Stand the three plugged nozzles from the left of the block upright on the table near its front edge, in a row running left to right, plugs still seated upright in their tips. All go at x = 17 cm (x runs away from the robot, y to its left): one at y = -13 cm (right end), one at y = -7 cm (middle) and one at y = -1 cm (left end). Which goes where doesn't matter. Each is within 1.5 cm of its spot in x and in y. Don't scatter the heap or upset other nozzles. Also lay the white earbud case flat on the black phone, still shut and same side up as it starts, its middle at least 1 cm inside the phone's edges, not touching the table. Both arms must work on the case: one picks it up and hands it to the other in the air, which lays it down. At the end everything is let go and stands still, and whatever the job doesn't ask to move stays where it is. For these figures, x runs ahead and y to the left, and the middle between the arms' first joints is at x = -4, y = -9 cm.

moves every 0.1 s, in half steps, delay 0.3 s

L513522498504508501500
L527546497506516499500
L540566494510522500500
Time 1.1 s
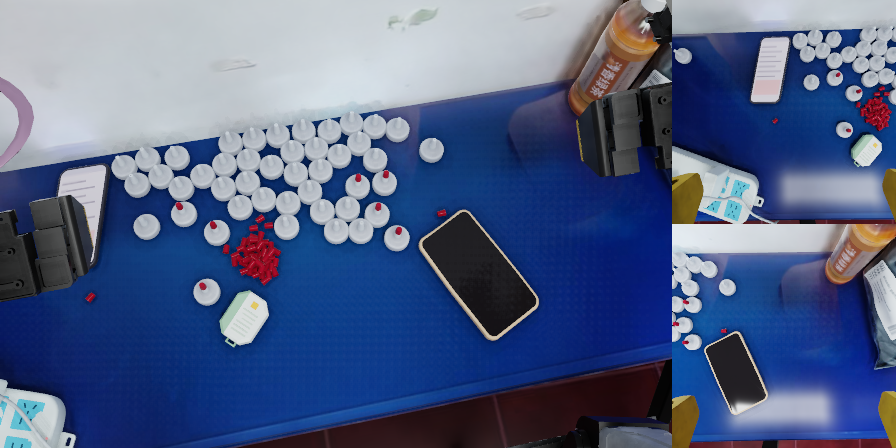C570 R569630320492588546598498521095 L433628292488587548598503519094

L549562500518528500500
L552556506524532501500
L536530513522524500500
L535530517522526500467
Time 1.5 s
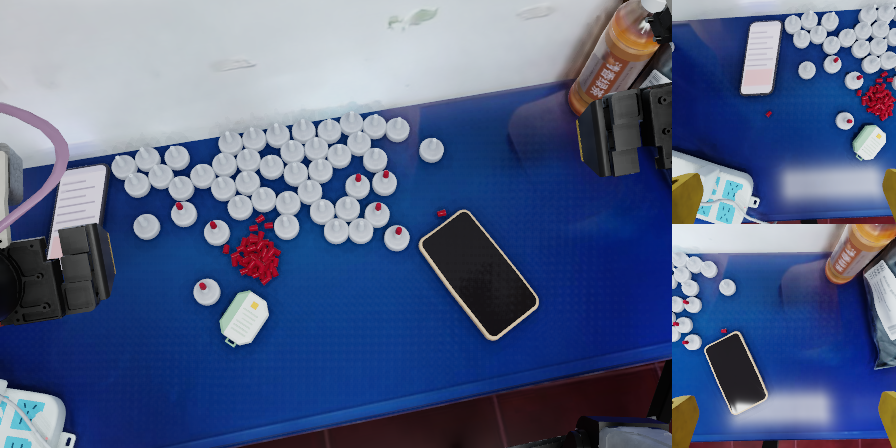C570 R569630320492588546598498521095 L437640289492587548599502513094

L539538518522526500467
L551560510521532498483
L541538508517526497500
L538534512521526498500
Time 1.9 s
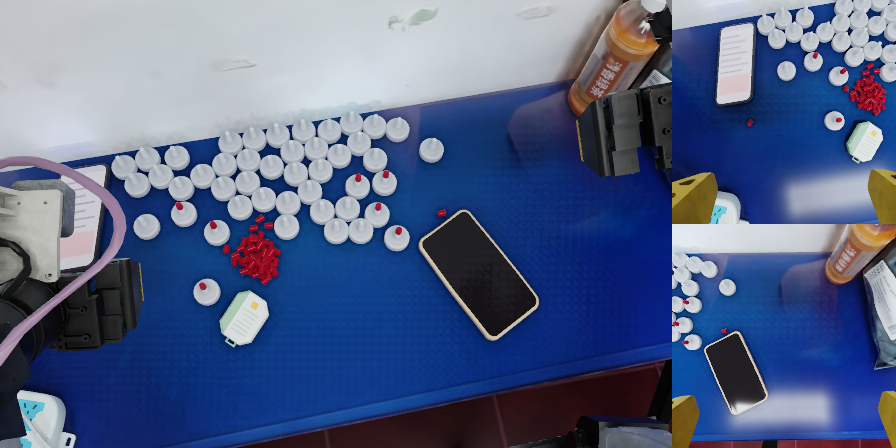C570 R569630320492588546598498521095 L442649289498583555600501501062

L542538515523526498500
L552558506521530496500
L542538506517526497500
L540532512519526496500
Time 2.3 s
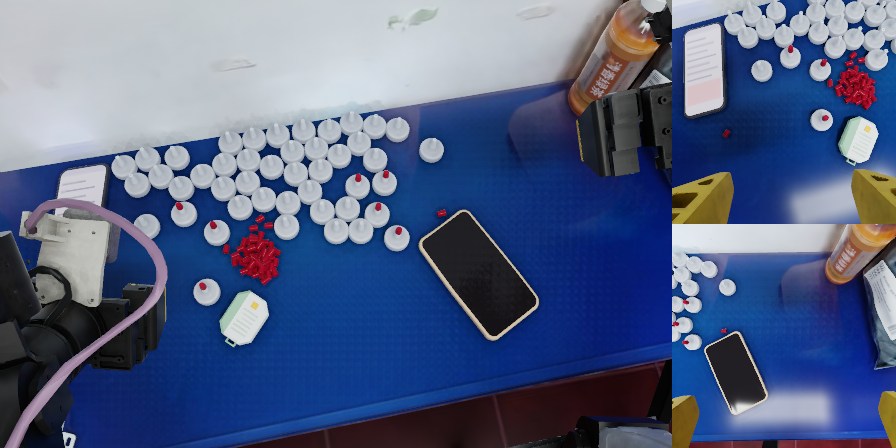C570 R569630320492588546598498521095 L448660289505580559599501490062

L544538515523528497500
L554556507522532494500
L542538506517526495500
L541532510521526496500
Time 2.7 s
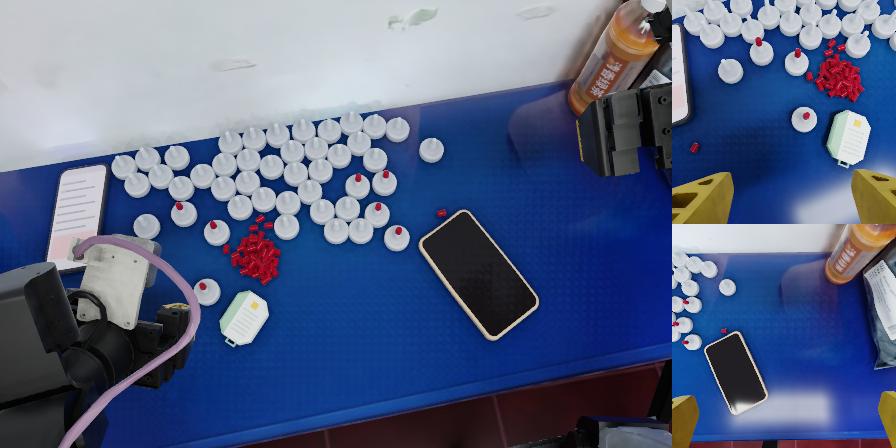C570 R569630320492588546598498521095 L454669288513577562598500479062

L540528514523526497500
L545538509519526496500
L541532508517524495500
L532514513517518495500
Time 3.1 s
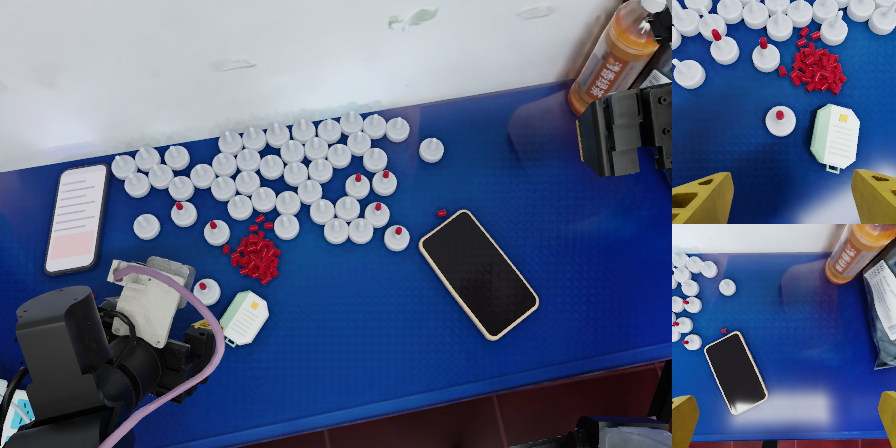C570 R569630320492588546598498521095 L459680287522574564595500468062

L526510511517516495500
L525508509513514495500
L523510507511514496500
L524510505509514496500
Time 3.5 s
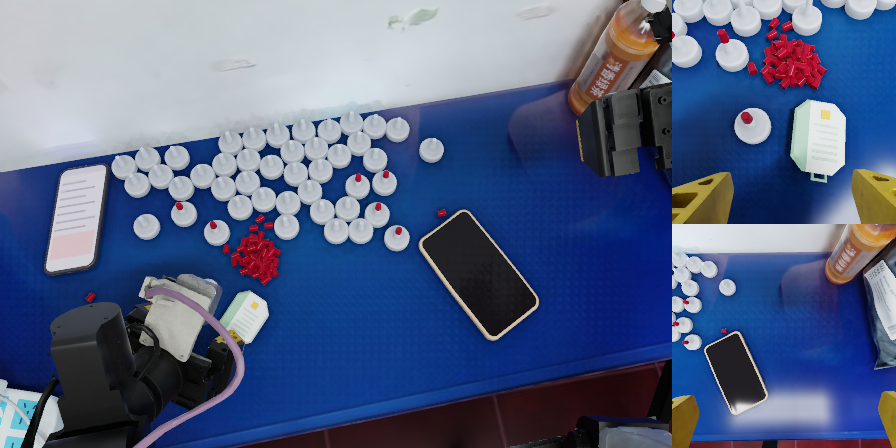C570 R569630320492588546598498521095 L464686287528570565592501460062

L522510504509514496500
L520508502509512496500
L520508502509512496500
L520506502507512495500
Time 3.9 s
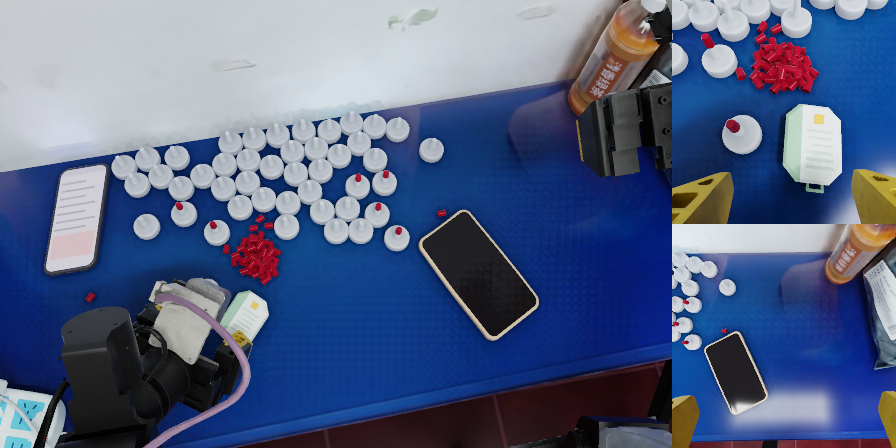C570 R569630320492588546598498521095 L465689288531569566590501457062

L518502502507510497500
L514498501505508497500
L512494500505508497500
L510496500505506497500
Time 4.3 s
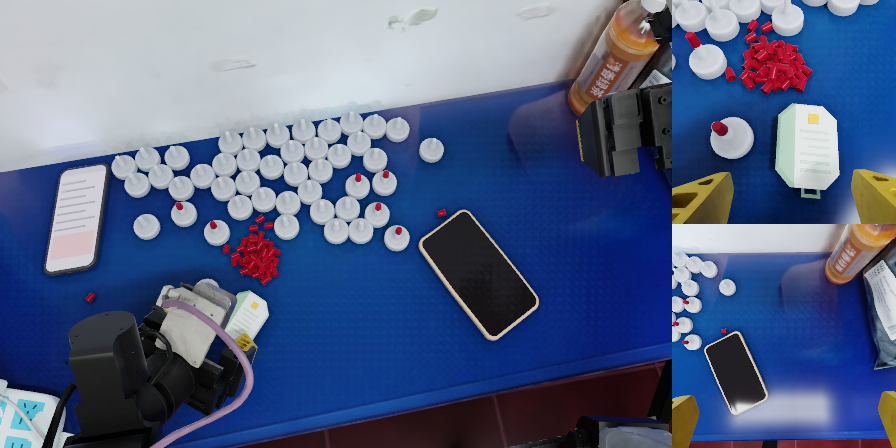C570 R569630320492588546598498521095 L466691288533568566589501454062

L510496500503506496500
L510496500503506496500
L508496500
L506498499
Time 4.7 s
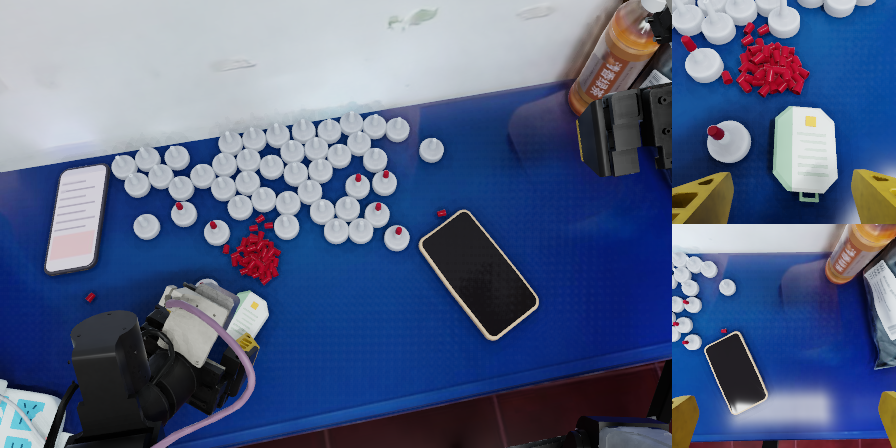C570 R569630320492588546598498521095 L467690288534567566588502453062

L504500499
hold
hold
hold
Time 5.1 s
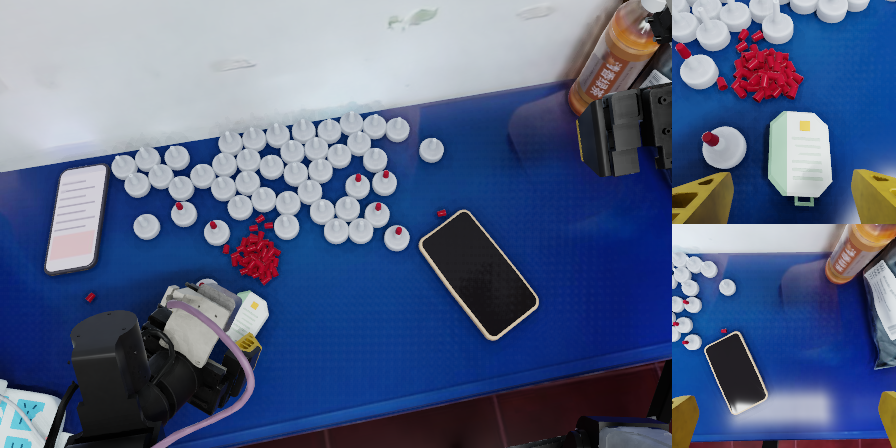C570 R569630320492588546598498521095 L468690288536566566587501451062

L513502509500502500500
L525502517500504500500
L519518518
L503526517
L489530512502492500500
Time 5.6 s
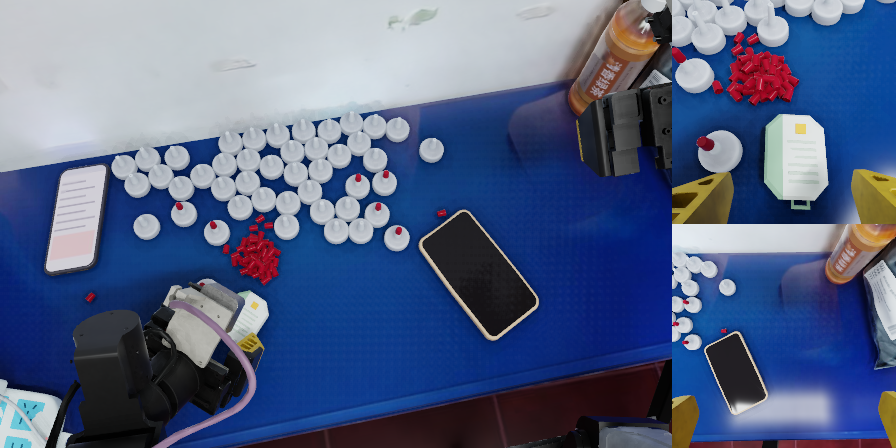C570 R569630320492588546598498521095 L472691289540566564585501447062

L489522512504492501500
L489516516506492501500
L489512514506492501500
L489510512504492501500
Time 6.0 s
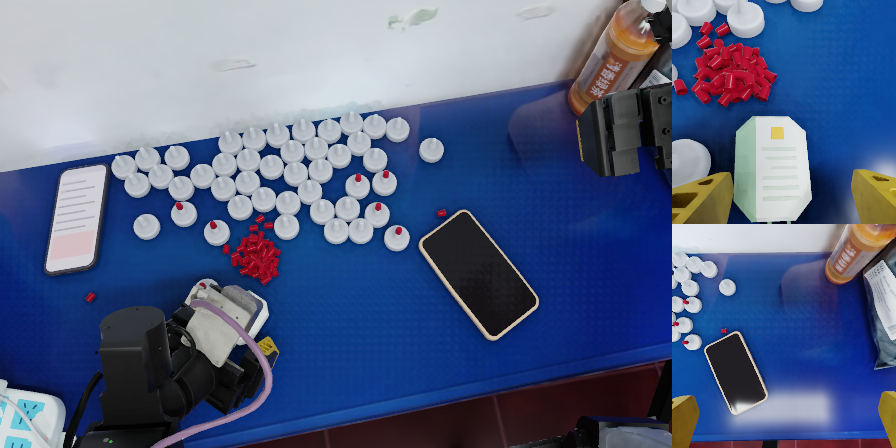C570 R569630320492588546598498521095 L473696288541567562584499446062

L490512510502492502500
L490514510502492502500
L490516508502492502500
L488512508502492500500
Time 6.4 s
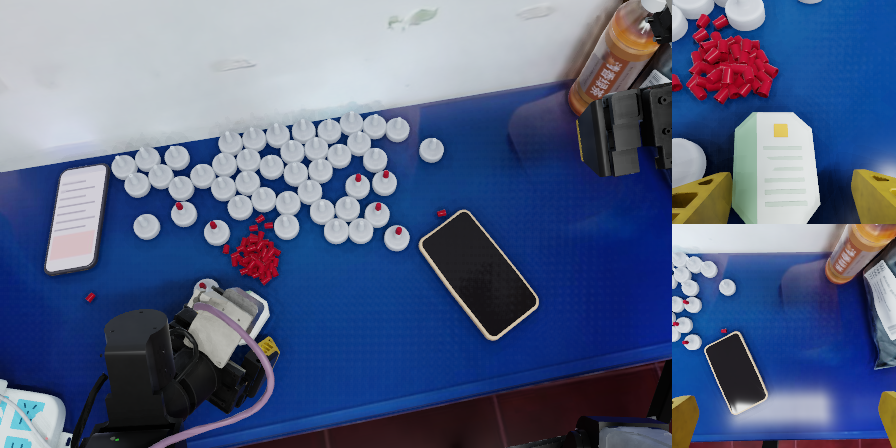C570 R569630320492588546598498521095 L473699289541566563584500446062

L488504510502492500500
L490498510502492500500
L492498509502492500500
L491500506500492500500
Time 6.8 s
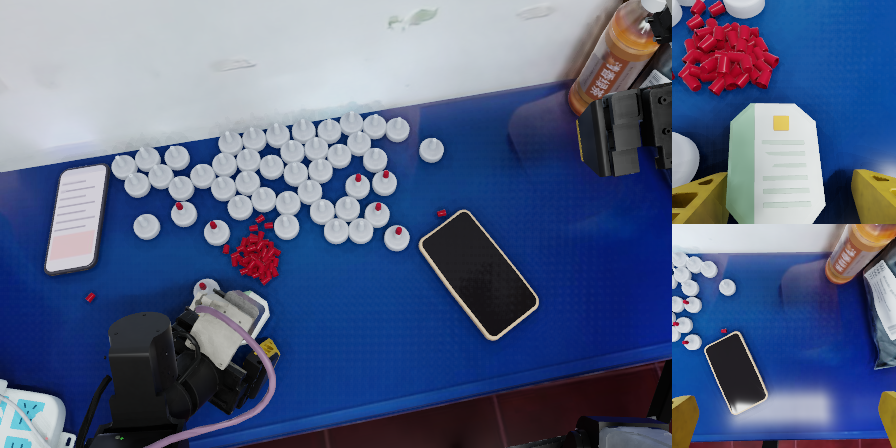C570 R569630320492588546598498521095 L473701289540566564584501446062

L491500504498492502500
L491502502498494502500
L494502501
L496500501
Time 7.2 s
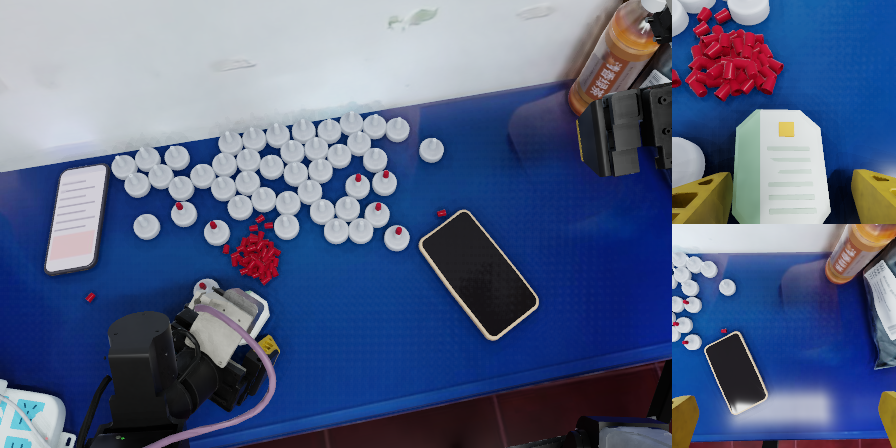C570 R569630320492588546598498521095 L472700290539565565585501447062

hold
hold
hold
hold
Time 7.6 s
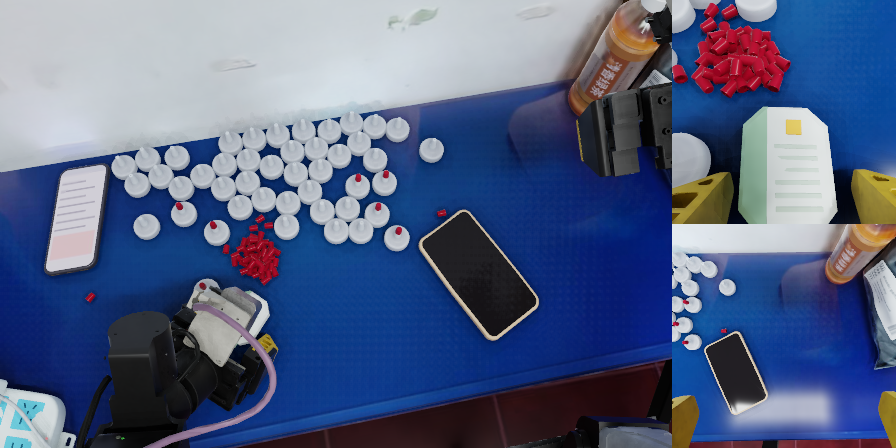C570 R569630320492588546598498521095 L472701290538565565586502449062

L500498502500500500460
L500498502500500500460
L502496502502500500460
L502496502502500500460
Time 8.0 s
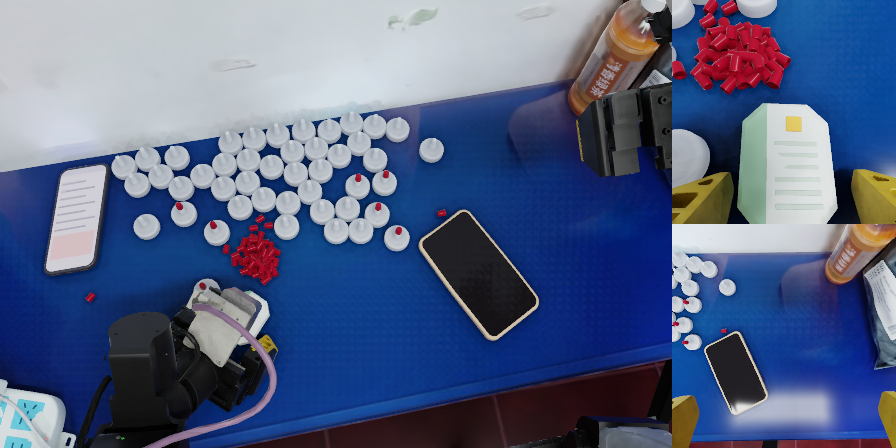C570 R569630320492588546598498521095 L472701290538566565586501449044

L500498502502500500460
R484512497492506500500 L499470504
R469526492484512501500 L499444504
R453540488475518503500 L524428505502498498490
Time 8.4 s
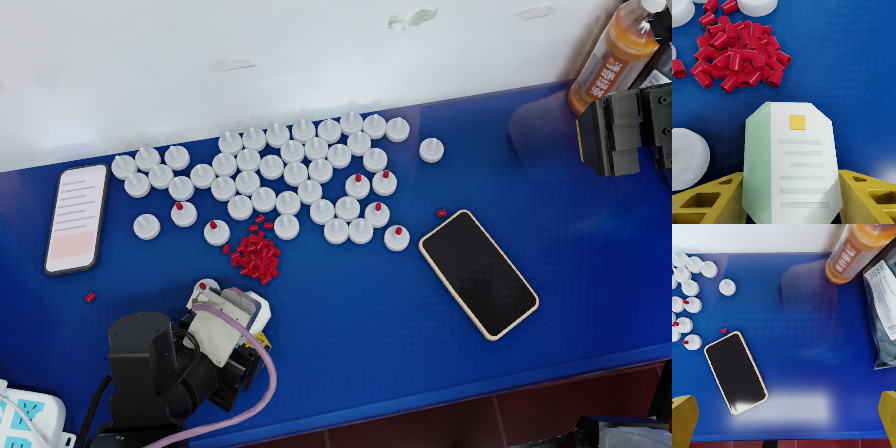C570 R569630320492588546598498521095 L471701290538566565586501449044

R450552484469524504500 L547432499498496500490
R459552479467528501500 L560460488490494498490
R462552478467530501479 L562484486486488499490
R464550476467530501479 L560496494488480500490
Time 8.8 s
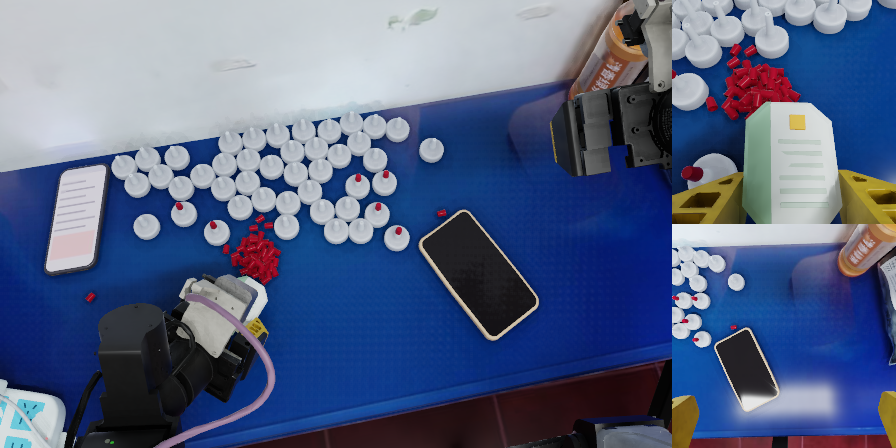C570 R562634319492592539598501519095 L475689292538562569586505449044

R462550476467530501489 L569496504494476501490
R474540478474524499500 L545494511498476500490
R474540478474524499500 L543486521504472499490
R470540476472526498500 L551476529509472496490
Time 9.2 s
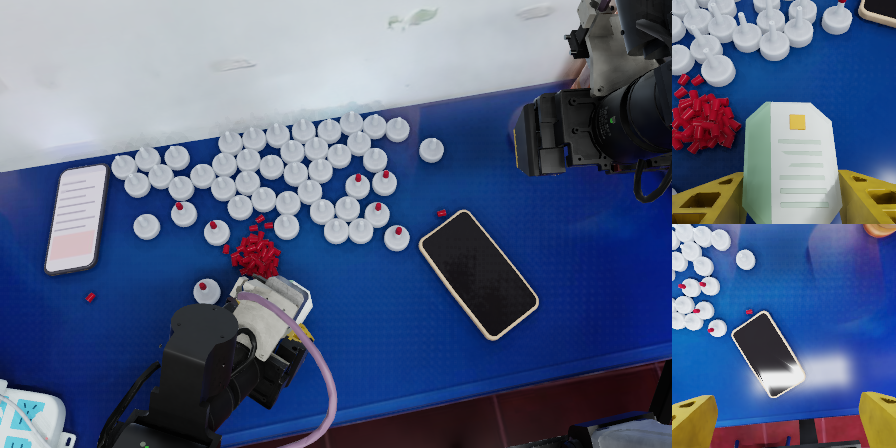C570 R553642318494597525600505506074 L490688288538568562585501447044

R462546474468526498500 L574472527511474496490
R472538478472520498500 L558472526511478494490
R470538478472522498500 L555474530514476493490
R464536474471522500500 L560478526512476492490
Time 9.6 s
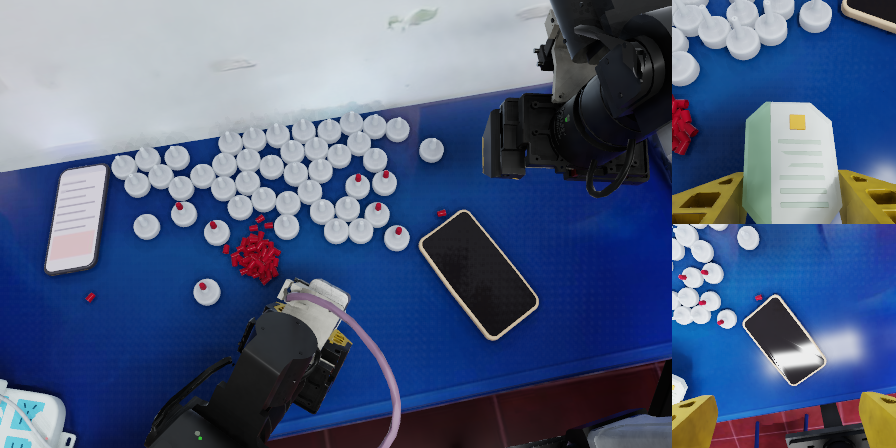C570 R548646316495599515600505498074 L499689288533571563588503452044

R455540472467524501500 L577482524511476494490
R464532476473520503500 L563482519509482494490
R460536474469522504500 L555480521512480492490
R449540469466524505500 L551484521509480494490
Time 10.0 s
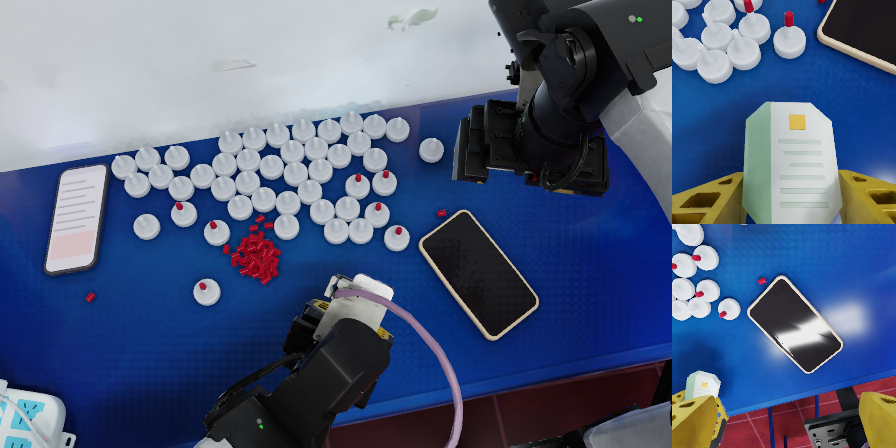C570 R542652315497600504599503488074 L509688289528570566590504457044

R453538470467522503500 L543488519509482496490
R452548466460522504500 L528490512507488497490
R457548463458522506500 L504492511507490497490
R463542462462518505500 L496494509506492499490
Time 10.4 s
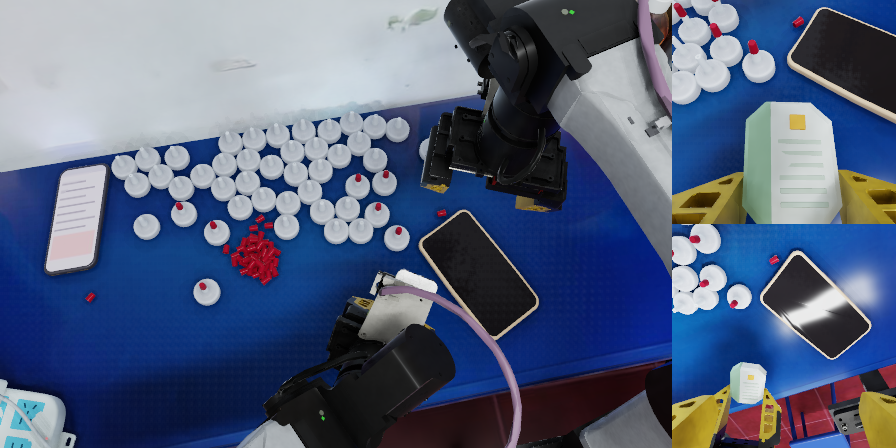C570 R535659314495600492598503479074 L519686290526568569593503462044

R470544457462512505500 L496496507506494501490
R478540457464508507500 L498496508506494501490
R484538458466506507500 L499496506506496501490
R487534463468506506500 L501498504
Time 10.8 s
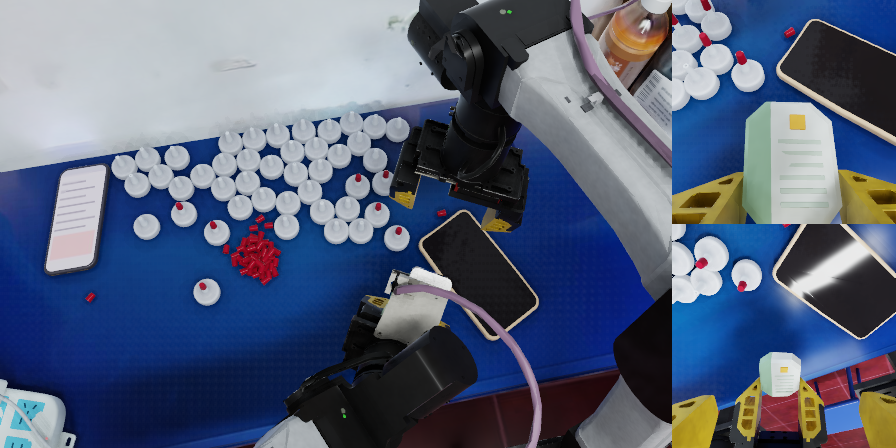C570 R529666311491597477596502471074 L520686291525567570594502465044

R490524467474504505500 L503498505
R491518472477502503500 L504498503
R496516471477502503500 L504498503
R498518471477502503500
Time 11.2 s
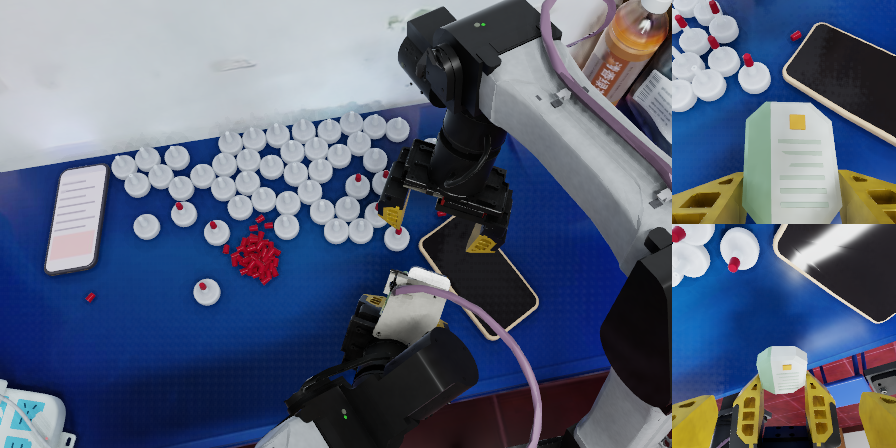C570 R527671308487593467595502468074 L519686291523566571594504467044

R498518469477500503500
R498518469477500503500
R499514473479498502500
R501510476481500502500
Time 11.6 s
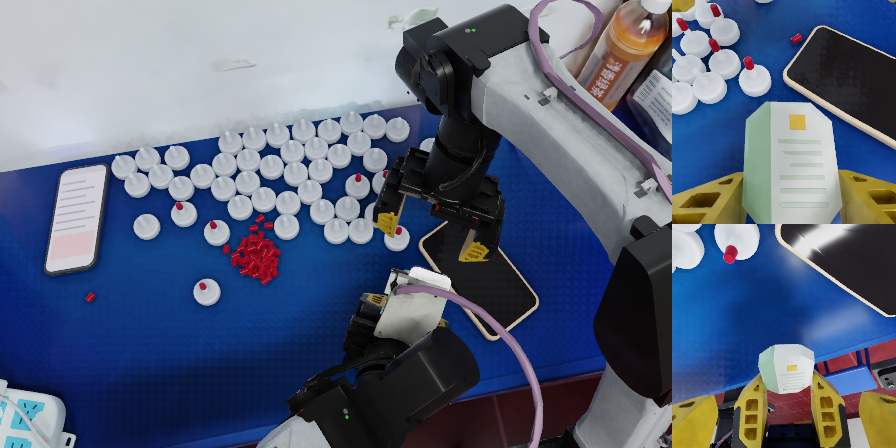C570 R525674306485591462595502468074 L520685292523565572594504467044

R502506478485500501500
R504502478486500499500
R506500481488500500500
R506500481488500500500
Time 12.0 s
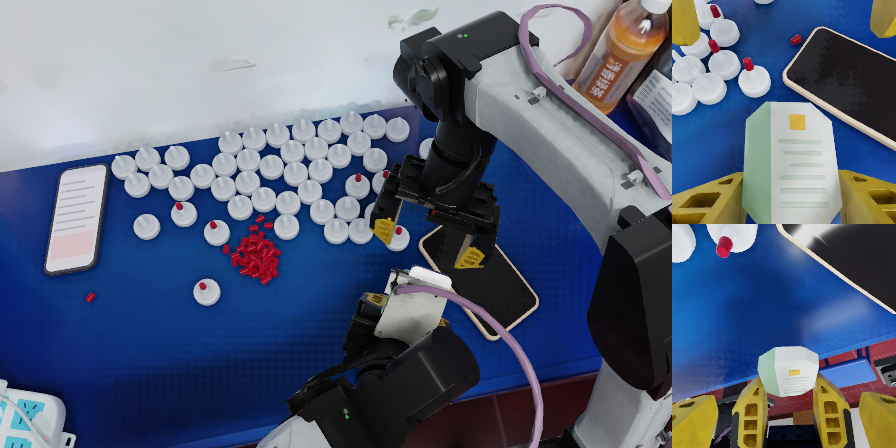C570 R525676305484590459595502468074 L520685292523565572594504467044

R506498481488500500500
R506498481488500500500
R505498485490500498500
R504500489492500498500
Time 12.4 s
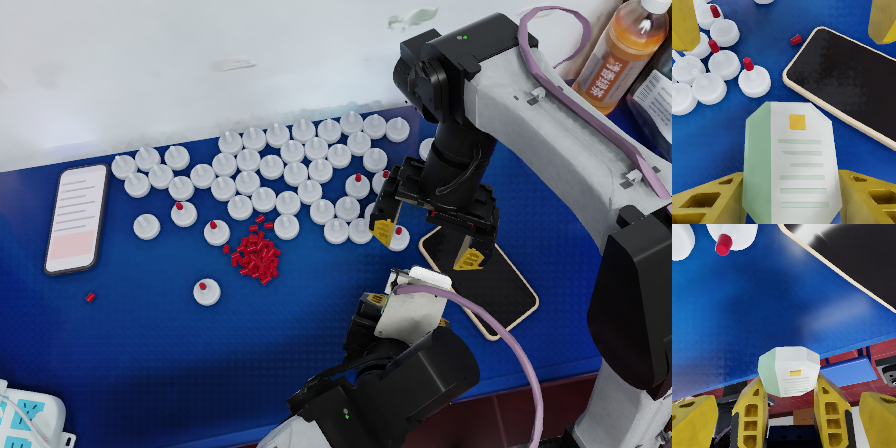C570 R525676304483589458595503468074 L520685292523565572594504467044

R504500493
R503500496
hold
hold
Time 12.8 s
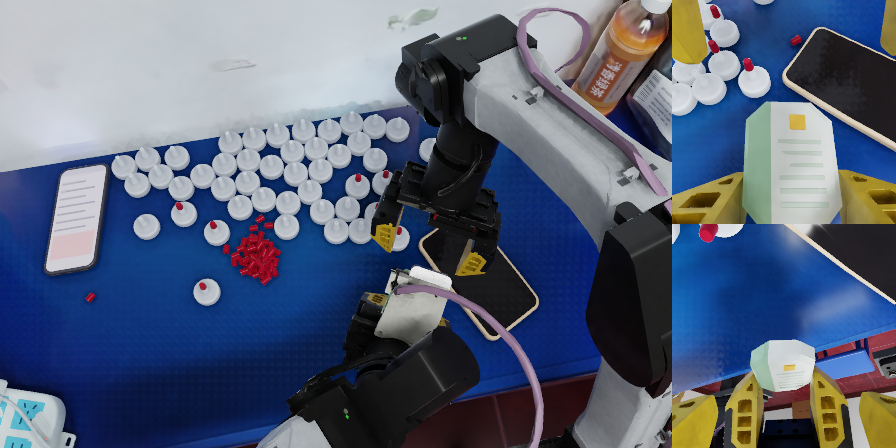C570 R525676303483587454595501468074 L520685292523565572594504467044

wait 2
R490514488
R484524480500504498500
R481524482
R478522489508504502500
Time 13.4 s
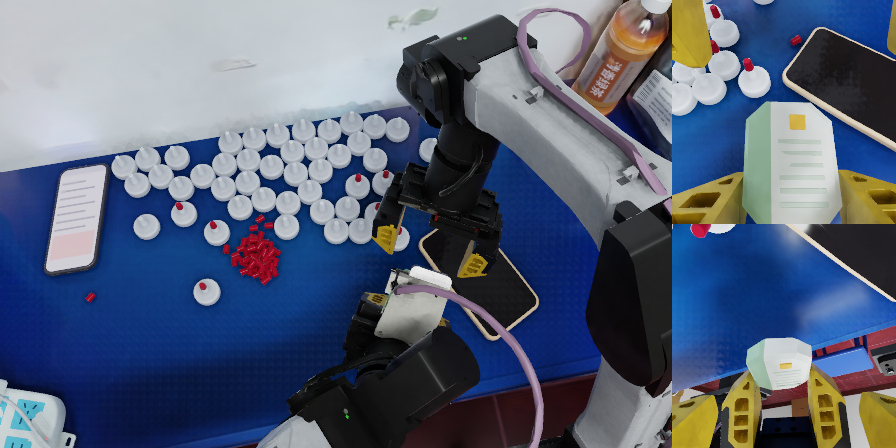C570 R526676302484587453595500468074 L520685292523565572594504467044

R478518496509504504500
R482516496511504504500
R482510500511504506500
R483504505513502507500
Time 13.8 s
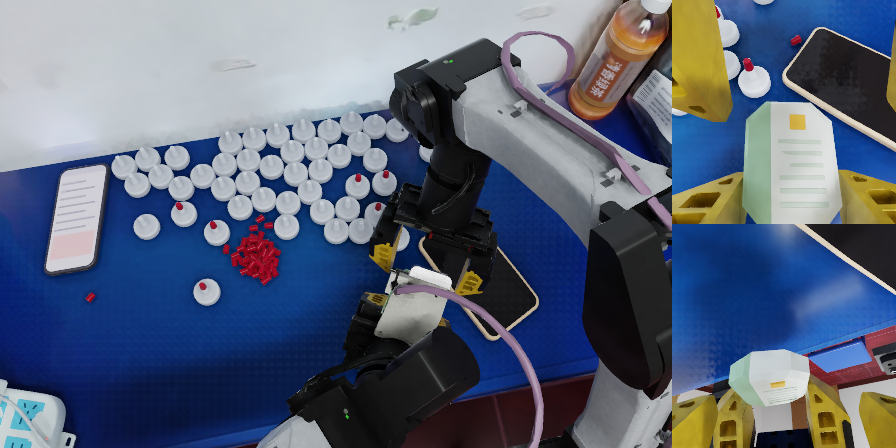C570 R525682298486585449594496467074 L520685292523565572594504467044

R483500505513502507500
R483500503513502505500
R484502499511502504500
R485500501511502504500
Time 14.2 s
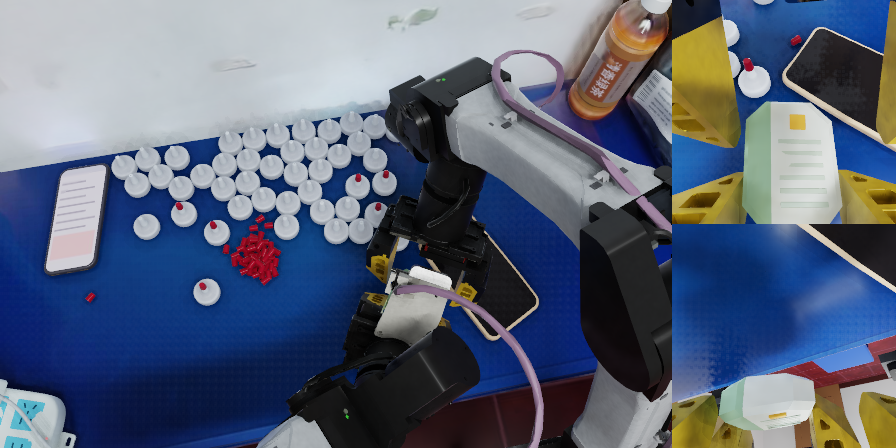C570 R524685296485585450594497466074 L520685292523565572594504467044

R487496505511502506500
R486490507511502506500
R486488507511502506500
R488488508509502504500
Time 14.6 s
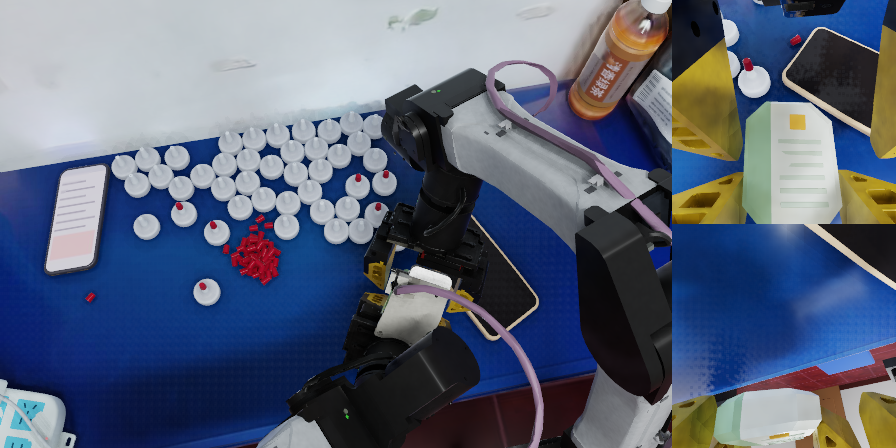C570 R524687295485585450594497466074 L520685292523565572594504467044

R489486506509502504500
R491488506507500504500
R493492505505500503460
R497498504504500501460
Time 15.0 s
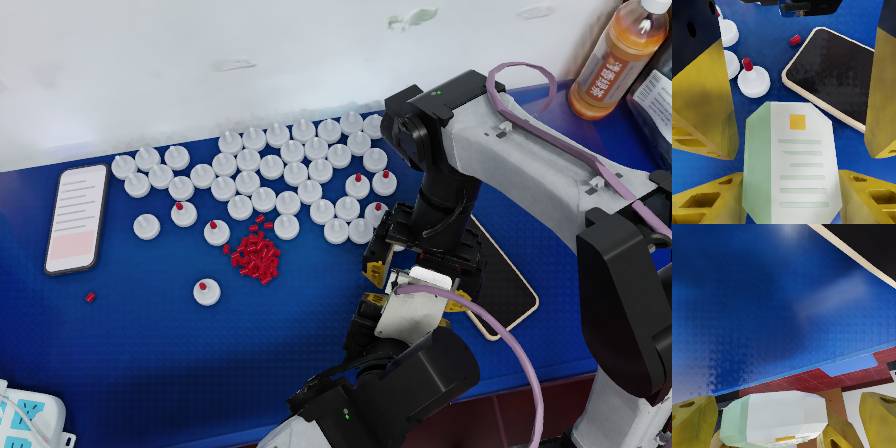C570 R523686296484586452594499466074 L520685292523565572594504467044

R497500504502500500460
R500500502502500500460
R500500502502500500460
R500500502502500500460
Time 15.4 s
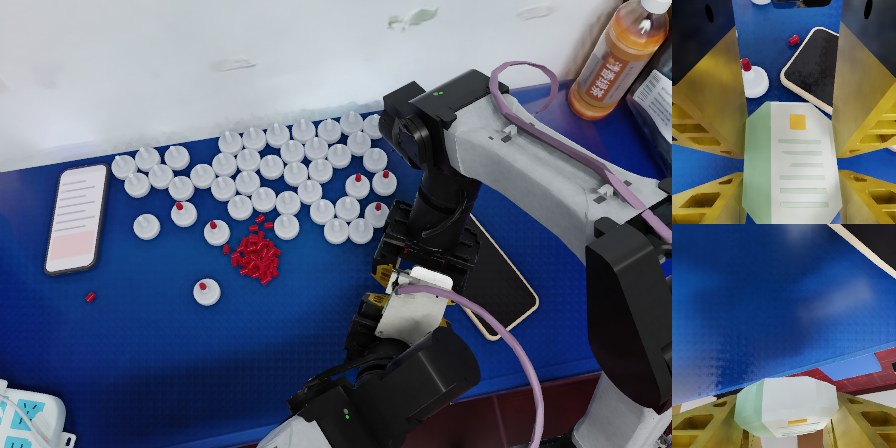C570 R522685296483587453594500466045 L520685292523565572594503466044

hold
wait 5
L498502500498498500516
L498502498498500500516
L498502498498500500515
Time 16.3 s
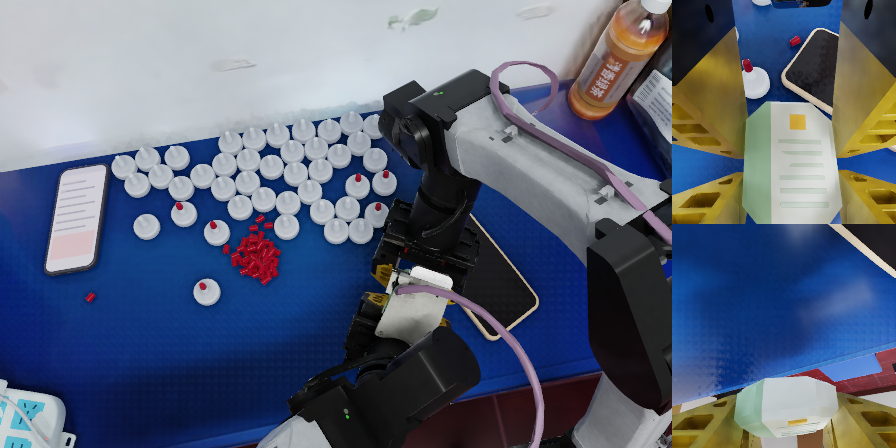C570 R522685296482587454594501466045 L520685292523565572594504467044

R503500496
R505500495
R505500495
R505500495
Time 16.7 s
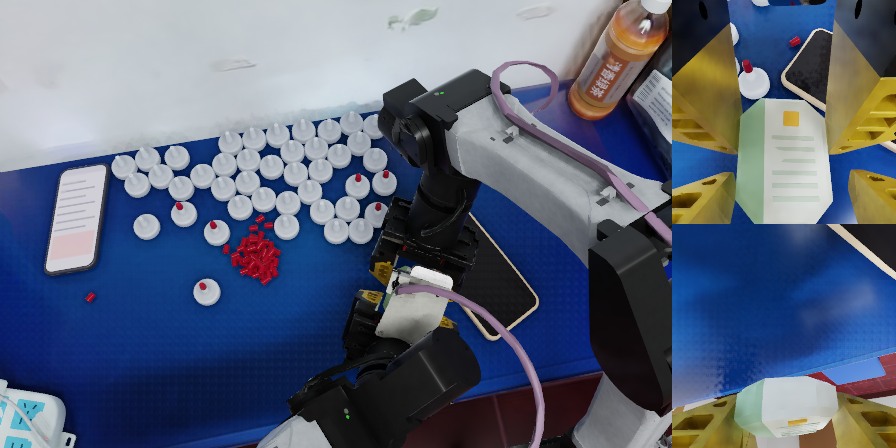C570 R521685297482588456594502465045 L520685292523565572594504467059

R505500495 L491494476
R505500495 L483486454
R519500506 L451486457494492501500
R533500517 L419490477485482503500
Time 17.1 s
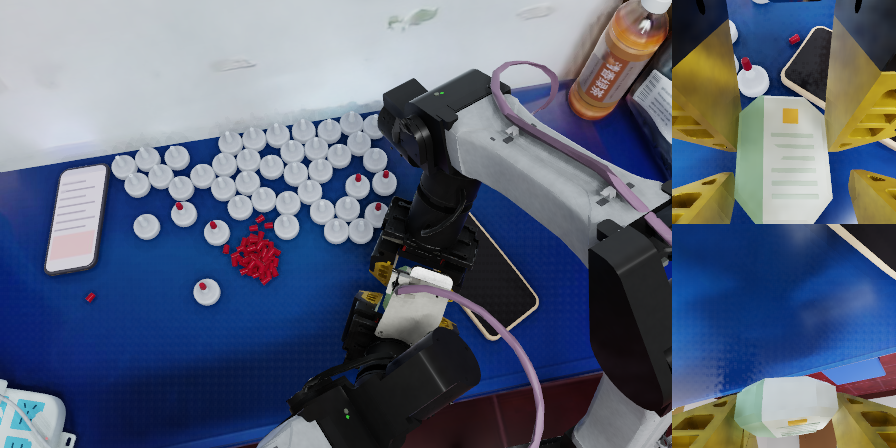C570 R521685297482588455594502465045 L520686291523566572594504467059

R531502519 L418504493484478507500
R545504530 L413520515477476512480
R554504537 L417528526473478511480
R563504543498494500490 L419522539472478509489
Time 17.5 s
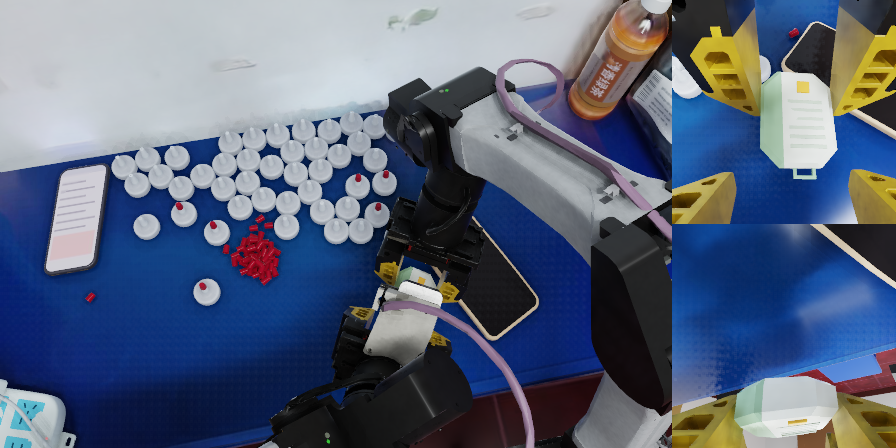C570 R525685298482587455594501465045 L514681287521568571596500471059

R566510548498494500490 L426516544472480507500
R566516546498492500490 L432516541472484507500
R565518542498492500490 L433520539472486509500
R556516536498492500490 L431520539470488506500
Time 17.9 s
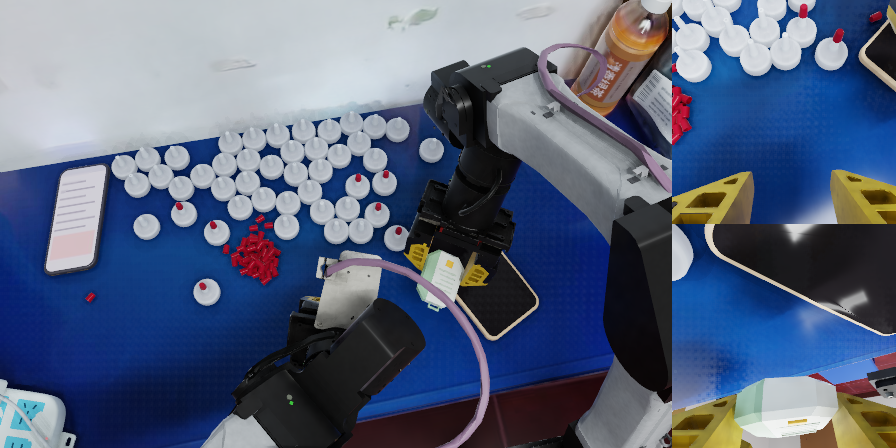C570 R534685304482588455593501464045 L501683293509577564599500487040

R547514532498490500490 L431520539471488504500
R538514526498492500490 L433518539471488504500
R525512517498494500490 L433518537471488502500
R516510511 L433518537469488500500
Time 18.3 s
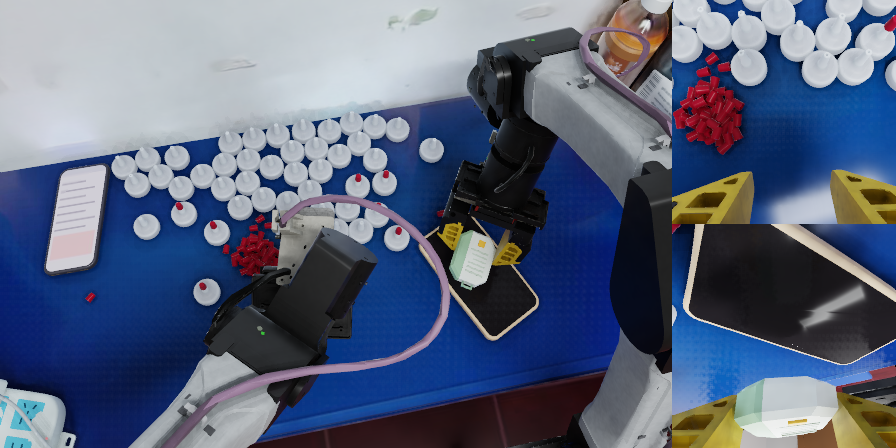C570 R543687309482588455594501465045 L489685302500585553600500500040

R507506506 L434518535470486498500
R505506505 L434518534470486498500
R503506507 L441518527472490498500
R503506507 L449518518474492499500
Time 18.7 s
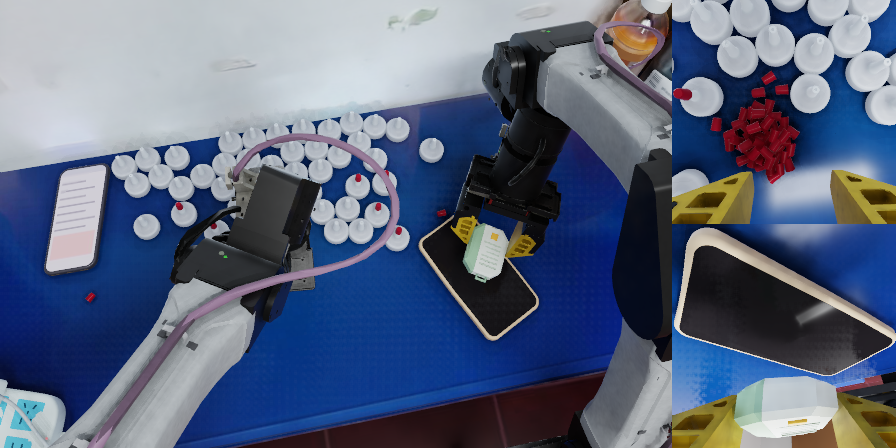C570 R545687311483588455594501467045 L478686311495591542599500512040

R503506505 L459516512476494499500
R504504503 L471516504480496500500
L475514501482498500500
L476514497484498501500
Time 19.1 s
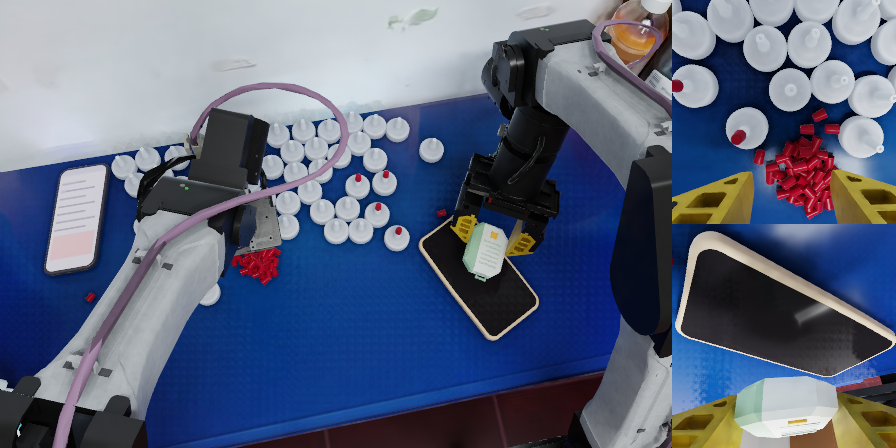C570 R545688311483587454595501467045 L469688318493595532598500520040

L476512499486498499500
L478512500488498500500
L480510500488498500500
L482510500488498500500
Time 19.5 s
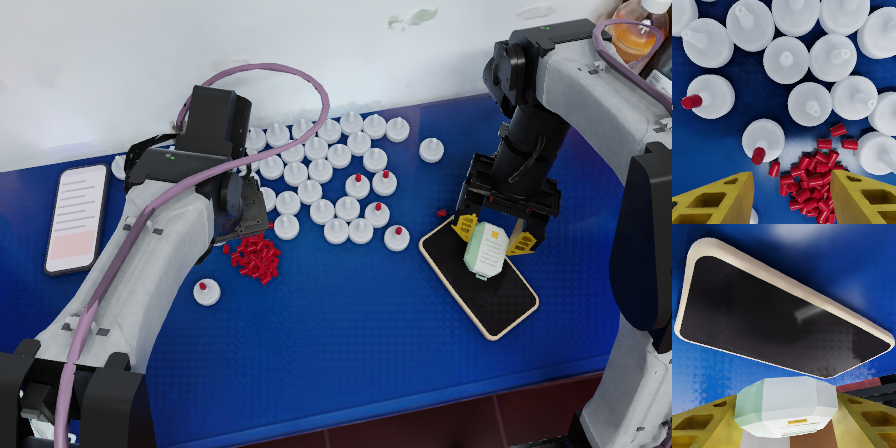C570 R546688312483587454595501467045 L466688320493596526597501523040

L480512500487498502500
L482512496487500502500
L487512491489502502500
L492510490492502500500
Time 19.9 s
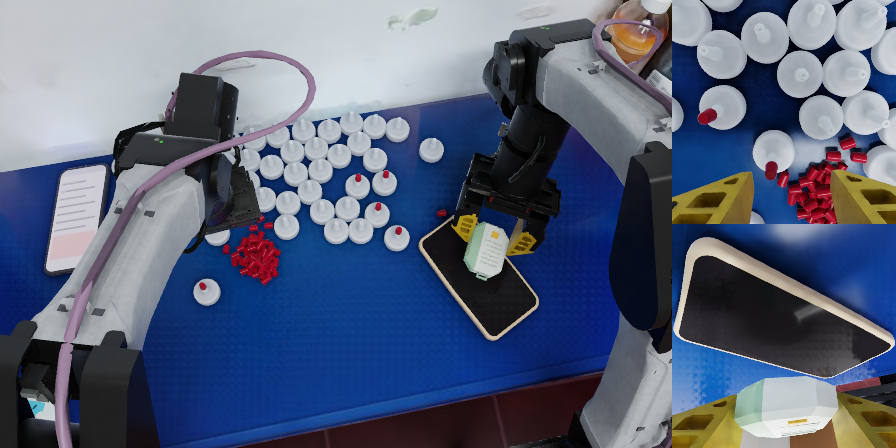C570 R546688311483587454595501467045 L464688322493597524597500526040

L492510488494502501500
L492510490494502501500
L492510490494502501500
L494508491494502501500
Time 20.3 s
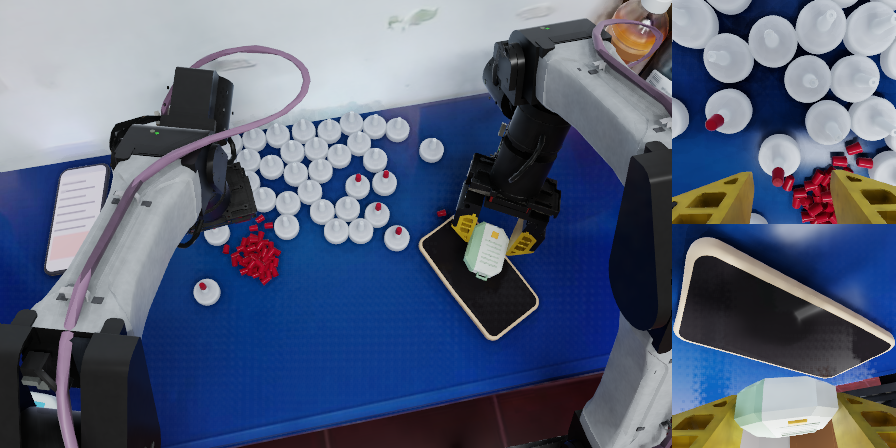C570 R546688311483587454595501467045 L463689323493597522596501526040

L497508493
L499506496
hold
hold
hold
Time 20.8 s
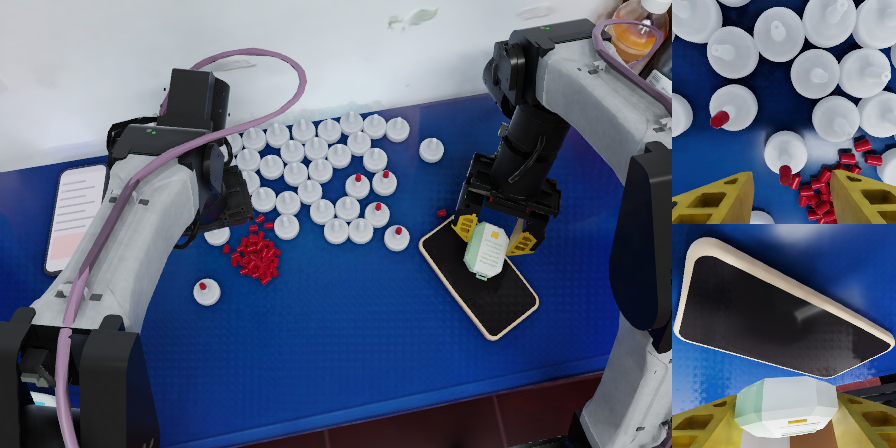C570 R546688312483587454595501467045 L462690321493598520597502525040

hold
R500514490 L499520496
R502526480 L498538489
R502526480 L498538489
R500532488 L499540494
R498534502506500501490 L499532506
R497532504 L501528506
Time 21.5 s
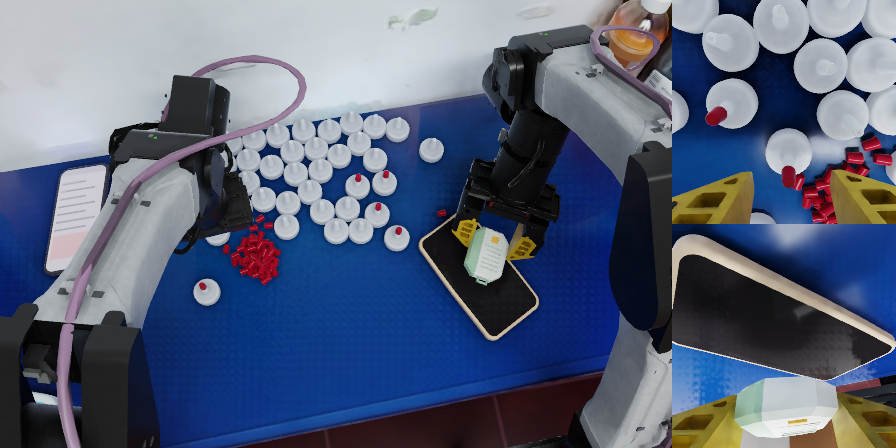C570 R546691309484586451595499467045 L462694319493598517597503525040

R498534502 L499520504
R498534502 L501512504
R498532498 L499508504
R498524498 L500508502
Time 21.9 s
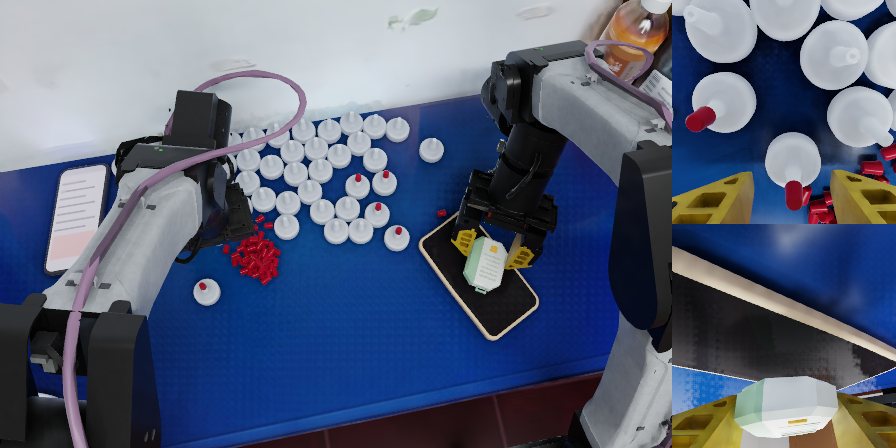C570 R546694309484587453595500468045 L462697319493598518597503525040

R498516498 L500508500
R498510498 L500508498
R499510496 L500506498
R499506496 L500510498
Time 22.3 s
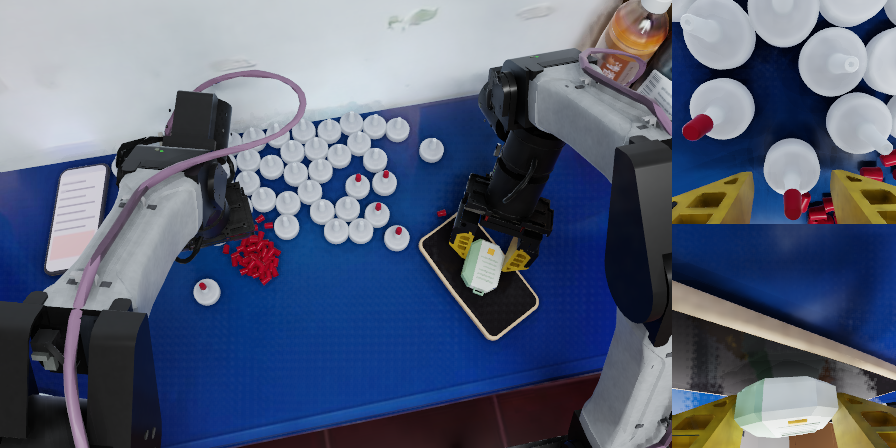C570 R546697309484587453595500468045 L462697320493598519597502525040

R498504498 L500514500
L500512500
L500512500
L502512502
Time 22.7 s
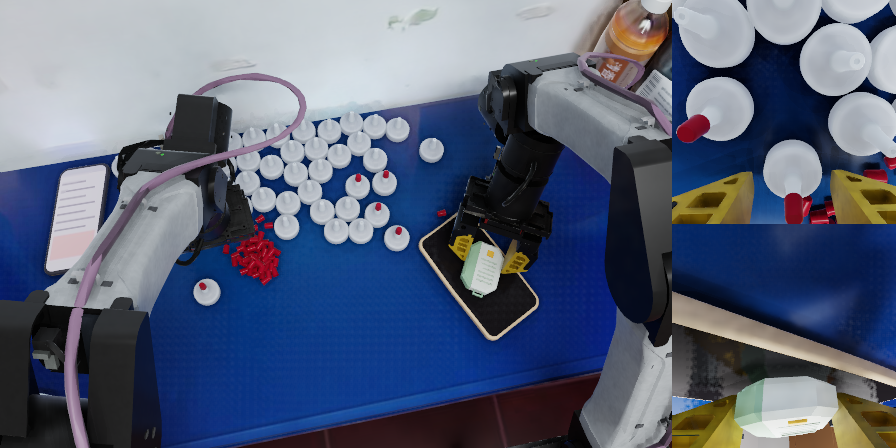C570 R546698309484587453595500468045 L462699319493598519597502525040

L502510502
L500506502
hold
hold
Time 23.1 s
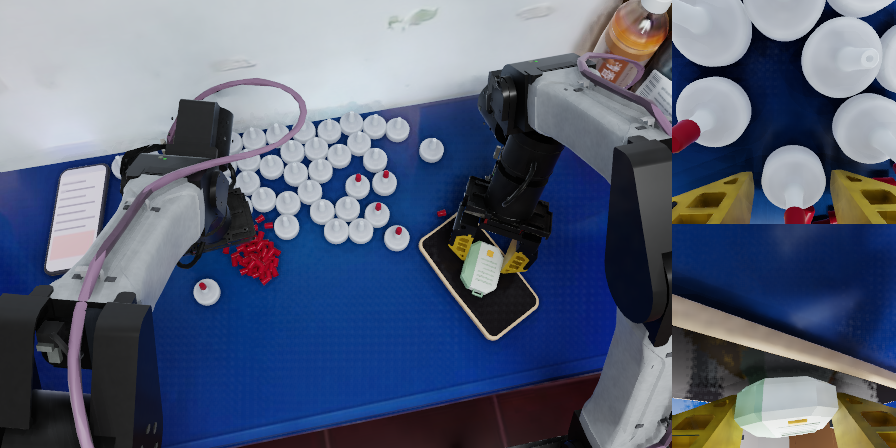C570 R546698309484587454595501468045 L462701319493598519597502525040

hold
hold
R500500500500500500538 L500500500500500500460
R500500500500500500538 L500500500500500500460
R500500500500500500532 L500500500500500500471
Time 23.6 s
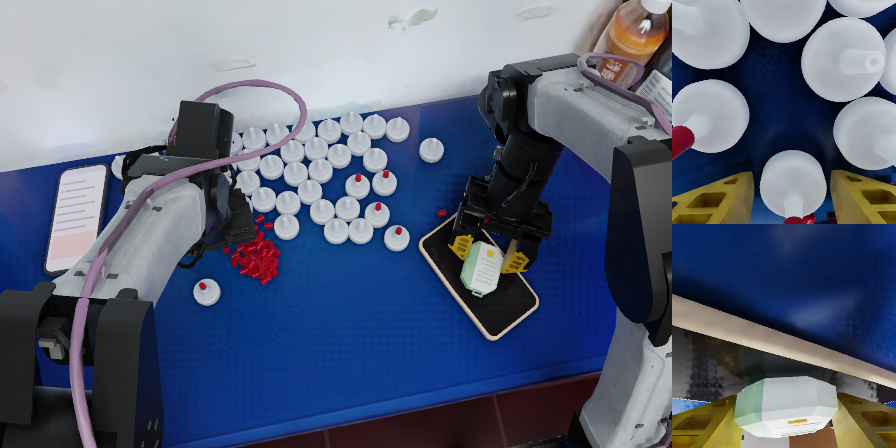C570 R546698309484587454595501468045 L462701320493598519597502525040

L500500500500500500471
L500500500500500500471
hold
hold
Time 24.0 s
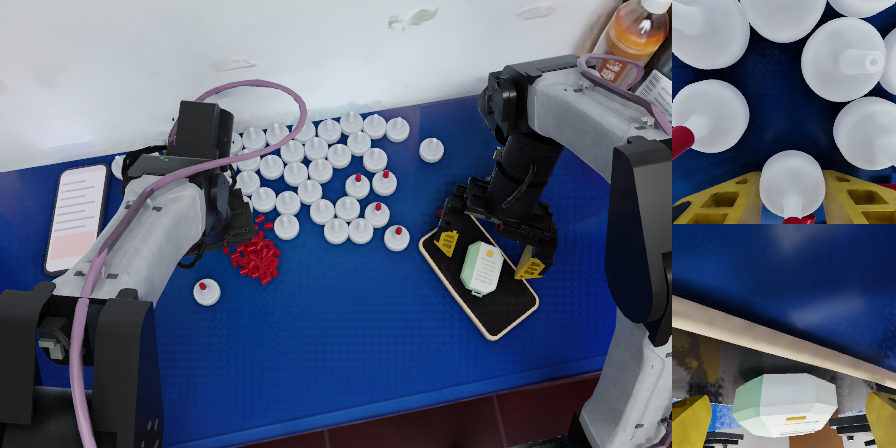C570 R546698309484587453595500468081 L462701320493598519597502525030

R501480506 L500484498
R502460509 L500470500
R505428517 L500444500
R508404522 L502420502
R510406520 L506412479504506499490
R512416511 L512414451506512499490
R513434498 L515428434504514501490
R511454494 L527456420500520500490
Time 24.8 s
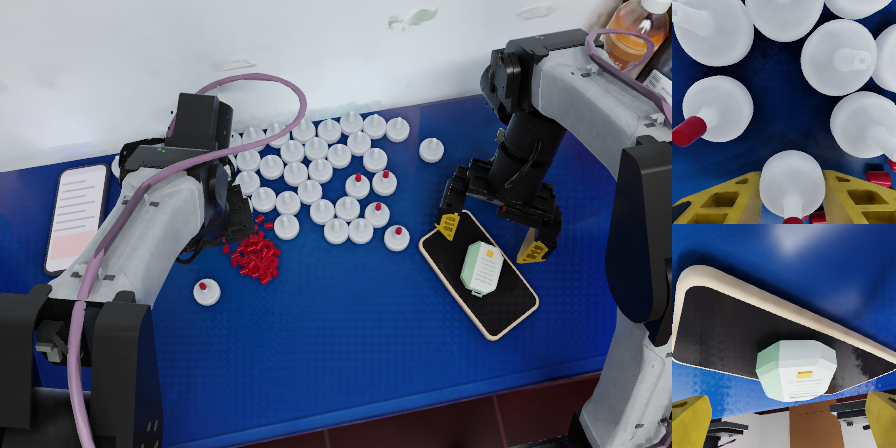C570 R546689314483588455594501467081 L462696320493598518597502525030

R510470492 L536478415498524500490
R507478493 L543490409498528500490
R507482497 L558488424500530500490
R504482501 L571484441502532498490
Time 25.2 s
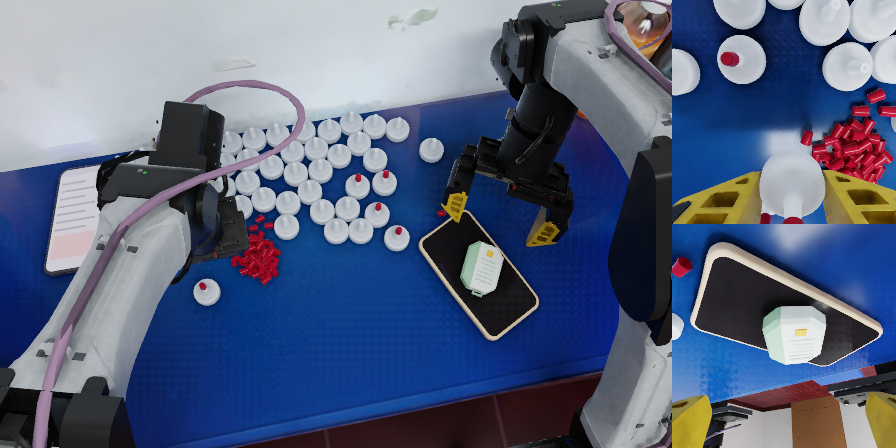C570 R547683314483586453594500466081 L463689309494598521598502518030

R506484501 L583486454504532499490
R504484503 L587490465502530498490
R504488503 L587490473502528498490
R502492502 L589488483504526499490
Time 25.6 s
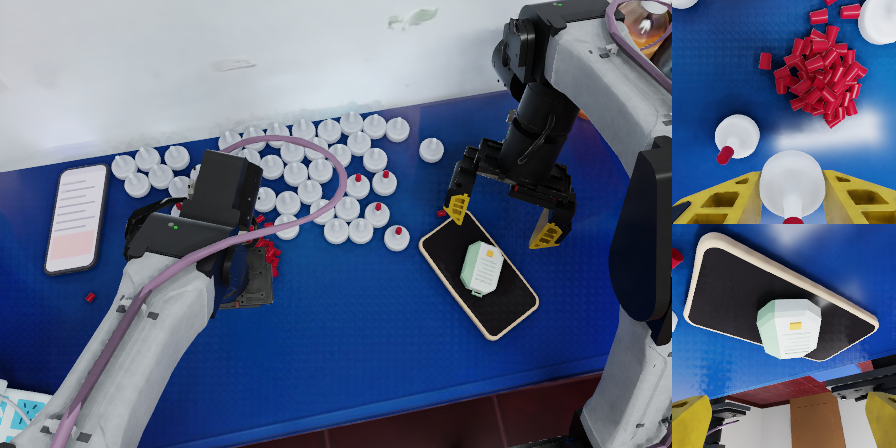C570 R547682313483586452594500467081 L474689298498598520600502501030

L561488490504516499490
L564488497504514499490
L571488500504516499490
L590486500504520499490
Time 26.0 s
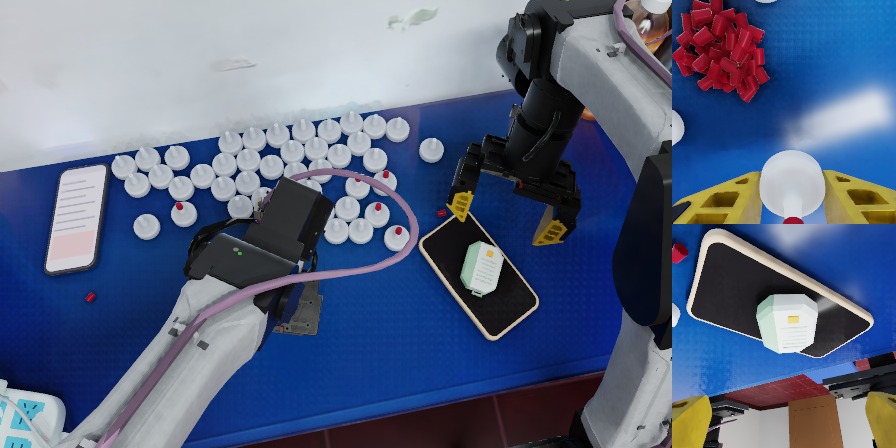C570 R548681314483587453595501468081 L487689293501598519598502483030

L569486500504516499490
L567488499505514497490
L572490498505516497490
L586492497505520497490
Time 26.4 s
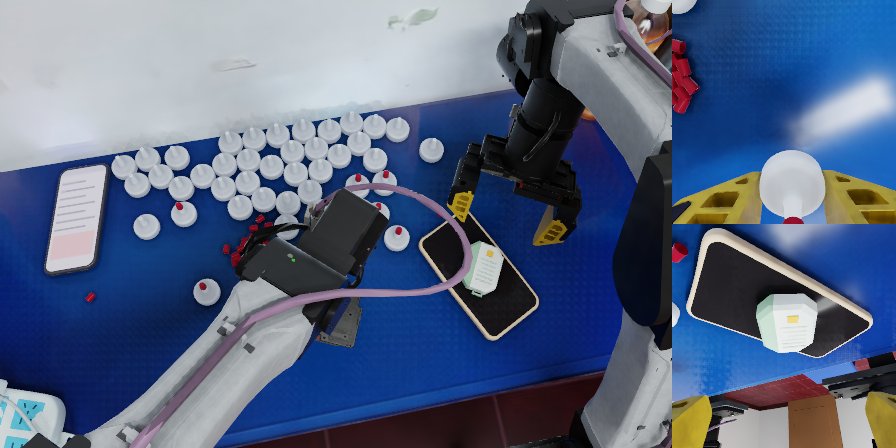C570 R548681314483587453595501468081 L499690292503598518596502471030

L581508494504520499490
L562520498505514497490
L544524503505508497490
L529524506505504497490
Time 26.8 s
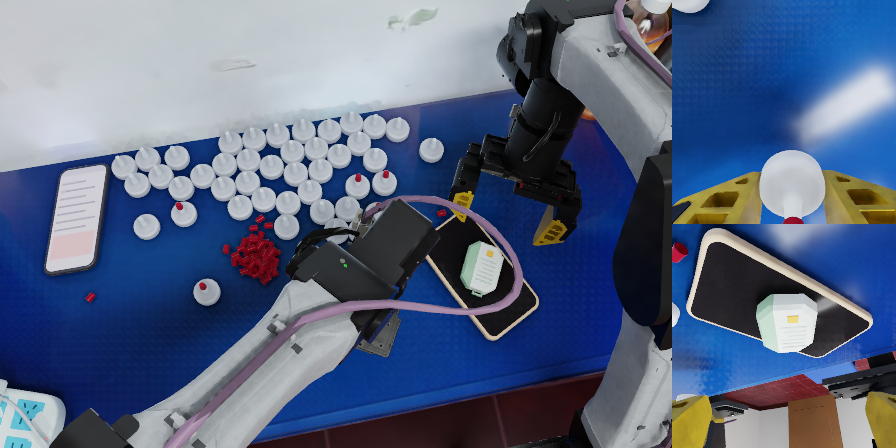C570 R548681314483587453595501468081 L509691290505598518592502461030

L520522504505500497490
L514522501
L511520498
L510512500
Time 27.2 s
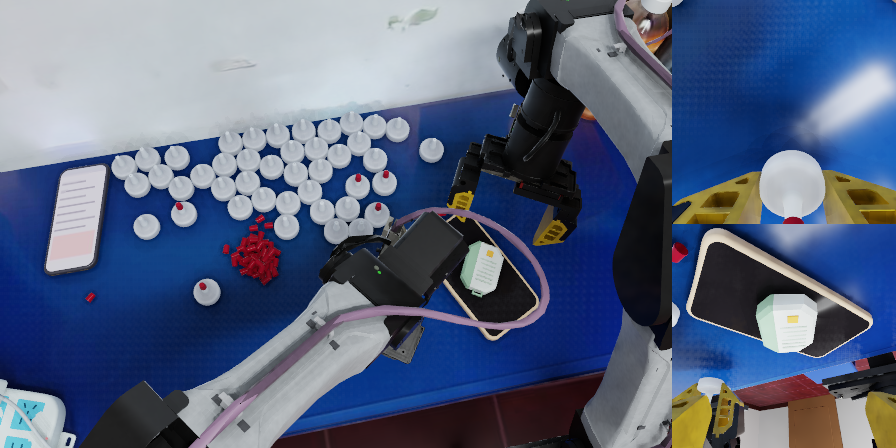C570 R548681314483587453595501468081 L513696291506598518591502458030

L510510500
L510512500
L509516498
L507518495
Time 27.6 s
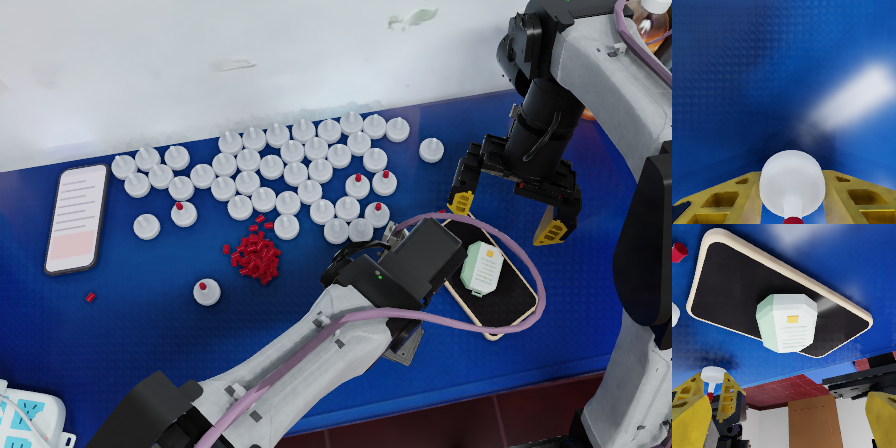C570 R548681314483587453595501468081 L513698291507598518591502458030

L507510495
L509504498
L509500498
L507498497
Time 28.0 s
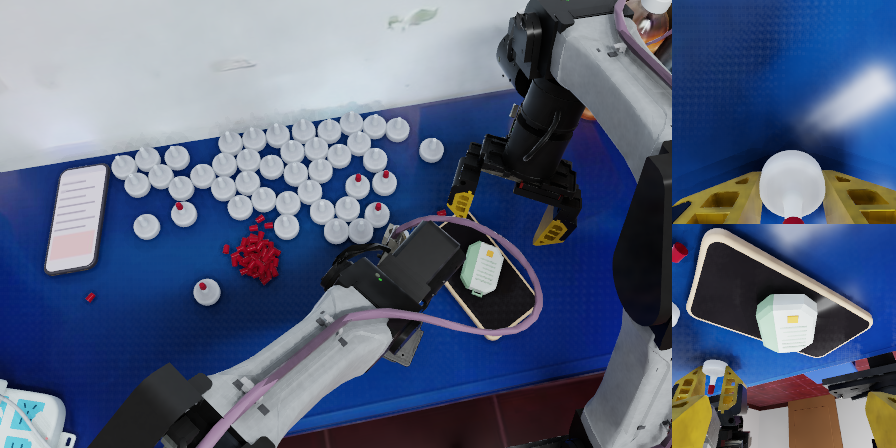C570 R548681314483587453595501468081 L513701291507598518591502458030

L507500497
L505500495
L505500497
hold
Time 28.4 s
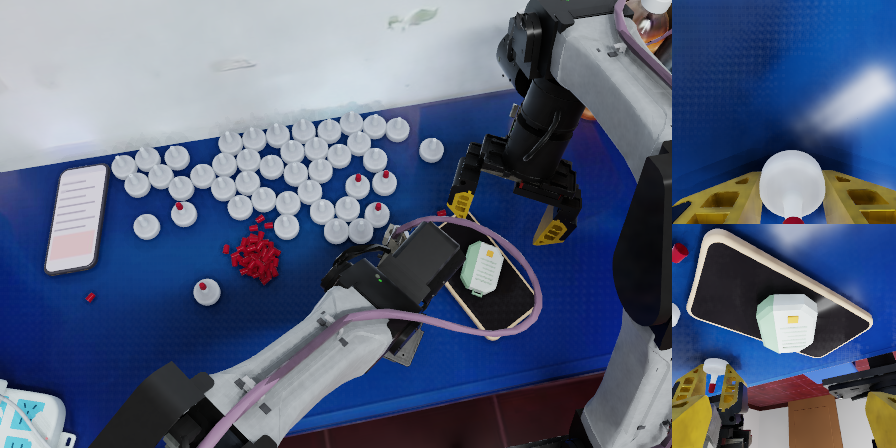C570 R548681314483587453595501468081 L513701291507598519591502458030

hold
hold
L500500502502500500518
L500500500502500500518
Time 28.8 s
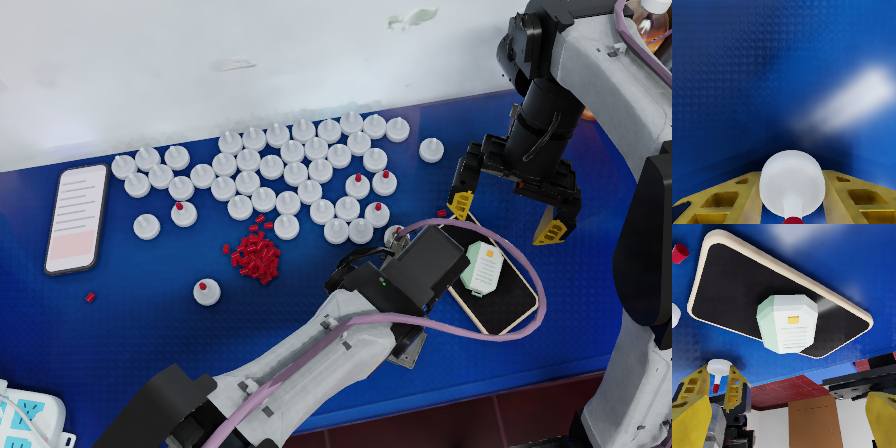C570 R548681314483587453595501468081 L514701290507598519591501458030

L500500500500502500516
hold
hold
hold
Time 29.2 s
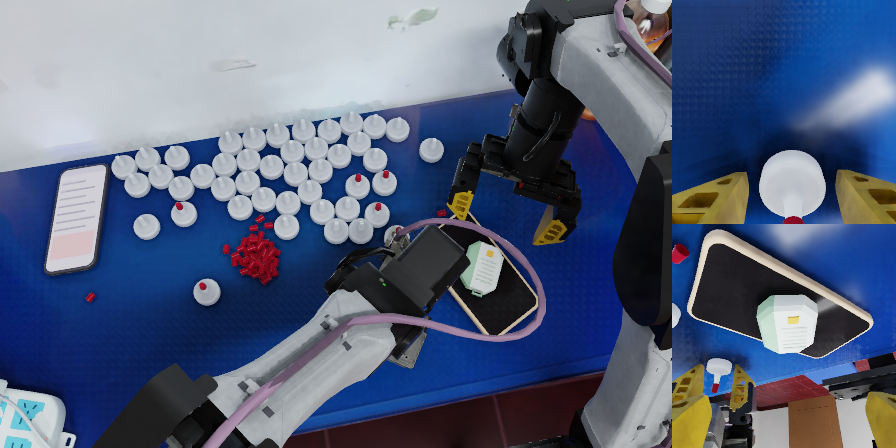C570 R548681314483587453595501468081 L514701290507598520591502458046

L500470500
L500442500
L479412514
L460386529
L436408536
L419444539500504498500
L414480533498508502500
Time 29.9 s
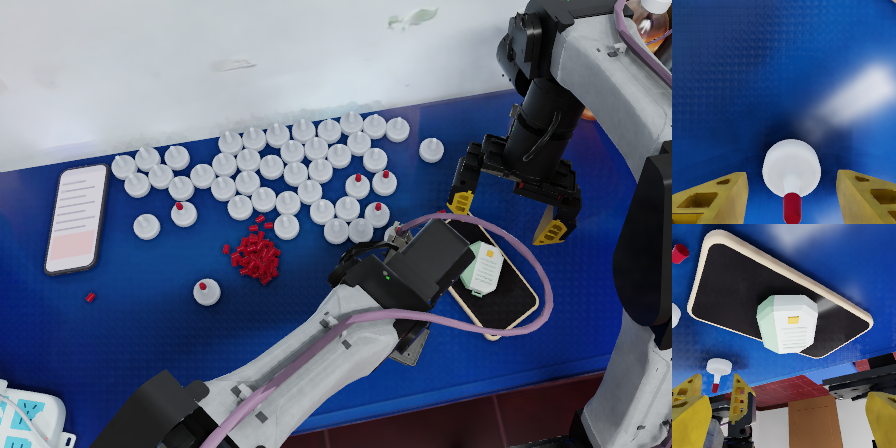C570 R548681314483587453595501468081 L513694292507598519591502458046

L439492520496512501500
L441494521498514500493
L440492525498514498493
L428494532498512498500
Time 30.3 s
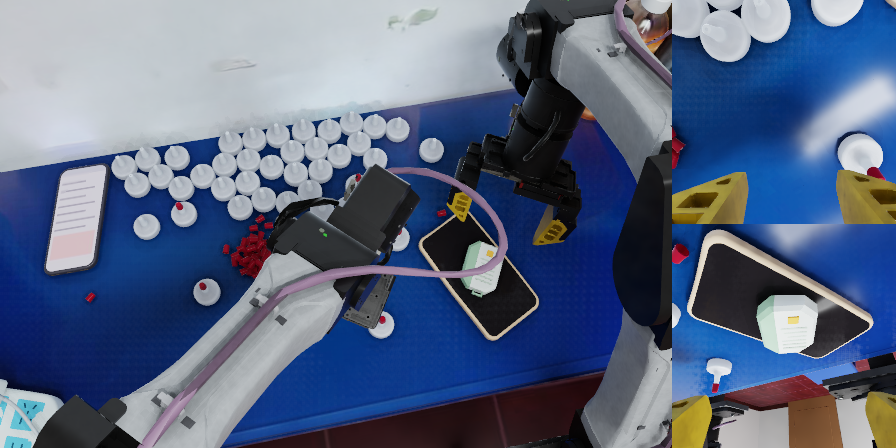C570 R548681314483587453595501468081 L500688300505598521592503460046

L441492527499510496500
L445494528501512496500
L445496532499512496500
L432496541499512496500
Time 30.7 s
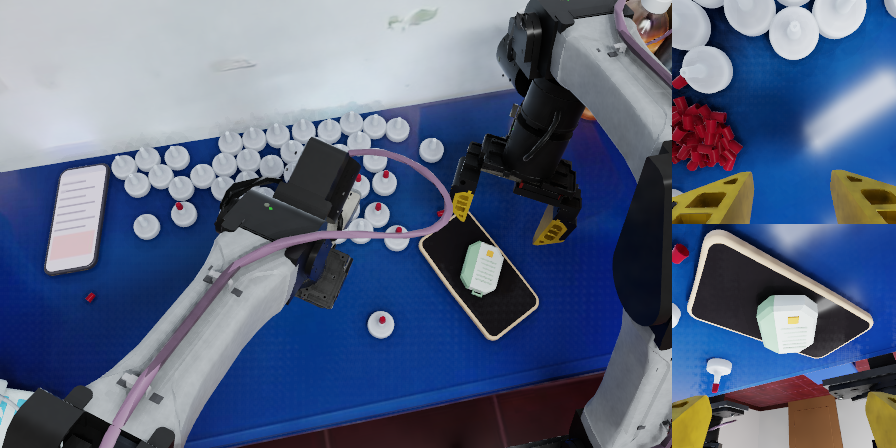C570 R548681314483587453595501468081 L489688305505598520591504458040

L448496536501510496500
L449494539501512496500
L449492539501512494500
L437492548501512494500
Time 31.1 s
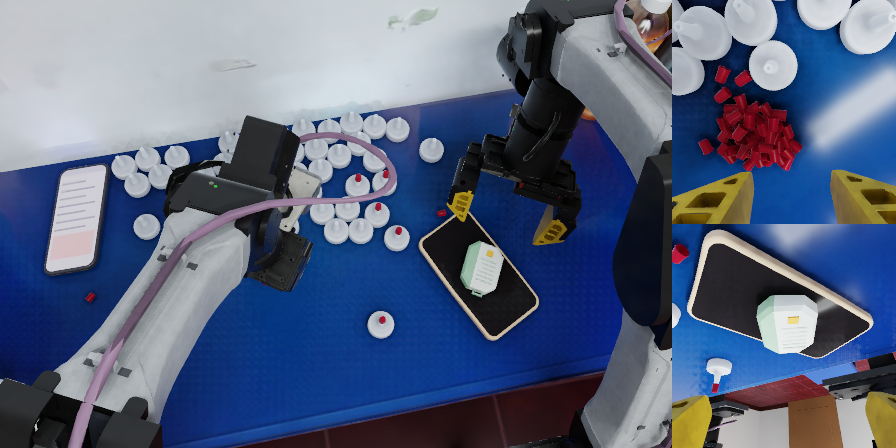C570 R548681314483587453595501468081 L477689310505598519590503457040

L445492538501508494500
L448494536501510496500
L452494533501512494500
L450494537501512494500
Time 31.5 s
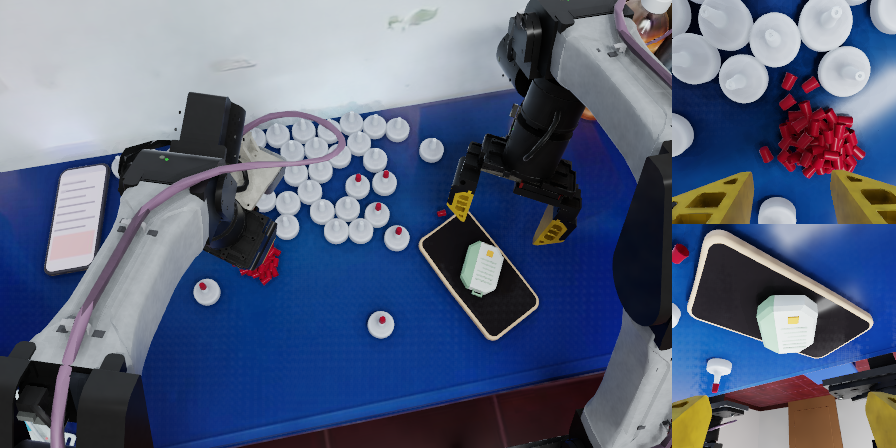C570 R548681314483587453595501468081 L467690317506598519590503456040

L449494532501508494500
L467494524501508494500
L478492518499508494500
L483492515499508494500
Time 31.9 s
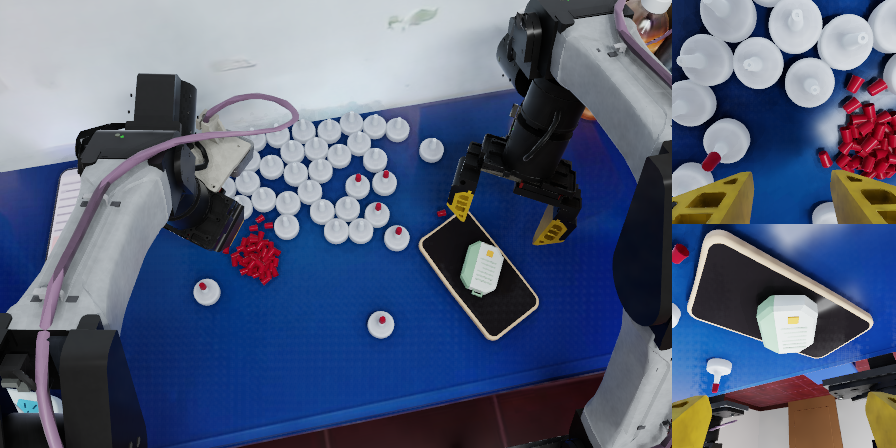C570 R548681314483587453595501468081 L458690322506598519589503454040

L483492515499506494500
L481494512501504494500
L483494511501504494500
L485494511501504494500
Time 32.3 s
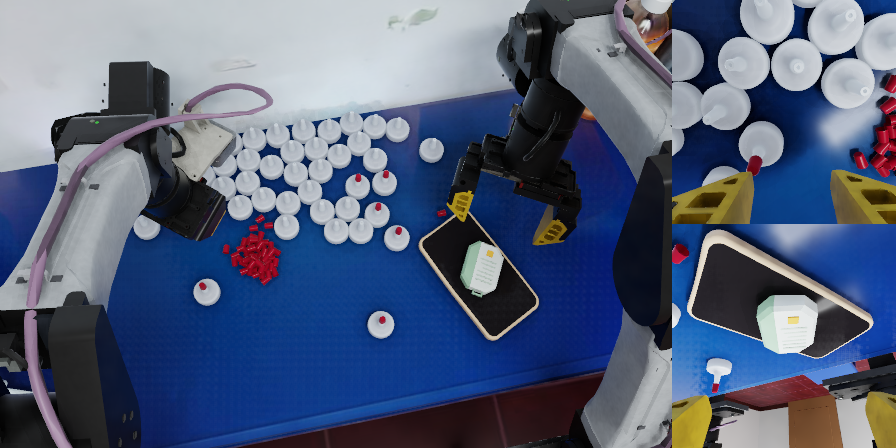C570 R548681314483587453595501468081 L455690324507598519587503452040

L487492514501504494500
L487492514501504494500
L492492511499504494500
L496492507499502494500
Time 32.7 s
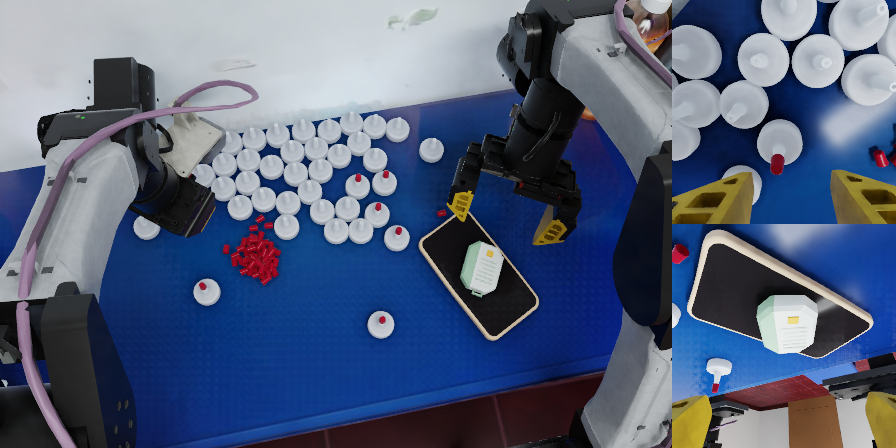C570 R548681314483587453595501468081 L452691326507598519587503451040

L501492504499502494500
L502492502499502494500
L502492502501502494500
L502492502501502494500
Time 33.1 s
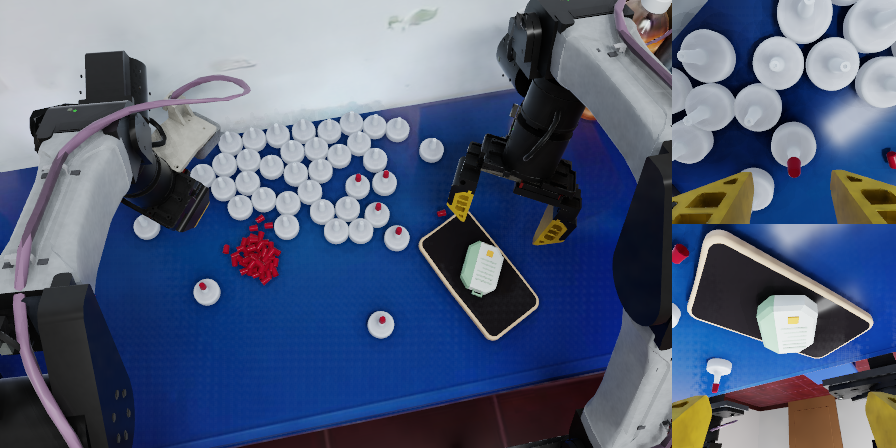C570 R548681314483587453595501468081 L450691327507598518587503450040

L502494502
L500496502
hold
hold
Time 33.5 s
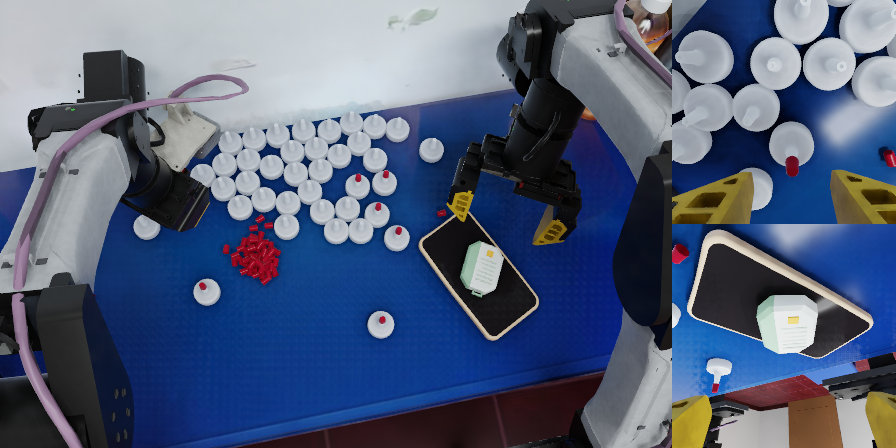C570 R548681314483587453595501468081 L451690327509598518586502450040

hold
hold
L502520500
L502534500
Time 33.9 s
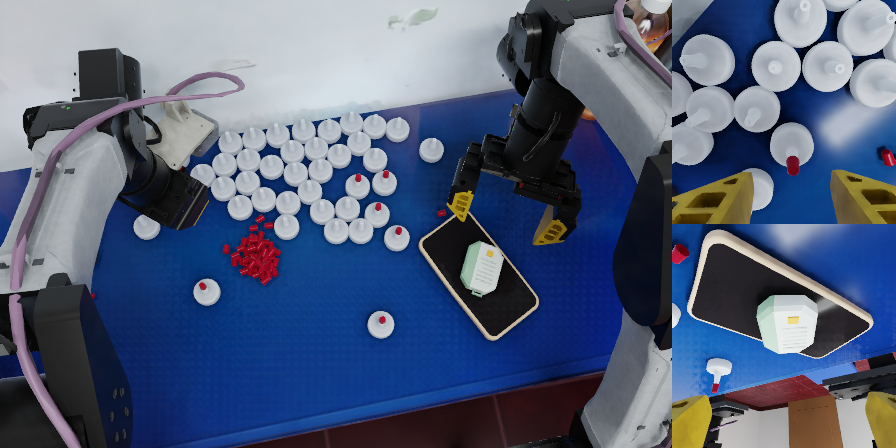C570 R548681314483587453595501468081 L451690327510598518586501449040

L502540498
L503544496
L502538500
L502532502
L502526502
L502518500
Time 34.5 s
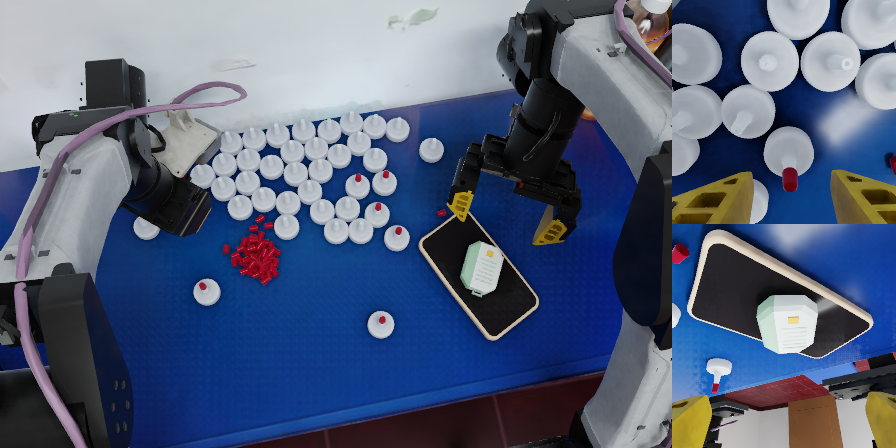C570 R548681314483587453595501468081 L451695326510598517586500449040

L502514500
L502510498
L502510498
L503512496
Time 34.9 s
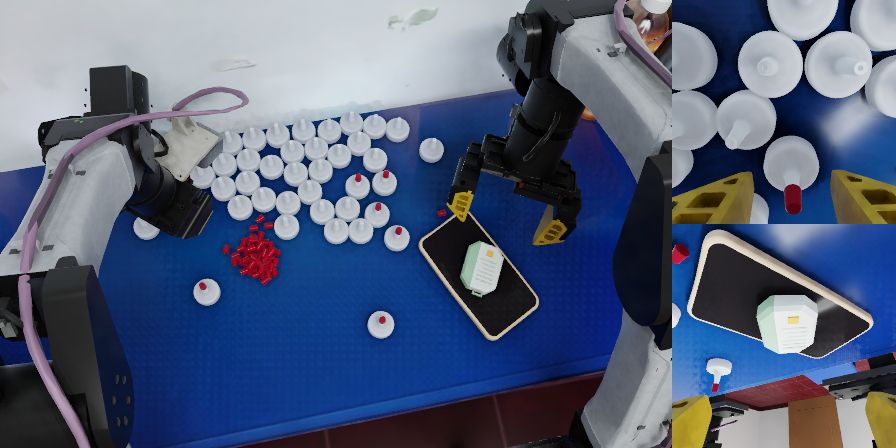C570 R548681314483587453595501468081 L451697327510598518586501449040

L503512496
L503516496
L502518498
L502512500
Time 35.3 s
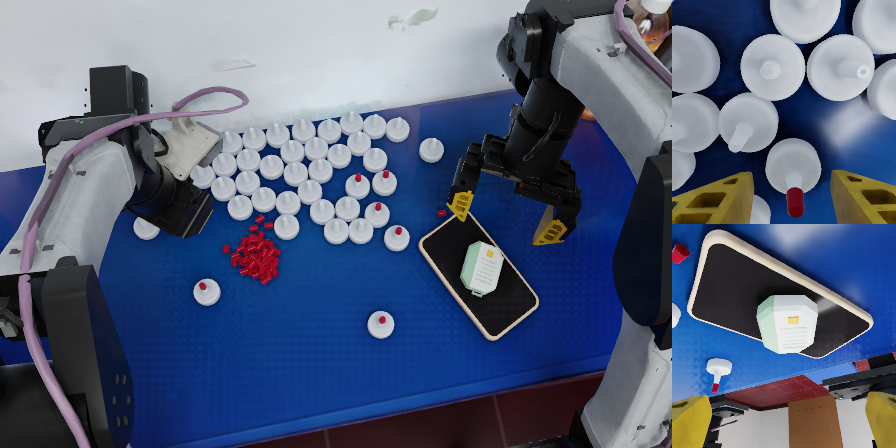C570 R548681314483587453595501468081 L451697327510598518586501449040

L502512500
L502514502
L502512500
L502508500
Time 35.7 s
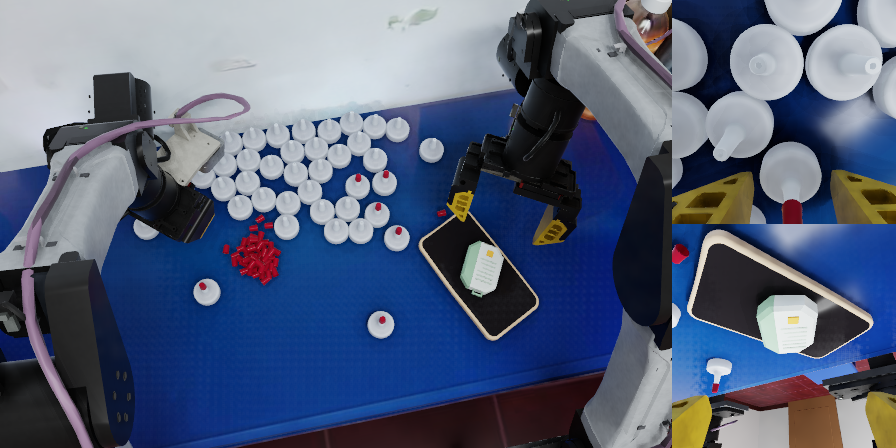C570 R548681314483587453595501468081 L451700326510598518586500449040

hold
hold
hold
hold
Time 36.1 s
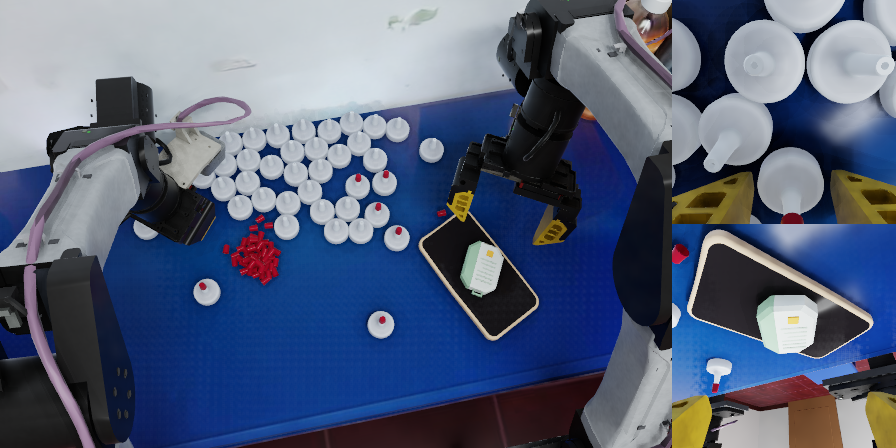C570 R548681314483587453595501468081 L451701326510598518586500449040

L500500500500500500460
L500500500500500500460
L500498500500500500471
L500498500500500500471
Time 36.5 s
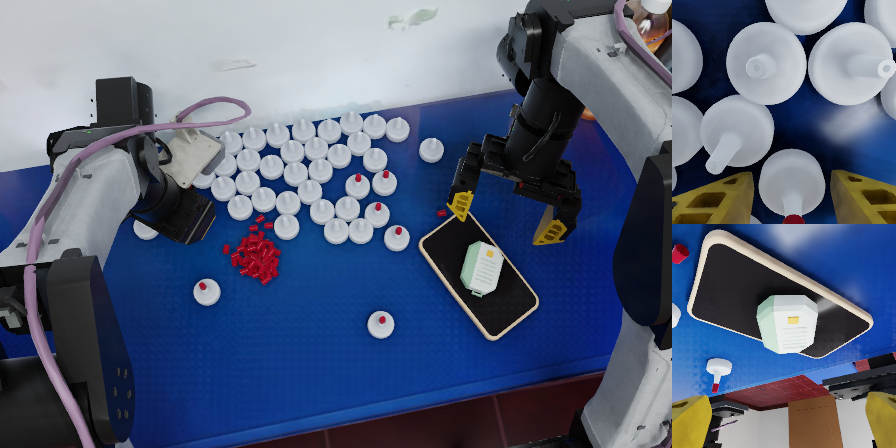C570 R548681314483587453595501468081 L451701327510598518586501449030

L500500500500500500471
L500484500
L500468500
L500438500
L502408502
L516406481
L532418453
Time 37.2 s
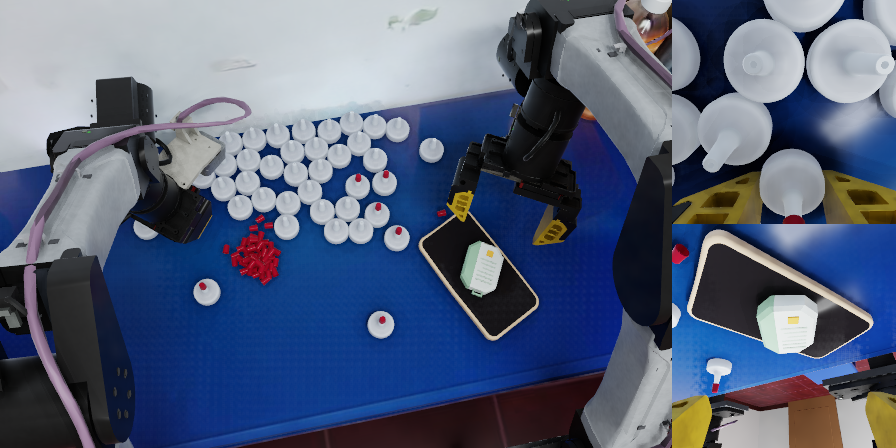C570 R548681314483587453595501468081 L451701326510598516586500449030

L543436427
L552460417
L551476419
L548484424
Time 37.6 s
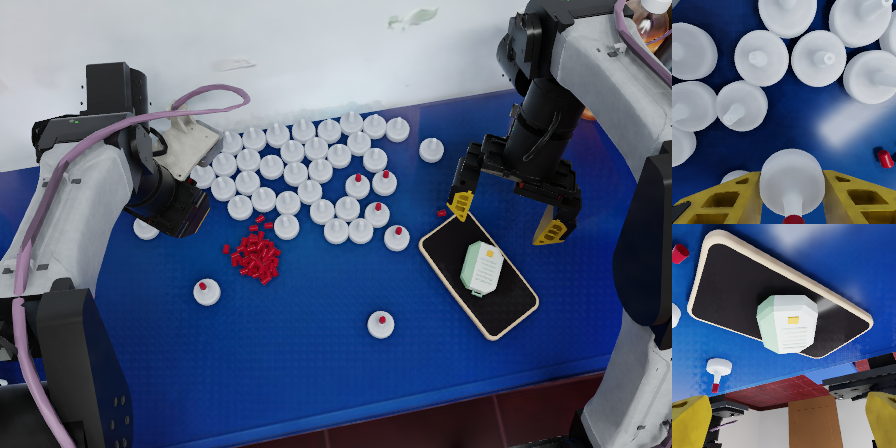C570 R548681314483587453595501468081 L454690322510598519586501449030

L535484448504494503490
L539482459505494503490
L547482461508494502490
L559486451508494502490
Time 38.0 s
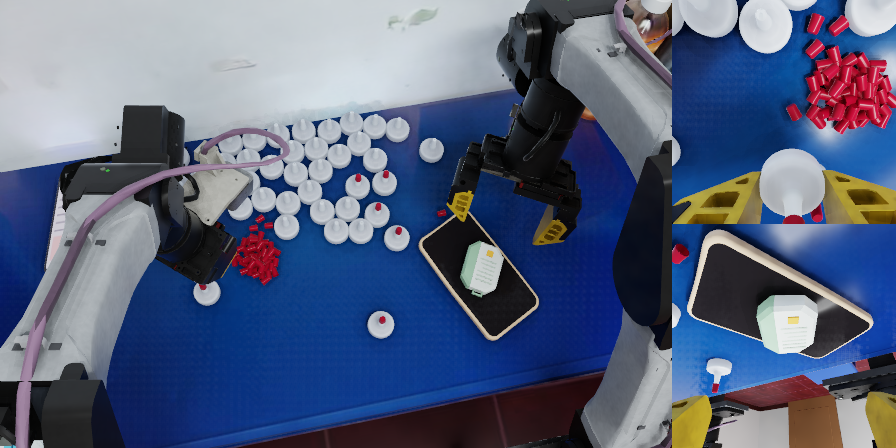C570 R548681314483587453595501468081 L463690307511598515585498448030

L546482464508494502490
L548482475508492502490
L555484479508490502490
L566490468506490501490
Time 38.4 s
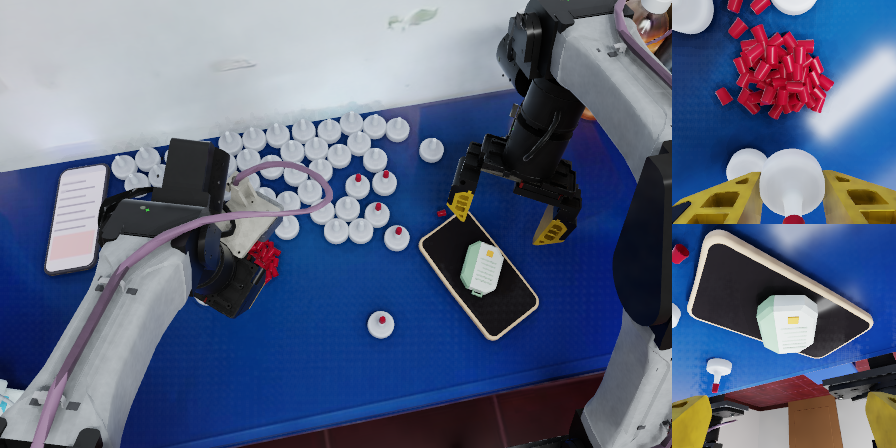C570 R548681314483587453595501468081 L473690299511598515584499446030

L554488474506492501490
L553486480508490502490
L558486483508490502490
L568488479508490502490
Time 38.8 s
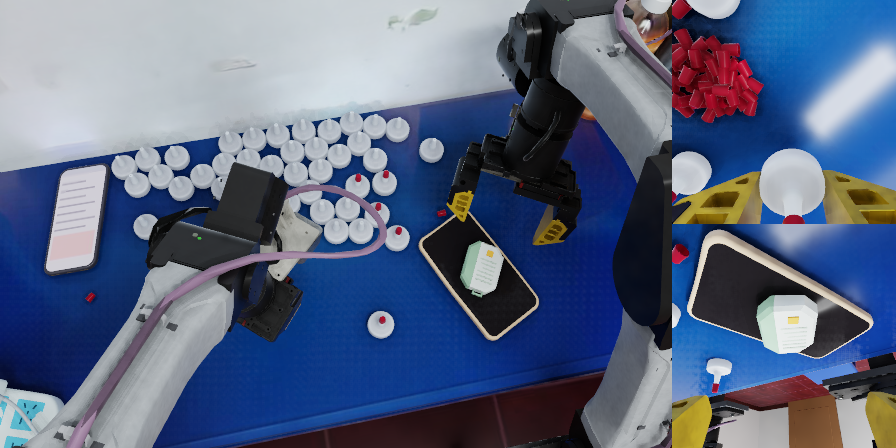C570 R548681314483587453595501468081 L483690293511598514584499446030

L557486483508492500490
L545502491508488500490
L536514495508488500490
L533524497508490502490
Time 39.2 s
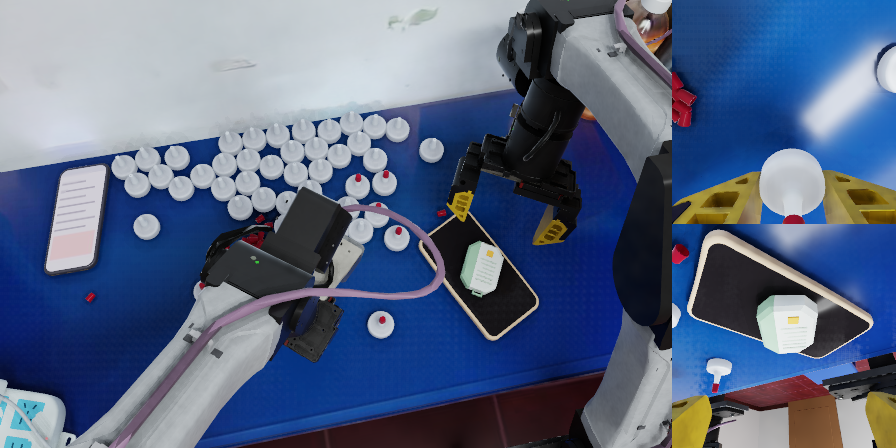C570 R548681314483587453595501468081 L494690289510598514584499445030

L523530498506492501490
L511530506506492501490
L500526512506492501490
L499520514508494502490
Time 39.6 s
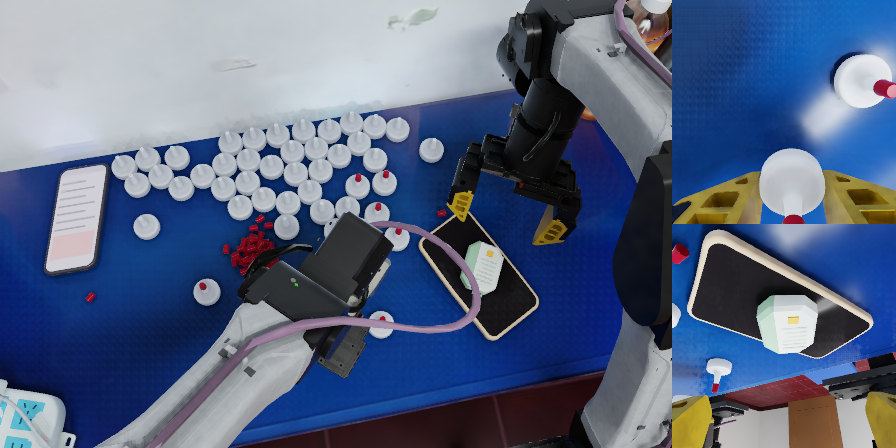C570 R548681314483587453595501468081 L500694286510598515585500447030

L499512514508496500490
L500510512508496500490
L500510512506498501490
L500514512
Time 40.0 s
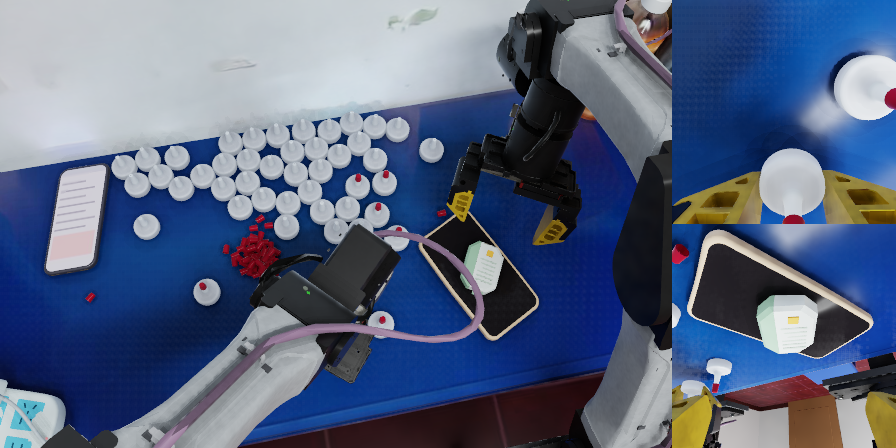C570 R548681314483587453595501468081 L500698286509598516586500449030

L498516510
L496510509
L496502509506498501490
L498498510506498501490
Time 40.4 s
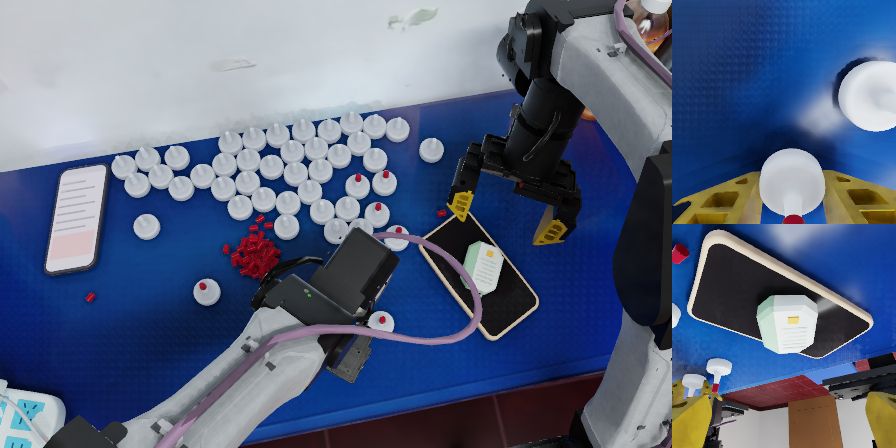C570 R548681314483587453595501468081 L500700287510598516586500449030

L498498508
L496496507
L496496507
L497498505
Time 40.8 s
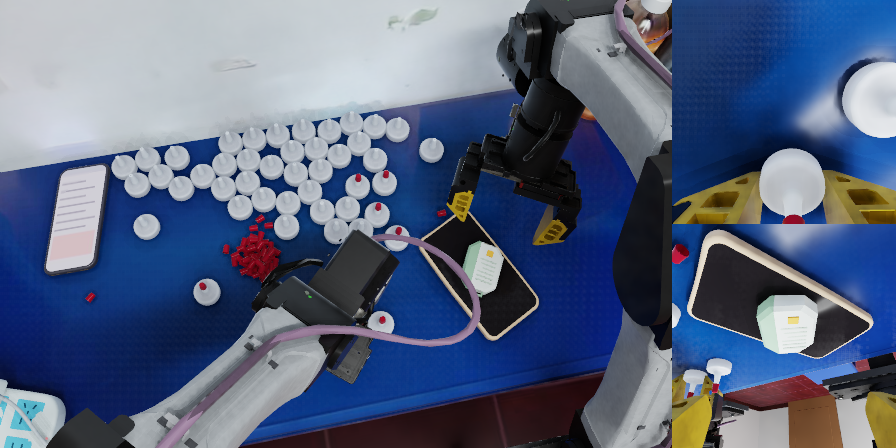C570 R548681314483587453595501468081 L500701287510598517586500449030

L497498504
L499498504
hold
hold
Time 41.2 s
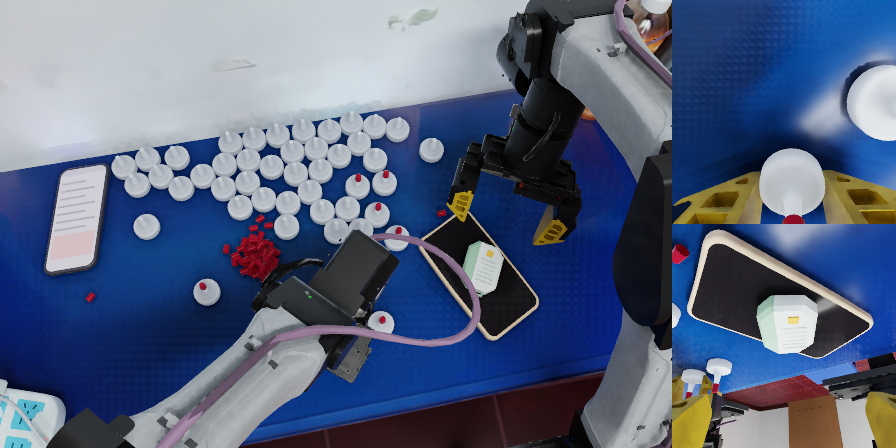C570 R548681314483587453595501468081 L500701287509598518586501449030

L500498500500500498519
L500498500500500498519
L502498500500500500516
hold
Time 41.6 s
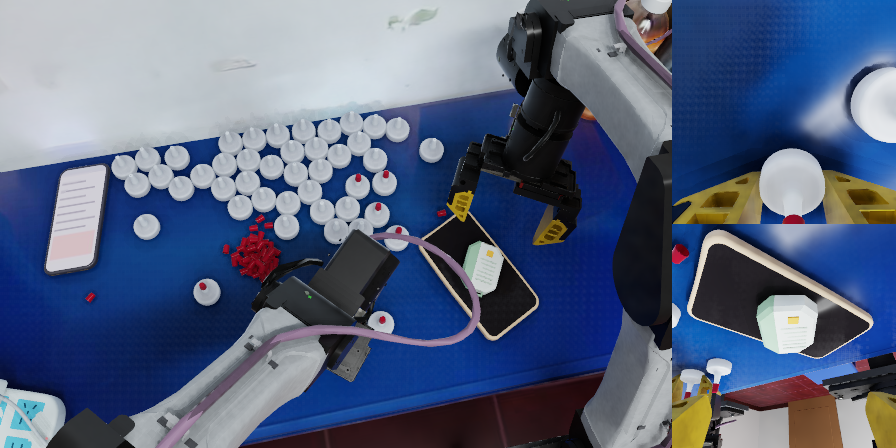C570 R548681314483587453595501468081 L499701288509598519586502450031

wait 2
L500472500
L500448500
L486414507
L473392513
L444422513500500500492
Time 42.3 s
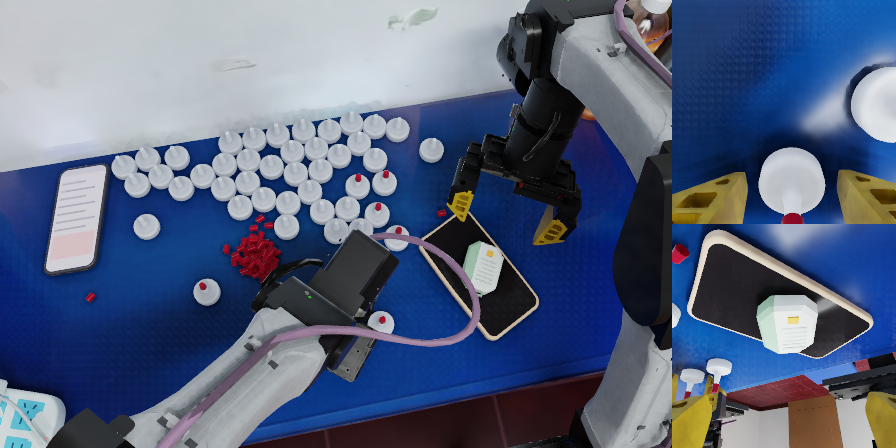C570 R548681314483587453595501468081 L499700287508598518587502450047

L418464512495502503492
L407500506491506504500
L411512506491510504500
L417512508494512501500
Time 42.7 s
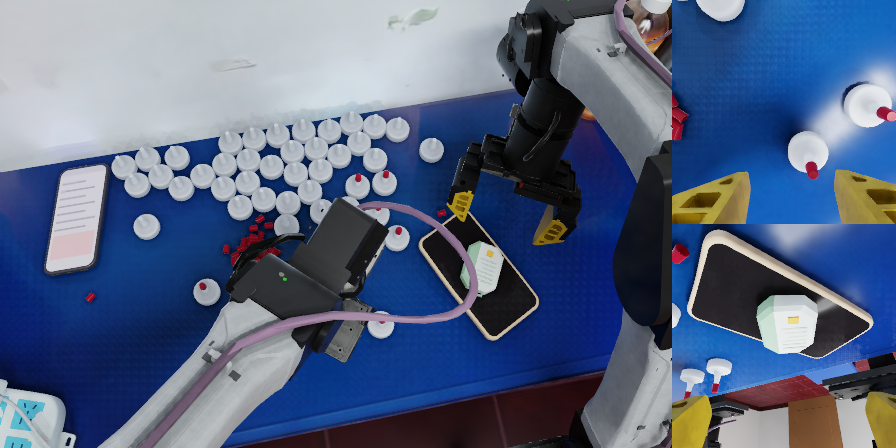C570 R548681314483587453595501468081 L494686293510597524589503454040

L422508513496514499500
L426506514498514498500
L436506514498514498500
L447508510496514497500
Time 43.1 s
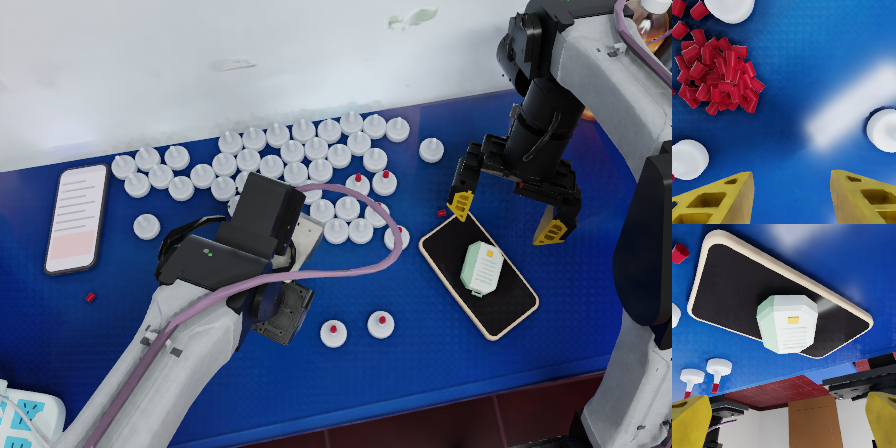C570 R548681314483587453595501468081 L478687296507598520589503455040

L460508508496514497500
L472508507497514495500
L480506508497512495500
L484504509499510496500
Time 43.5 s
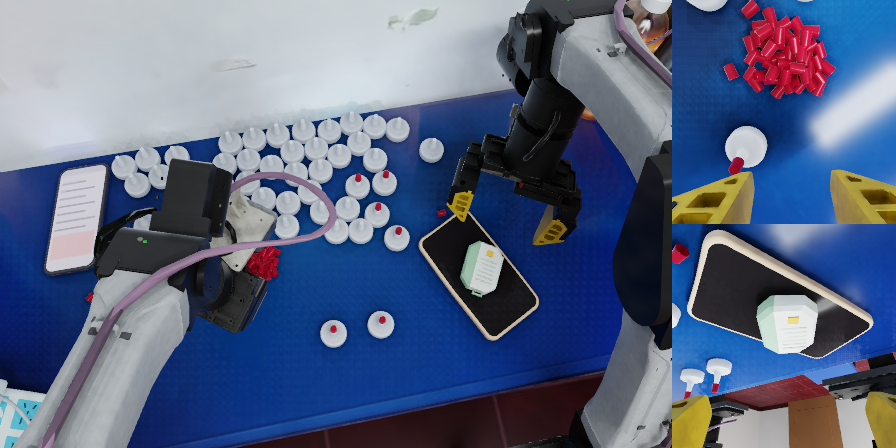C570 R548681314483587453595501468081 L467688298507598520589503454040

L485502511499508496500
L487500512501508496500
L487500514501506496500
L487500512501506496500
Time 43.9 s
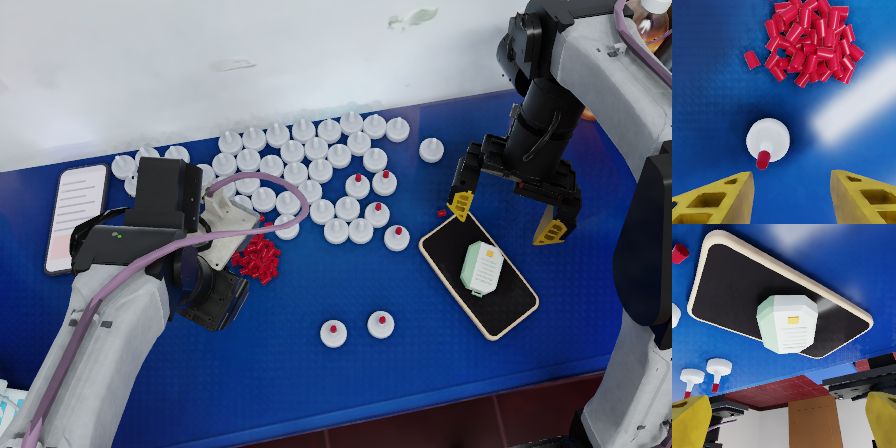C570 R548681314483587453595501468081 L463689298507598519588503452040

L487500514499506496500
L494500511499506496500
L498498510501506496500
L503498507501506494500
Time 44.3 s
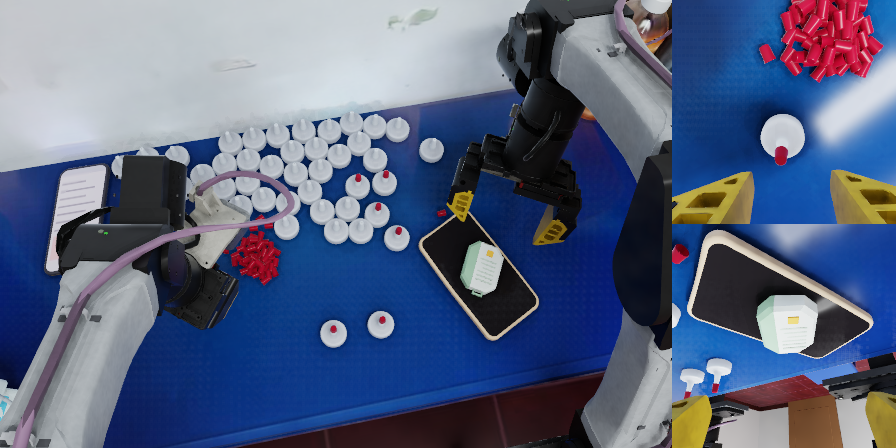C570 R548681314483587453595501468081 L460689299507598519588503452040

L505498507501504494500
L505498507501504496500
L505498505
L503498505
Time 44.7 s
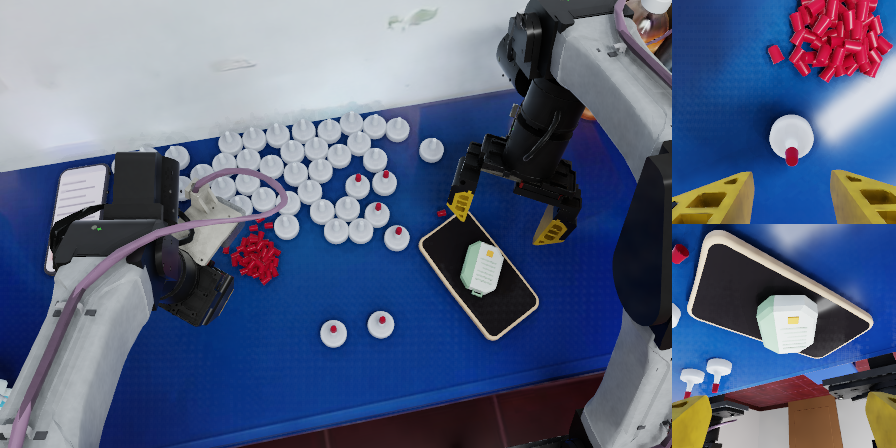C570 R548681314483587453595501468081 L459689300507598519587503451040

L501500504
hold
hold
hold
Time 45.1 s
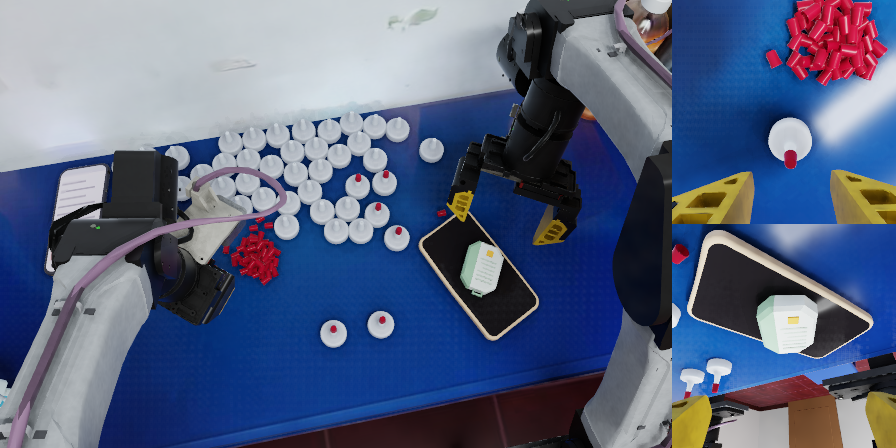C570 R548681314483587453595501468081 L460689300509598519586502450040

hold
L502518502
L504534503
L504542503
L503546496
L503542495
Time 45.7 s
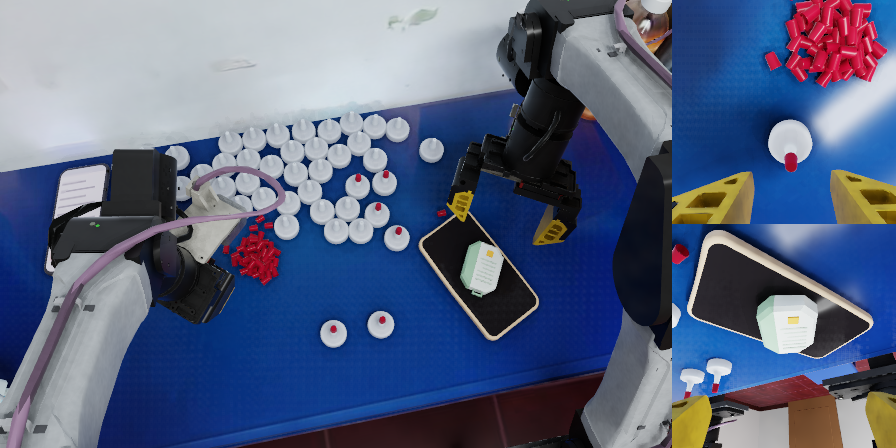C570 R548681314483587453595501468081 L460690301509598519586502450040

L503536496
L503528496
L503520495
L504514493
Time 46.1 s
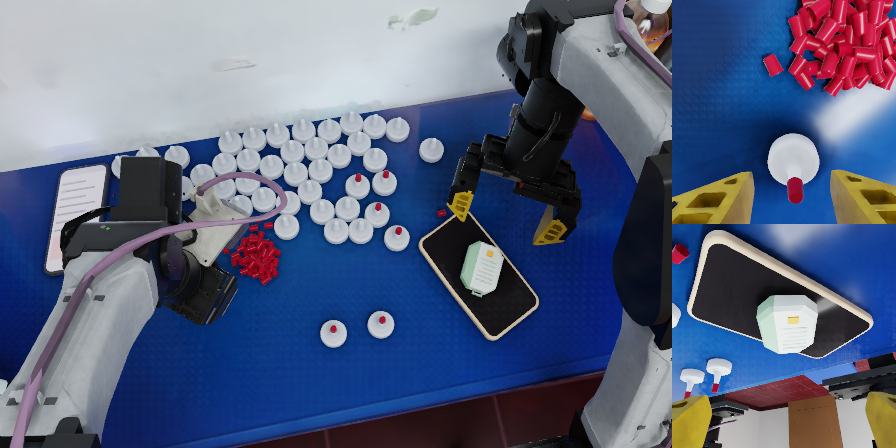C570 R548681314483587453595501468081 L460696301509598519586501450040

L504512491
L502512488
L502512488
L502510490
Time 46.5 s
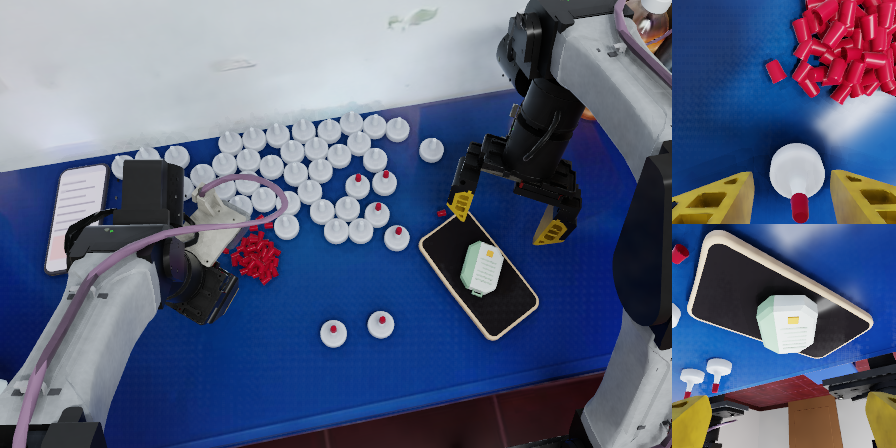C570 R548681314483587453595501468081 L460697302509598520586502450040

L503510495
L500514498
L500512498
L498514500
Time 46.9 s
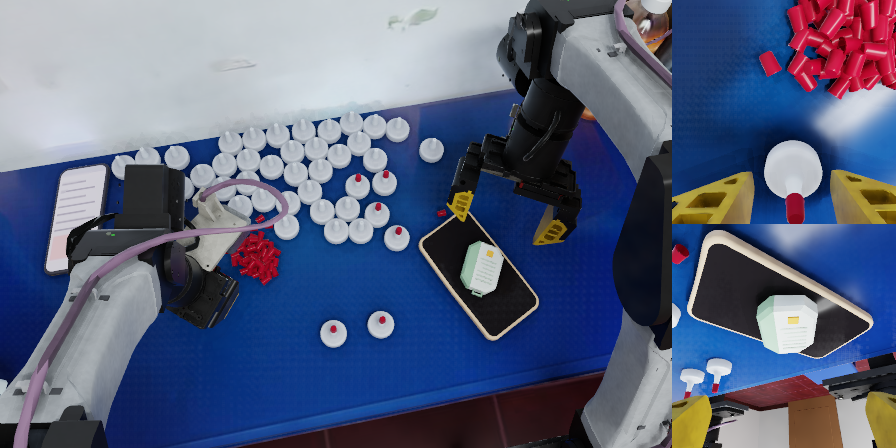C570 R548681314483587453595501468081 L460698301509598519586501450040

L500516502
L500512502
L500508500
hold
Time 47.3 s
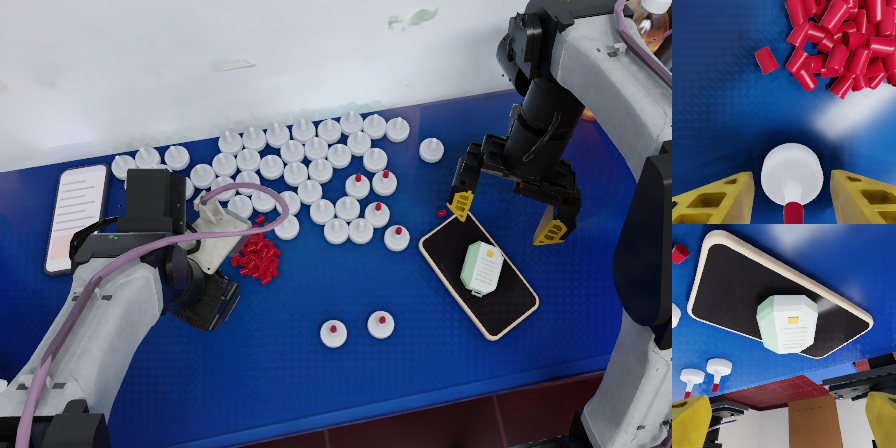C570 R548681314483587453595501468081 L460700301509598519586501450040

hold
hold
hold
L498502500498498500460
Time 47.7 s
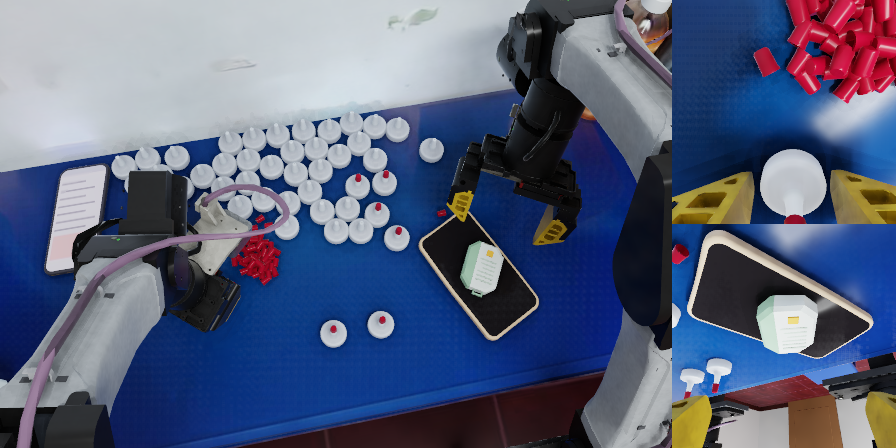C570 R548681314483587453595501468081 L460701301509598519586501450040

L498500500498498500460
L500500500498498500471
L500500500500500500471
L500500500500500500471
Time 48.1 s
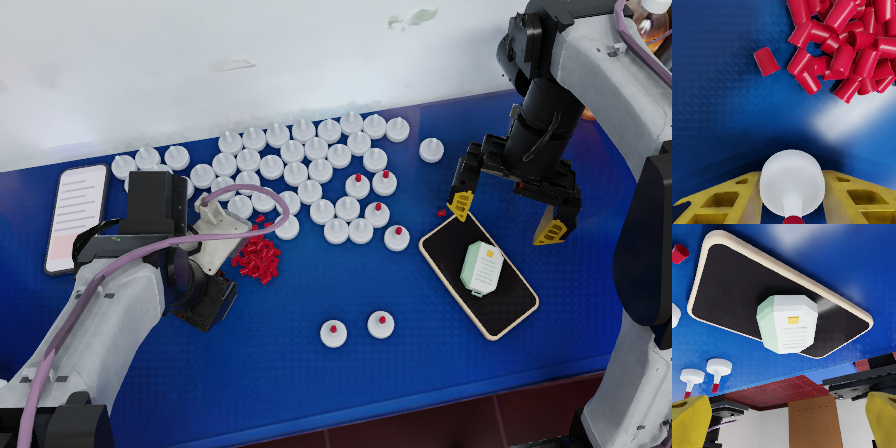C570 R548681314483587453595501468081 L460701301509598519587501450030

L500486502
L500472500
L500450502
L499428504
L522416490
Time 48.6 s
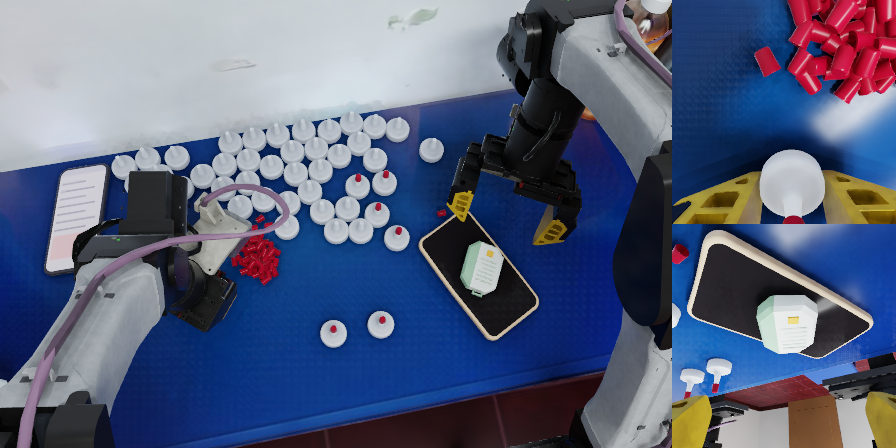C570 R548681314483587453595501468081 L460701300509598518587501450030

L547414471
L567440450
L573466443
L564488444498494502490
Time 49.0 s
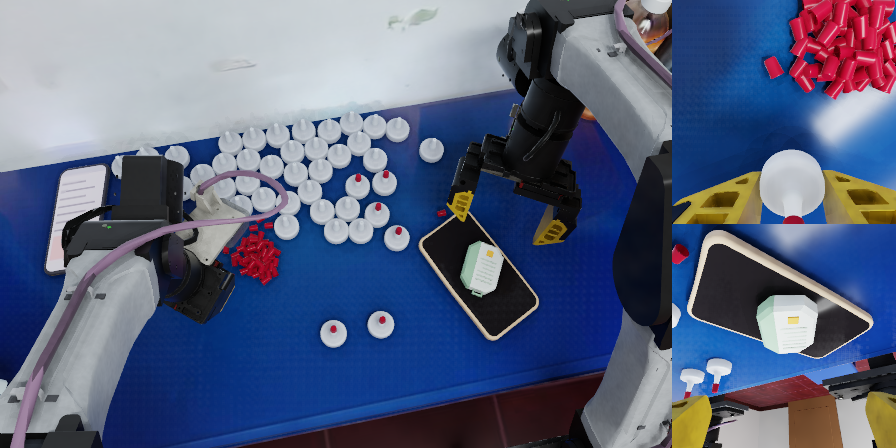C570 R548681314483587453595501468081 L463692301510598519586501450030

L561504441496492501490
L560506445498490502490
L552502455502490502490
L537512471504490501490
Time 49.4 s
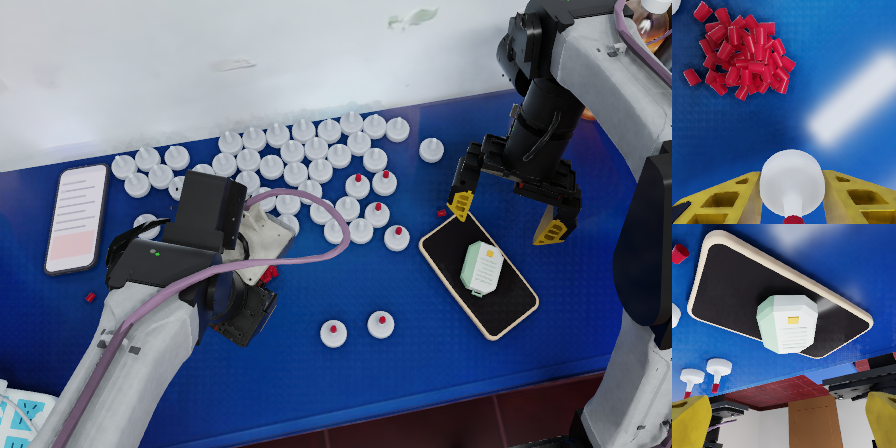C570 R548681314483587453595501468081 L476689292511598518585500447030

L522524484506490501490
L511530494508492502490
L507516504508494502490
L506514511508496500490
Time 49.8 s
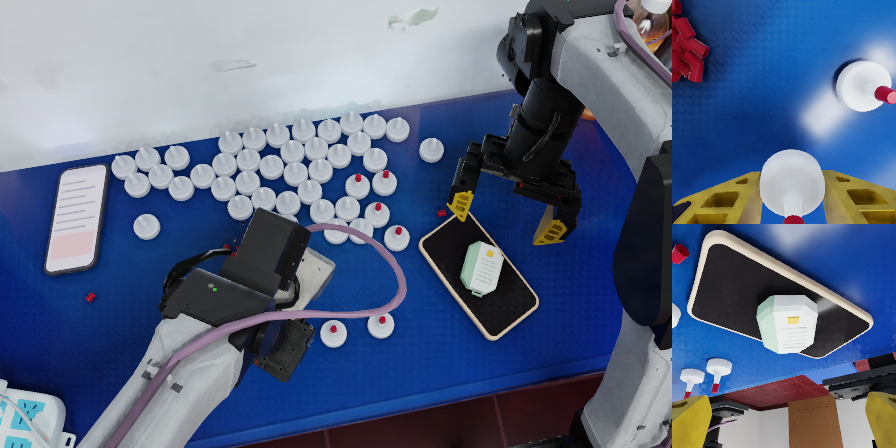C570 R548681314483587453595501468081 L484692284510598514585499448030

L502516513508496500490
L500522508506498501490
L499520506
L500516508506500501490
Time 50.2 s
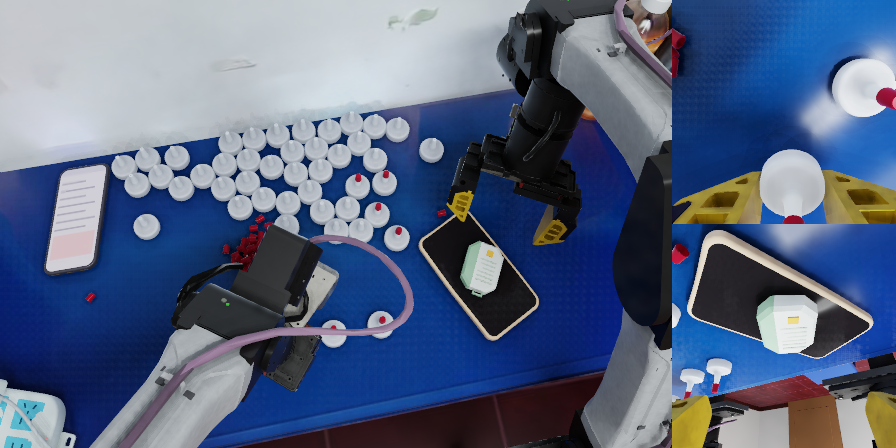C570 R548681314483587453595501468081 L485696284510598516587499450030

L500514508506500501490
L498516508506500501490
L499514506
L499508506
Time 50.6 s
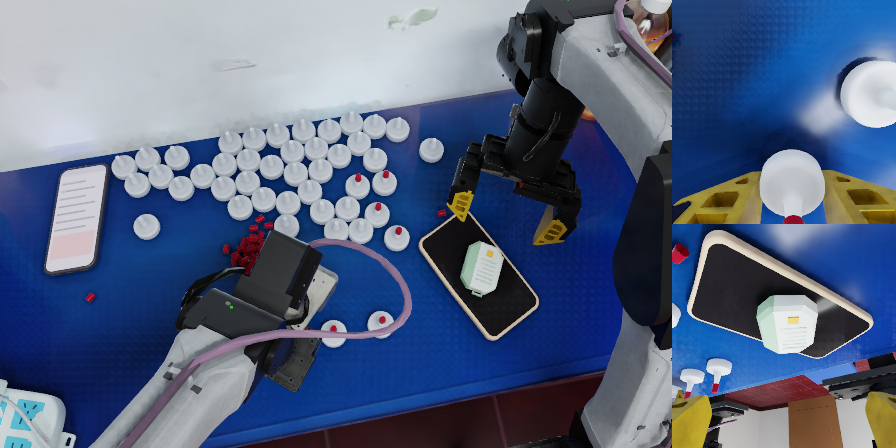C570 R548681314483587453595501468081 L485699284510598516587499451030

L499502506
L499500506
L499500506
L497500504
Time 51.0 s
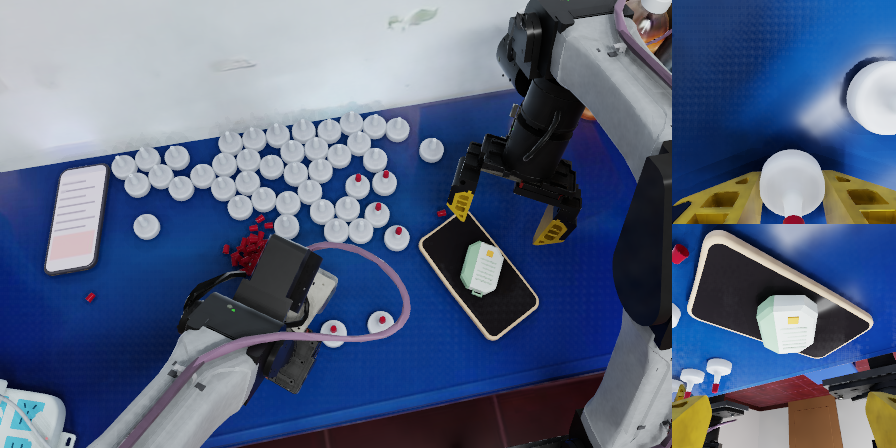C570 R548681314483587453595501468081 L485701284510598517587499451030

hold
L498500502502500502518
L500498502502500502518
L500498502502500500516
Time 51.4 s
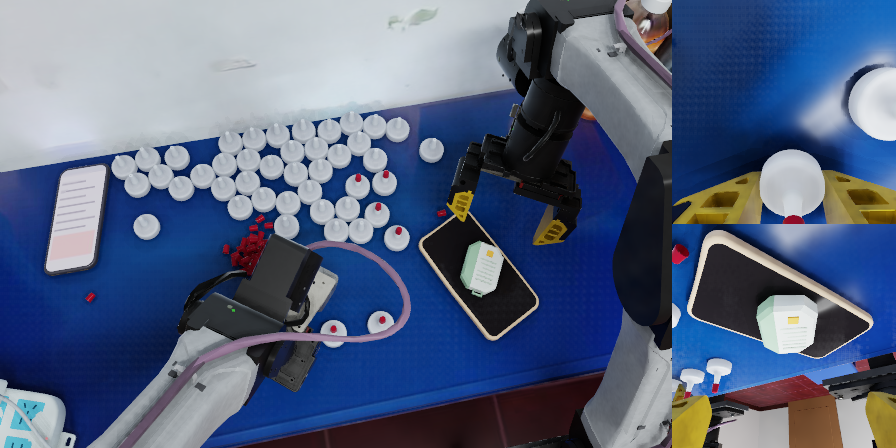C570 R548681314483587453595501468081 L485701285510598518587500451030

hold
hold
hold
L500474500
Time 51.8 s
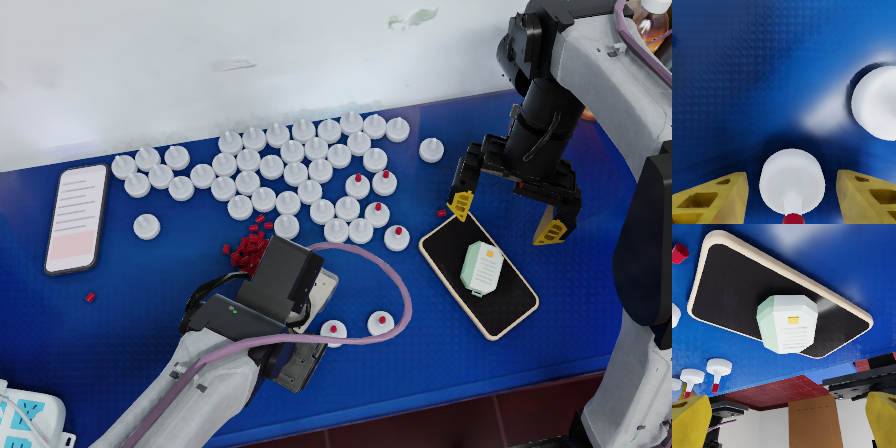C570 R548681314483587453595501468081 L485701285509598519587501450046

L500448500
L498406502
L493372503
L463368490
L434380474493502503500
L418412461489502506500
L429434457487506505500
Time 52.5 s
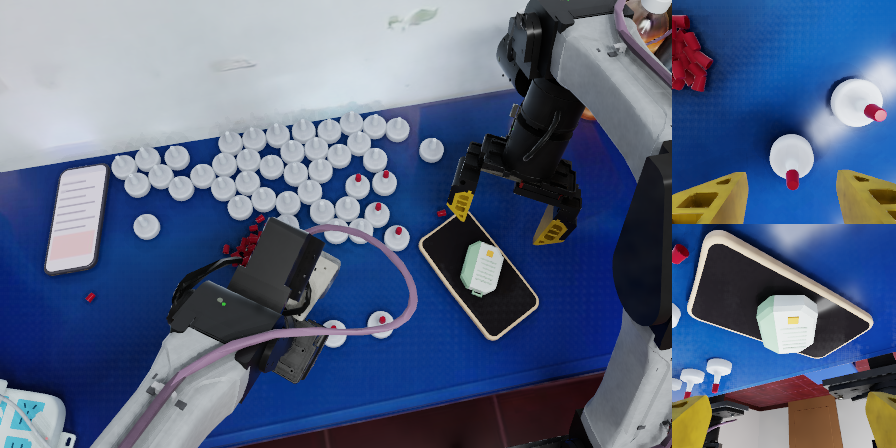C570 R548681314483587453595501468081 L486684288511596524587502451046

L460462463487510502500
L483478472490510500500
L497488483493510496500
L502488490496508497500
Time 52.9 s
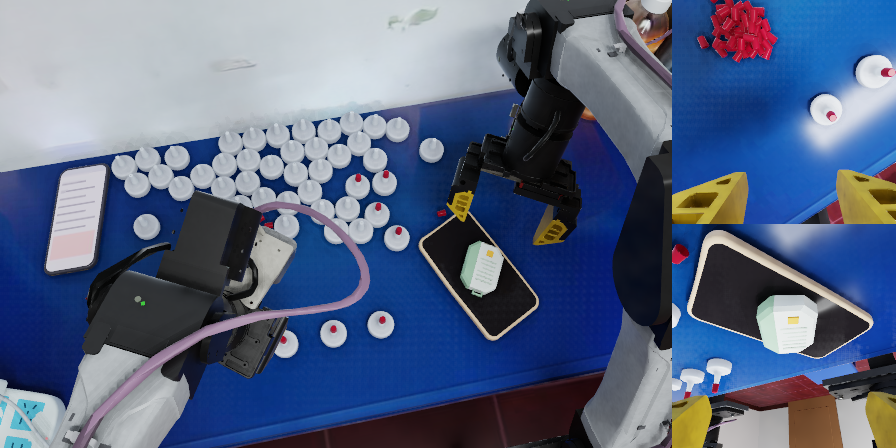C570 R548681314483587453595501468081 L473672285507597522589504454046

L503486496499506496500
L502486498
L502488500
L502492500
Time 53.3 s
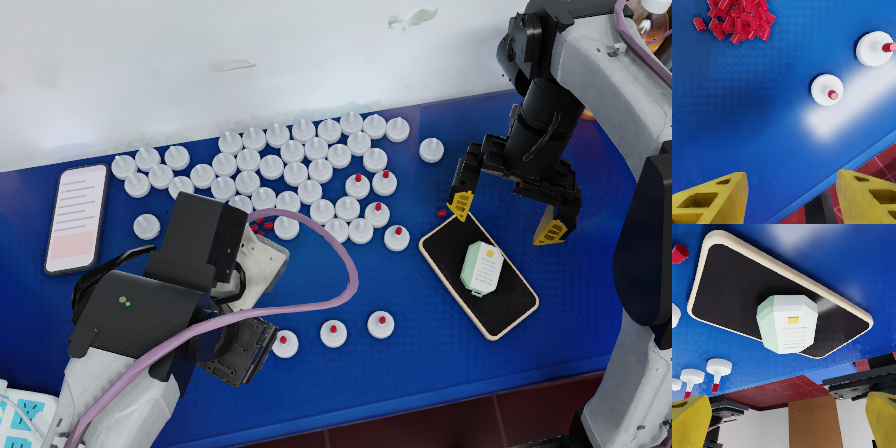C570 R548681314483587453595501468081 L473672283508598519587503451046

L502496498
hold
hold
hold
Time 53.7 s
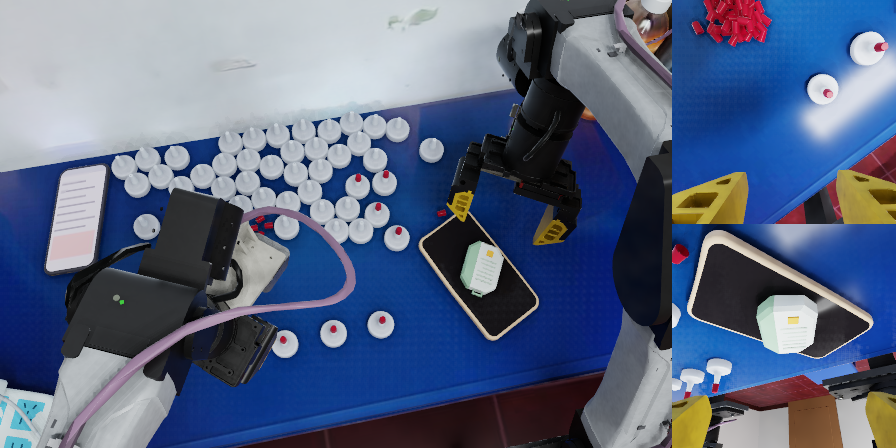C570 R548681314483587453595501468081 L473671283509598518586501450046

hold
hold
hold
hold
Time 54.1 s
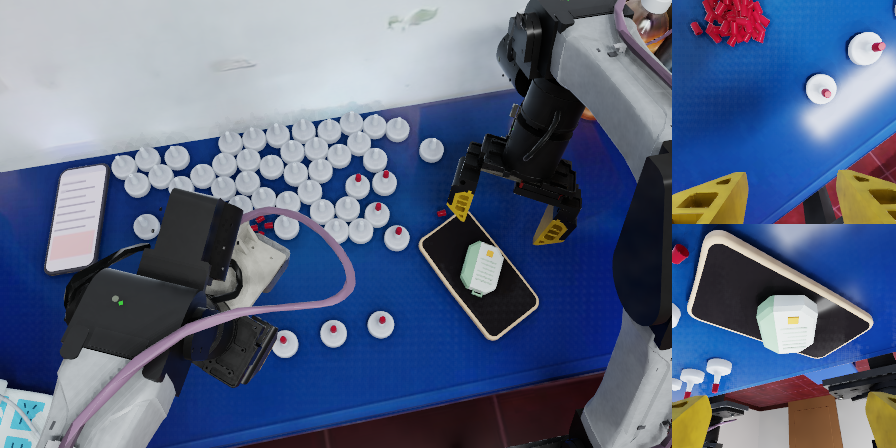C570 R548681314483587453595501468081 L473671283510598519586501450046

hold
hold
hold
hold
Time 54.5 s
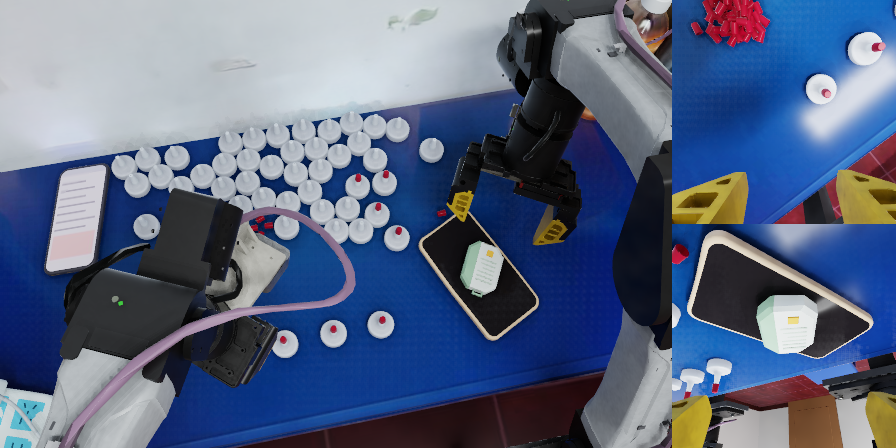C570 R548681314483587453595501468081 L473671283510598519586501450046

hold
hold
hold
hold
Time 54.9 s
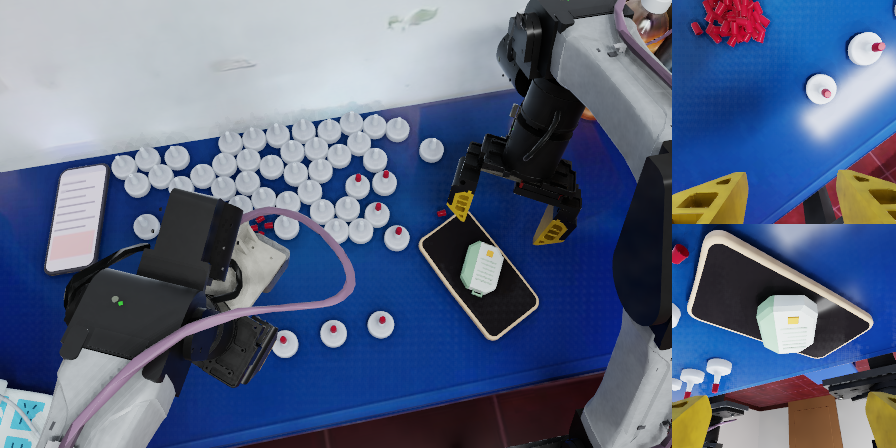C570 R548681314483587453595501468081 L473671283510598519586501450046

done
